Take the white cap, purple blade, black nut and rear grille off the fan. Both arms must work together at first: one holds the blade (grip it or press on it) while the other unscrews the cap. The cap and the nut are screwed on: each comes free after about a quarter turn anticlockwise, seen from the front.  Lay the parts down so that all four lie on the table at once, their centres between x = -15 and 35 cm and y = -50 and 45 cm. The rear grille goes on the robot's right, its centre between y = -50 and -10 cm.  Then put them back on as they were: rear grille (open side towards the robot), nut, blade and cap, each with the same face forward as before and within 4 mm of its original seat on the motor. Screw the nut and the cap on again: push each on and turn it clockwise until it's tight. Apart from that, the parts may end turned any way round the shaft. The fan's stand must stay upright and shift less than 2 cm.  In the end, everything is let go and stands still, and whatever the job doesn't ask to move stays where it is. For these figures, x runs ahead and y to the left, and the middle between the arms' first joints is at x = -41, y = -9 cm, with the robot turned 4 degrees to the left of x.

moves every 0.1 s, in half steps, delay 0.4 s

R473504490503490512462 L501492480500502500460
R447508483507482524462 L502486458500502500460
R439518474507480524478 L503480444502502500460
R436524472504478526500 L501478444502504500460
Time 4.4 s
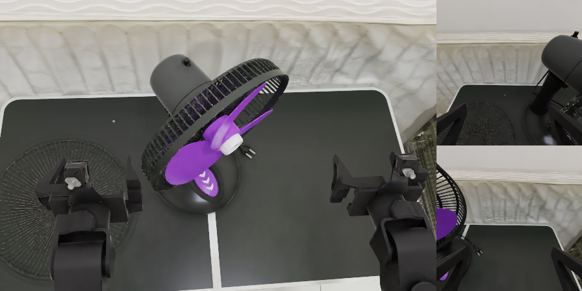C566 R575656316494536593600499507099e595666200 L462652311494533594600500507099e459667192

R428526472502478528500 L507480448502504500460
R427526474504478526500 L513484451502502502468
R425526474504476526500 L532496462500504502487
R429530474502478526500 L544504475
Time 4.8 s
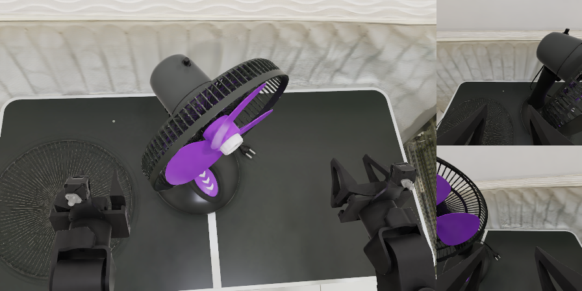C566 R565656313474526593596516522061e595666197 L465651302497534594600499504032e459666186

R431528474502478526500 L557512487500506498500
R428528472500476528500 L561518492500506494500
R427528474502476528500 L554522495
R427528476502478526500 L554526495498502496500
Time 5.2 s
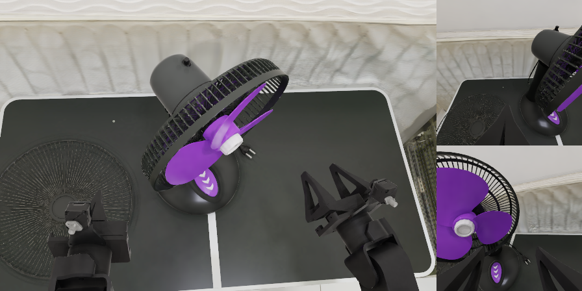C566 R552658309456512589587532539061e595666193 L468650295497534594600503502000e460665179

R428526502499484518500 L554530497496504496500e516500497
R428516528499490512500 L544528497496504498500e504500498
R434498540503492510500 L538524496496506500500
R459496522502494504500 L538526496
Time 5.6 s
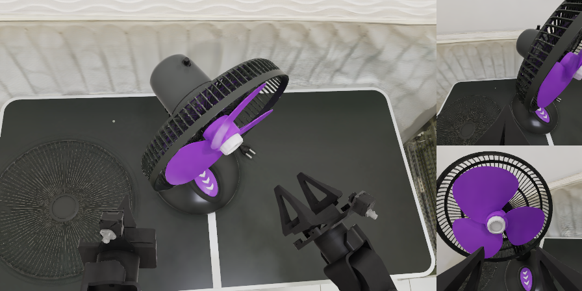C566 R539660304441498580571545554061e593666195 L479652295501532595600502498000e465665178

R482506503 L546528497498502500500
R490506495 L540524496496504496500e504500502
R490506495 L532524500494502498500e492502508
R490504495 L532520504
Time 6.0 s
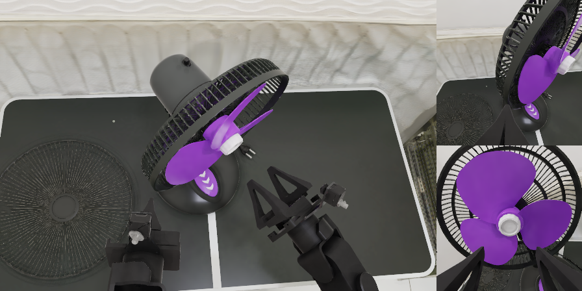C566 R529661310437493577565550557061e590667200 L486655295503533594600503496000e468666178

R490504495 L532522506498504502500
R492504496e510498503 L518512507
R494504498e510498505 L509506515e487504521
R498502498 L507504520e482504527
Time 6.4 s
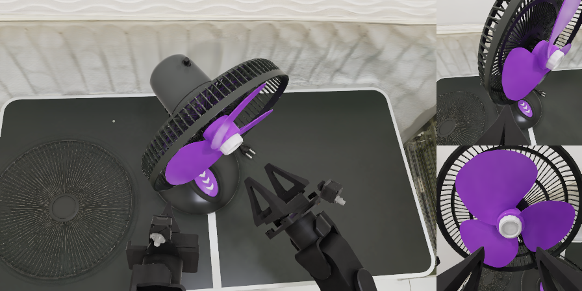C566 R529661310437493577565549558061e589667202 L494659294505535594600501495000e469666178

R506502502 L509506521
R508500502 L501512516
R506500502 L501510516
R506500502 L501508518
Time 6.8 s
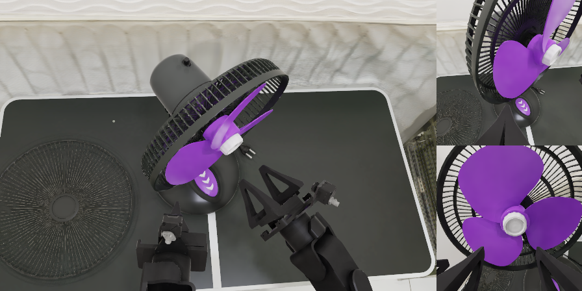C566 R527662309436493577564550558061e589667202 L496660296506535594600500494000e469666180

L501506516e481502521
L499504510e481500515
L502502504
L500504502
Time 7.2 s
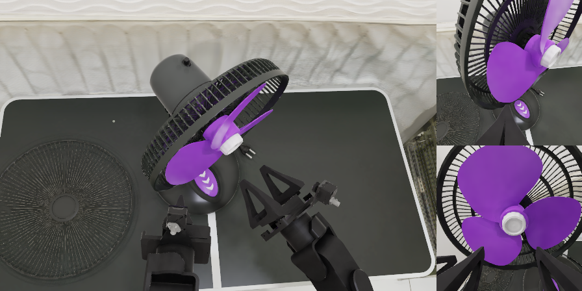C566 R527662309436494577565550558061e590667202 L497662299506535593600501494000e468667184

L500504502
L500504502
hold
hold
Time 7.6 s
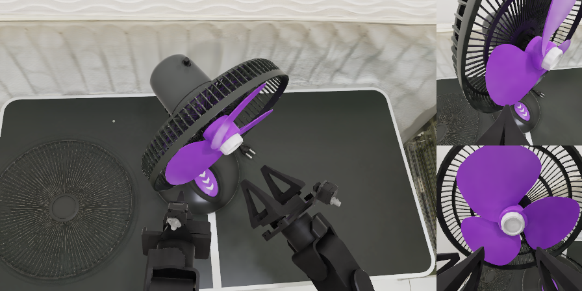C566 R527662309436494577565550558061e590667202 L497662300505535594600500494000e466667186

hold
hold
R487498521 L499504516
R476496541 L500510528
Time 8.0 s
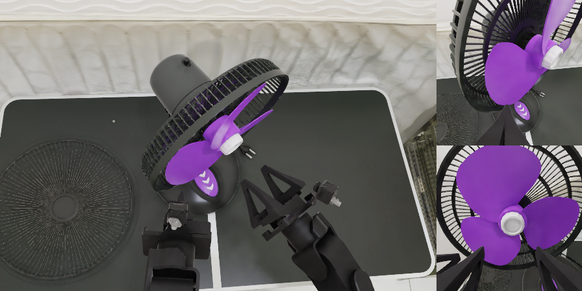C566 R527662309436494577565550558061e590667203 L497662300505535593600501494000e466667187

R476492539 L499508524
R474492531 L499510520
R469498524 L501512520
R468500526 L501510524e490500525
R475490521e492498530 L503506516e491500519
R477492517e496498526 L501504512
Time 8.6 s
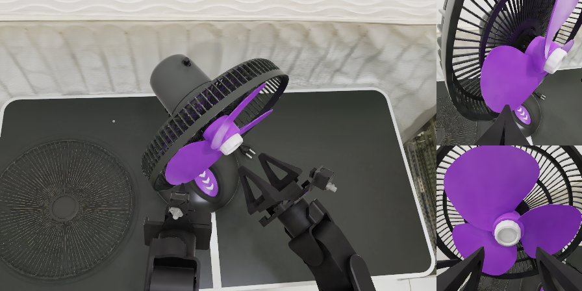C566 R526661315436494577565549558061e589667209 L497664304506535593600501493000e466667191

R477496511 L501506510
R487498515 L501506512502500500500
R487498515 L501504512
R483496515 L501508512
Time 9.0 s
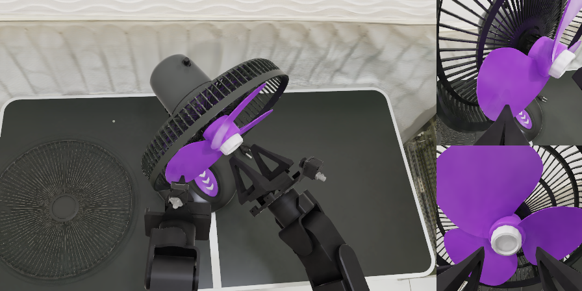C566 R521661319436494577565550558061e587667213 L497665308506535594600501494000e465668194

R483496515 L501506512
R483494509e499498518 L500502508e491500514
R484494503e499498512 Le491500510
R486494499
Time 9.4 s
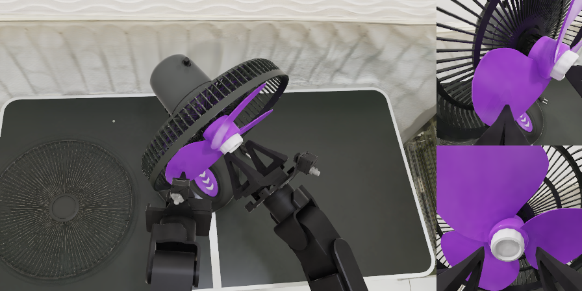C566 R520662321436494577565549558061e587667216 L497666310506534594600501494000e464668196

R498496504
R500496504
R500496504
R500496504
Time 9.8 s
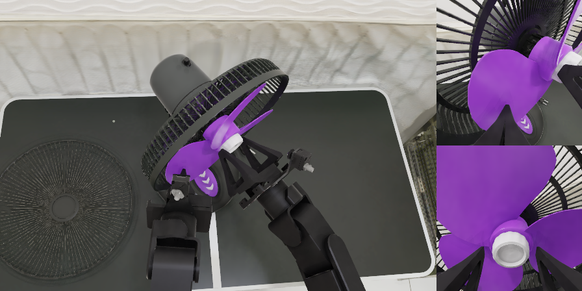C566 R518661322436494577565550558061e587667218 L497666311506534594600501494000e463667198

hold
hold
hold
hold
R498500500498500502471 L502504508
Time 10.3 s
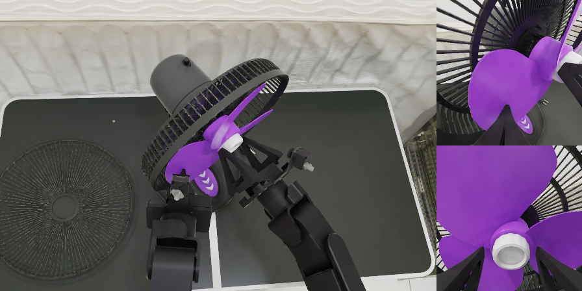C566 R518661322436494577565550558061e587667218 L497666311506534594600501494000e463667198

R498500500498500502471 L501506514
R500500500500500500485 L501504514
R500500500500500500494 L499500514
R500500500500500500494 L497500514
R500500500500500500494 L495498516
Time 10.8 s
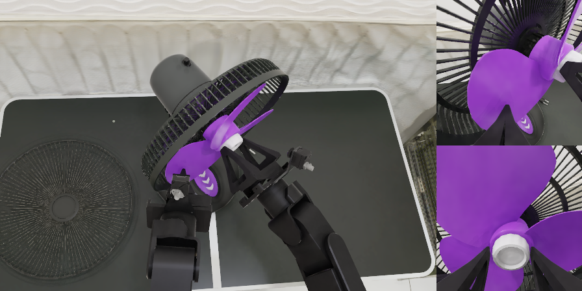C566 R518661323436494577565550558039e587666218 L497667312506534594600501494000e463667198

R500500500500500500504e512498505 L493494516
Re512498505 L497492514
L495490510
L496492508
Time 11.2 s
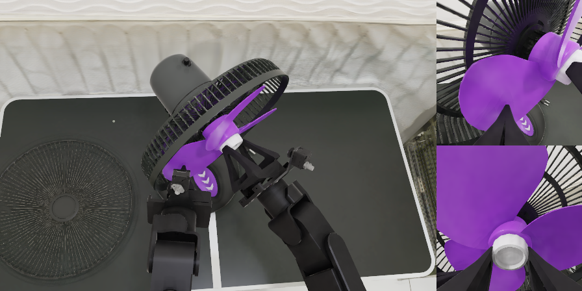C566 R518661323436494577565550558039e587666218 L497669314506535593600501493000e463667200

L496492508
L496492508
L496490508
L496490508
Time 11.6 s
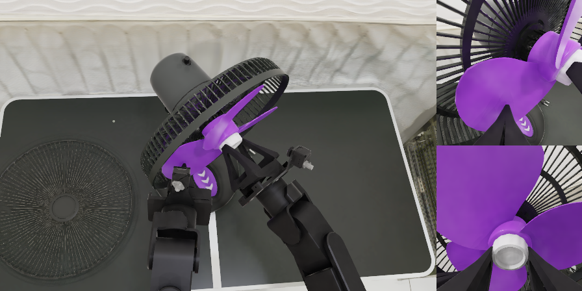C566 R518661323437494577565550557039e587666219 L497668314506535593600501493000e463667201

L496490508
L496490508
R500500498513502485500 L496488506
R500500498526502469500 L498488504
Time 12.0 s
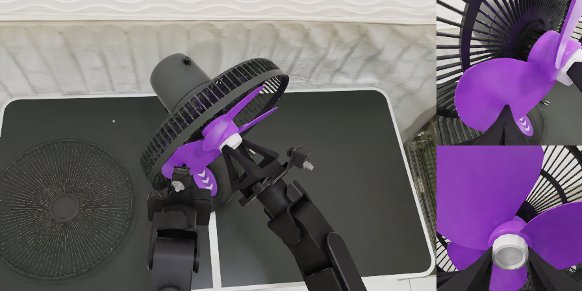C566 R518661323436494577565550558039e588666220 L497669314506535593600501493000e463667201

R500498498541504450500 L498488504
R500500498554506433500 L498490504
R500498498556504431500 L498492504
R500498498558504429500 L498492504
R498498498554504433500 L498492504
R498498498550504441500 L498494504
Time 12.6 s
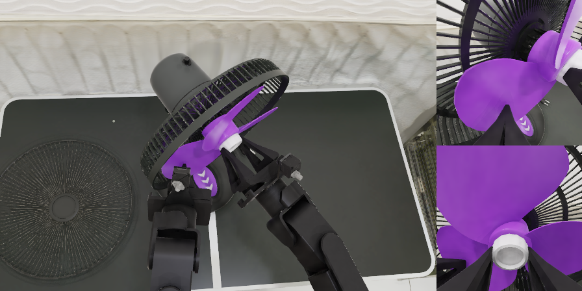C566 R518661323437493577577505563039e593665222 L497669314506535593600501493000e463667201

R500498498537502456500 L498494504
R500498498526502471500
R502496498524502473500
R500498498517502479500 Le490498503
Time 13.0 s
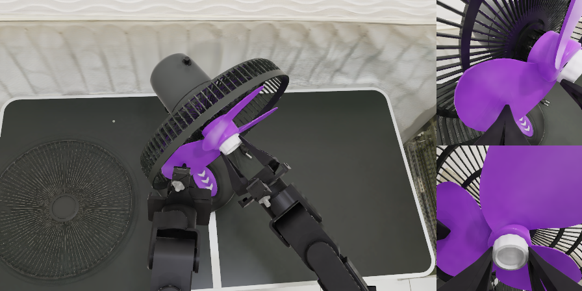C566 R518661323437494577565442548039e599662227 L497668315506535593600501493000e463667201

R504496496511500489500 Le490498505
R508498494
R511498491
R513496491
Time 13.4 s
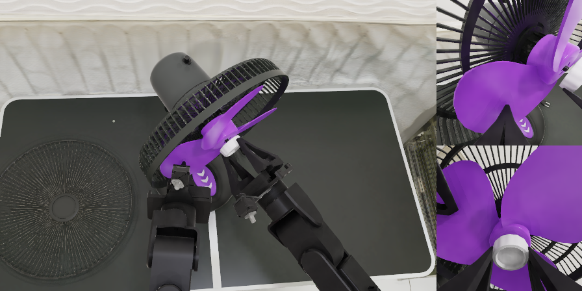C566 R518661322436494577552423537039e603661229 L497668315506535594600500494000e463667202

R508498492
R504496496
R500494498
R500492498
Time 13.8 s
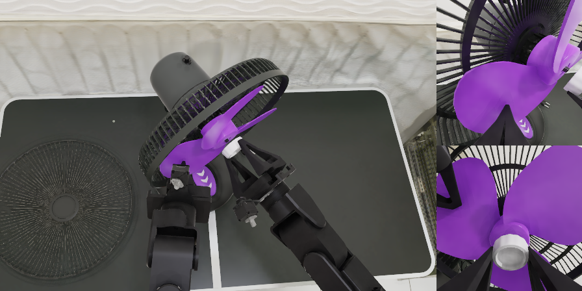C566 R520661320436494576550422536039e604660229 L497668315506534594600501493000e462667202

R502492498
R502494498
hold
hold
hold
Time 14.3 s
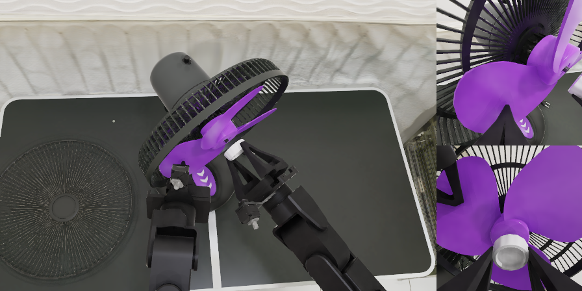C566 R520661320436494576550422536039e605660228 L497668315506534594600501493000e462667202

R500496502
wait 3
R519504479492504496500 L494492472
R541510458485506491500 L489482443
R552512441483502491500 L486478425
R554518461481504491500 L472482434
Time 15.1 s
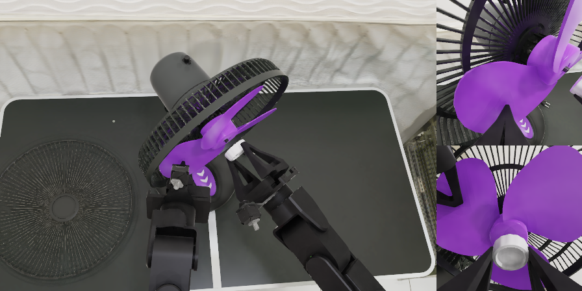C566 R520661320436494577551422536039e607660226 L497668315506534594600501493000e461667200

R545518477481504491500 L455478447
R541522484483504491500 L445478453
R527514490490502493500 L462488470
R529522490486504493500 L462490472
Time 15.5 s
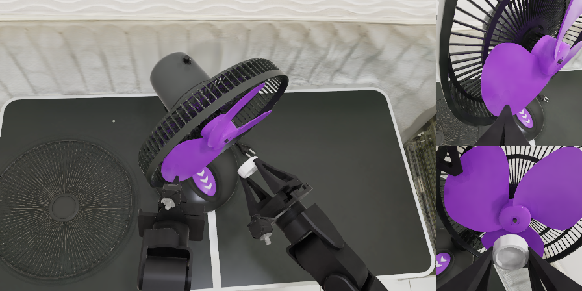C566 R529665311440509579548424545039e613659220 L493664304506534594600501493000e457666193

R533528490481504491500 L454490465
R545534487479506489500 L432488456
R532520494488504491500 L458494471
R527520492488502493500 L461488474
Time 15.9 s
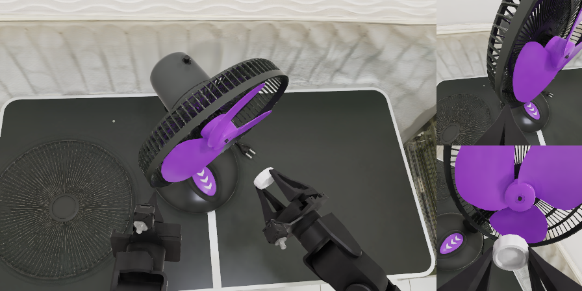C566 R534669309443520579546428552039e619657217 L485660298507534594600499493000e449663184

R533530488481504491500 L454488465
R545536489479506487500 L433488454
R530522494488502491500 L458494471
R526518494488502493500 L461492474
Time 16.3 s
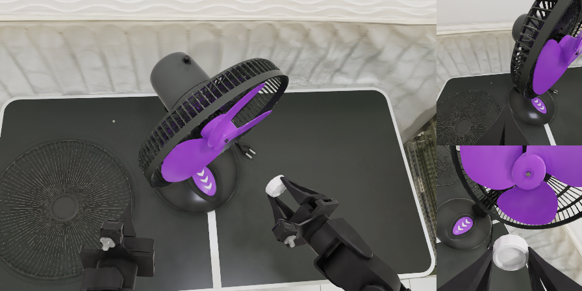C566 R540675307447533578544432559039e622655215 L476658292507534594600499493000e440658177

R535530488481504491500 L454488467
R547534489481506489500 L432488456
R532522494488504493500 L458494471
R537530490483504491500 L485500487e501492482
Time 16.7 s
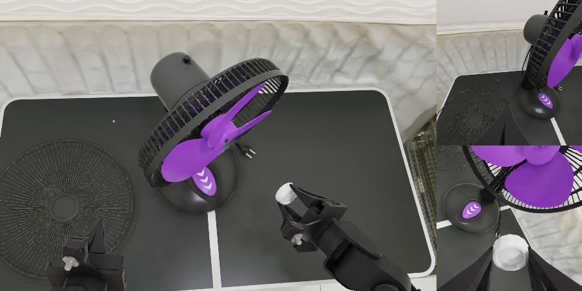C566 R546680305451546574542437566039e625653214 L466656286507534594600499493000e432652170

R549548485471506486500 L502502496e512506493
R546536495481506487500
R550538497481508487500 L502502498
R555548487473508486500 L502502498
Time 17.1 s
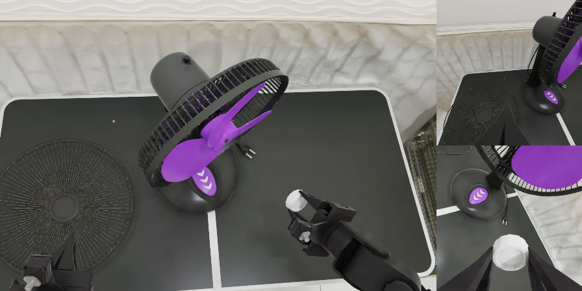C566 R552686302456558569541445572039e628651214 L457654281506535594600501493000e426646164

R550538495481506487500 L502502498
R556540497479506487500 L502502498
R557548491471508486500
R552536501481508487500
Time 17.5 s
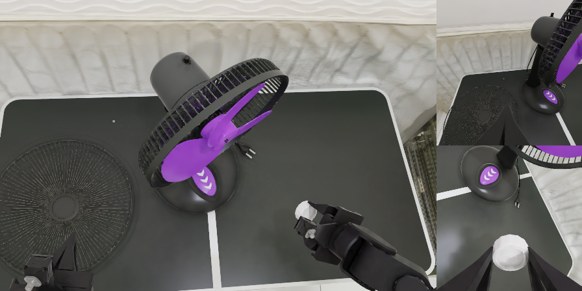C566 R560693298464572559540455580039e630650214 L457654281506534594600501493000e427646164

R554536503481508487500
R556544493473508486500
R552536501481506487500
R556536499481508487500
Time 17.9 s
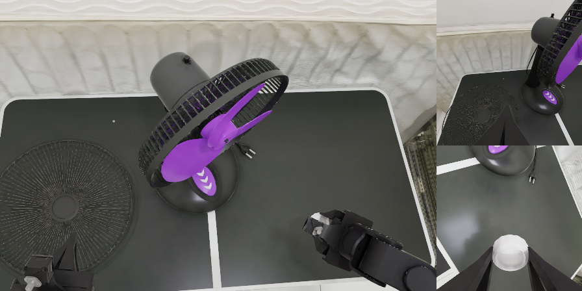C566 R569700296473583549540464584039e632648215 L457654281506534594600500493000e428646164

R561544492473508486500
R552536499481508487500
R556536499479508487500
R557544489471508486500
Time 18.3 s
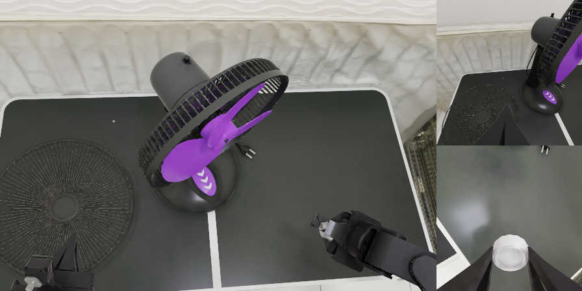C566 R576707293480591535541475588039e633647217 L457654281506534594600500494000e428646164

R552536497481508487500
R549540493479506489500
R551546483473506486500
R549542493479508487500
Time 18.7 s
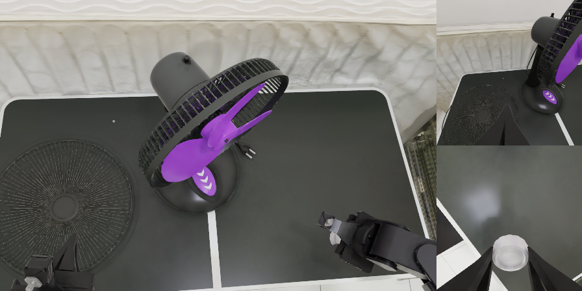C566 R585714290489597520544487589039e633646220 L457654281506534594600500494000e428646164

R524542495486504493500
R510542495490500497500
R504542496492500498500
R498536496
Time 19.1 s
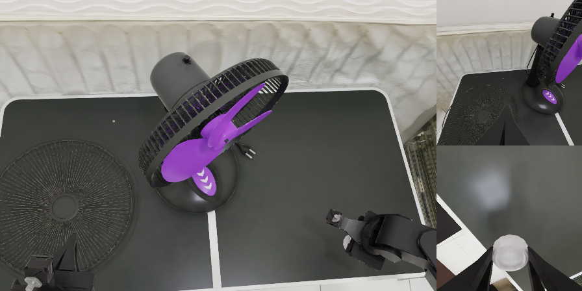C566 R595721289498600507548495588039e633646224 L457654281506534594600500494000e428646164

R496530498
R498524498
R498520500496500498500
R496520500
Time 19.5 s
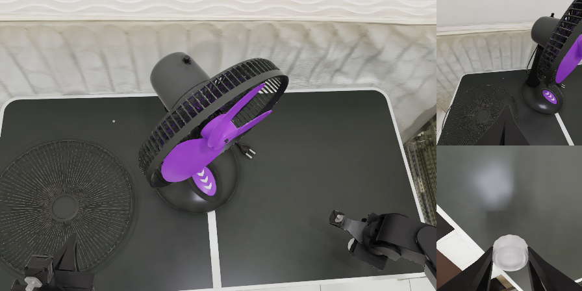C566 R597728288499600503549498587039e632646226 L457654281506534594600500494000e428646164

R494520502
R496520500496500500500
R496514500
R494510500
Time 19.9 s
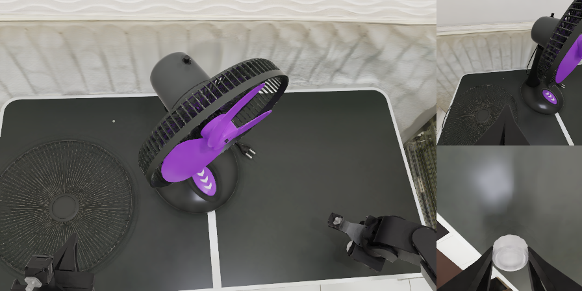C566 R598731287500600502549498587039e630646227 L457654281506534594600500494000e428646164

R492506502
R492506502
R492504502
R494504502
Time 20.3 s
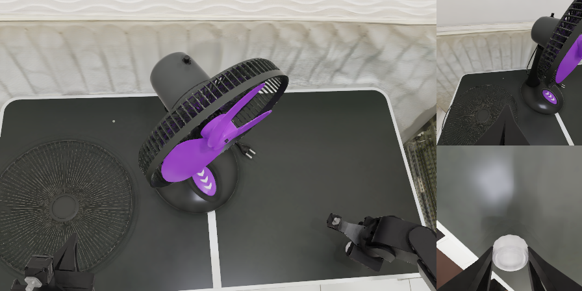C566 R598733287500600501550499587039e630647228 L457654281506534594600500494000e428646164

R494504502
hold
hold
hold
hold
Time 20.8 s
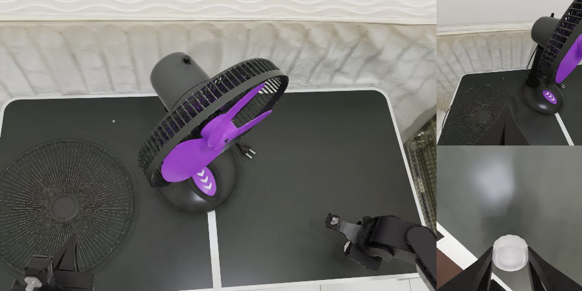C566 R597733287500600500549500587039e629647229 L457654281506534594600500494000e428646164

R500504500
R500508500
R500512500
R500512500
R500510498
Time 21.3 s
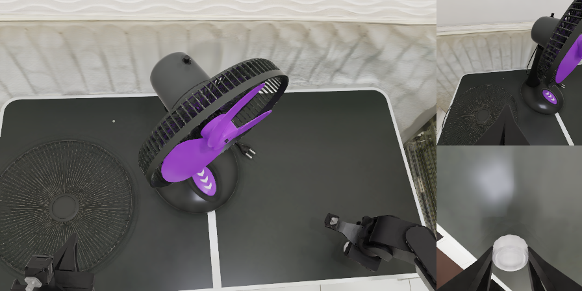C566 R597734287500600500549500587039e629647229 L457654281506534594600500494000e428646164

R502512498
R502512500
R500512500
R500500500
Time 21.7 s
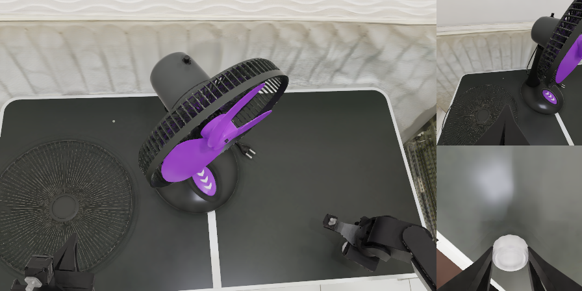C566 R597736287500600500549500587039e628647230 L457654281506534594600500494000e428646164

R500500500500500500500
hold
hold
hold
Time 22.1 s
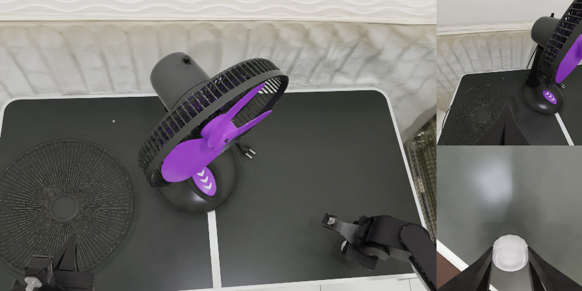C566 R597737289500600501549499587039e627647231 L457654281506534594600500494000e428646164

hold
R500500498500500500523
R500500498500500500523
R500500498500500500514
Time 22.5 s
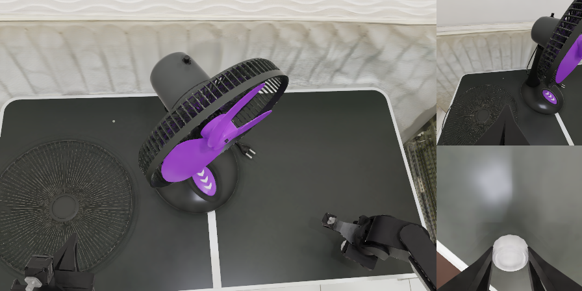C566 R597737289500600501549499587039e627647231 L457654281506534594600500494000e428646164

hold
hold
hold
hold
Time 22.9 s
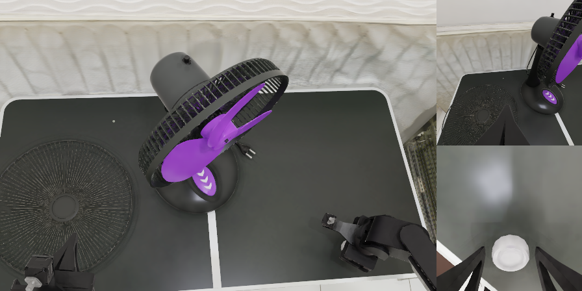C566 R597737289500600501549499587061e628647230 L457654281506534594600500494000e428646164

R500456502506500504500
R498412502512498507500
R483396513527494512519
R473402524535494516519
R449420519535492520510
R445432519535492518500
R453440517533494516500
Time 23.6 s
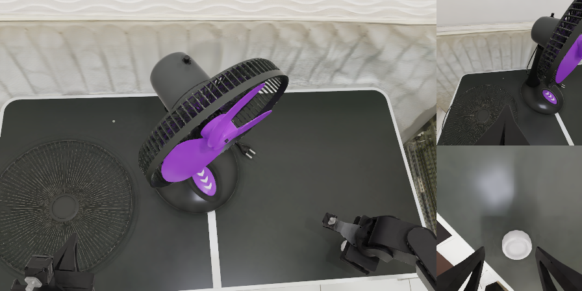C566 R594725289495600508548495588070e631646225 L457654281506534594600500494000e428646164

R453438517533494516500
R453438517531494516500
R449440515531494518500
R449440517533494518500
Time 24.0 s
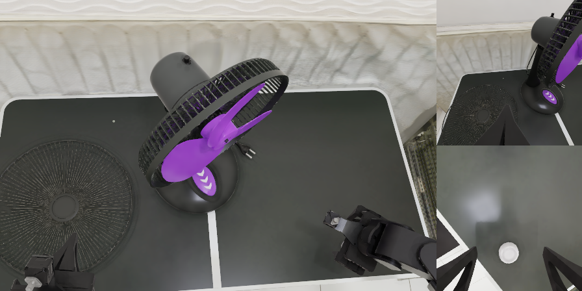C566 R582713293480593531545481587079e634645218 L457654281506534594600500494000e428646164

R445442515531494518500
R439440514531494518500
R437440514531494520500
R437442510531494520500
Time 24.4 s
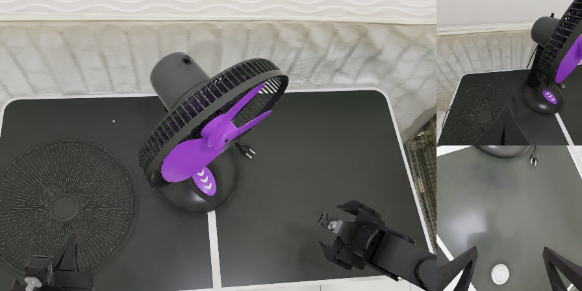C566 R573702297468581550545466583079e634646214 L457654281506534594600500494000e428646164

R439446510531494520500
R435446508529494520500
R438448506529494518500
R434446506529492520500
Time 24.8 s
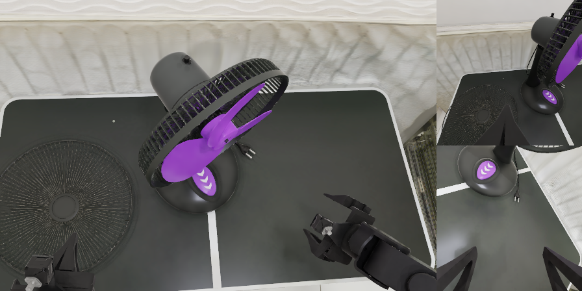C566 R562691301457562566546453575079e631649211 L457654281506534594600500494000e428646164

R436450506527492520500
R437448510529492520500
R439448512529494518500
R441448517529494518500
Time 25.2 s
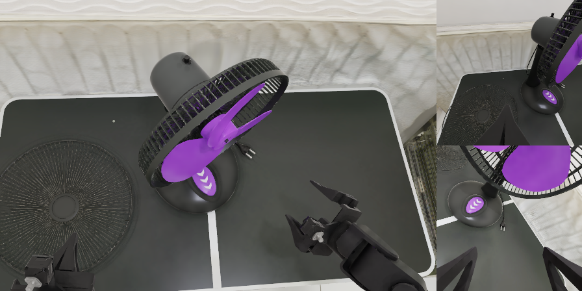C566 R550680304447540575550443565079e626653210 L457654281506534594600500494000e428646164

R441450519529494518500
R438458528525496516500
R432460536523496515500
R443476541514498509500
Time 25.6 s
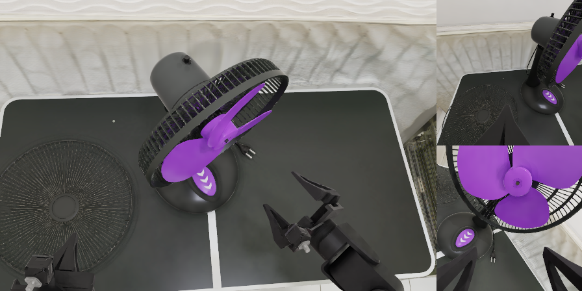C566 R538668306439514578555437554079e619657212 L457654281506534594600500494000e428646164

R464496536
R480508529
R485506523
R483502519
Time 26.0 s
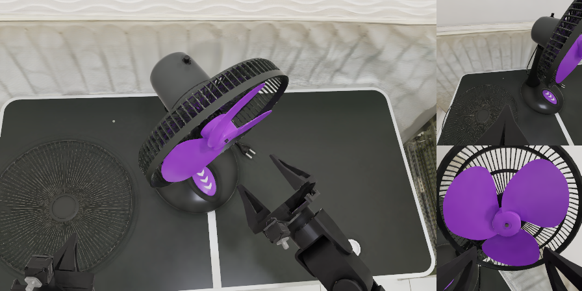C566 R525658312436494577561434545079e610661217 L457654281506534594600500494000e428646164

R483500517
R485502515
R487502515
R487504513
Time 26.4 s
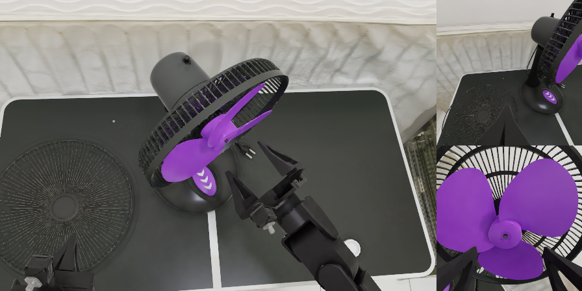C566 R522659316437494577561434545079e605661222 L457654281506534594600500494000e428646164

R487502513502498500500
R489502509
R494504506
R496502504
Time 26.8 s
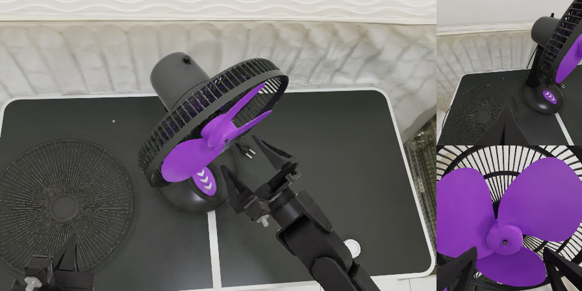C566 R520658319437494577561434545079e603662224 L457654281506534594600500494000e428646164

R496500504
R496500504
hold
hold
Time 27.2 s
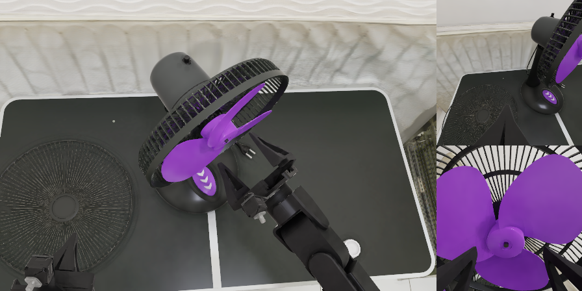C566 R519659320436494577560434545079e602662226 L457654281506534594600500494000e428646164

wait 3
R492500504492502508500
R483500509485504517500
R479496513487504517500
R491498517491504512500
R501498520494504508500
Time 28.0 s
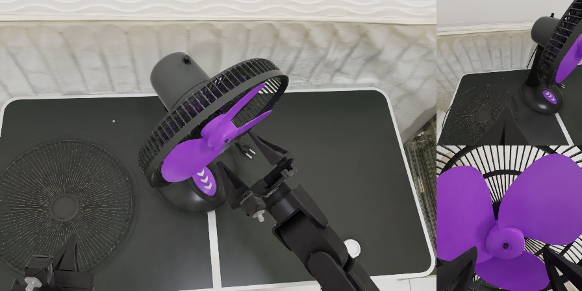C566 R519659320437494577561436546079e601662226 L457654281506534594600500494000e428646164

R505500516496504504500
R501498514
R501500516
R499498518
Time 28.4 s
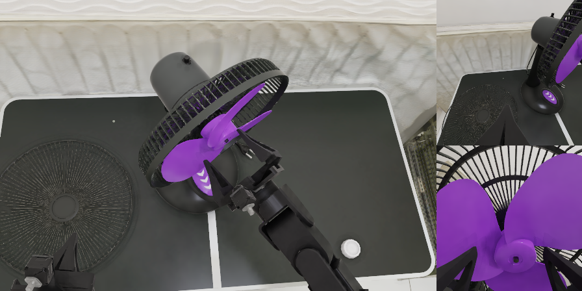C566 R514659322438494578567445549079e596663227 L457654281506534594600500494000e428646164

R501498514
R504500508
R508502504
R508500502498502502464
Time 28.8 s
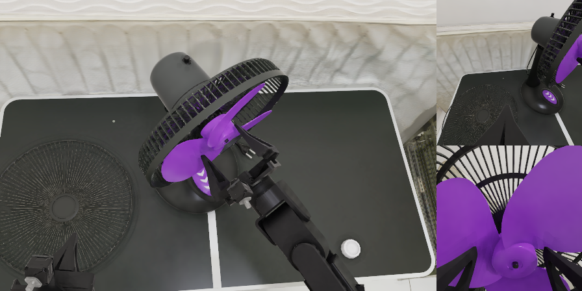C566 R512658324438494578568445549079e594663228 L457654281506534594600500494000e428646164

R508500502498502502464
R508498502498502502479
R500504498498500500492
R502502500500500500492
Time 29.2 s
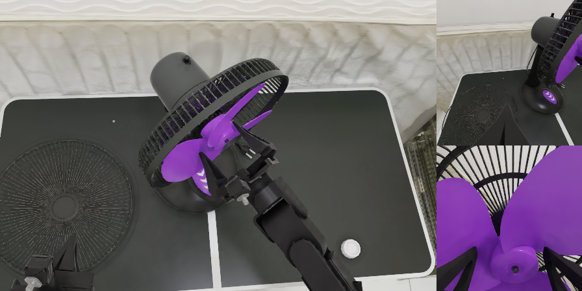C566 R512659324438494578568445549065e593663229 L457654281506534594600500494000e428646164

R502502500500500500492
hold
hold
hold
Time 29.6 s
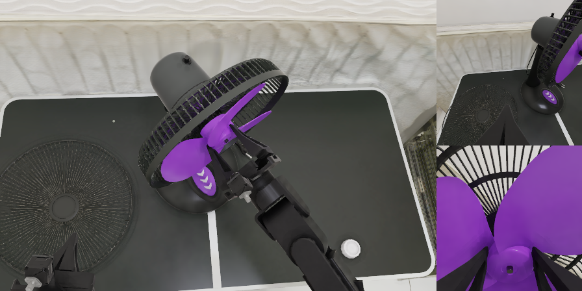C566 R513658325439493579569446549052e594663228 L457654281506534594600500494000e428646164

hold
R511504487
R520504475
R526506465
R530506464
R530506464
R530506464
R541512452490500493490
R549518443483500487490
R547514445489498485490
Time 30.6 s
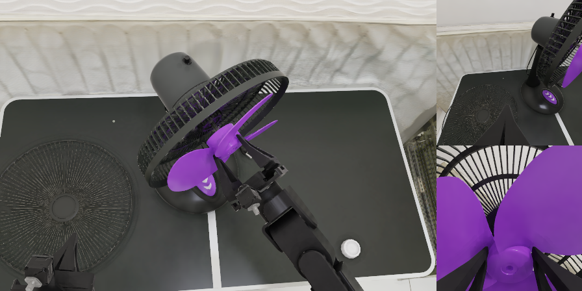C566 R517658319439493579569447549052e598663223 L457654281506534594600500494000e428646164

R540504464489500485490
R531508480481500483490
R529518484479500481490
R529528486479500479490
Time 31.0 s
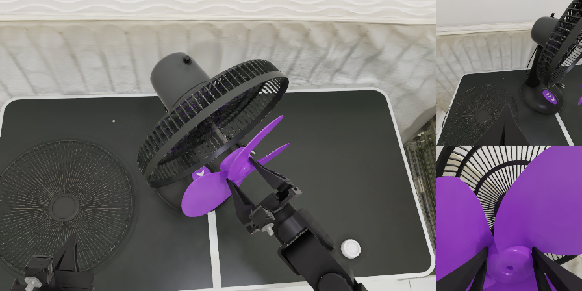C566 R524665309439508579564448556052e605662216 L457654281506534594600500494000e428646164

R527532488477500479490
R525532489477500479490
R525530491479498479490
R524526497481498479490
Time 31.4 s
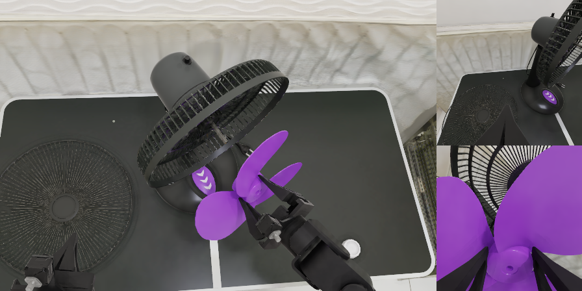C566 R528673304441532575557451566051e611661214 L457654281506534594600500494000e428646164

R528530500479500477490
R524536497477500477490
R526542498477500477490
R526544496475500476490
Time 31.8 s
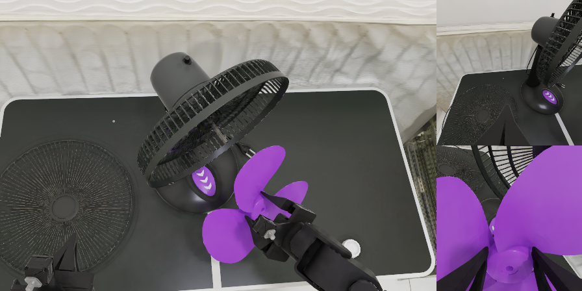C566 R532683300448555565549457576051e613660215 L457654281506534594600500494000e428646164

R522546493475500476490
R518546493475498478490
R516546493473498478490
R516546495473500478490
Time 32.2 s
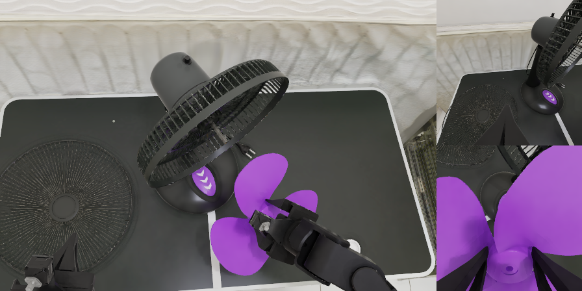C566 R537692297459575552542466584051e613659219 L457654281506534594600500494000e428646164

R508544494475500480490
R508546492475498478490
R509546490473498478490
R510546493473500478490
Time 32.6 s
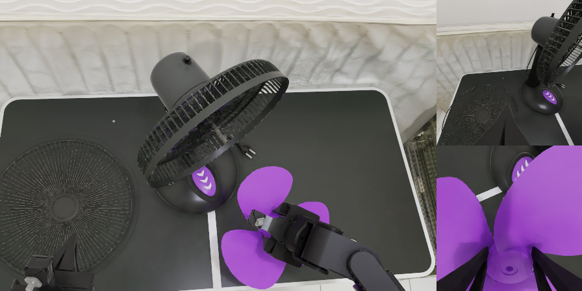C566 R543703294473590534537477590051e612658224 L457654281506534594600500494000e428646164

R510550493473500478490
R511554491471500478490
R504534496483500489490
R498532504494498496490
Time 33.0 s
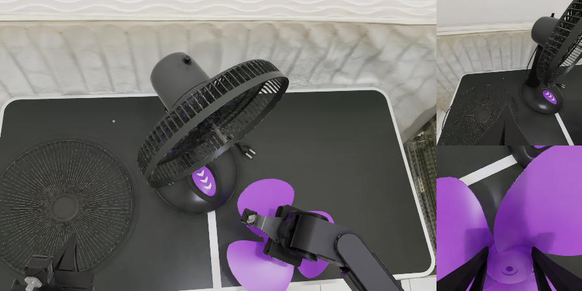C566 R547712291489598515535490593051e608658230 L457654281506534594600500494000e428646164

R498534502
R500536502498500496490
R498528502496500496490
R496520506
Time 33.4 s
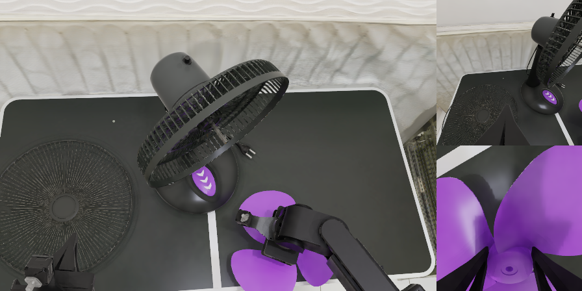C566 R548721289497600501534500594051e604658235 L457654281506534594600500494000e428646164

R495514510
R496508508
R496508506
R493508510
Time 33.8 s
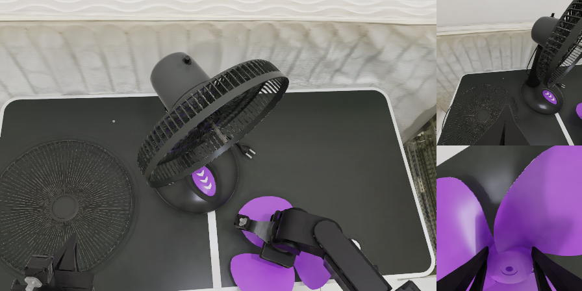C566 R549728288499600499534502594051e602658236 L457654281506534594600500494000e428646164

R493504510
R494504508
R493506510
R494502508e497494516
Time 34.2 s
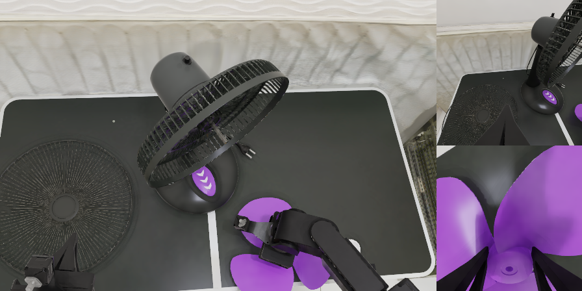C566 R549730288499600498534502594051e602658237 L457654281506534594600500494000e428646164

R496502506
hold
R506502504
R506502502
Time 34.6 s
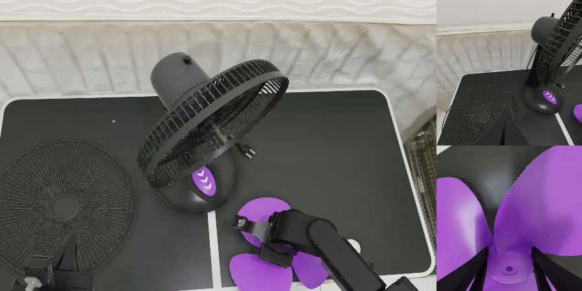C566 R548731289499600499534501594051e601658238 L457654281506534594600500494000e428646164

R506502504
R504500502
hold
hold
hold
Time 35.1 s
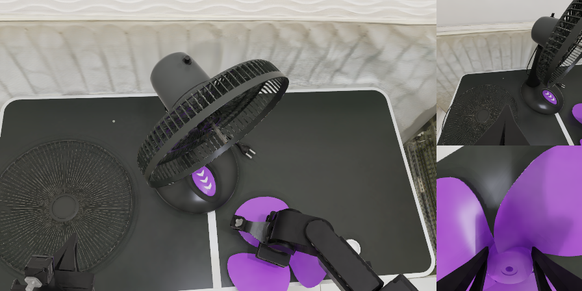C566 R548731289499600499533501594051e601658239 L457654281506534594600500494000e428646164

R500500500500500500530
R500500500500500500530
R500500500500500500520
hold
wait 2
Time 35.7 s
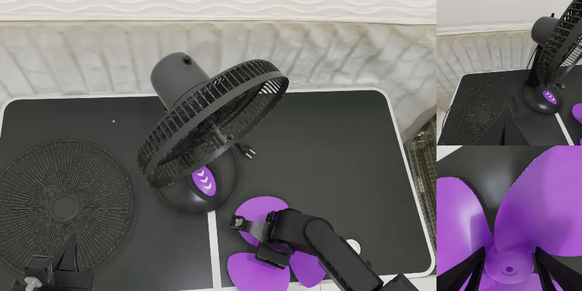C566 R548732289499600499533501594077e601658239 L457654281506534594600500494000e428646164

hold
R498454502504504508500
R498408504505508516500
R491398519514512527495
R488416529520516531495
R483434521516518533500
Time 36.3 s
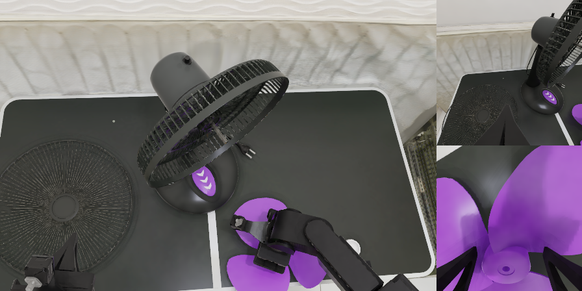C566 R547730288499600498534503594079e602658237 L457654281506534594600500494000e428646164

R485444517514518533500
R487448519514518533500
R491450521514518533500
R491452521514518531500
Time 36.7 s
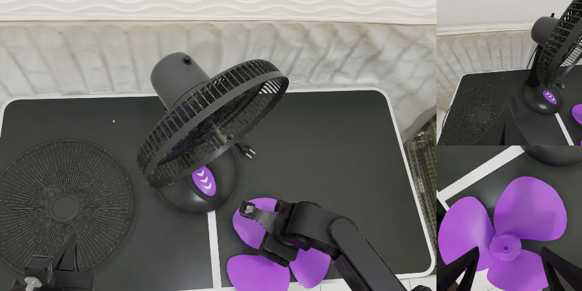C566 R544713292479597508543502590074e607658232 L457654281506534594600500494000e428646164

R491452519512518531500
R487450519512518533500
R487450521514518533500
R485450519514518533500
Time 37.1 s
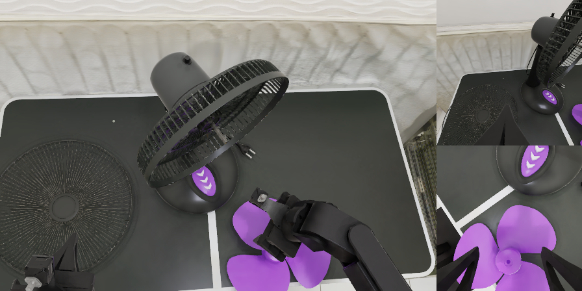C566 R539705296458589520553506585074e608660226 L457654281506534594600500494000e428646164

R479450517512518533500
R471446516512518535500
R473446516514518535500
R477446517514518535500
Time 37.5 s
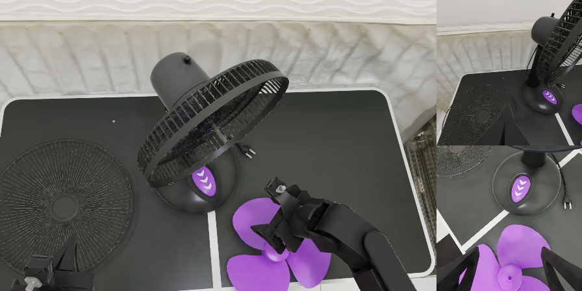C566 R538697301443575534561511578074e608661220 L457654281506534594600500494000e428646164

R479448517512518535500
R479448519512518535500
R479448517512518535500
R481450517512518533500
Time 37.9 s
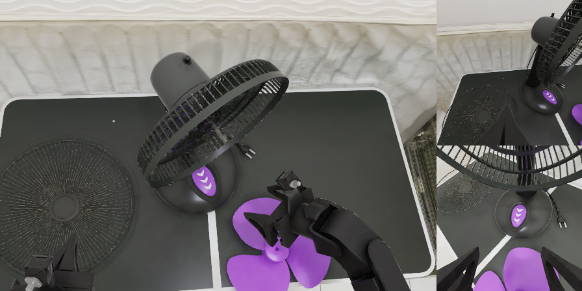C566 R533688305433557548567519572074e604663215 L457654281506534594600500494000e428646164

R481450517512518533500
R483448517512518535500
R483452517510518535500
R483456517510520535500
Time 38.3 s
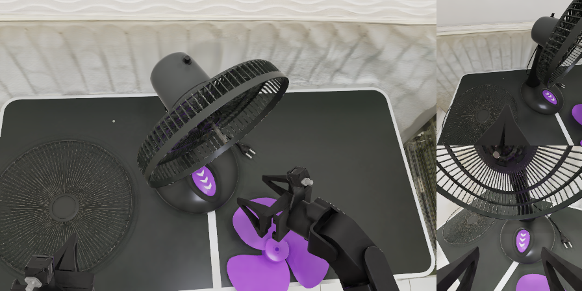C566 R528679309428535560569529566074e598665211 L457654281506534594600500494000e428646164

R483456519510520535500
R474466531506516530500e459504512
R470474540504514526500e464502530
R466480534505506516500
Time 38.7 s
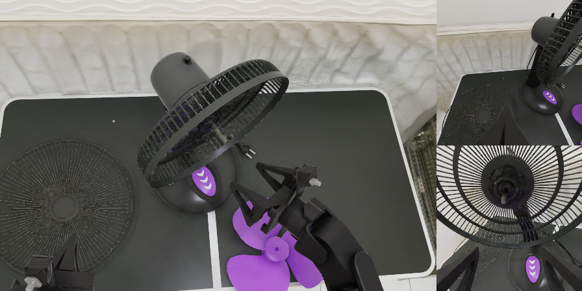C566 R524668313431511571569539561074e590667209 L457654281506534594600500494000e428646164

R462482532501502510500
R468492530
R474494531e500494542
R476494525e508494541
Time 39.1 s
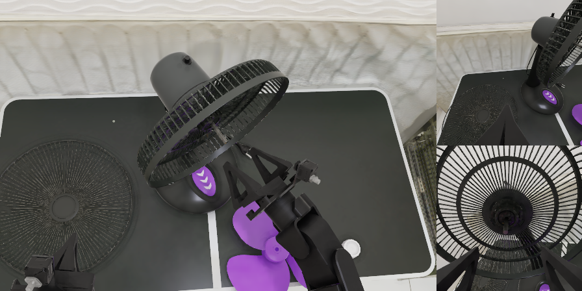C566 R520662319438496578567548556074e583668212 L457654281506534594600500494000e428646164

R477496515
R495504516
R499504516
R495500516e513494525
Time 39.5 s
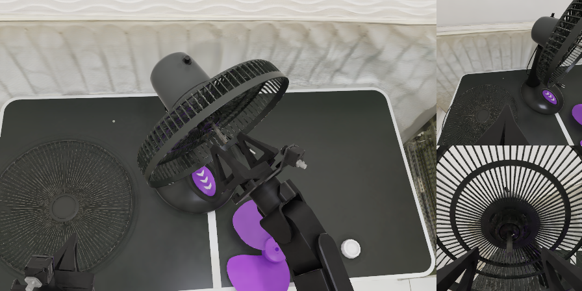C566 R513660324438494578566551556074e580667218 L457654281506534594600500494000e428646164

R491496515e514494527
R491498512
R499500510
R504502506
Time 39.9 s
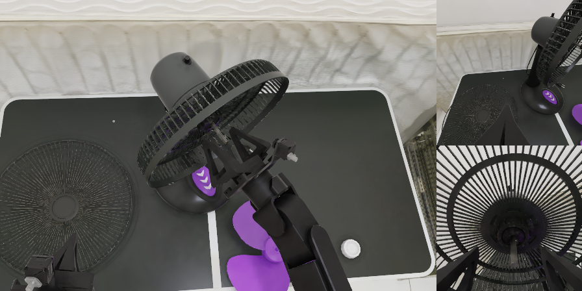C566 R512661327439494579566552555074e580666222 L457654281506534594600500494000e428646164

R504500504
R504498504
R504498502
R504498502
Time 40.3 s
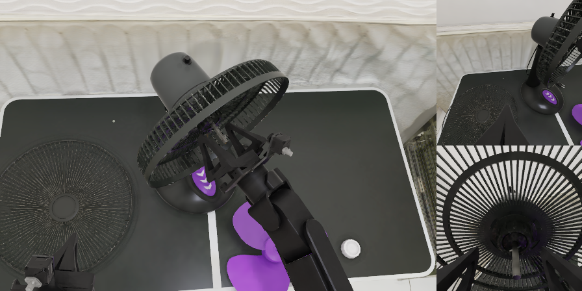C566 R510660328438495578566550556074e581666225 L457654281506534594600500494000e428646164

R504498502
R504498502
hold
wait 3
R497500510502502500500
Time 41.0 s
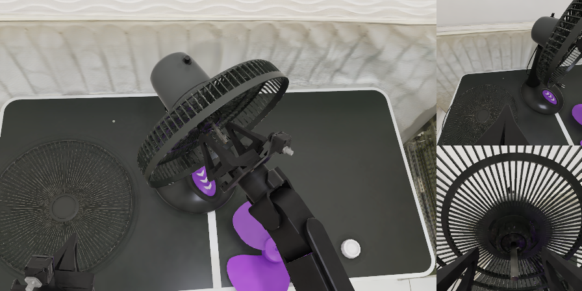C566 R511660329438495578566550556074e581666226 L457654281506534594600500494000e428646164

R495500518
R489502519500504500500
R487502513
R483504509e503494520
R479498511e503492524
R477494509
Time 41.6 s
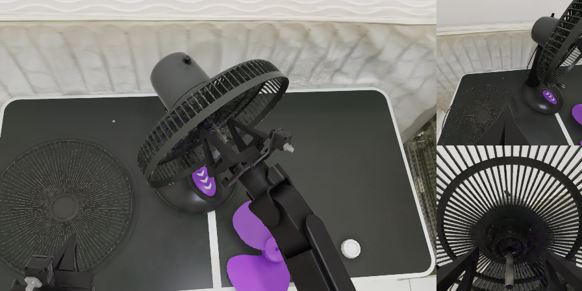C566 R511660332440493580567550555074e581665228 L457654281506534594600500494000e428646164

R495502510
R498508504
R496506500
R496502500500500500468
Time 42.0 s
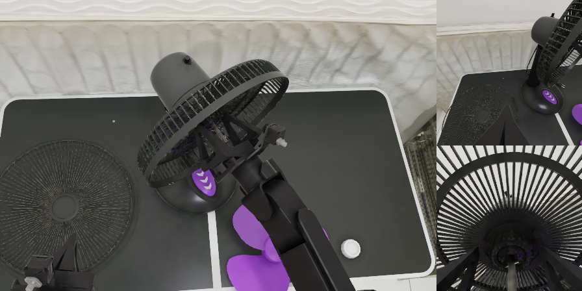C566 R508659334440493580567550555074e581664231 L457654281506534594600500494000e428646164

R496500500500500500468
R496500500500500500482
R498502500500500500491
R498502500500500500492
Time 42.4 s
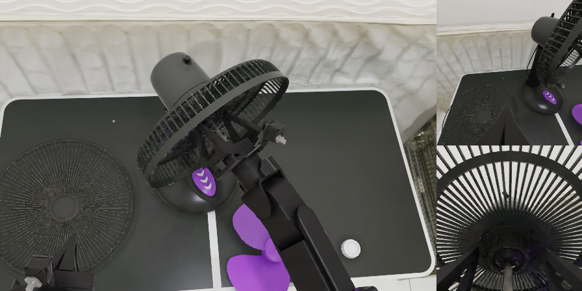C566 R508660335440493580567550555060e580664232 L457654281506534594600500494000e428646164

R498502500498500500492
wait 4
R500502500511502485490
R500502500524504469490
R498500498528502464490
R500500498528500462490
R500500496526502461490
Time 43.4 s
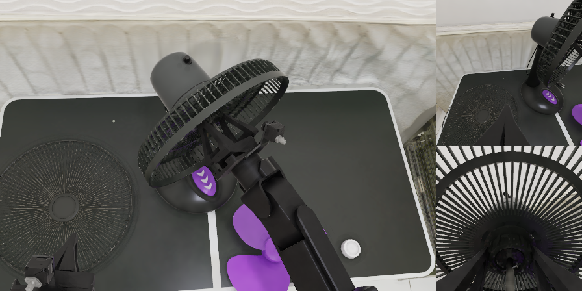C566 R508660335441493580570545556051e581663233 L457654281506534594600500494000e428646164

R500500496526502461490
R500500494528500464490e531488520
R500500494528500462490
R500502494528500460490
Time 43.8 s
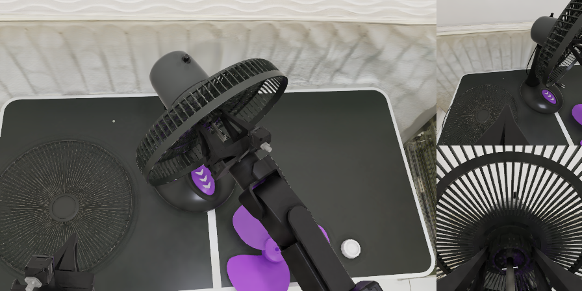C566 R507660335441493581580512559051e584662236 L457654281506534594600500494000e428646164

R500500494528502462490
R502502494526500463490
R502502494524500467490
R502502496522500467490
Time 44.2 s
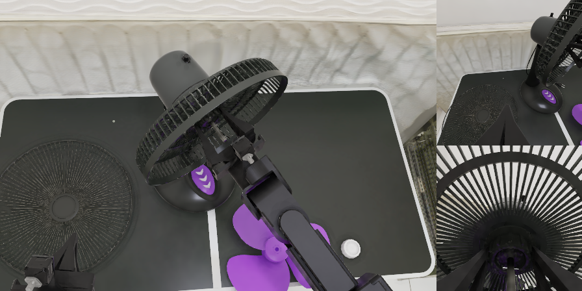C566 R507660335441493581579476556051e588660239 L457654281506534594600500494000e428646164

R500502496522500469490
R502502494524500469490
R502502494522500469490
R502502494518500473490
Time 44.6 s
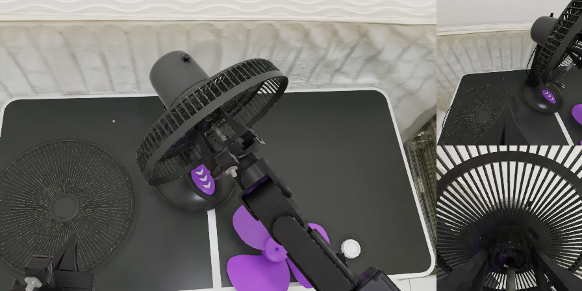C566 R507660335441493580571447547051e591658242 L457654281506534594600500494000e428646164

R502500494517500477490
R507502490511500487490
R509502488
R511500485
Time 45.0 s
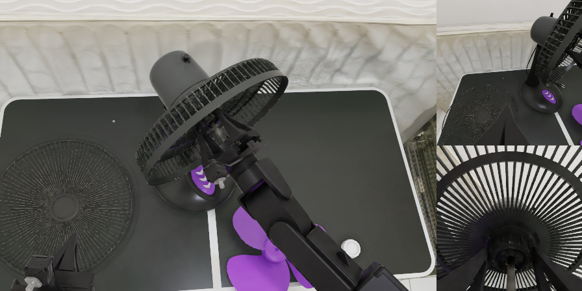C566 R507660334441493580557427536051e593657245 L457654281506534594600500494000e428646164

R513502483
R513502485
R509502490
R506500492
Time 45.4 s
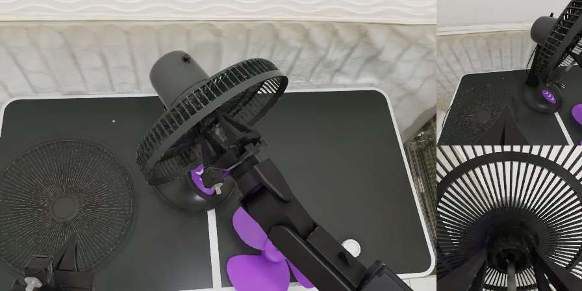C566 R508660333441493580553422532051e595656245 L457654281506534594600500494000e428646164

R504500492
R504500492
R504500492
R504500494
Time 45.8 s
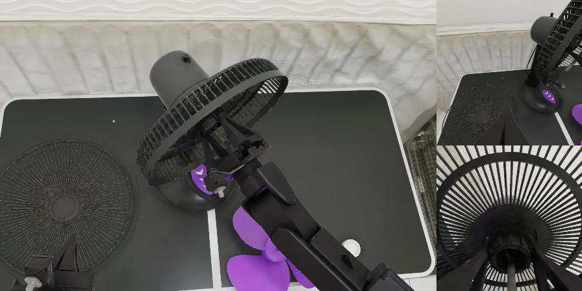C566 R509660332441493580553422533051e596656244 L457654281506534594600500494000e428646164

hold
hold
hold
hold
R515500477
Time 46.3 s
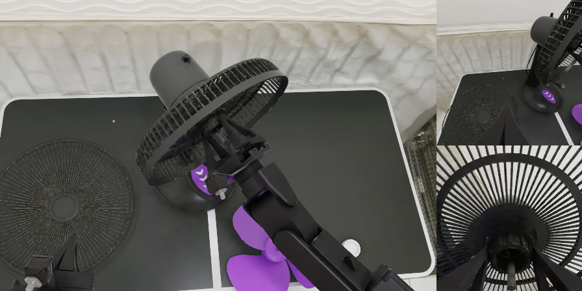C566 R510660332441493580553422532051e598656243 L457654281506534594600500494000e428646164

R533502454
R546506439494500498490
R546504439492502498490
R529488452496500502490
R530498460488502499490
R544510463480504495490
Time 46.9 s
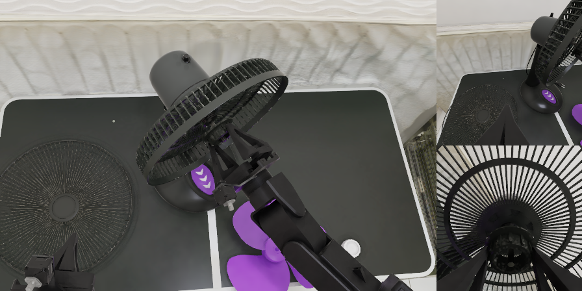C566 R516663324441497581551421534051e603657238 L457654281506534594600500494000e428646164

R554510465482506495490
R558516475480508495490
R555522485476506495490
R551520491482506495490
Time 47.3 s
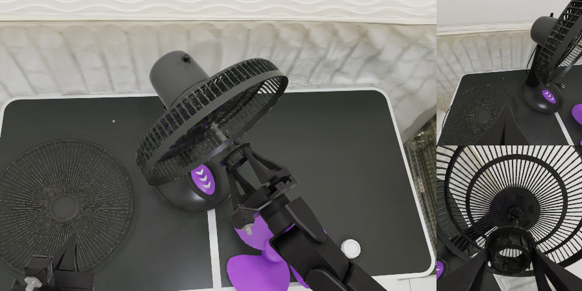C566 R524665315443507582549423541051e613656230 L457654281506534594600500494000e428646164

R554522495482508493490
R553532489476508495490
R551524491480506495490
R554526493480506493490
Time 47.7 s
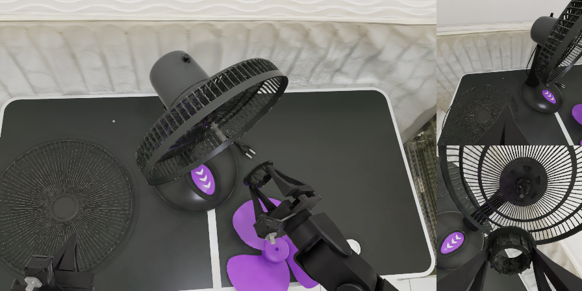C566 R535671311448522583548427549051e622653225 L457654281506534594600500494000e428646164

R557528491478508493490
R553526493480508493490
R553528491480508493490
R557530491476508493490
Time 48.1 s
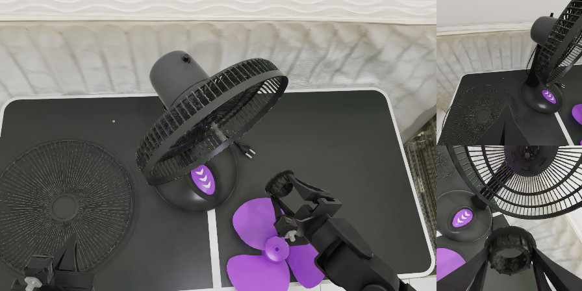C566 R545678308453539579546434560051e628649222 L457654281506534594600500494000e428646164

R553528493480506493490
R556526495482508493490
R561536492474510492490
R558536493479508491490
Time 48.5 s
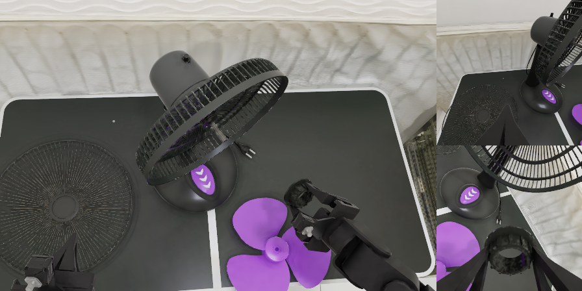C566 R556685305460555573546443568051e634645220 L457654281506534594600500494000e428646164

R562538498481508491490
R565542492474510492490
R564538498479510491490
R566536500479510489490
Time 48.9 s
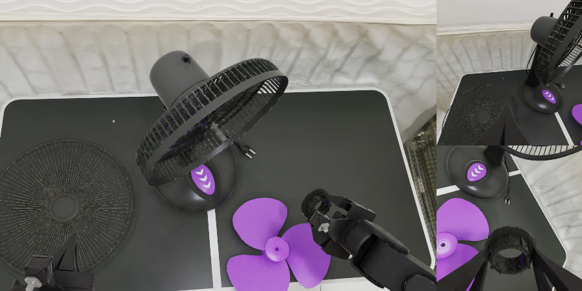C566 R566690302466567566546450574051e639641220 L457654281506534594600500494000e428646164

R566540496475510490490
R562530504483510491490e506492502
R568530508483512489490e506492504
R564536500476512493490
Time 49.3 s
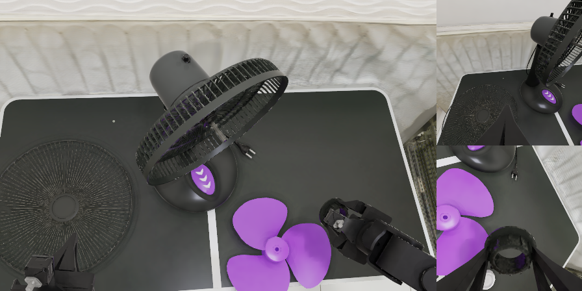C566 R577698298473580554547462580051e642638219 L457654281506534594600500494000e428646164

R560534500479508491490
R568532504481510489490
R566536498477510491490
R560536498479510491490
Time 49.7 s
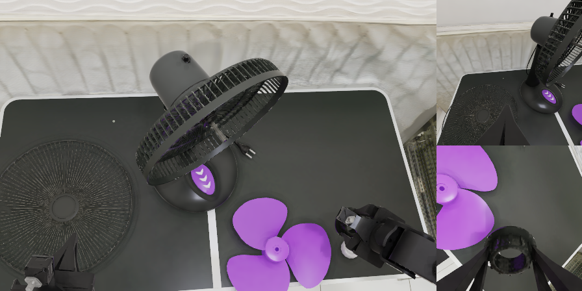C566 R587705295480589541549473583051e644636220 L457654281506534594600500494000e428646164

R562536498479510491490
R563540492475510490490
R562538496477510491490
R562538496479510491490
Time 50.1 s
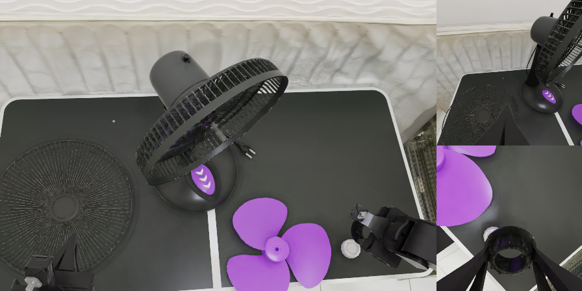C566 R599711294488595529552481583051e645634223 L457654281506534594600500494000e428646164

R564542494475510490490
R557540491476510493490
R534544500486508495490
R506548500494504500490
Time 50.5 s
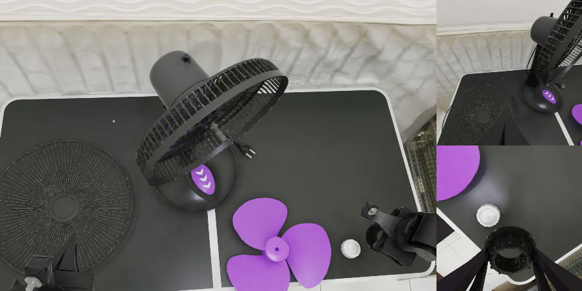C566 R610718292495599513555492583051e645632226 L457654281506534594600500494000e428646164

R490550499494502502490
R488540499494502502490
R494530506
R494524506
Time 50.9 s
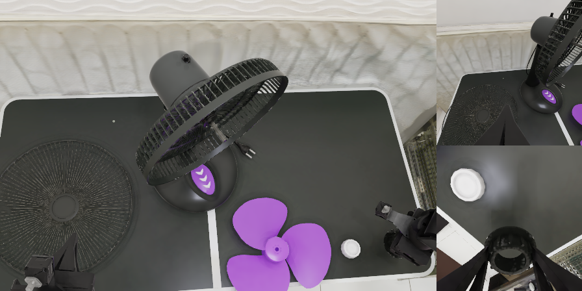C566 R621725290501600503558497581051e643632231 L457654281506534594600500494000e428646164

R490520505
R486518503
R484518505
R484516505
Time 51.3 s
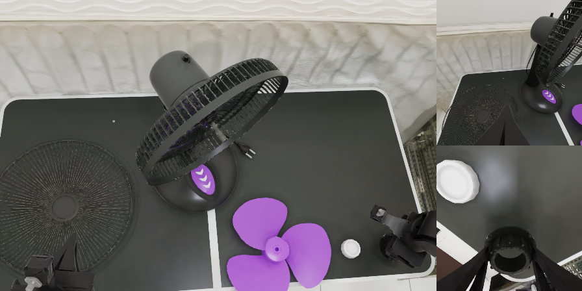C566 R621731289501600501559499581051e641634233 L457654281506534594600500494000e428646164

R484516507
R486518507
R484514507
R484508505
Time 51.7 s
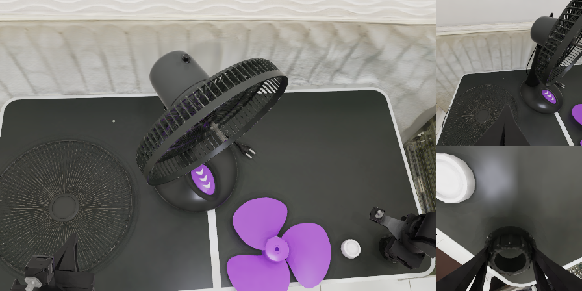C566 R622733289501600500559499581051e639635234 L457654281506534594600500494000e428646164

R484506505
R484504505
R484504507
R484504507
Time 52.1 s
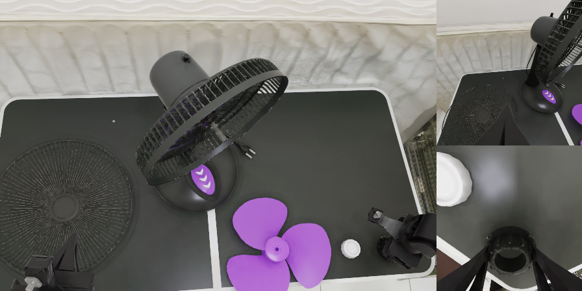C566 R622735289501600500559499581051e638636235 L457654281506534594600500494000e428646164

R488504505
R494502502
hold
hold
hold
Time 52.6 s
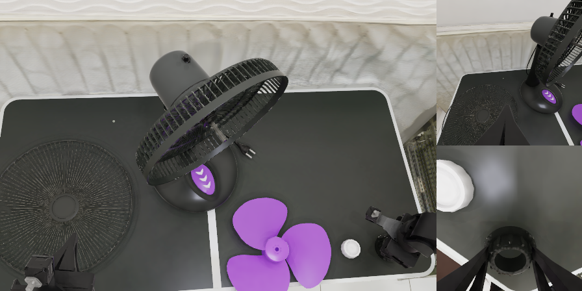C566 R620735290500600501559499581051e638636235 L457654281506534594600500494000e428646164

hold
R498500500500500500524
R498500500500500500524
R498500500500500500516
hold
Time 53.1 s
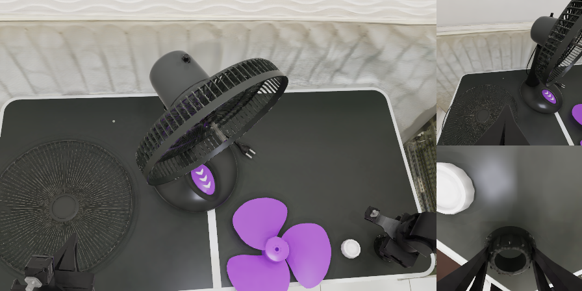C566 R620735290500600500559500581051e638636236 L457654281506534594600500494000e428646164

hold
hold
hold
R496456502506500506500
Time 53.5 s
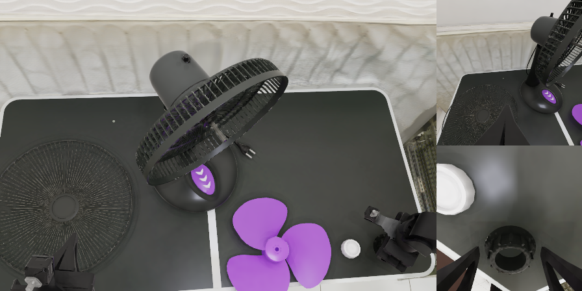C566 R620736290500600500559500581073e638636235 L457654281506534594600500494000e428646164

R494410504509500511500
R487390521523496515471
R484398537529496520471
R455414541529494526484
R449428541529494524500
R454432537529496524500
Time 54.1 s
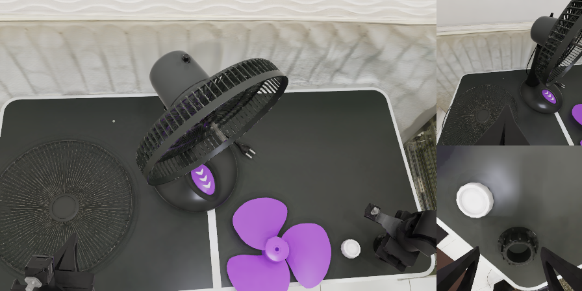C566 R616724291493600506559499581060e642634231 L457654281506534594600500494000e428646164

R462432538527498524500
R464432538527498522500
R460430540529498522500
R458432536527498524500
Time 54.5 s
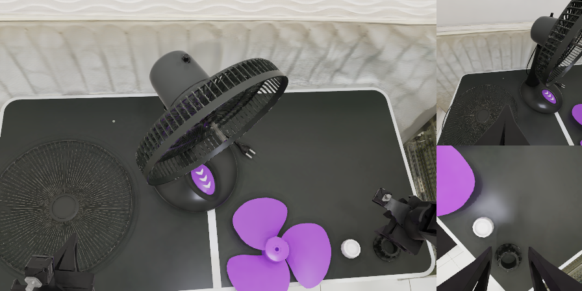C566 R604710300473593525556494583043e646630227 L457654281506534594600500494000e428646164

R456436535527498524500
R456436539527498524500
R446436537527496524500
R441436541529496524500
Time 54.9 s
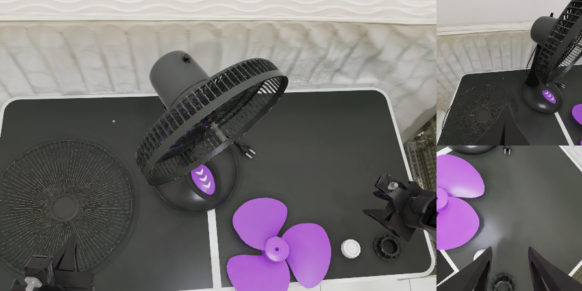C566 R594697309456580541557489582043e646631225 L457654281506534594600500494000e428646164

R443430543529496526500
R447426547529498526500
R449426549531498526500e469528512
R447428545529498526500
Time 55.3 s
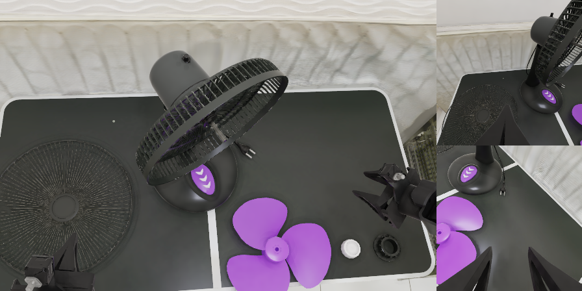C566 R583686316443562553557483580043e644633226 L457654281506534594600500494000e428646164

R447432545527498526500
R453432545527498524500
R457434550527500526500
R459440548527500526500
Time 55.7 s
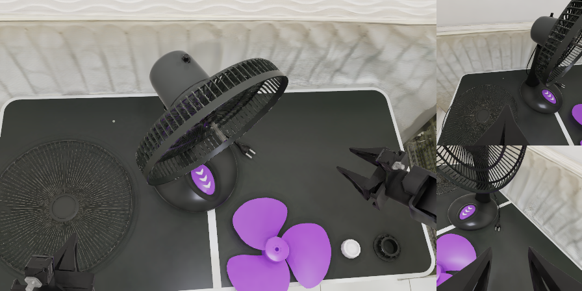C566 R571673324431538562559479578043e639638229 L457654281506534594600500494000e428646164

R457442548525502525500
R467464542515502515500
R476484533506502506500
R488496525
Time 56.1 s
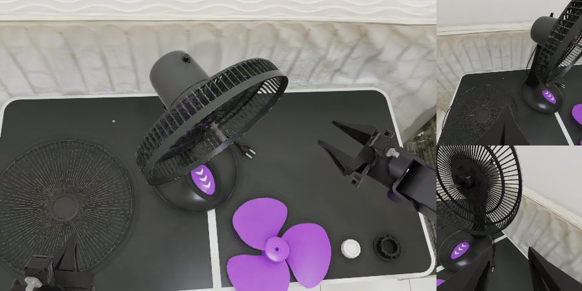C566 R559659332424511564560474576043e632642234 L457654281506534594600500494000e428646164

R489502517502502500500
R487500513
R489500513500500502500
R491498514
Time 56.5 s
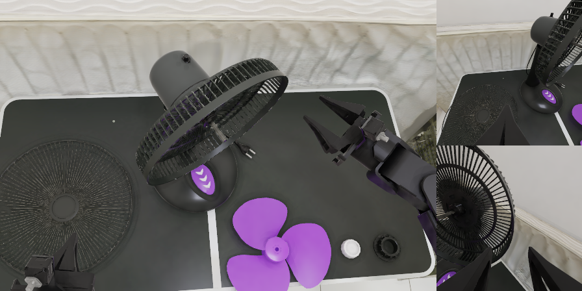C566 R553652339424500565563474573043e625645240 L457654281506534594600500494000e428646164

R493500514502500500500
R491502512
R493504510
R498502506
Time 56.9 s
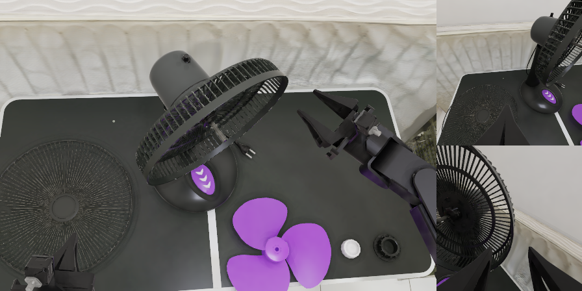C566 R550652341424498565563474573043e623645242 L457654281506534594600500494000e428646164

R502502504
R504504502
R504502502
R504504502
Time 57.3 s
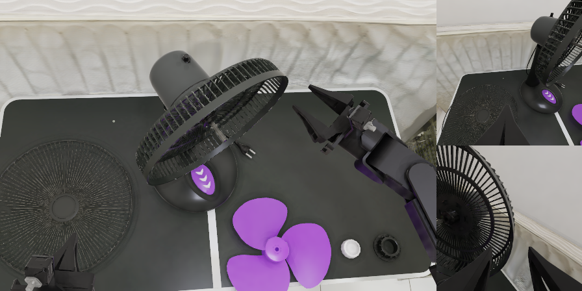C566 R549651343424497565563473573043e622645244 L457654281506534594600500494000e428646164

R504502502
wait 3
R485490509506502494500
R469478518511502485500
R451468519511498489500
R451468515510498495500
R467482508506498496500
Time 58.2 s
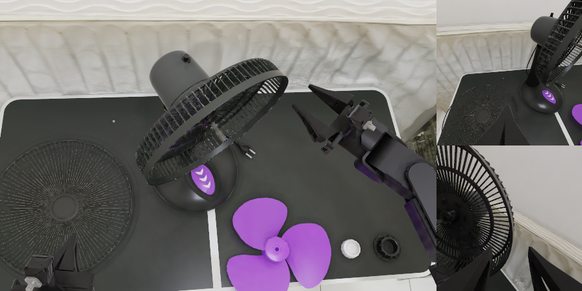C566 R549652344425499566563470571043e621645245 L457654281506534594600500494000e428646164

R476494505
R479494509
R477496511
R484500507
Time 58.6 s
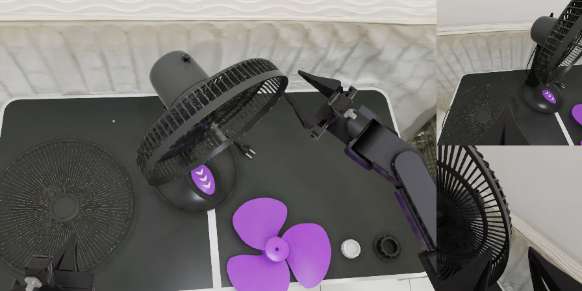C566 R542648348425501567561462569043e618644250 L457654281506534594600500494000e428646164

R488504505
R490502507
R485500509
R483500509
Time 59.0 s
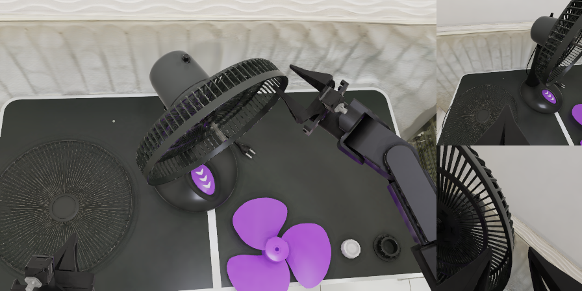C566 R539647350425500566561461569043e615644252 L457654281506534594600500494000e428646164

R488502507
R492502502
R494500500
R496500498500500500460
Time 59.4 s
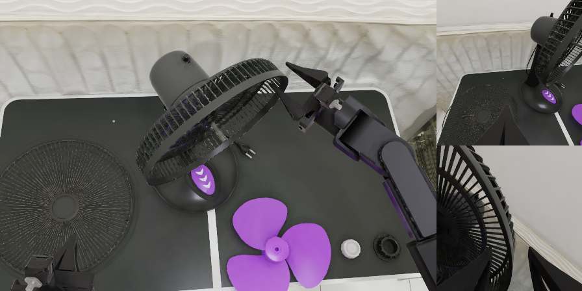C566 R537647352425501566561461569043e614643254 L457654281506534594600500494000e428646164

R496500498500500500460
R494498498500500502472
R496498498502500502493
hold
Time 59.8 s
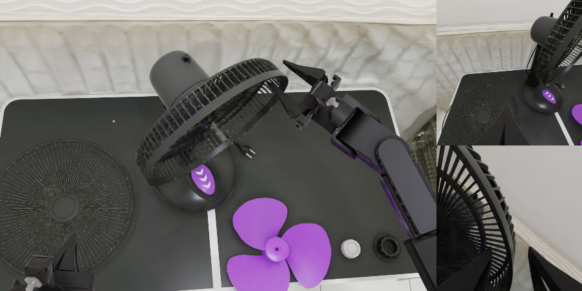C566 R537647352425501566561461569028e613643254 L457654281506534594600500494000e428646164

hold
hold
R500496502
hold
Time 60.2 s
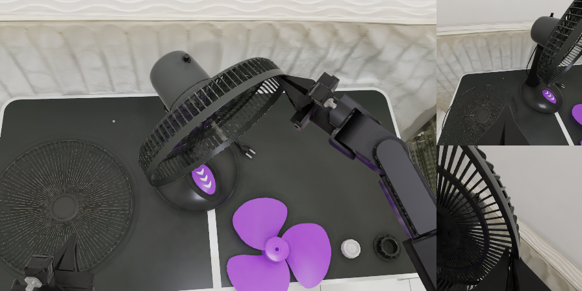C566 R536648352425501566560460569003e613643254 L457654281506534594600500494000e428646164

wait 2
R504494494
R509494488
R515494481
R519494477
R524492473
R528492470
R534494462
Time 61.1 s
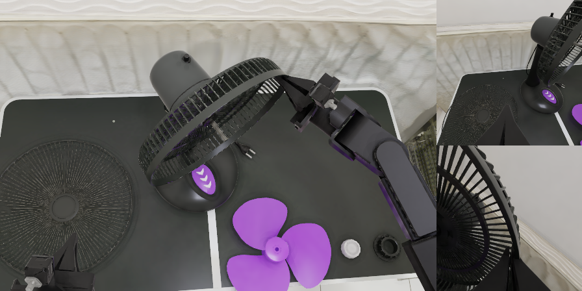C566 R536648350425501566561462569002e613644253 L457654281506534594600500494000e428646164

R536494460
R534494464
R523494479
R519492481
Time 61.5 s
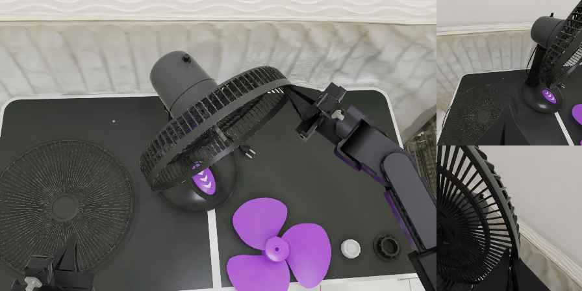C566 R540648345425500567561462569002e616646248 L457654281506534594600500494000e428646164

R519494479
R525496479
R523498483
R521494483
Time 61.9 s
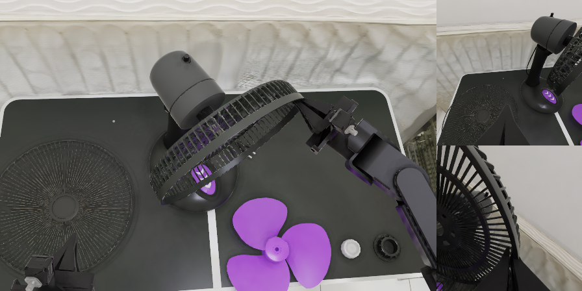C566 R543648341425500566561462569002e620646243 L457654281506534594600500494000e428646164

R519494483
R521496483
R519496487
R514494493
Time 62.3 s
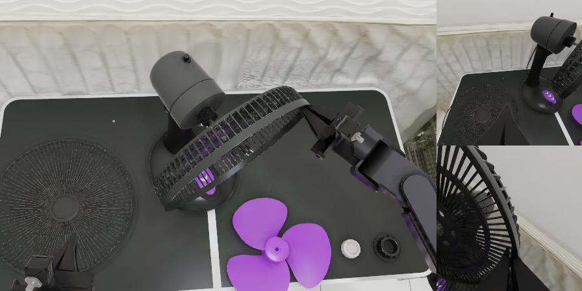C566 R545648338425500566561462569002e622646241 L457654281506534594600500494000e428646164

R512494495
R510494497
R510494497
R510494497
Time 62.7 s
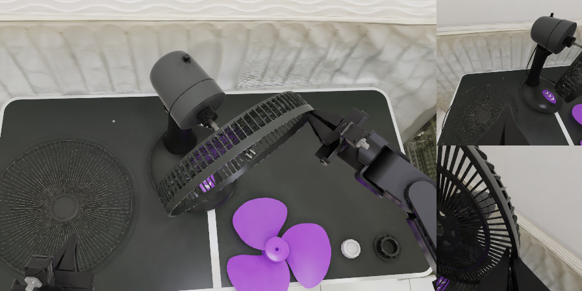C566 R547649336425500566561462569002e624646239 L457654281506534594600500494000e428646164

R510494497
R508496496
R504500498
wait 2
R521506477488508501499
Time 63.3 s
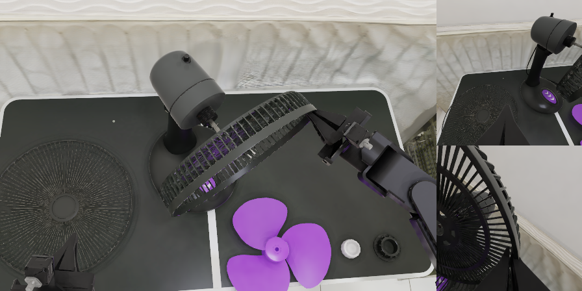C566 R548648336425500566561461569002e625646238 L457654281506534594600500494000e428646164

R541510456478516505499
R537508454486512505499
R536516470488510505499
R543524485484514507499
R549530489484516503499
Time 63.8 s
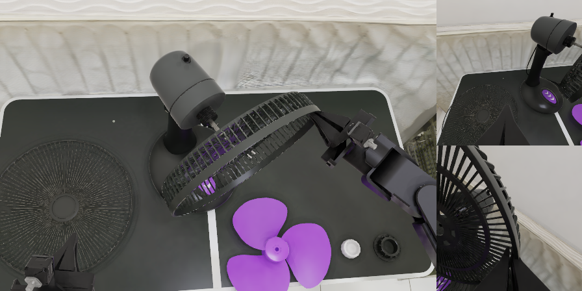C566 R552649332429506571566469568002e627646234 L457654281506534594600500494000e428646164

R551544485482514503499
R551542487480514507499
R553542491482516503499
R555546491482516503499
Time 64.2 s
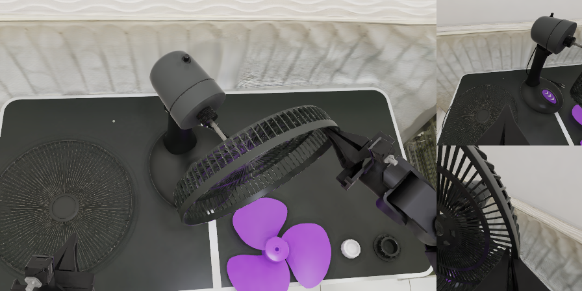C566 R561655327436512576573479565002e630648224 L457654281506534594600500494000e428646164

R555552489478516507499
R557552491480516503499
R561556492478518503499
R563558492474520504499
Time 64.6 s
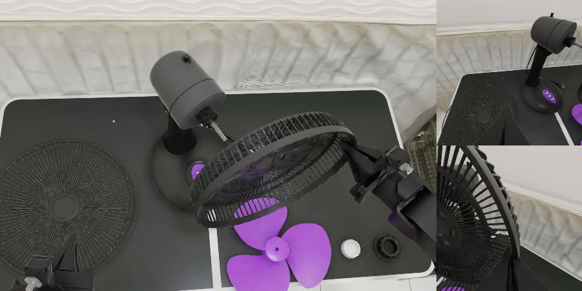C566 R570662324442519580580491560002e632648217 L457654281506534594600500494000e428646164

R551548493480516503499
R551548493478518505499
R556554493472522506499
R540538496484514503499
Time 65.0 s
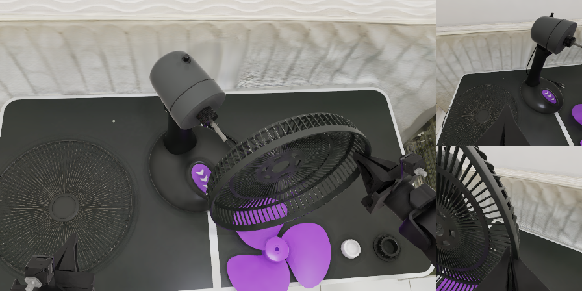C566 R580671322451530582586504550002e633647212 L457654281506534594600500494000e428646164

R534542498482514505499
R540550496474520506499
R548552497470524506499
R542556495469524510499
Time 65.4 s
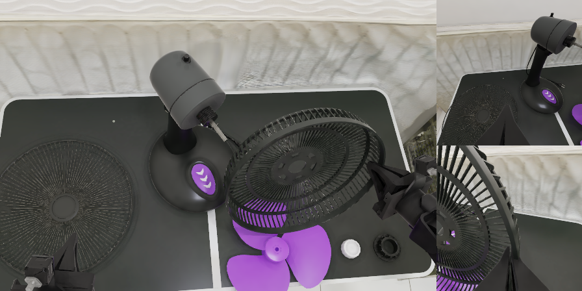C566 R590679320459540582591513539001e634647209 L457654281506534594600500494000e428646164

R532552498471522512499
R528552500469524512499
R530546506471524510499
R525536514473522510499
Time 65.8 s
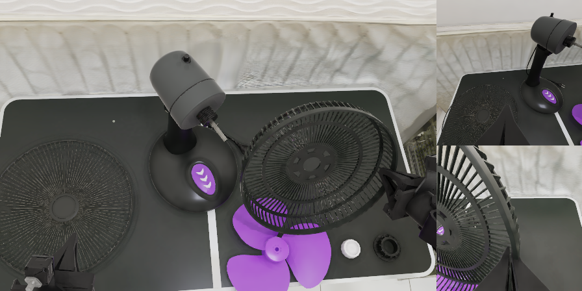C566 R599686319469554578595523521001e633648208 L457654281506534594600500494000e428646164

R523534513473522510499
R523536511473524510499e470518530
R521540509471524510499e468518532
R517540511471524510499
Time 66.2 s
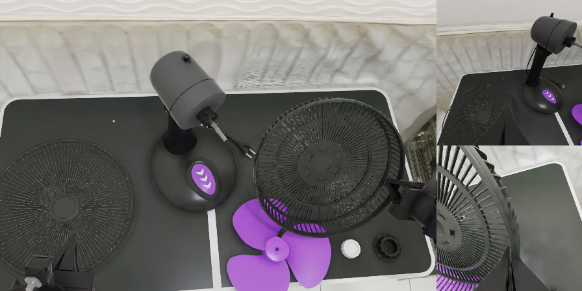C566 R606696318477570568595532499001e630650210 L457654281506534594600500494000e428646164

R521538513471524510499
R523536513473522510499
R521540511471522510499
R517542509469524510499
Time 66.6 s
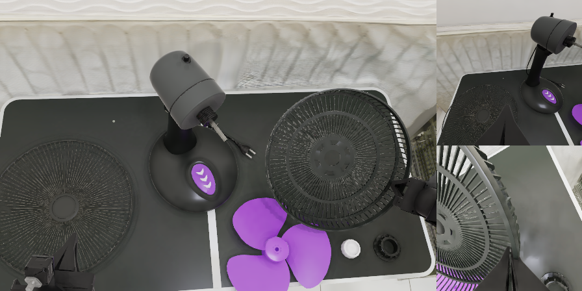C566 R612703318483582555590535476001e627651215 L457654281506534594600500494000e428646164

R515542509469524510499
R514542507469522510499
R514548505469520510499
R514552505469520510499
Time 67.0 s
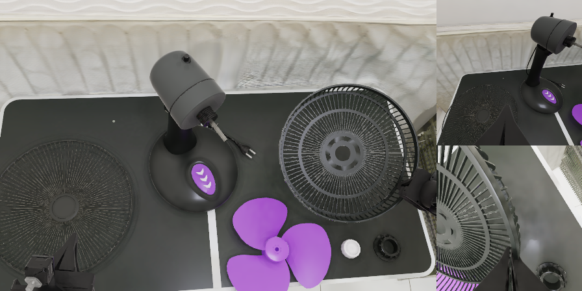C566 R620709319486591540582533454002e625651224 L457654281506534594600500494000e428646164

R502560500475514509499
R492558500486506505499
R482556493490502503499
R480548493490502503499
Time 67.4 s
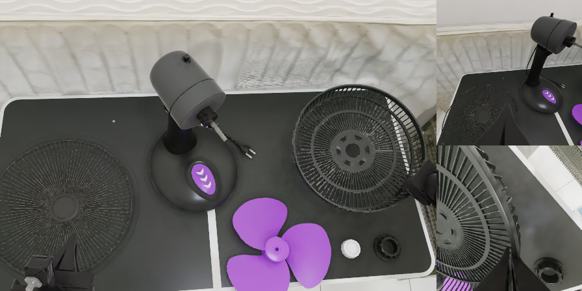C566 R626715320485596525571527435002e623649234 L457654281506534594600500494000e428646164

R482536499492500504499
R482526505496500504499
R482518503
R480518501
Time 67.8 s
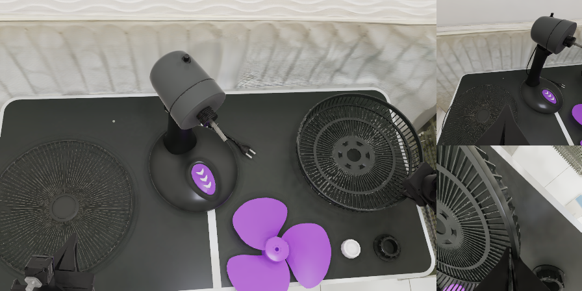C566 R627724319485597519567524430002e621647241 L457654281506534594600500494000e428646164

R478518503
R478514505
R478516505
R480518505
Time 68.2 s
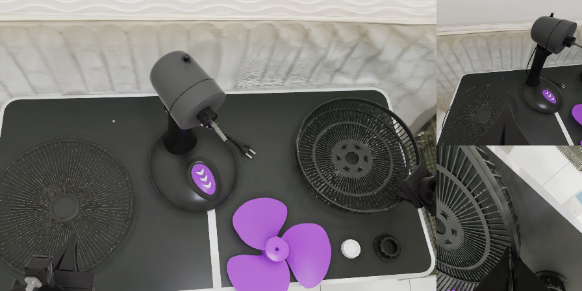C566 R628728319485597518567524429002e620646244 L457654281506534594600500494000e428646164

R480514503
R478508503
R478506503
R478506505
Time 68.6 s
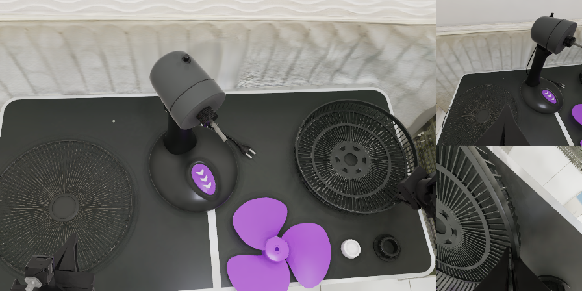C566 R628730320485597518567524429002e620646245 L457654281506534594600500494000e428646164

R478506503
R478506503
R484506503
R492504502
hold
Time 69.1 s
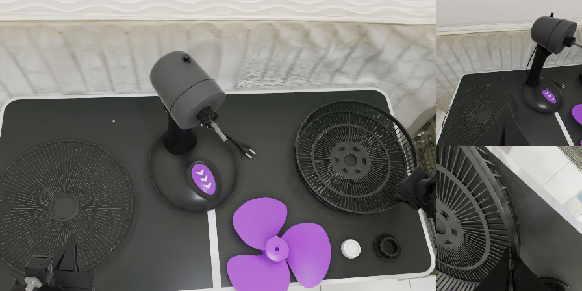C566 R627730320484597518566524429002e620645246 L457654281506534594600500494000e428646164

hold
hold
hold
R500502498498498500540
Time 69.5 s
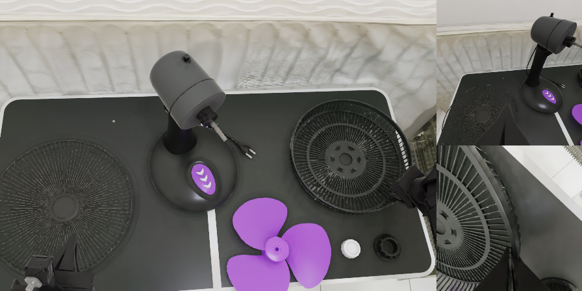C566 R625731320483597517567524430002e619645247 L457654281506534594600500494000e428646164

R500502498498498500540
R500500500500500500531
R500500498500500500511
hold
hold
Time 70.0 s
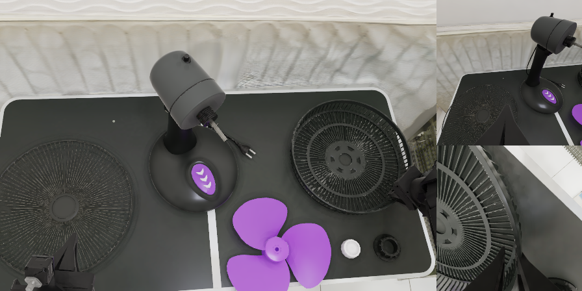C566 R625731320483597517567524430033e619645247 L457654281506534594600500494000e428646164

hold
hold
R506472496
R511444491
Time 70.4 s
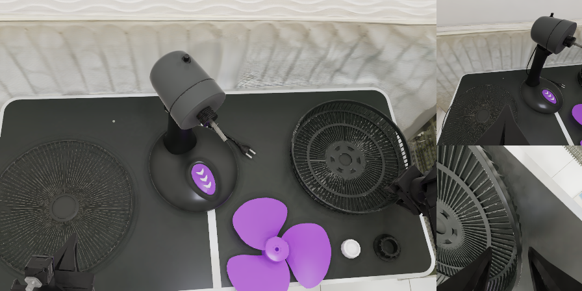C566 R625731320483597517567524430043e619646246 L457654281506534594600500494000e428646164

R520426495506498496500
R536416498506500494500
R536438506506500494500
R525470510508500496500
R514492501
R514498495
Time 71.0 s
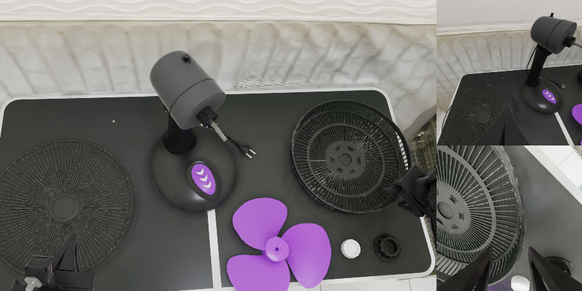C566 R624721317481597514567523429043e621648240 L457654281506534594600500494000e428646164

R514498497
R514496497
R512496497
R512496499
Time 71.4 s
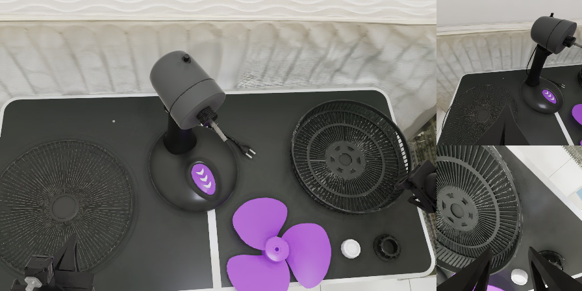C566 R625717318482597516567525430043e623647238 L457654281506534594600500494000e428646164

R508498498
R504498500
hold
hold
R504520504498500498500
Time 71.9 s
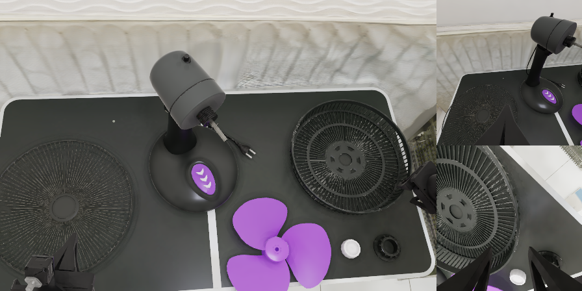C566 R627717318482597517567525430043e623647238 L457654281506534594600500494000e428646164

R508540508
R502554502
R494548502494502502500
R482538497494500502500
R472532500
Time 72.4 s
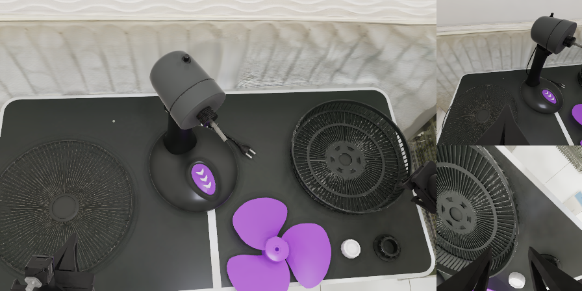C566 R629720319484597518568524431043e623646239 L457654281506534594600500494000e428646164

R472530504
R474528504
R474520502
R474520500
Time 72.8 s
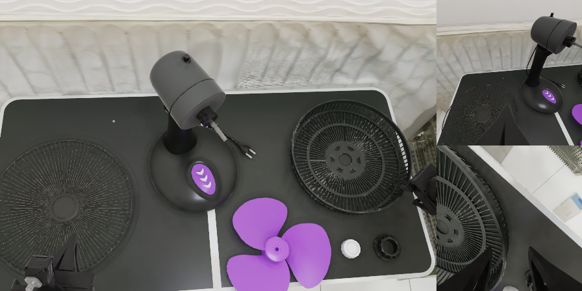C566 R631726319486597517567522430043e623645243 L457654281506534594600500494000e428646164

R474522504
R472522504
R472524502
R474520502
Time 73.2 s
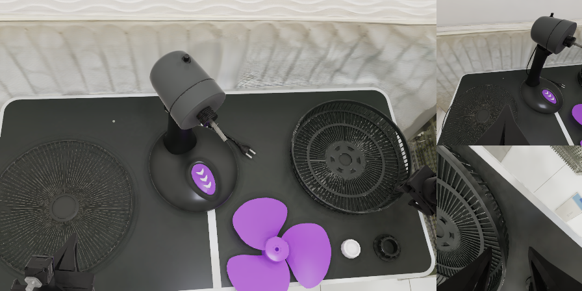C566 R631729319486597517567522429043e621644246 L457654281506534594600500494000e428646164

R474512500
R476506503
R476506503500498502460
R476506503500498502460
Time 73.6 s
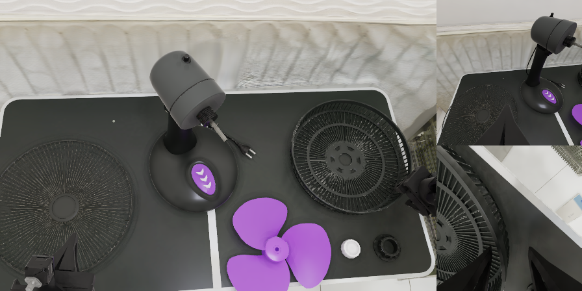C566 R631731320485597517567522429043e620643248 L457654281506534594600500494000e428646164

R476506505500498504472
R482504503500498502493
R486506499
R488504499
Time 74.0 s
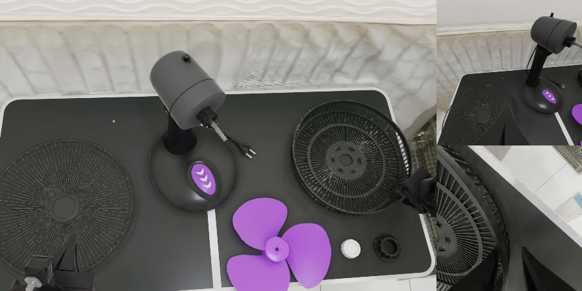C566 R630731320485597517567522429007e620643249 L457654281506534594600500494000e428646164

R488504499
R494502500
hold
hold
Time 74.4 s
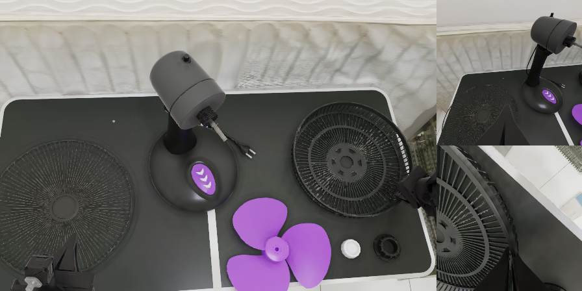C566 R628732321485597517567523430002e619643249 L457654281506534594600500494000e428646164

hold
hold
hold
hold
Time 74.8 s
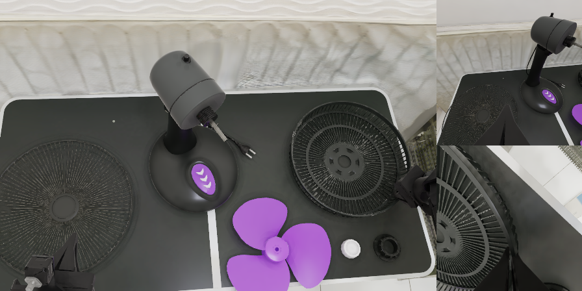C566 R628732321484597517567523430002e619644247 L457654281506534594600500494000e428646164

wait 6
R500472500510490499499
R500442502524480497499
R505424512534474494499
R518402535541476490499
R517392559545480493499
R505398558543478493499
R495414546538478494499
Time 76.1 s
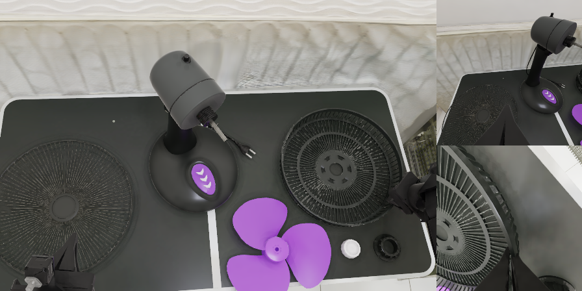C566 R622730315481596521575528441002e621648239 L457654281506534594600500494000e428646164

R494422538536478494499
R498424536535480492499
R498420540537480492499
R496418540539478492499
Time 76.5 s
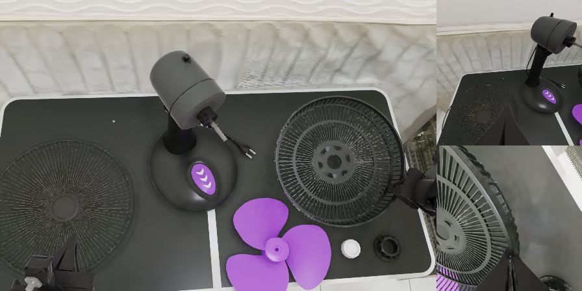C566 R617717323477588542585539464002e624650229 L457654281506534594600500494000e428646164

R496422538537478492499
R494426534535478492499
R488426531535476490499
R482428527533476490499
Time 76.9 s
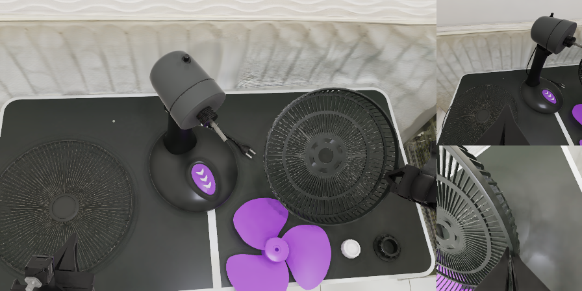C566 R611707327471577557589543487002e626650225 L457654281506534594600500494000e428646164

R480430525533478490499
R478428525535478492499
R475428523535476492499
R473428520535476490499
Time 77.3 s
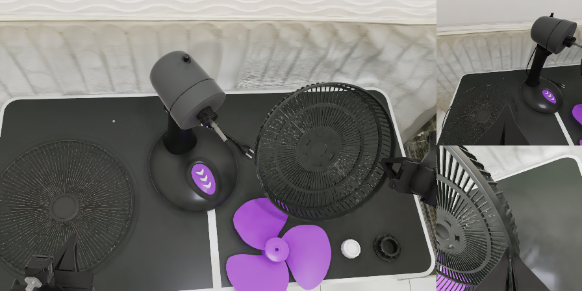C566 R604697331462565566591541511002e628649224 L457654281506534594600500494000e428646164

R471428518535478492499
R465424518535478492499
R463422518535476492499
R457418519537476492499
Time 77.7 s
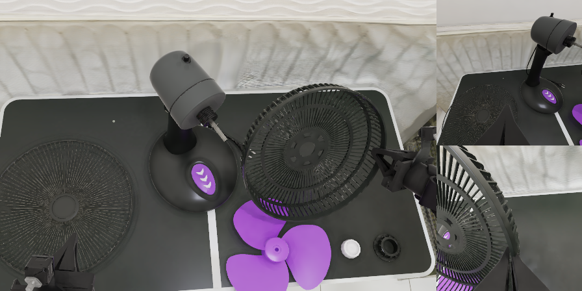C566 R595689333453551572588533534002e629648224 L457654281506534594600500494000e428646164

R459416520539478492499e503490522
R453416515537476492499
R449420513536476494499
R441416513538476496499
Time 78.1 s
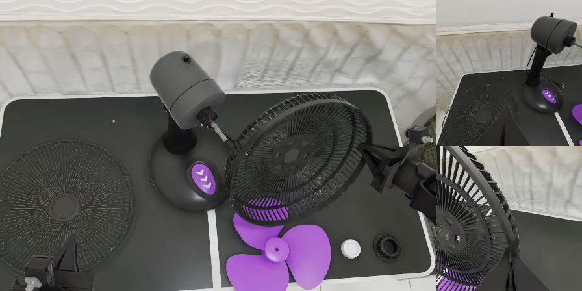C566 R584680333442537572581521554002e629648225 L457654281506534594600500494000e428646164

R439420510536476496499
R435422508536476496499
R433420508534476496499
R431420510536474496499
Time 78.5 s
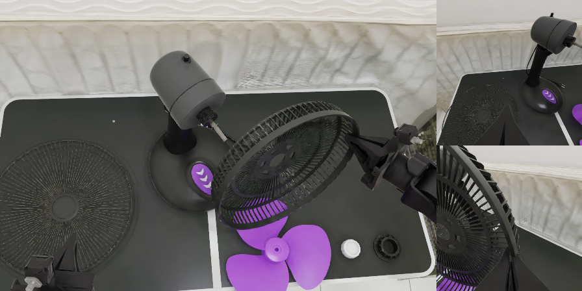C566 R573670333431524568571504570002e629647229 L457654281506534594600500494000e428646164

R433420512538474498499
R448438527524486499499
R466458536512494499499
R480470537506498500499
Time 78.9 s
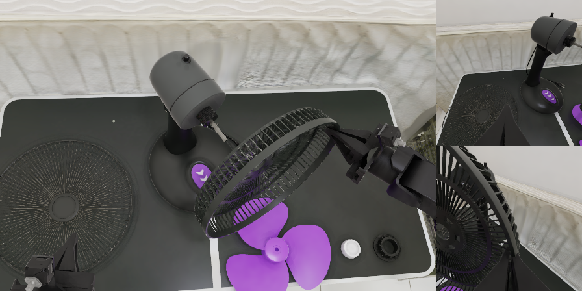C566 R560661332420513559557485581002e627646235 L457654281506534594600500494000e428646164

R492478536
R496482530506502498499
R496480526506500498499
R498476526
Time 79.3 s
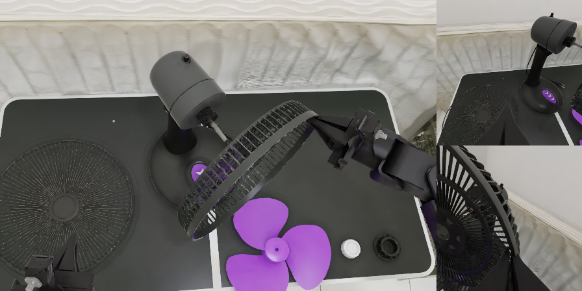C566 R550654336416507553551478583002e623645242 L457654281506534594600500494000e428646164

R500474528
R498476526506500500499
R496478526
R501480520
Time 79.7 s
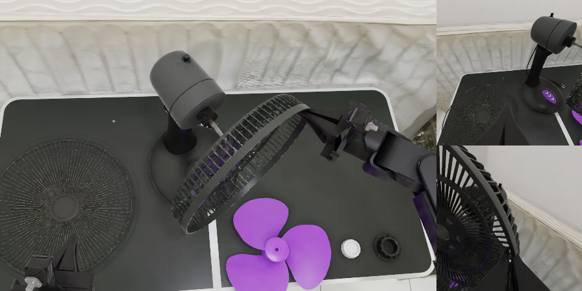C566 R548655338416508553550477583002e621645245 L457654281506534594600500494000e428646164

R505480516
R507480514
R507480514
R507478514
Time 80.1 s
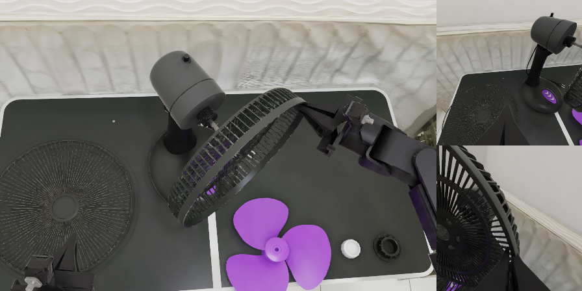C566 R546654340415507553550477583002e620644247 L457654281506534594600500494000e428646164

R507478514
R507482510
R508492506
R506498502
R506498502
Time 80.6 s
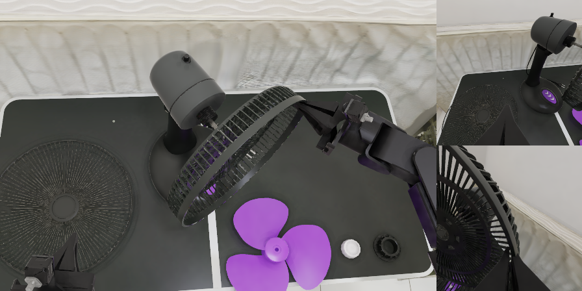C566 R546652341415506553550476583002e620644248 L457654281506534594600500494000e428646164

R506498502
R506496502
R504496502
R502498502
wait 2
R495488512500498498499
R487476523
R480472533502496500499
R470482528
R464500528
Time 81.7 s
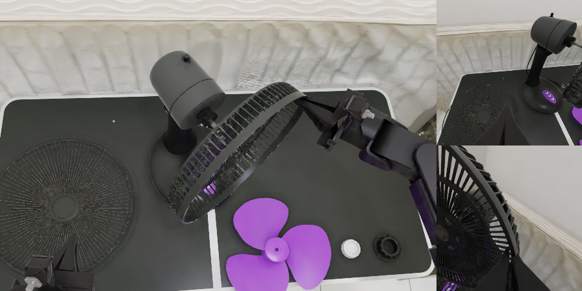C566 R546652342415507552549475584002e619643250 L457654281506534594600500494000e428646164

R469506522
R475506515
R477508511
R477506511
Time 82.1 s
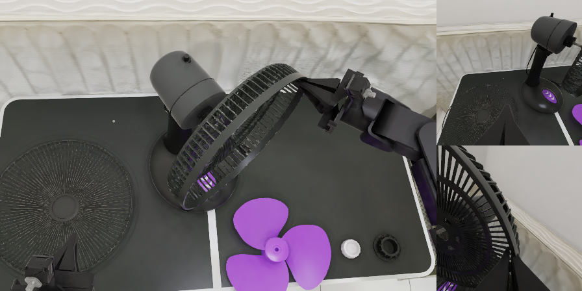C566 R543646349414506551548474584001e617640256 L457654281506534594600500494000e428646164

R480504505
R480506499
R478510495
R476512493
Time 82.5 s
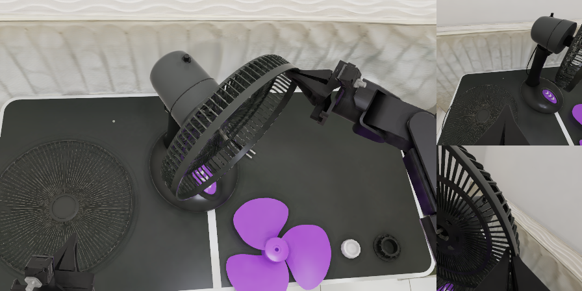C566 R541646352415507552548474584001e615639259 L457654281506534594600500494000e428646164

R475514490
R476512493500502502499
R476512497500504502499
R478512493
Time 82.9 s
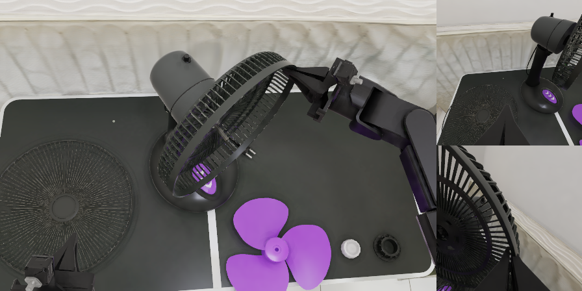C566 R540646353415506552549474583001e613639260 L457654281506534594600500494000e428646164

R482506493
R486504493
R486506493
R486506491
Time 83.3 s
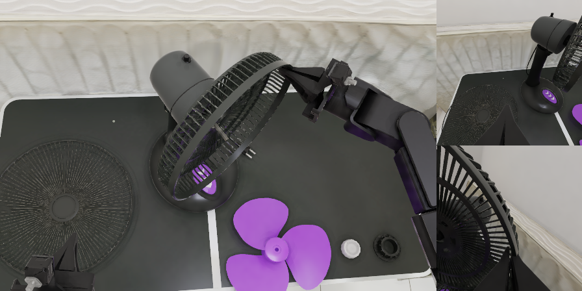C566 R538647354416506554551474582002e612639260 L457654281506534594600500494000e428646164

R486506491
R486502493
R490502495
R496502496
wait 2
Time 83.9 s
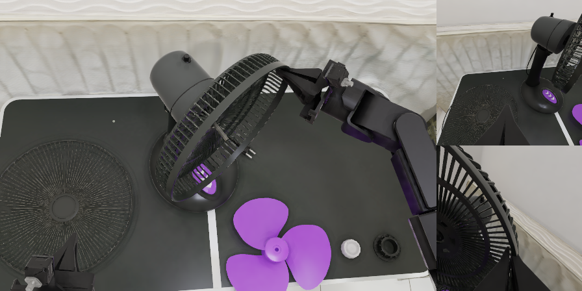C566 R537647353416506554551475582002e612640260 L457654281506534594600500494000e428646164

hold
hold
hold
R500500498504506502499
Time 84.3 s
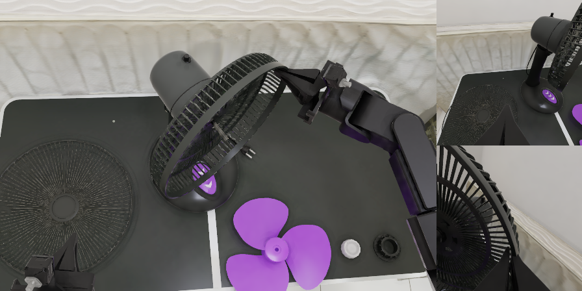C566 R537648353416506553551475582001e611641259 L457654281506534594600500494000e428646164

R500502498506510504499
R494504492504510506499
R496500496504512506499
R498500496506512506499
R498500496506512506499
R498502498502506504499
hold
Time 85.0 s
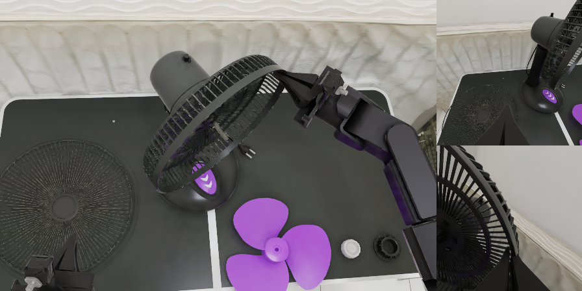C566 R537648352420501560558473577001e610644256 L457654281506534594600500494000e428646164

hold
hold
R498500502498502500540
R498500502498502500540
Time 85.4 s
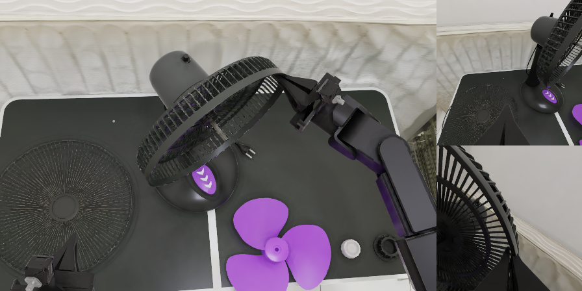C566 R537648352423498564562472574001e609647253 L457654281506534594600500494000e428646164

R500498500500500502532
R508500502500502500511
R510504503
R508504500
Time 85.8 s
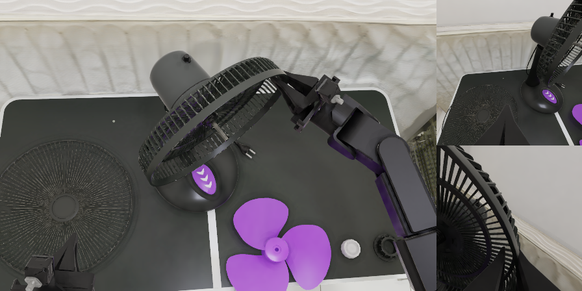C566 R535648351423497564562473574032e608647253 L457654281506534594600500494000e428646164

R506504500
R504502500
hold
hold
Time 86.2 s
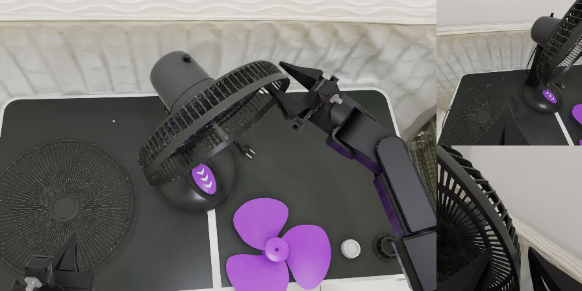C566 R535648352423497564562473574043e609647252 L457654281506534594600500494000e428646164

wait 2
R523504481496500498500
R546506463492500494500
R567508452495500490500
R552500471498502494500
R540508472495502490537
R542522466487500485537
R555532457483500483522
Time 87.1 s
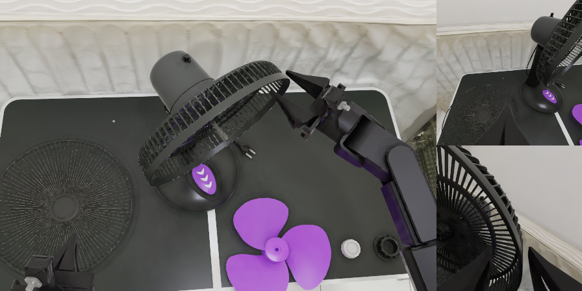C566 R543650346423503564562474575043e613648247 L457654281506534594600500494000e428646164

R564538466483504479500
R554534465483502479500
R542530468485500483500
R546532469485502483500
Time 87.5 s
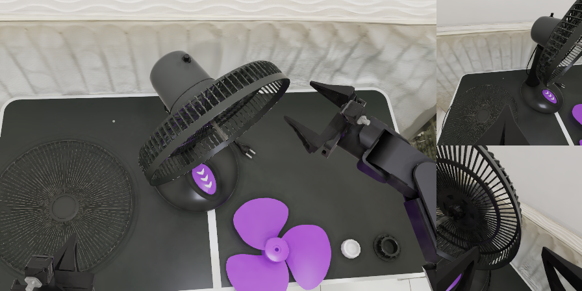C566 R551655339425516564560476576079e621648240 L457654281506534594600500494000e428646164

R550538467481504481500
R546536469485502481500
R548534469485500483500
R550536467481502481500
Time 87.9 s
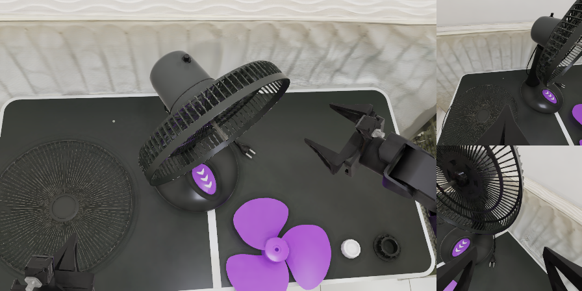C566 R561662333430534563559478578079e628645234 L457654281506534594600500494000e428646164

R550536471483502481500
R546534469483502483500
R548538467481502481500
R546536467483500483500
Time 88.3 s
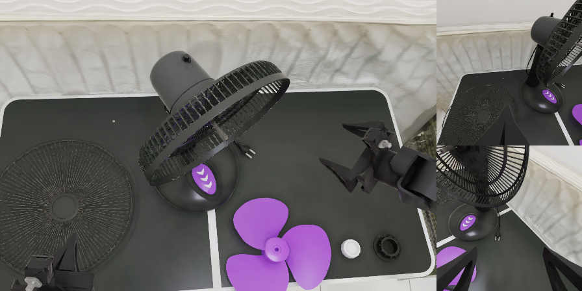C566 R570671326437552558557481580079e633643230 L457654281506534594600500494000e428646164

R546538467483500481500
R548544465481502479500
R542544462481502483500
R542546462479500483500
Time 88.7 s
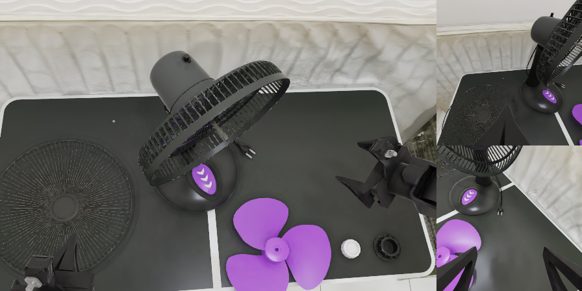C566 R579678320445566552557484581079e638640226 L457654281506534594600500494000e428646164

R550548463477500479500
R550546467481502481500
R552548463479504481500
R555554457475504478500
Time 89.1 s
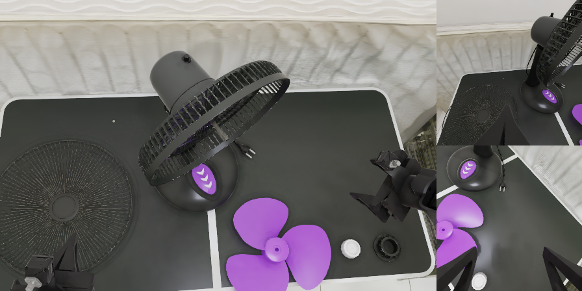C566 R587685313455578544556487582079e641637224 L457654281506534594600500494000e428646164

R550550463479502483500
R554548465479502483500
R559552459475504478500
R554548463479504481500
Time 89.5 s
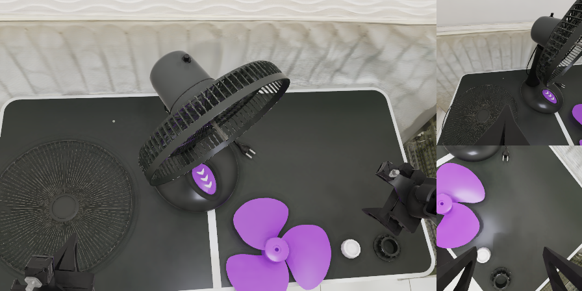C566 R596693307468589533556490582079e644635223 L457654281506534594600500494000e428646164

R552548463479504481500
R559552457475504478500
R554548461479502481500
R554550467481502481500
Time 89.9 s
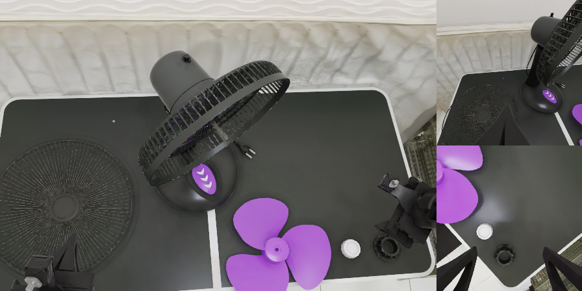C566 R605700301479595522557494582079e645633223 L457654281506534594600500494000e428646164

R554556469481502481500
R550560471481504483500
R529536486489504489500
R506534496494502496500
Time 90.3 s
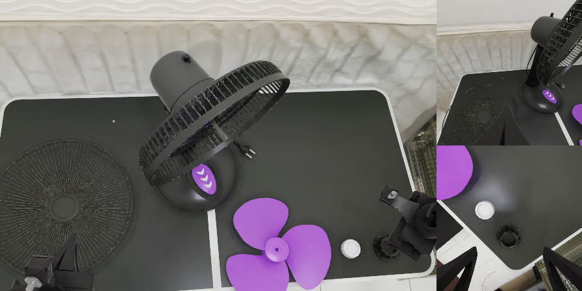C566 R614709294492599509557497582079e645633224 L457654281506534594600500494000e428646164

R494540502
R492544500
R496538498
R500530500
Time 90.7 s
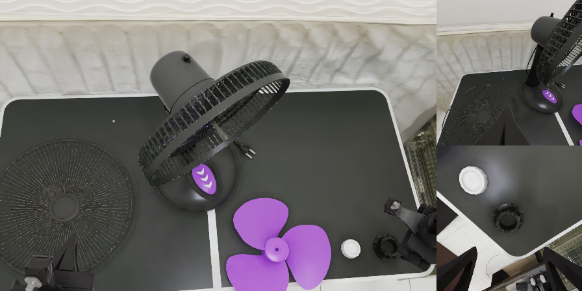C566 R622717290501600502559498581079e644633225 L457654281506534594600500494000e428646164

R498524500
R496522500
R496522500
R494520502
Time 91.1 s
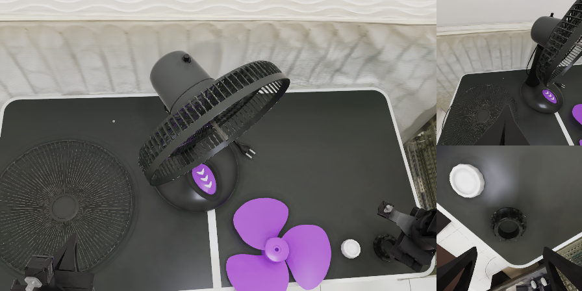C566 R622723289501600501559499581079e642635227 L457654281506534594600500494000e428646164

R496520502
R496516502
R496510502
R496506502
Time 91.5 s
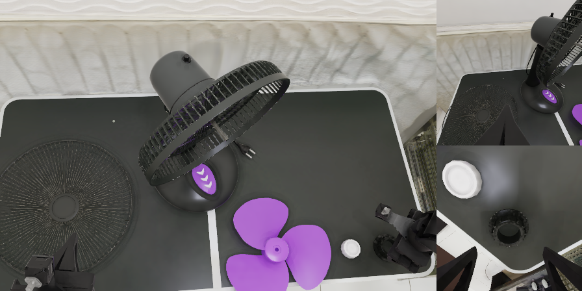C566 R622727289501600501559499581079e641636228 L457654281506534594600500494000e428646164

R494504504
R494504504
R494504502
R496504502
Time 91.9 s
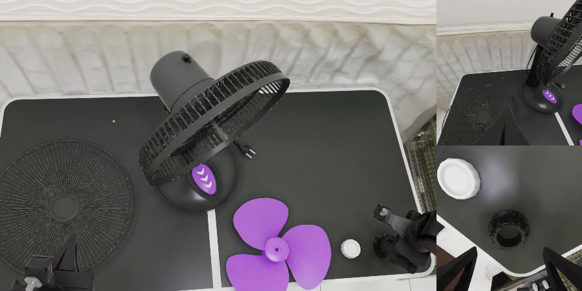C566 R622728289501600501559499580079e640637229 L457654281506534594600500494000e428646164

hold
hold
hold
hold
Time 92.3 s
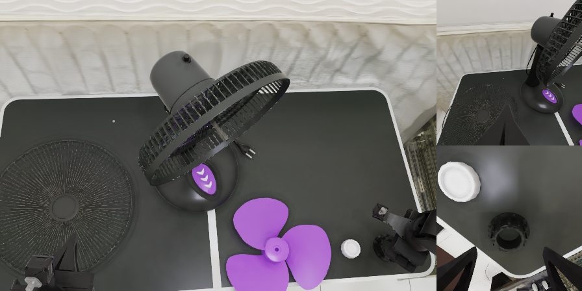C566 R621728289501600500559499581079e640637229 L457654281506534594600500494000e428646164

hold
R498512502
R496520502
R494522500
R498520498
R502510498
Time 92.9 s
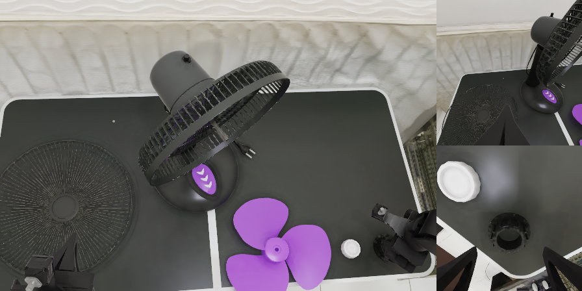C566 R621729290501600501559499581079e639637230 L457654281506534594600500494000e428646164

R502508498
R500512500
R500516500
R500516500
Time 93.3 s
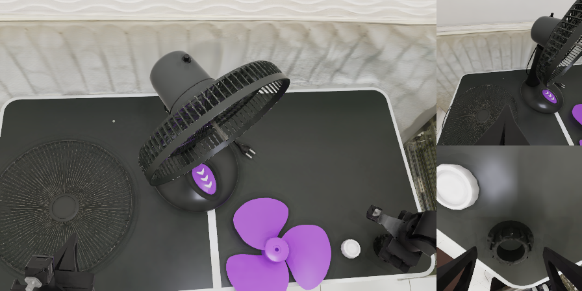C566 R620733290501600500559500581079e637639232 L457654281506534594600500494000e428646164

R502508500
R504502498
R502500500500500502463
R502500500500500500463
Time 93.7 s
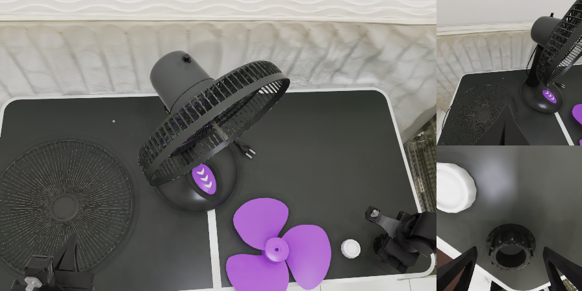C566 R620735290500600500559500581079e636639232 L457654281506534594600500494000e428646164

R504500498500500500478
R502500498500500500492
R504500498498500500492
R502500498500500500492
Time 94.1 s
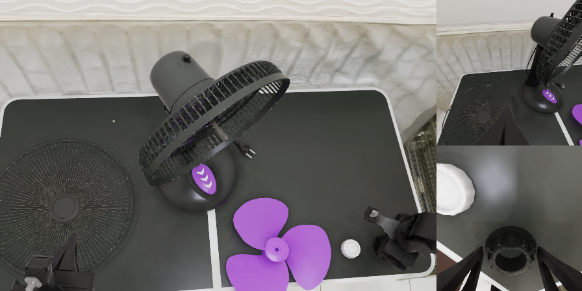C566 R620736290500600500559500581050e636639233 L457654281506534594600500494000e428646164

hold
hold
hold
hold
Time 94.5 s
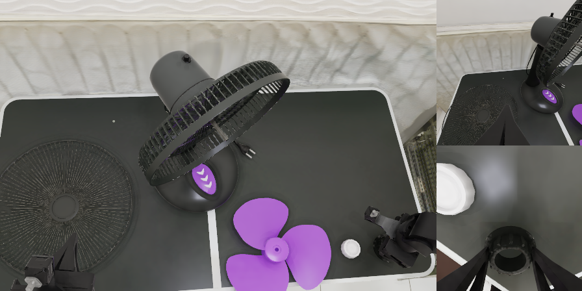C566 R620736290500600500559500581050e637639232 L457654281506534594600500494000e428646164

R500462502514494505490
R496424504527490510490
R482410507535488510490
R465414518537488510490
R420424525539486514490
R408432523537486514490
R407436519535486514490
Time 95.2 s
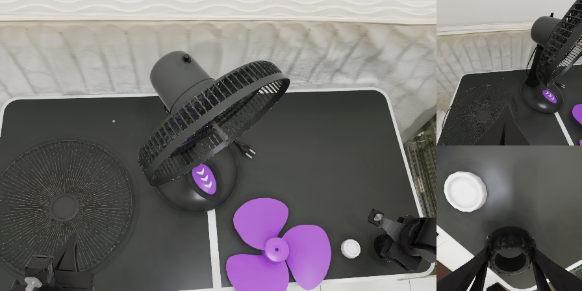C566 R620727290496599514556491583050e641637225 L457654281506534594600500494000e428646164

R412436523537486514490
R409436521535486516490
R405438516533488514490
R401438518535488516490
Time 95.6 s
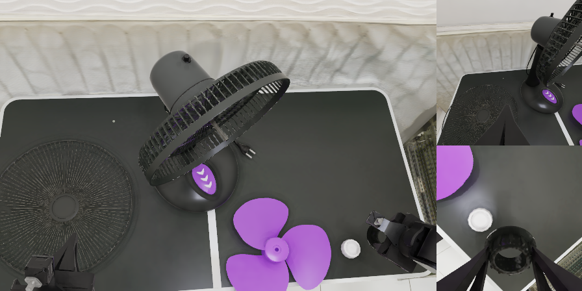C566 R605715294487592538550473583050e645635217 L457654281506534594600500494000e428646164

R401438516535488518490
R407440515533488516490
R405440512533488514490
R403442510533488514490
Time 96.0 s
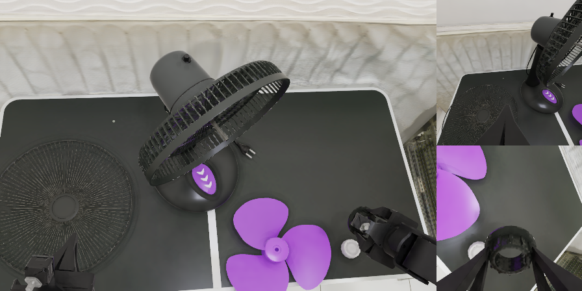C566 R589703299475578558545456578050e643638213 L457654281506534594600500494000e428646164

R399444506531486518490
R405446508531486516490
R409446511531488514490
R407442515531488514490
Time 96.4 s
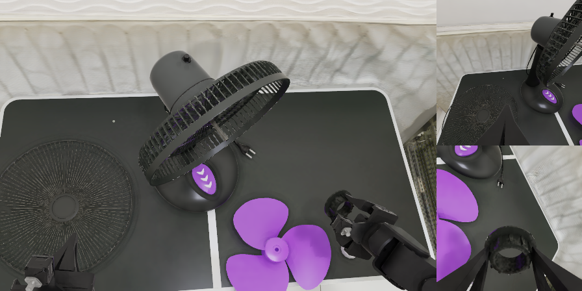C566 R572691304465558574543440568050e638643212 L457654281506534594600500494000e428646164

R405434518535488516490
R409432521535488516490
R413444519531488514490
R415448521531490514490
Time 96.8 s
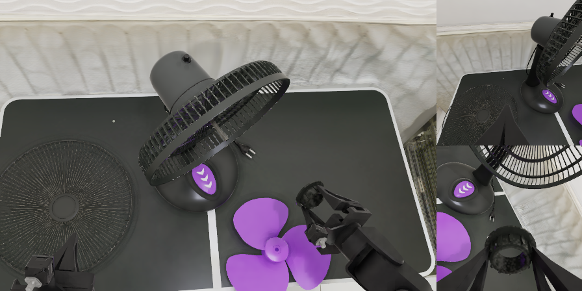C566 R555682306454537580542430557050e630649213 L457654281506534594600500494000e428646164

R417452521531490512490
R424466528521492509490
R436476538514496507490
R447478541514498505490
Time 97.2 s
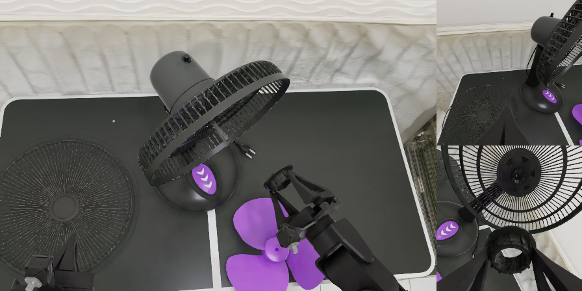C566 R538668310444510582546421540050e620655218 L457654281506534594600500494000e428646164

R464488526508498502490
R475500525
R478504529
R474498533
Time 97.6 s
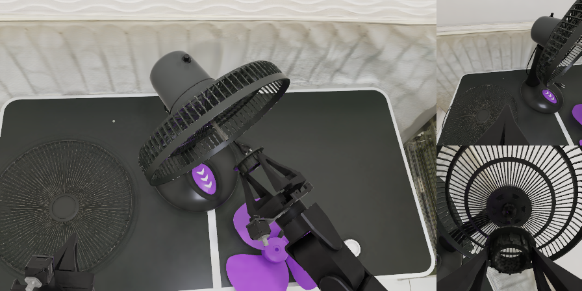C566 R524661316440495580549418531050e611659225 L457654281506534594600500494000e428646164

R474496527
R481500521
R485502517
R485500515
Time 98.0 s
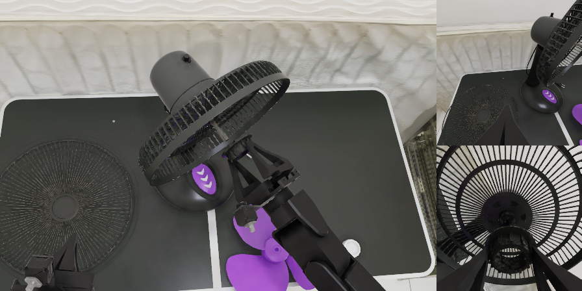C566 R520660321440494580549418530050e606659230 L457654281506534594600500494000e428646164

R483498513
R483498513
R485498515
R489498511
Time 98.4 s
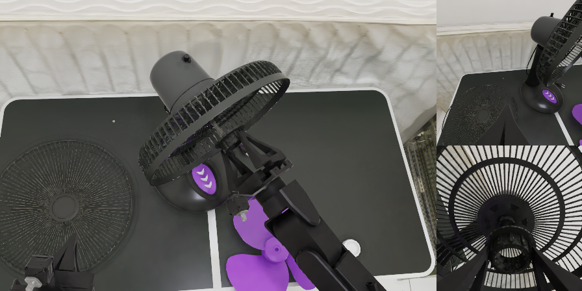C566 R518660324440494580549418530050e603659233 L457654281506534594600500494000e428646164

R492498506
R494500502
R494500502
R494500502
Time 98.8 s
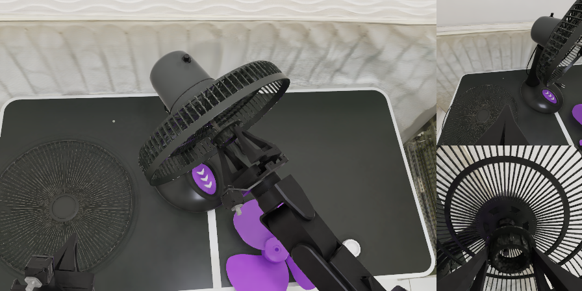C566 R516660327440494580549418530050e601659235 L457654281506534594600500494000e428646164

R494498502
R494498502
hold
hold
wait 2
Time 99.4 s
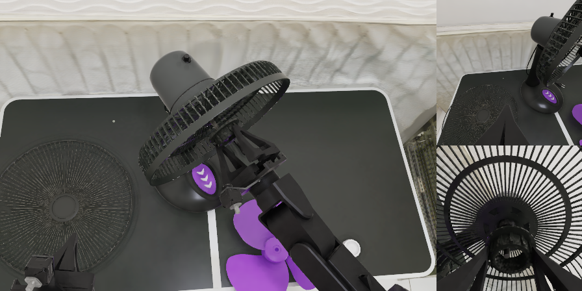C566 R516660327440494580549418530050e600659235 L457654281506534594600500494000e428646164

R490498507
R479498513
R483496511
R487500509
R491504512498500502490
R489502511
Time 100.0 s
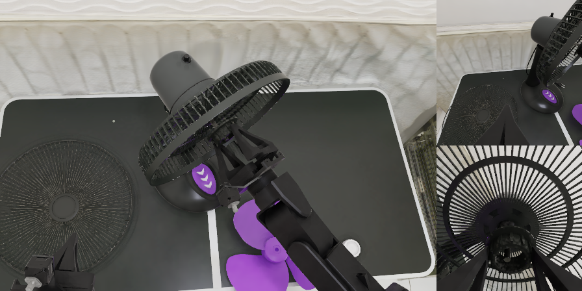C566 R514660328440494580548418530050e599659236 L457654281506534594600500494000e428646164

R489498509
R493500512
R496502508
R493498510
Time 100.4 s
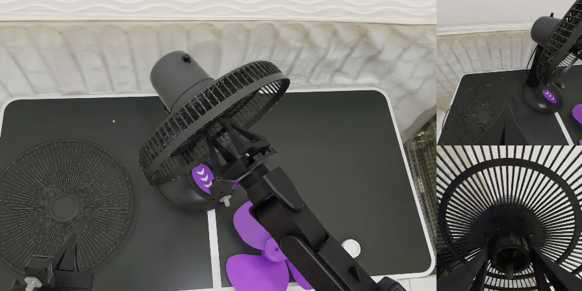C566 R511660330440494580549418531050e596659239 L457654281506534594600500494000e428646164

R493498510
R496498508
hold
hold
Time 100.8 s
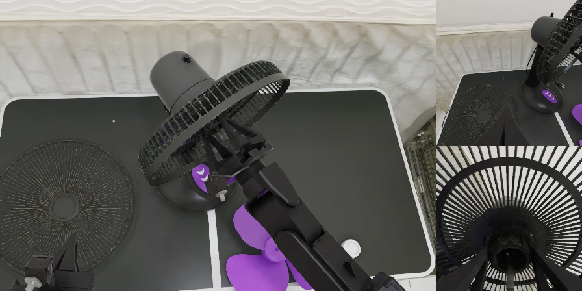C566 R510660332440494580549418531050e595659240 L457654281506534594600500494000e428646164

hold
R496498504500500500506
R491498510
R491498510493500512500
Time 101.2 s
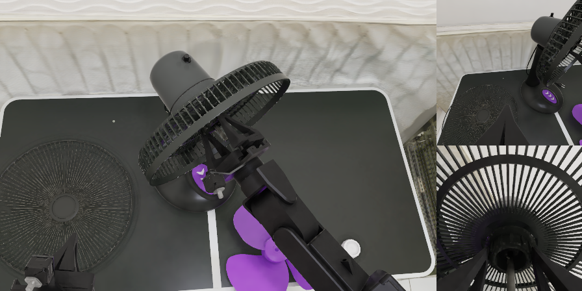C566 R509660332440494580549418531050e594658241 L457654281506534594600500494000e428646164

R494498508485498523500
R498498504478498527500
R500498500478498529500
R502498500478500531500
R506500498476500531500
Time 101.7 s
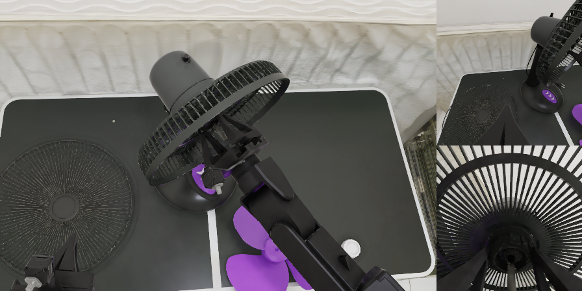C566 R508660334440494579555424536050e592659242 L457654281506534594600500494000e428646164

R504500500476500529500
R504500500478500529500
R504500498478500531500
R506500498476500531500
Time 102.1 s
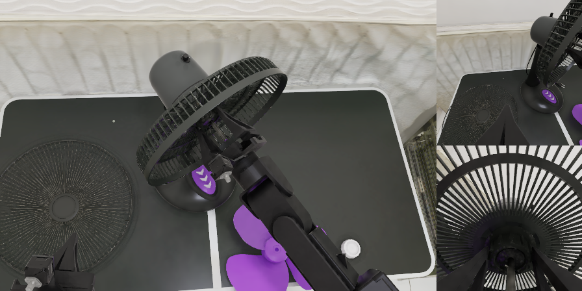C566 R507659335439494579568445548050e589660240 L457654281506534594600500494000e428646164

R506500498476498531500
R506500496478498529500
R506502496478500529500
R506500496476500531500
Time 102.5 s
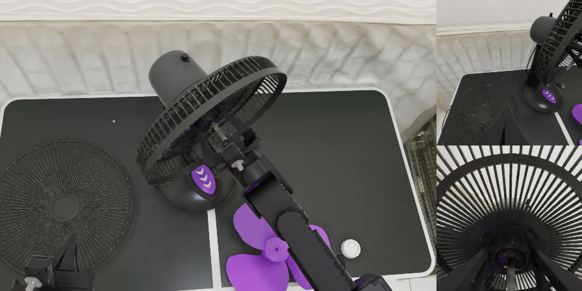C566 R507659335439494579577470557050e586661237 L457654281506534594600500494000e428646164

R506502496476498531500
R506502496478498529500
R506502496478500529500
R506504494476500531500e497504488
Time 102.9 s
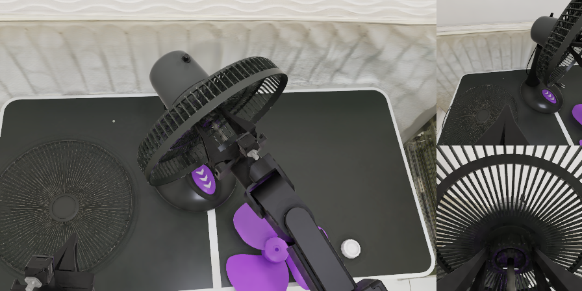C566 R508659335439494579579498561050e584663235 L457654281506534594600500494000e428646164

R506504494476498531500e501502490
R506502496480498525500
R508502496480498527500
R506504496478500531500
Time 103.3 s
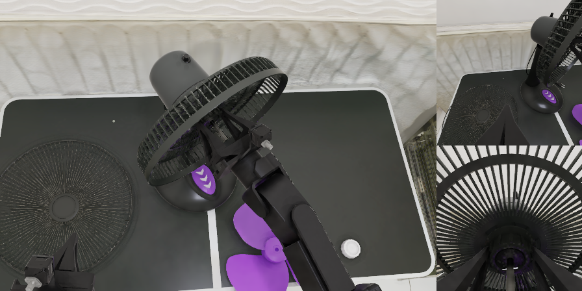C566 R508659335440494579576527559050e581663233 L457654281506534594600500494000e428646164

R504502496476500531500
R500500500500500500500
R500500500500500500506
R502504498492498508500
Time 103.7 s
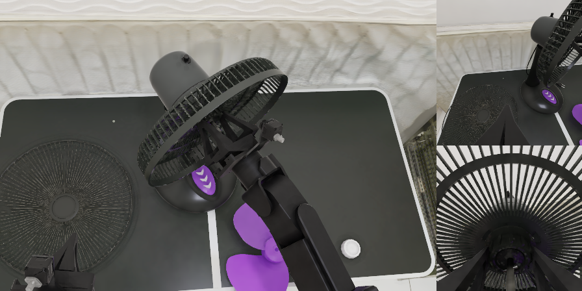C566 R508659335439494579567549555051e579664232 L457654281506534594600500494000e428646164

R504502500
hold
hold
R504500498500500500522
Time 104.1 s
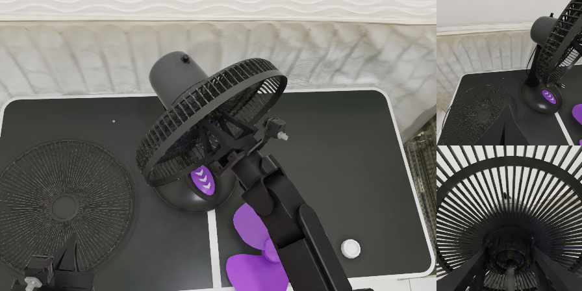C566 R508659335439494579564556553052e578664231 L457654281506534594600500494000e428646164

R504500498500500500522
R506502500500502500513
R506502500
hold
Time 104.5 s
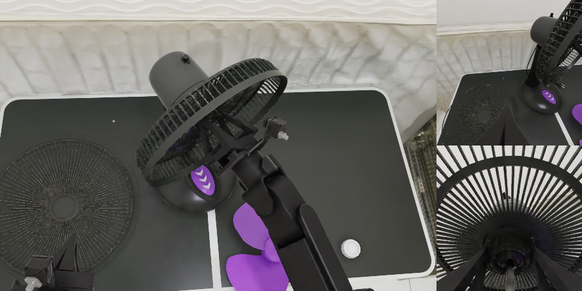C566 R508659335439494579563556553060e578664231 L457654281506534594600500494000e428646164

hold
hold
R519504477498498498500
R537506452496496494500
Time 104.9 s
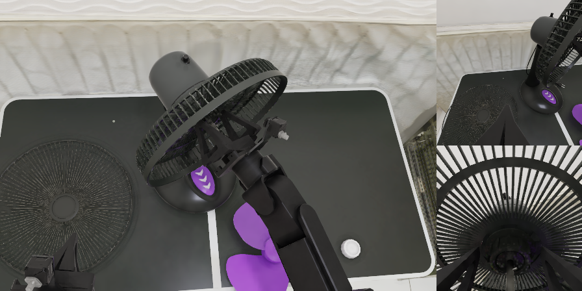C566 R508659335439494579564556553073e578665229 L457654281506534594600500494000e428646164

R552506437498496492500
R548502465
R546506471499496486505e561498482
R543512458495488478505e571494480
R537512458499488480500
R528524464495488480500
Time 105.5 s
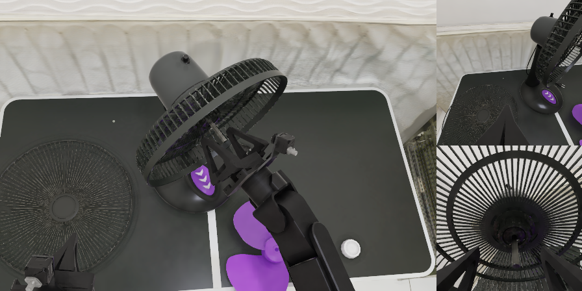C566 R514662325437499577564555553073e583666222 L457654281506534594600500494000e428646164

R522528465492482473500
R530526468494482468500
R532534470492482467500
R522534469492480469500
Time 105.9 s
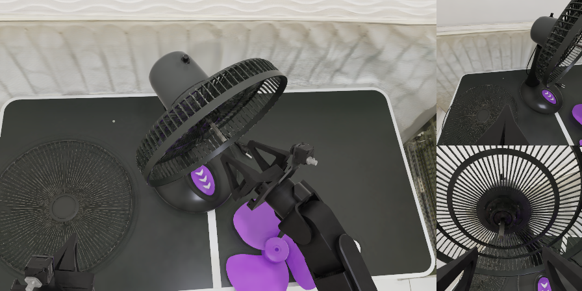C566 R520665319432512573568549555077e594665219 L457654281506534594600500494000e428646164

R520532473492480467500
R524532475494482468500
R523524481496482468500
R523526479494480468500
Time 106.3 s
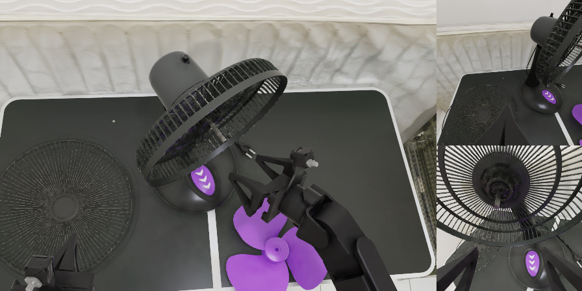C566 R525672313428532562569539561077e602663219 L457654281506534594600500494000e428646164

R521526481494480468500
R523528481494480468500
R523528479494480468500
R527532482492482467500
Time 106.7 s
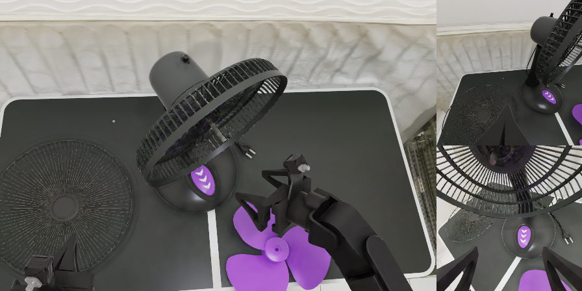C566 R529680308431553549569528567077e608660222 L457654281506534594600500494000e428646164

R525532481492480467500
R527534482492480467500
R531538482490482467500
R535544480490484465500
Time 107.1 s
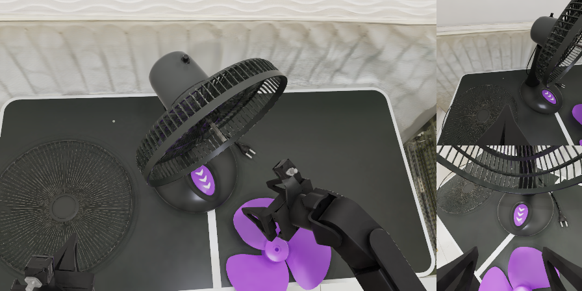C566 R533686303439570536565518574077e613657227 L457654281506534594600500494000e428646164

R533544482490482465500
R531542480490482465500
R535540484490484465500
R535542480488482465500
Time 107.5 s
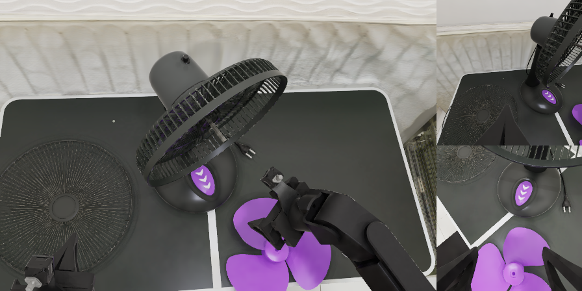C566 R537692299452584524557510581077e615654232 L457654281506534594600500494000e428646164

R537542482490482465500
R537544484490484465500
R537546480490484465500
R529558482490484469500e498482538
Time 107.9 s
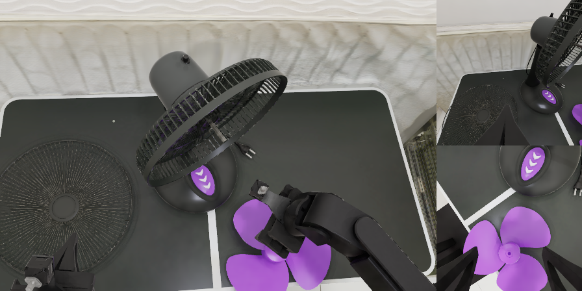C566 R541699294470595512548505588077e615652237 L457654281506534594600500494000e428646164

R523566485491486475500e494482538
R527558492493490478500
R522552495495496486500
R508546496496498496500
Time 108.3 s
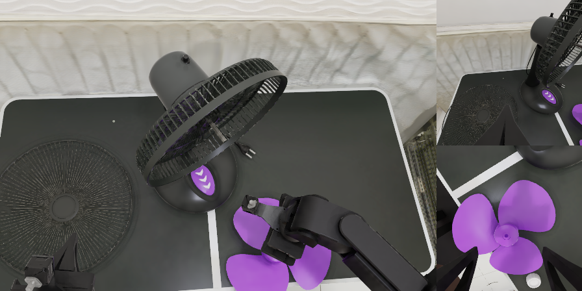C566 R545708290490599503538501593077e614651242 L457654281506534594600500494000e428646164

R502538498
R504532500
R506526500e497492516
R504522500e497492518
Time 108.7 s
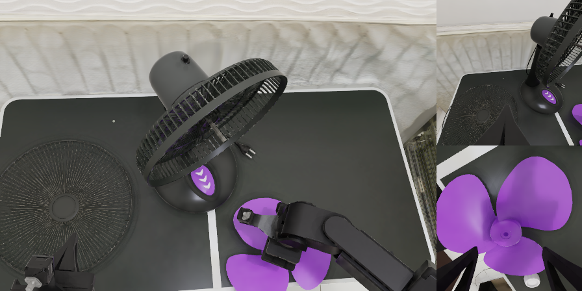C566 R549718289498600500534501594077e612649246 L457654281506534594600500494000e428646164

R506518500
R510518501
R506520498
R504520500
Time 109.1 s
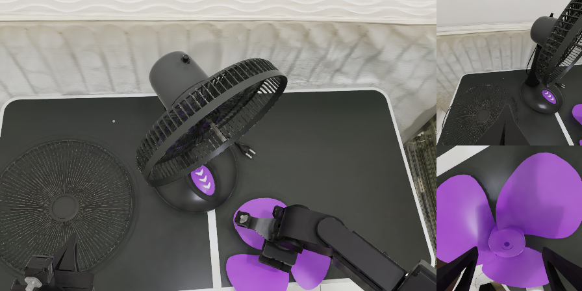C566 R548722289498600500533501594077e611650247 L457654281506534594600500494000e428646164

R502514498
R504506500
R504502500
R504504500
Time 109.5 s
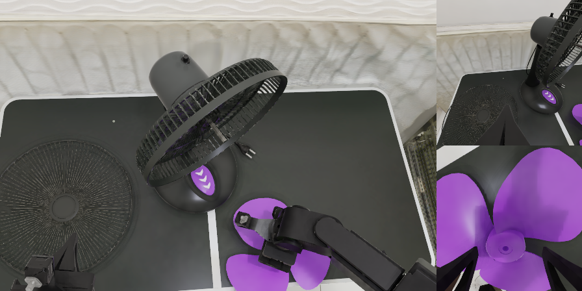C566 R549725289498600500534501594077e610649247 L457654281506534594600500494000e428646164

R504502502
R504504500
R504502502
hold
hold
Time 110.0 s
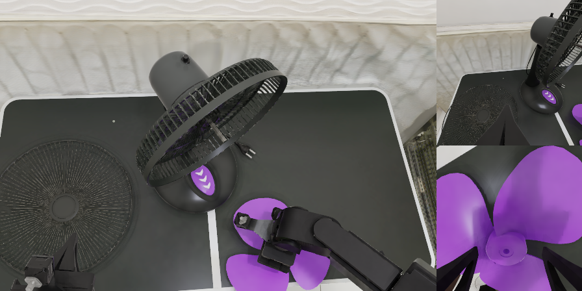C566 R549726289498600499534501594077e610650248 L457654281506534594600500494000e428646164

hold
R500508498500502498500
R496514496500504496500
R492516492500504498500
R489514487500504500500
R495516490
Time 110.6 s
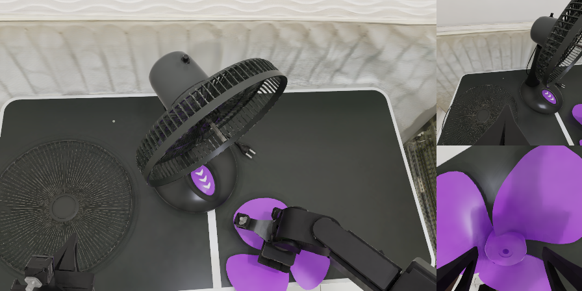C566 R549727289500600500534500594077e609650248 L457654281506534594600500494000e428646164

R497522486
R497522484
R497516484
R497510486
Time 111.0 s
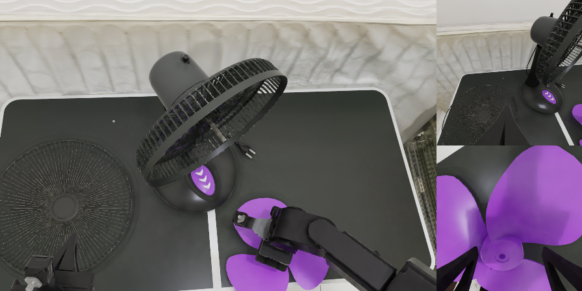C566 R548728290501600502537498593077e608650248 L457654281506534594600500494000e428646164

R497508488496500500466
R497508488496500500466
R497506488498500502480
R497504490498500500492
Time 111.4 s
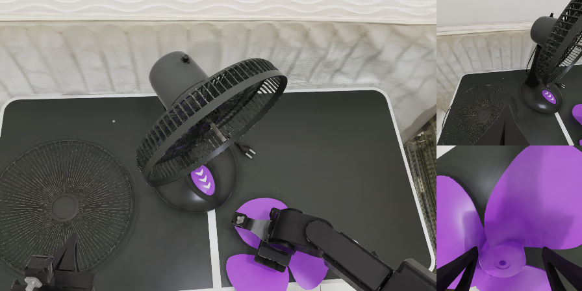C566 R549730290501600501537498593077e607650248 L457654281506534594600500494000e428646164

R499504490498500500492
R497504490498500502492
R499504490
R499504490
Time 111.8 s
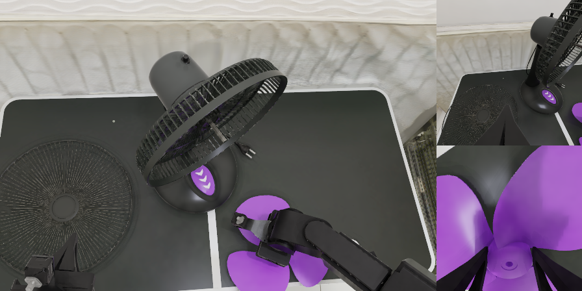C566 R548730290501600501537499593052e608651247 L457654281506534594600500494000e428646164

R499504490
R499504490
R501504490
R501504490
R500504492
R500504492
R498460494510500509490
R496414496521498515490
R493388512531496522490
R496384538537500524490
R486390541539500524490
R482400529537498524490
R485406521533498524490
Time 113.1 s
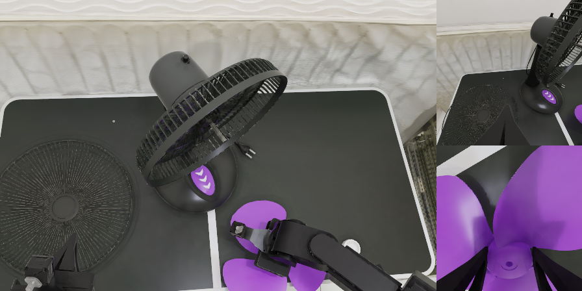C566 R546721285493599509536494593052e613651243 L457654281506534594600500494000e428646164

R490404529533500522490
R490400531535500522490
R490400529535500522490
R490404525533500520490
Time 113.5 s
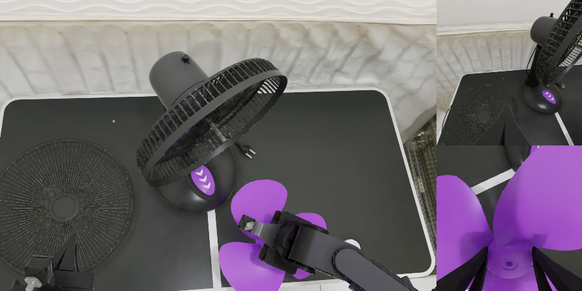C566 R541704290476592532538479590052e620649238 L457654281506534594600500494000e428646164

R490404527535500520490
R488402525535500522490e513500481
R493402524533500522490e511500481
R491402523533500522490
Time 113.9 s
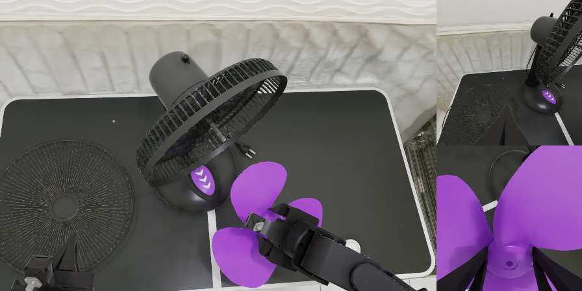C566 R537688295463578550542466584052e624648234 L457654281506534594600500494000e428646164

R488400525535500522490
R480404537533500522490
R469410546529500520490
R467436552519502511490
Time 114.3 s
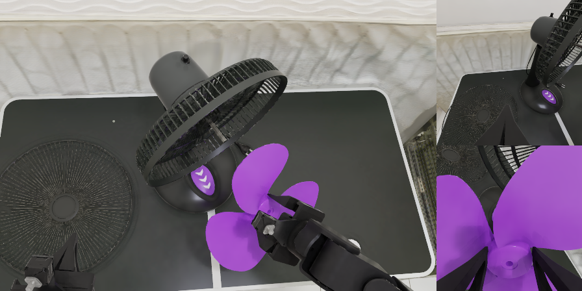C566 R533671298451558565547455576052e625649231 L457654281506534594600500494000e428646164

R473458554512502505490
R485480547
R492490538
R490484531
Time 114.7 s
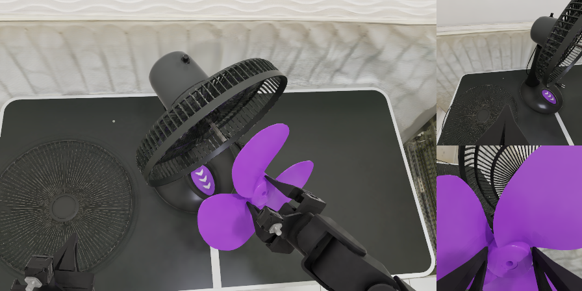C566 R527658304444540573552449568052e623650232 L457654281506534594600500494000e428646164

R490482527
R492482528
R492484526
R492484526
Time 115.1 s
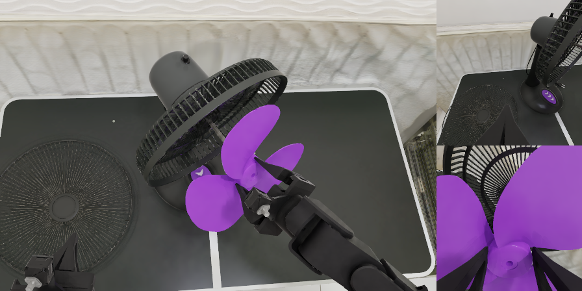C566 R524657309445539574553448567052e618651237 L457654281506534594600500494000e428646164

R493484524
R495484520
R497484514
R499484512
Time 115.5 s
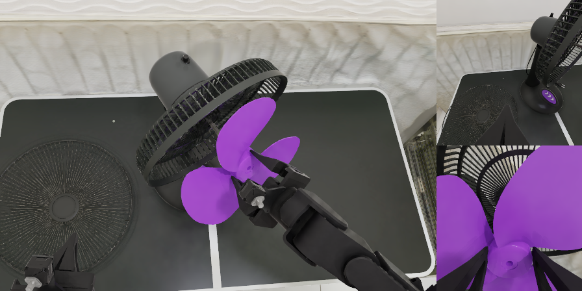C566 R522657312445539574553448567052e616651239 L457654281506534594600500494000e428646164

R499484512
R499484512
R500488508
R500494504
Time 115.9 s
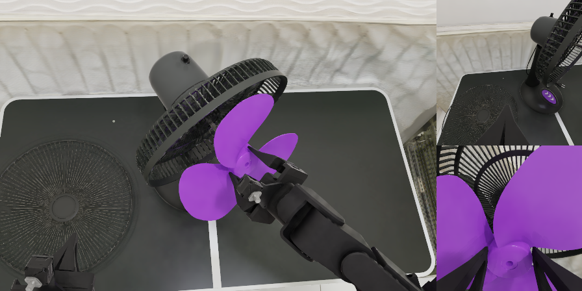C566 R522657313445539574553448567052e615651240 L457654281506534594600500494000e428646164

hold
hold
hold
hold
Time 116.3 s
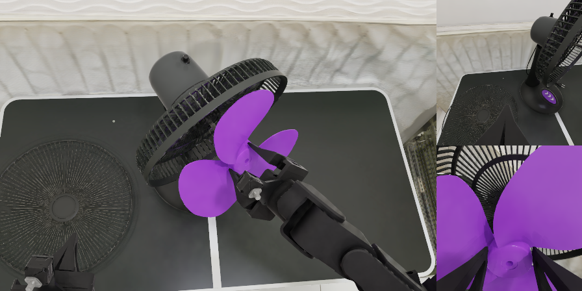C566 R521655314445538574553447566052e615650242 L457654281506534594600500494000e428646164

hold
R496498506
R489498513500500502490
R487498515
R491500514
R493502512
R495504512
R496508508
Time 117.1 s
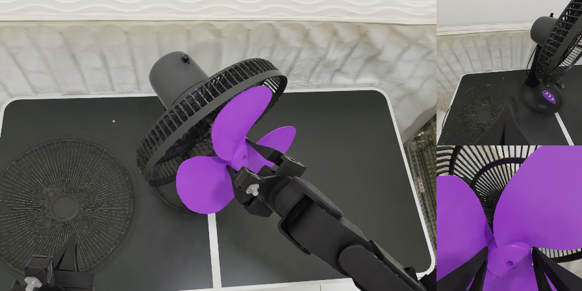C566 R520654316445538575554448566052e613650243 L457654281506534594600500494000e428646164

R500512504
R500516502
R500520502
R500520500
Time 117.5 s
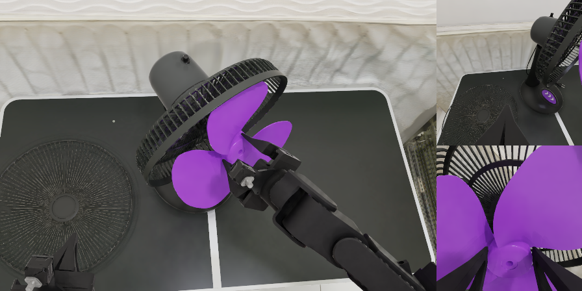C566 R519654318445538575554448566052e612650244 L457654281506534594600500494000e428646164

R500518498
R502516498
R504510498
R502506498
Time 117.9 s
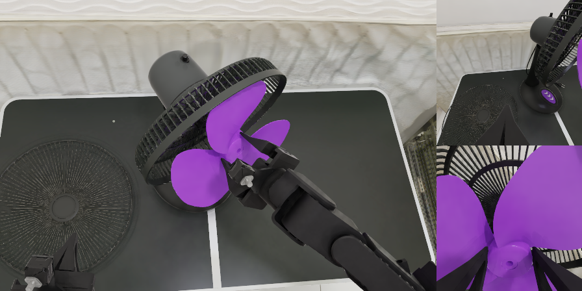C566 R518655319444537574554448566052e611651245 L457654281506534594600500494000e428646164

R502506498
R502506498
R502506498
R502506500
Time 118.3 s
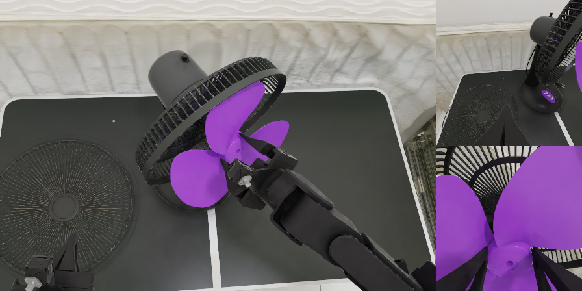C566 R518656319445537574554448566052e611651244 L457654281506534594600500494000e428646164

R502504500
R502504500
R502504500
R502504500
R502504500
R502504500
R502504500
R502504500
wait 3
R500502500506502504490
R500502502510502509490
R500504500511500511490
R500504504515500511490
R500504502515500513490
R498504502515502513490
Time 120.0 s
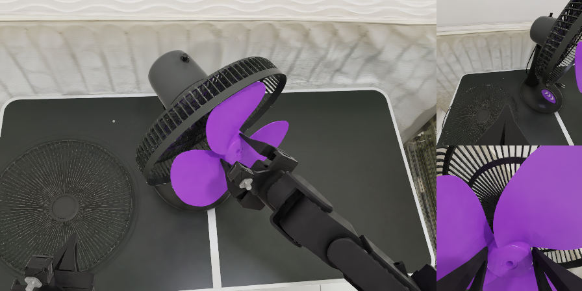C566 R518656319444532576556447564052e611652243 L457654281506534594600500494000e428646164

R498504502515502511490
R498504502515500513490
R498500504510500507490
R498498504
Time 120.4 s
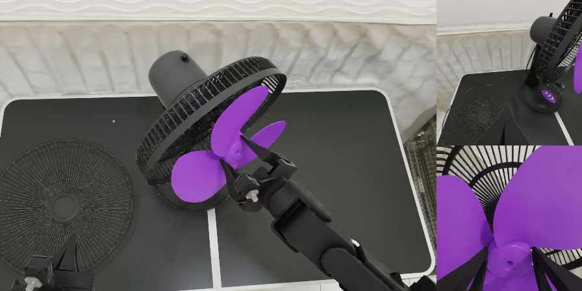C566 R518657319441517579561445557052e611654239 L457654281506534594600500494000e428646164

R498498504
R498496504
R498498504
R498496504
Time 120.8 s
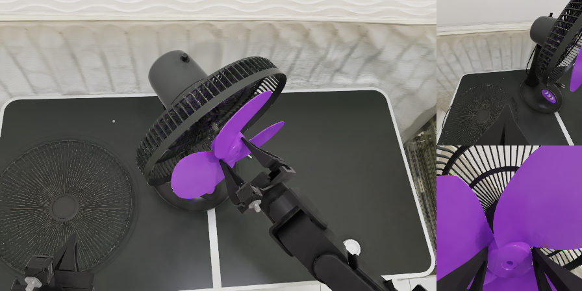C566 R518658319440509580564444553052e610655236 L457654281506534594600500494000e428646164

R500496504
R500496504
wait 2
R498500504504500504490
R496500508510500507490
R491502510510502509490
R491500510510502509490
R489500509510500509490
R489500511510500509490
R487498513506500506490
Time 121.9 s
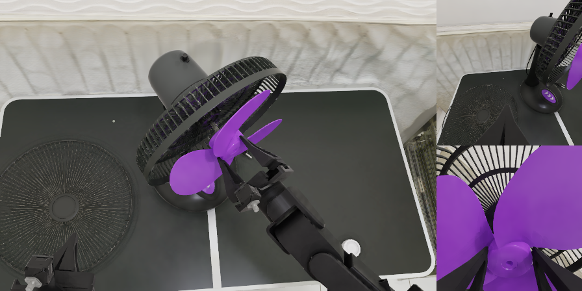C566 R517658320441503580566444550052e608656236 L457654281506534594600500494000e428646164

R487498513
R491498512
R491498510
R491498510
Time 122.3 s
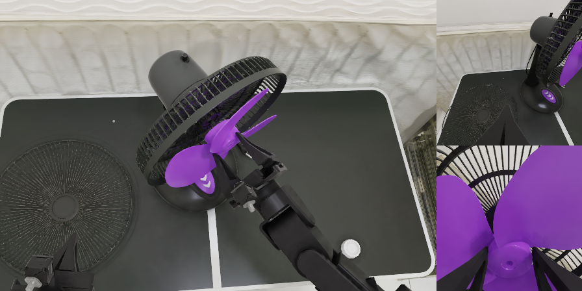C566 R515658323441495581569444546052e604657237 L457654281506534594600500494000e428646164

R491498510
R494498506
R498498502
hold
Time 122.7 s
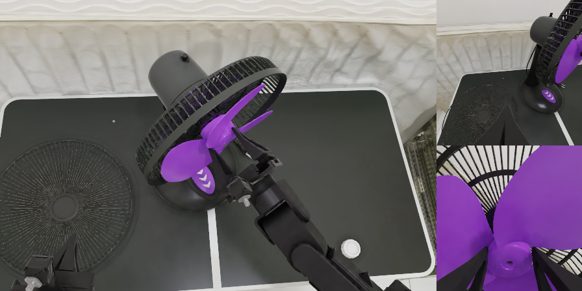C566 R513658325441494581569444546052e602657239 L457654281506534594600500494000e428646164

hold
R498498500502500502529
R498498500502500502529
R498494498502498502519
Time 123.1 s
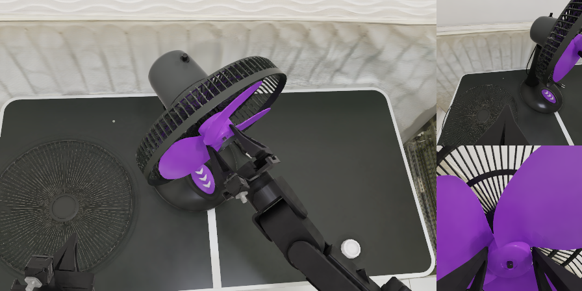C566 R513658326441494581569444546052e602657239 L457654281506534594600500494000e428646164

R494484496
R496486498
R498490498
R498490498
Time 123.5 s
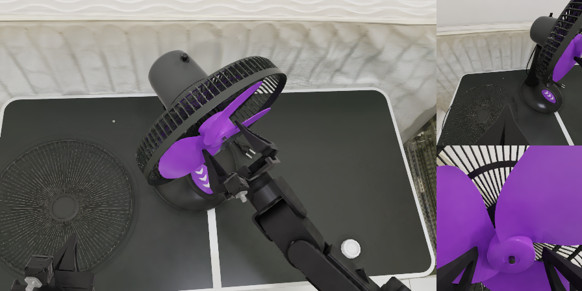C566 R513660326441495581569444547079e601657239 L457654281506534594600500494000e428646164

R498492498
R498494500
hold
hold
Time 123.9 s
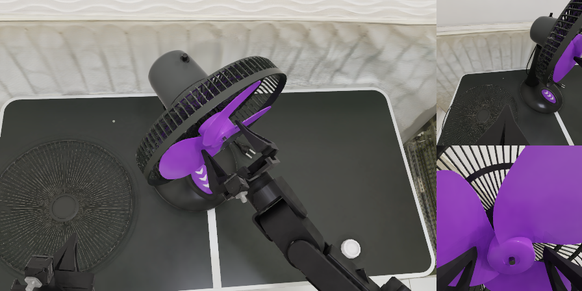C566 R513660326441495581569444547079e601657239 L457654281506534594600500494000e428646164

R519502477494502498500
R537506454490502495500
R552510437490500493500
R551520459492500492500
R550522471488500491493
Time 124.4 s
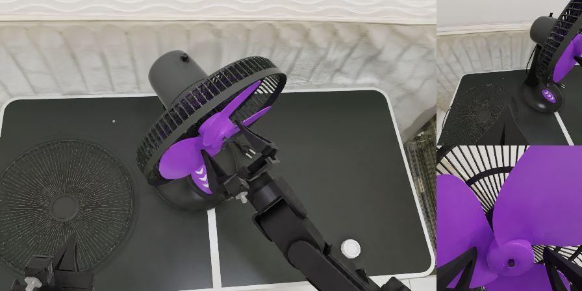C566 R513658325442495581569445546079e603657238 L457654281506534594600500494000e428646164

R556530473479502487493
R566532474481504485500
R568540476479504483500
R563544478473502480500
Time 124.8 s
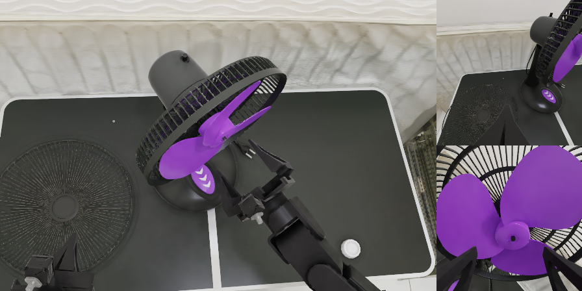C566 R519660316441503581567446551076e611656231 L457654281506534594600500494000e428646164

R555530485481502485500
R559530489483502485500
R561542482475502482500
R559536485481502483500
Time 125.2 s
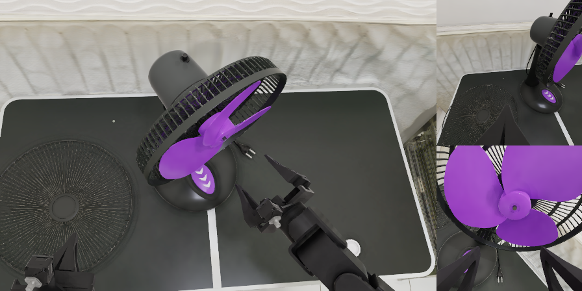C566 R530668311444525579562449560072e620653228 L457654281506534594600500494000e428646164

R561536486481504485500
R561542482475504482500e535478486
R555536485481502483500
R561534488481504485500
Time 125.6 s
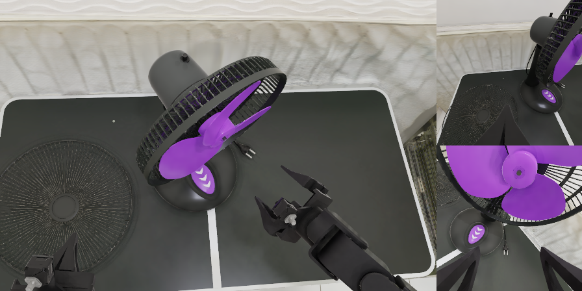C566 R540674308448541575558452566072e627649227 L457654281506534594600500494000e428646164

R565542482475502482500
R561534490481502483500
R565534492481504483500
R567542486475504480500
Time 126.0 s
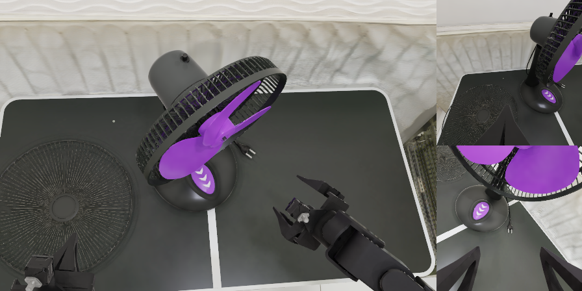C566 R548681305453557568555459573072e632645226 L457654281506534594600500494000e428646164

R566536496481504481500
R570538500481506481500
R573544492475504480500
R568538496481504483500
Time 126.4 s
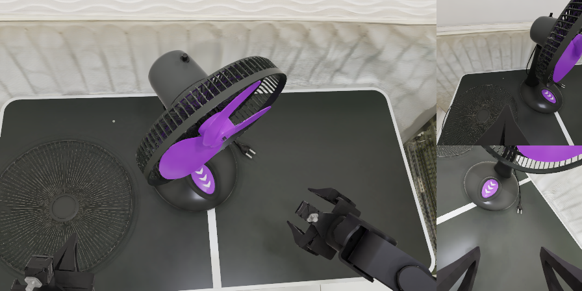C566 R557688300460572556551466579072e637641226 L457654281506534594600500494000e428646164

R574538496481506479500
R573546486473504478500
R565538492479504483500
R573542492479504481500
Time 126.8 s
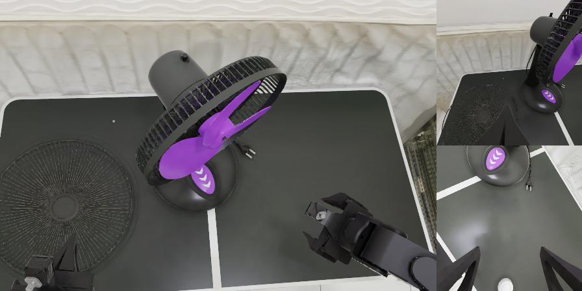C566 R566694298468583547549472583072e640638227 L457654281506534594600500494000e428646164

R575548482473504478500
R571540490479506481500
R571540488477504481500
R575546480471504478500
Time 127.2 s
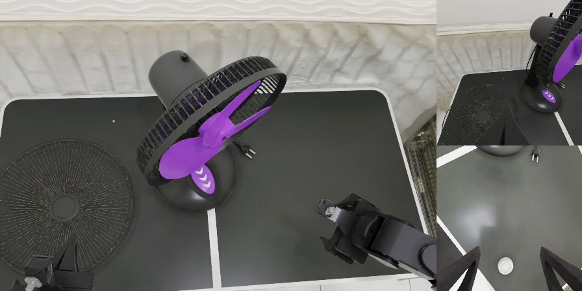C566 R575700295476592533548482586072e641635229 L457654281506534594600500494000e428646164

R571540490479504481500
R567548490481504483500
R565558486479504483500e491506512
R563562486479506483500e485510511
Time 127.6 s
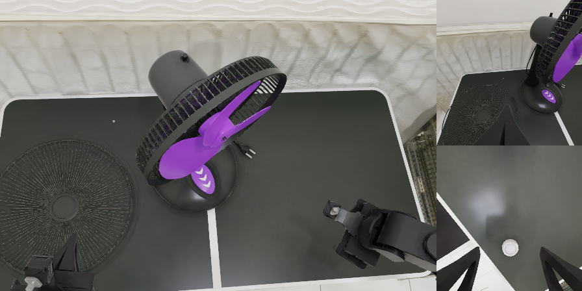C566 R584708291488598517547491588072e642634231 L457654281506534594600500494000e428646164

R535560492488506491500
R514550503496504496500
R510544499496502496500
R510538497
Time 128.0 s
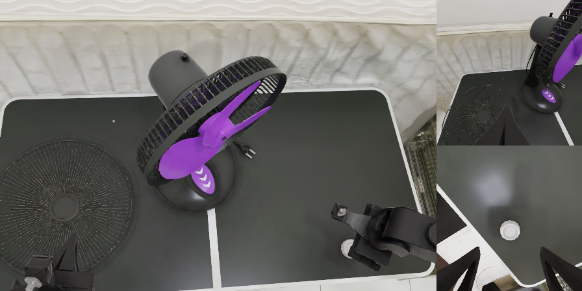C566 R595717288497600504548498588072e641634234 L457654281506534594600500494000e428646164

R512530495
R514526497
R512522497
R508522496
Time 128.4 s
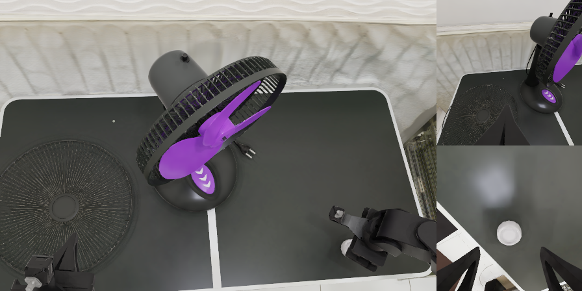C566 R596724289498600503549498587072e638637235 L457654281506534594600500494000e428646164

R508522496
R508522498
R510516499
R510510499
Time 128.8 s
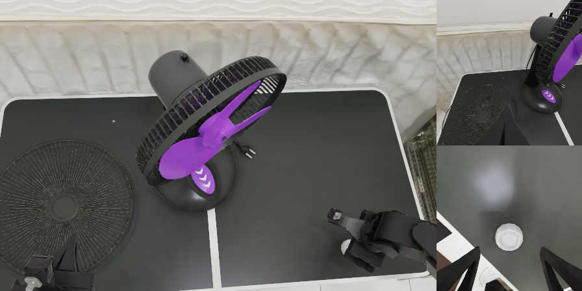C566 R596728289498600503549498587072e636638236 L457654281506534594600500494000e428646164

R510506497
R510506497
R508506496
R508504498
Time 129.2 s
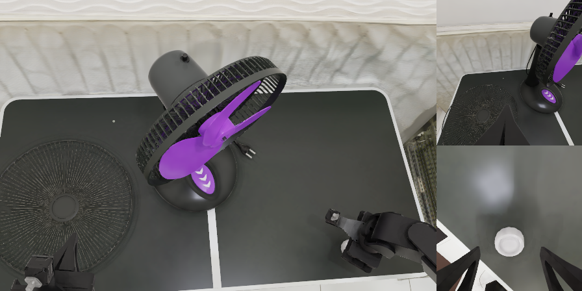C566 R596730289498600503549498587072e635638236 L457654281506534594600500494000e428646164

R504502500
hold
hold
hold
hold
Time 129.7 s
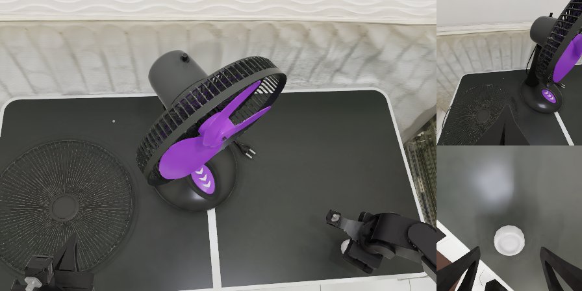C566 R597731289499600502549498587072e635638237 L457654281506534594600500494000e428646164

R500510498498500500500
R500518496496498498500
R500520496
R498518498
R502516498
R502516498
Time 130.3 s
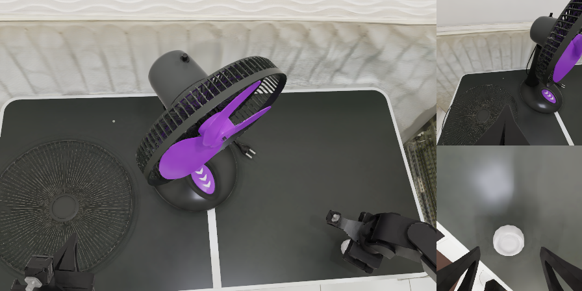C566 R598732289501600501549499587072e634639237 L457654281506534594600500494000e428646164

R500514500
R498510500498500500500
R498506502
hold
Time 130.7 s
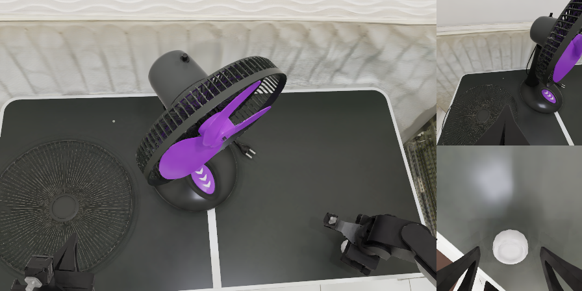C566 R598736288501600501548499587072e632640238 L457654281506534594600500494000e428646164

R500500502500500500461
R500500500500500500461
R500500500500500500476
R500500500500500500494
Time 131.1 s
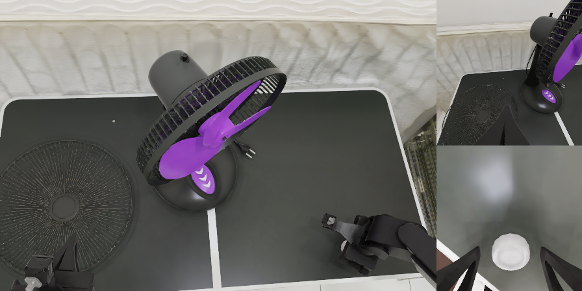C566 R598737288501600500548500587072e631640239 L457654281506534594600500494000e428646164

R498500500500500500494
R500500500500500500494
R500500500500500500504
hold
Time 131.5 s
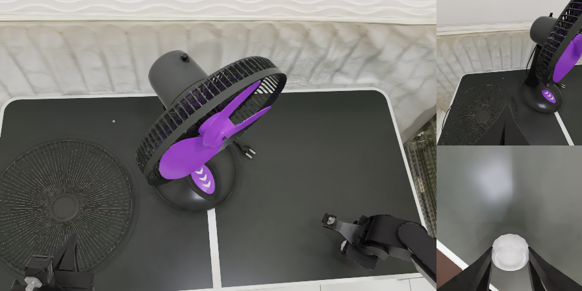C566 R598737288501600500548500588040e632640238 L457654281506534594600500494000e428646164

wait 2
R496460502514496507500
R494422504529492514500
R484406503537488516500
R480414505537490512500
R443422513537488516500
R429428512535488518500
R433432510535488518500
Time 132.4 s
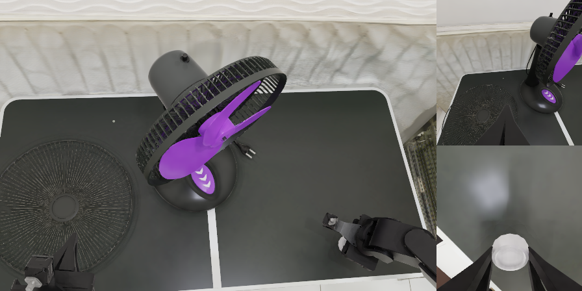C566 R596727290494599515545489589040e637638234 L457654281506534594600500494000e428646164

R441432511535490516500
R445432509533490514500
R445432511533490514500
R443432511535490516500
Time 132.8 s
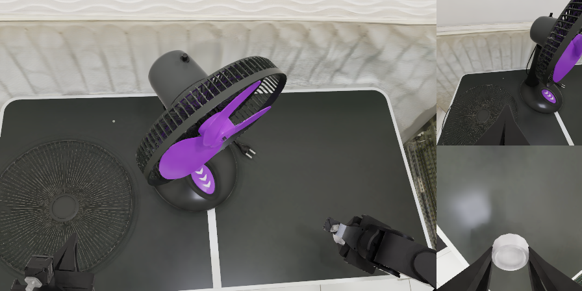C566 R583714294482590540540470586040e642636227 L457654281506534594600500494000e428646164

R439434508535490518500
R436436506533490518500
R429436508533490518500
R429436508531490518500e475530484
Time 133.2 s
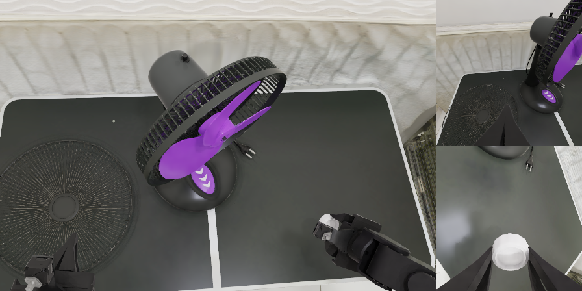C566 R572702298471575560537451579040e641637224 L457654281506534594600500494000e428646164

R432440506531490518500e473530484
R435438508533492518500
R437436510533492516500
R437438508531492518500
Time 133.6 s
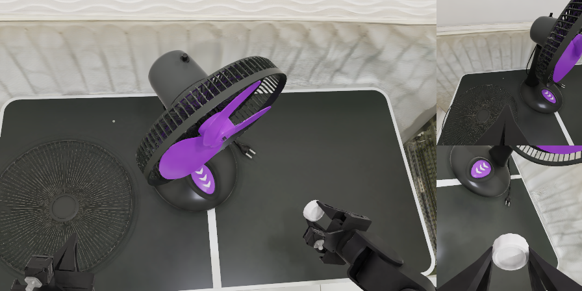C566 R559690301459554573537436568039e638641222 L457654281506534594600500494000e428646164

R432440506531490518500
R435442508533490516500
R439442514533490516500
R438450526529492514500
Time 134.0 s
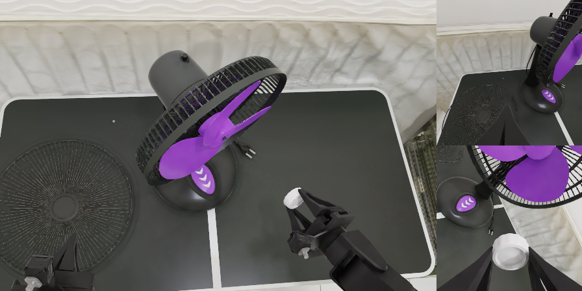C566 R547678304449529581541426553039e632646222 L457654281506534594600500494000e428646164

R432454536527494512500
R445472541516496507500
R468494538
R486506531
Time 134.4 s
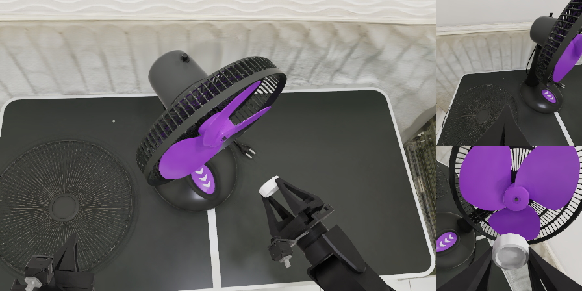C566 R533665307441502580546419537039e624652225 L457654281506534594600500494000e428646164

R488506525
R485502519
R489500515
R491500514
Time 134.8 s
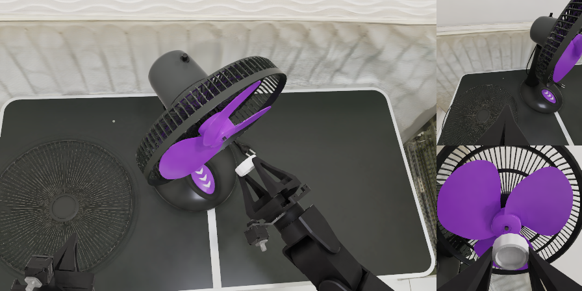C566 R524660314439494579548418531039e616654231 L457654281506534594600500494000e428646164

R491502512
R491500512
R491502512
R495502510
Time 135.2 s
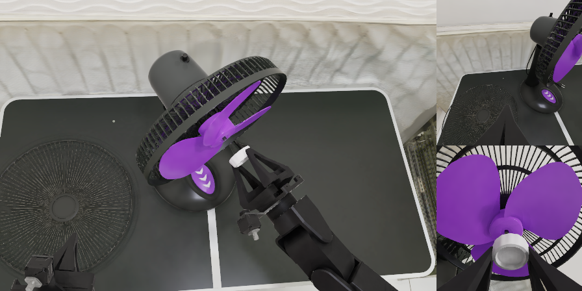C566 R522660317439494579548418531039e613655234 L457654281506534594600500494000e428646164

R498502506
hold
hold
hold
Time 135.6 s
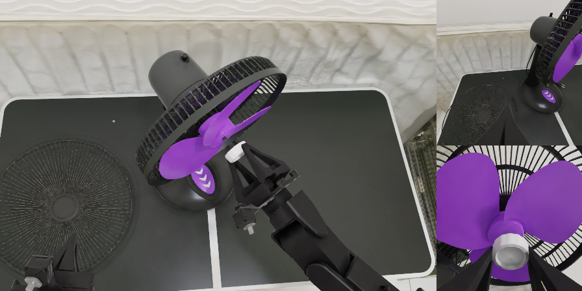C566 R520660319439494579548418531039e611655236 L457654281506534594600500494000e428646164

R496504506500500502500
R489506511
R487508513
R489504513
R493502512
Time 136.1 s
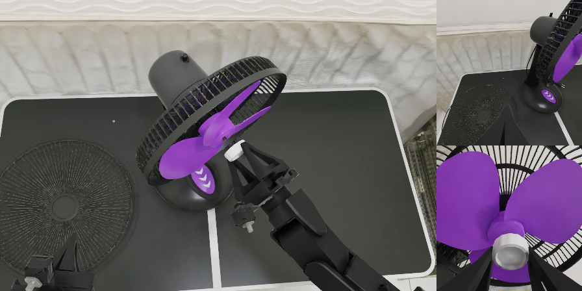C566 R520660320439494579548418531039e610655236 L457654281506534594600500494000e428646164

R493500512
R491500510493500514500
R494500508485498523500
R498500504478498527500
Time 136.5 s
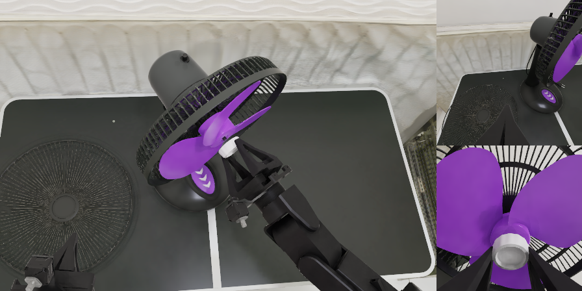C566 R518661322439494579548418531039e608656238 L457654281506534594600500494000e428646164

R500498500478498529500
R502498498478500529500
R502500496476500531500
R502500498476500531500
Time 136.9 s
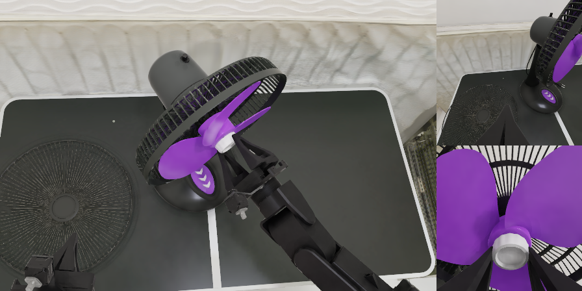C566 R516661324438494579558429540039e605656238 L457654281506534594600500494000e428646164

R502500498476500529500
R502500496476498529500
R504498496478498529500
R506500496478500529500
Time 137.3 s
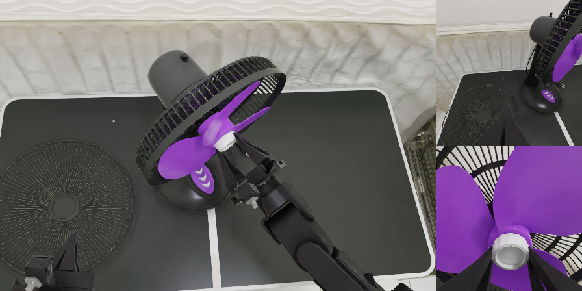C566 R516661324439494579571451551039e603658236 L457654281506534594600500494000e428646164

R506500494476500531500
R506500494476500531500
R508500494478500529500
R508500494478498529500
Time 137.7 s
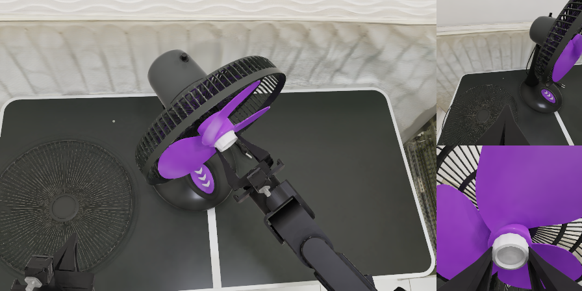C566 R516661324439494579577477559039e601659234 L457654281506534594600500494000e428646164

R508502492478498529500
R510502495478500529500
R508502494476500531500
R508502494476500529500
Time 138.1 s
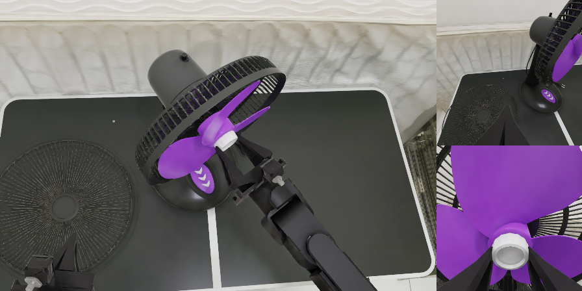C566 R516661324438494578578505562039e599661231 L457654281506534594600500494000e428646164

R508502496476500529500
R508502496478500529500
R508502496478500529500
R506502496476500531500
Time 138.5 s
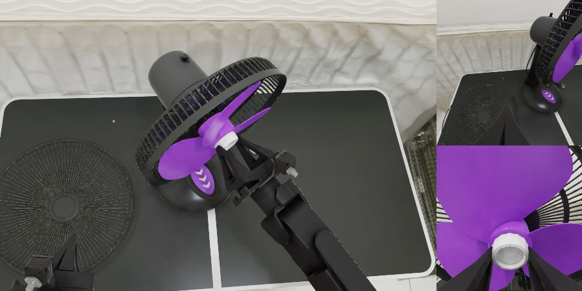C566 R516661324438495578573532560039e597662228 L457654281506534594600500494000e428646164

R500500500500500500500
R500500500500500500505
R502502498492498508500
hold
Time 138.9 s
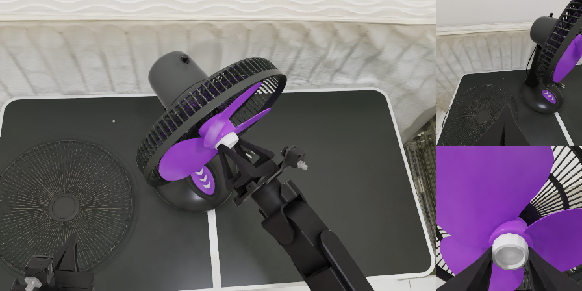C566 R516661323438494578563556554040e595664226 L457654281506534594600500494000e428646164

hold
hold
R502502500500500500522
R502500500500500500522
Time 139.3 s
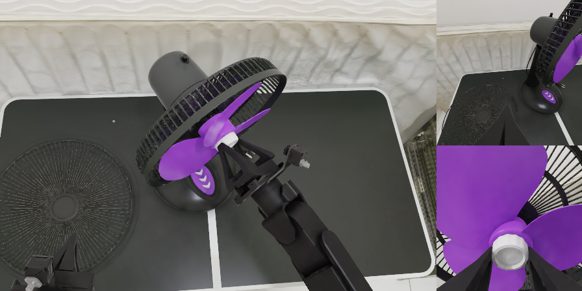C566 R516661323438494578563556554040e594664225 L457654281506534594600500494000e428646164

R502502500500502500513
R504502500
hold
hold
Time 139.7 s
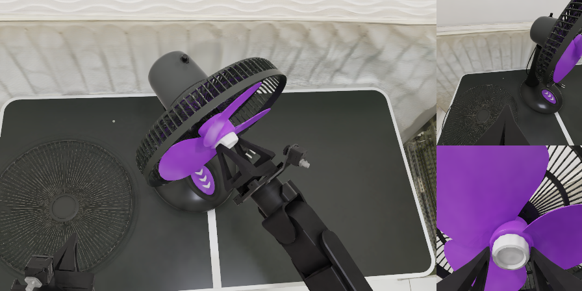C566 R516661323437495578562556554060e594664225 L457654281506534594600500494000e428646164

R521502477
R539504452
R532504460
R540502468
R538492470
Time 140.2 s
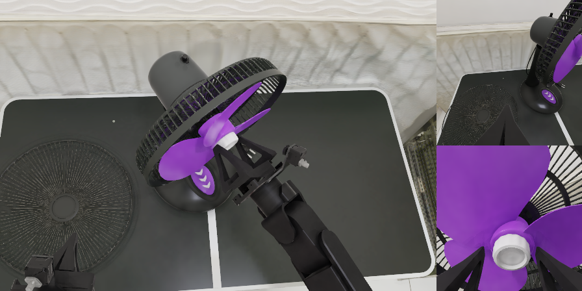C566 R516661323438495578563557554061e595664223 L457654281506534594600500494000e428646164

R538494462
R526504473
R521496483
R523490483
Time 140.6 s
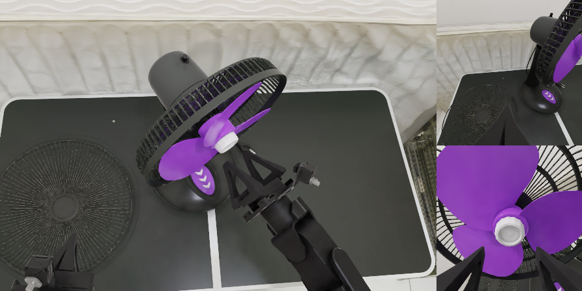C566 R522662315438495578563557553061e598665216 L457654281506534594600500494000e428646164

R525496479
R523502481
R519498485
R519494487
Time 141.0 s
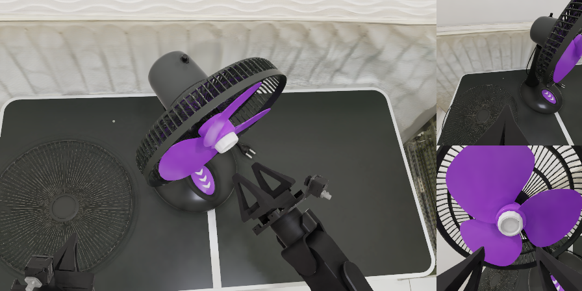C566 R525663310438495578563557553061e602664212 L457654281506534594600500494000e428646164

R519496485
R519498485
R515498489
R510496495
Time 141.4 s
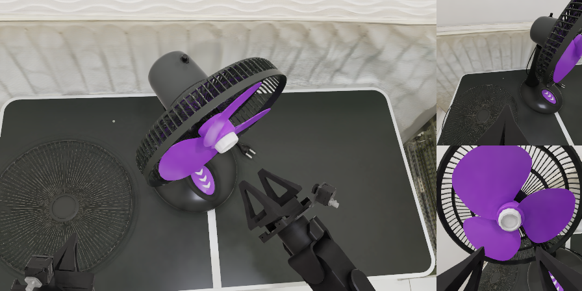C566 R527663308438495578563557553061e604664209 L457654281506534594600500494000e428646164

R508494498
R508496498
R508496498
R508496498
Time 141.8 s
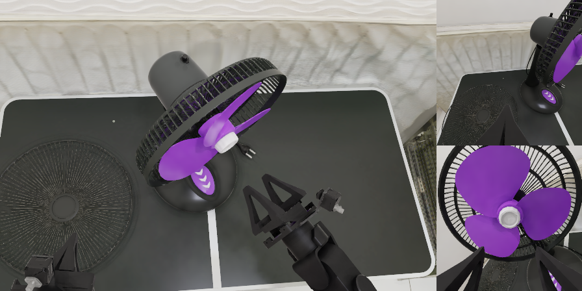C566 R528664306438495578563557553061e606663207 L457654281506534594600500494000e428646164

R506496498
R504498498
hold
hold
hold
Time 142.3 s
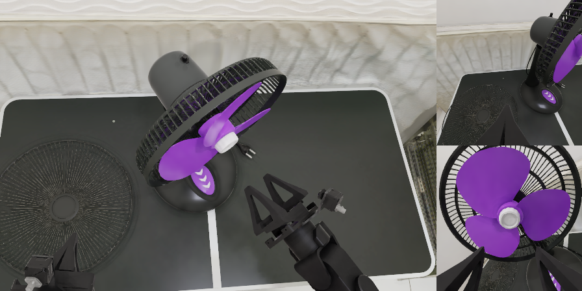C566 R529663306438495578563556554061e606663207 L457654281506534594600500494000e428646164

hold
hold
hold
hold
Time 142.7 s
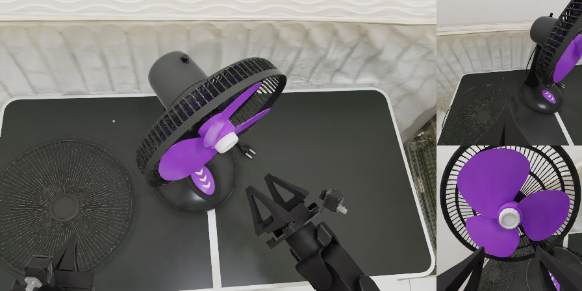C566 R529663306438495578563556554061e607663207 L457654281506534594600500494000e428646164

hold
hold
hold
hold
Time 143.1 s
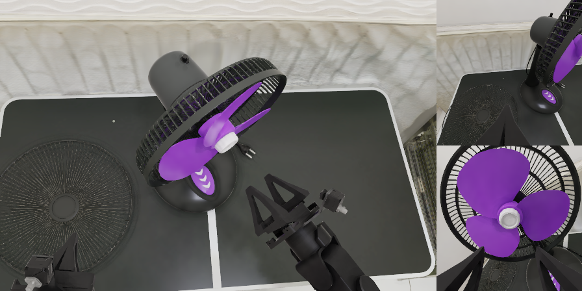C566 R529663306438495578563556554061e607663207 L457654281506534594600500494000e428646164

hold
hold
hold
hold
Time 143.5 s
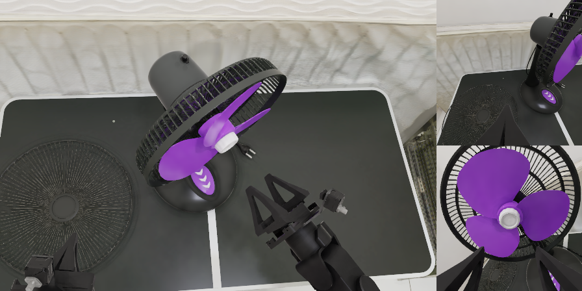C566 R529663306438495578563556554061e607663207 L457654281506534594600500494000e428646164

done
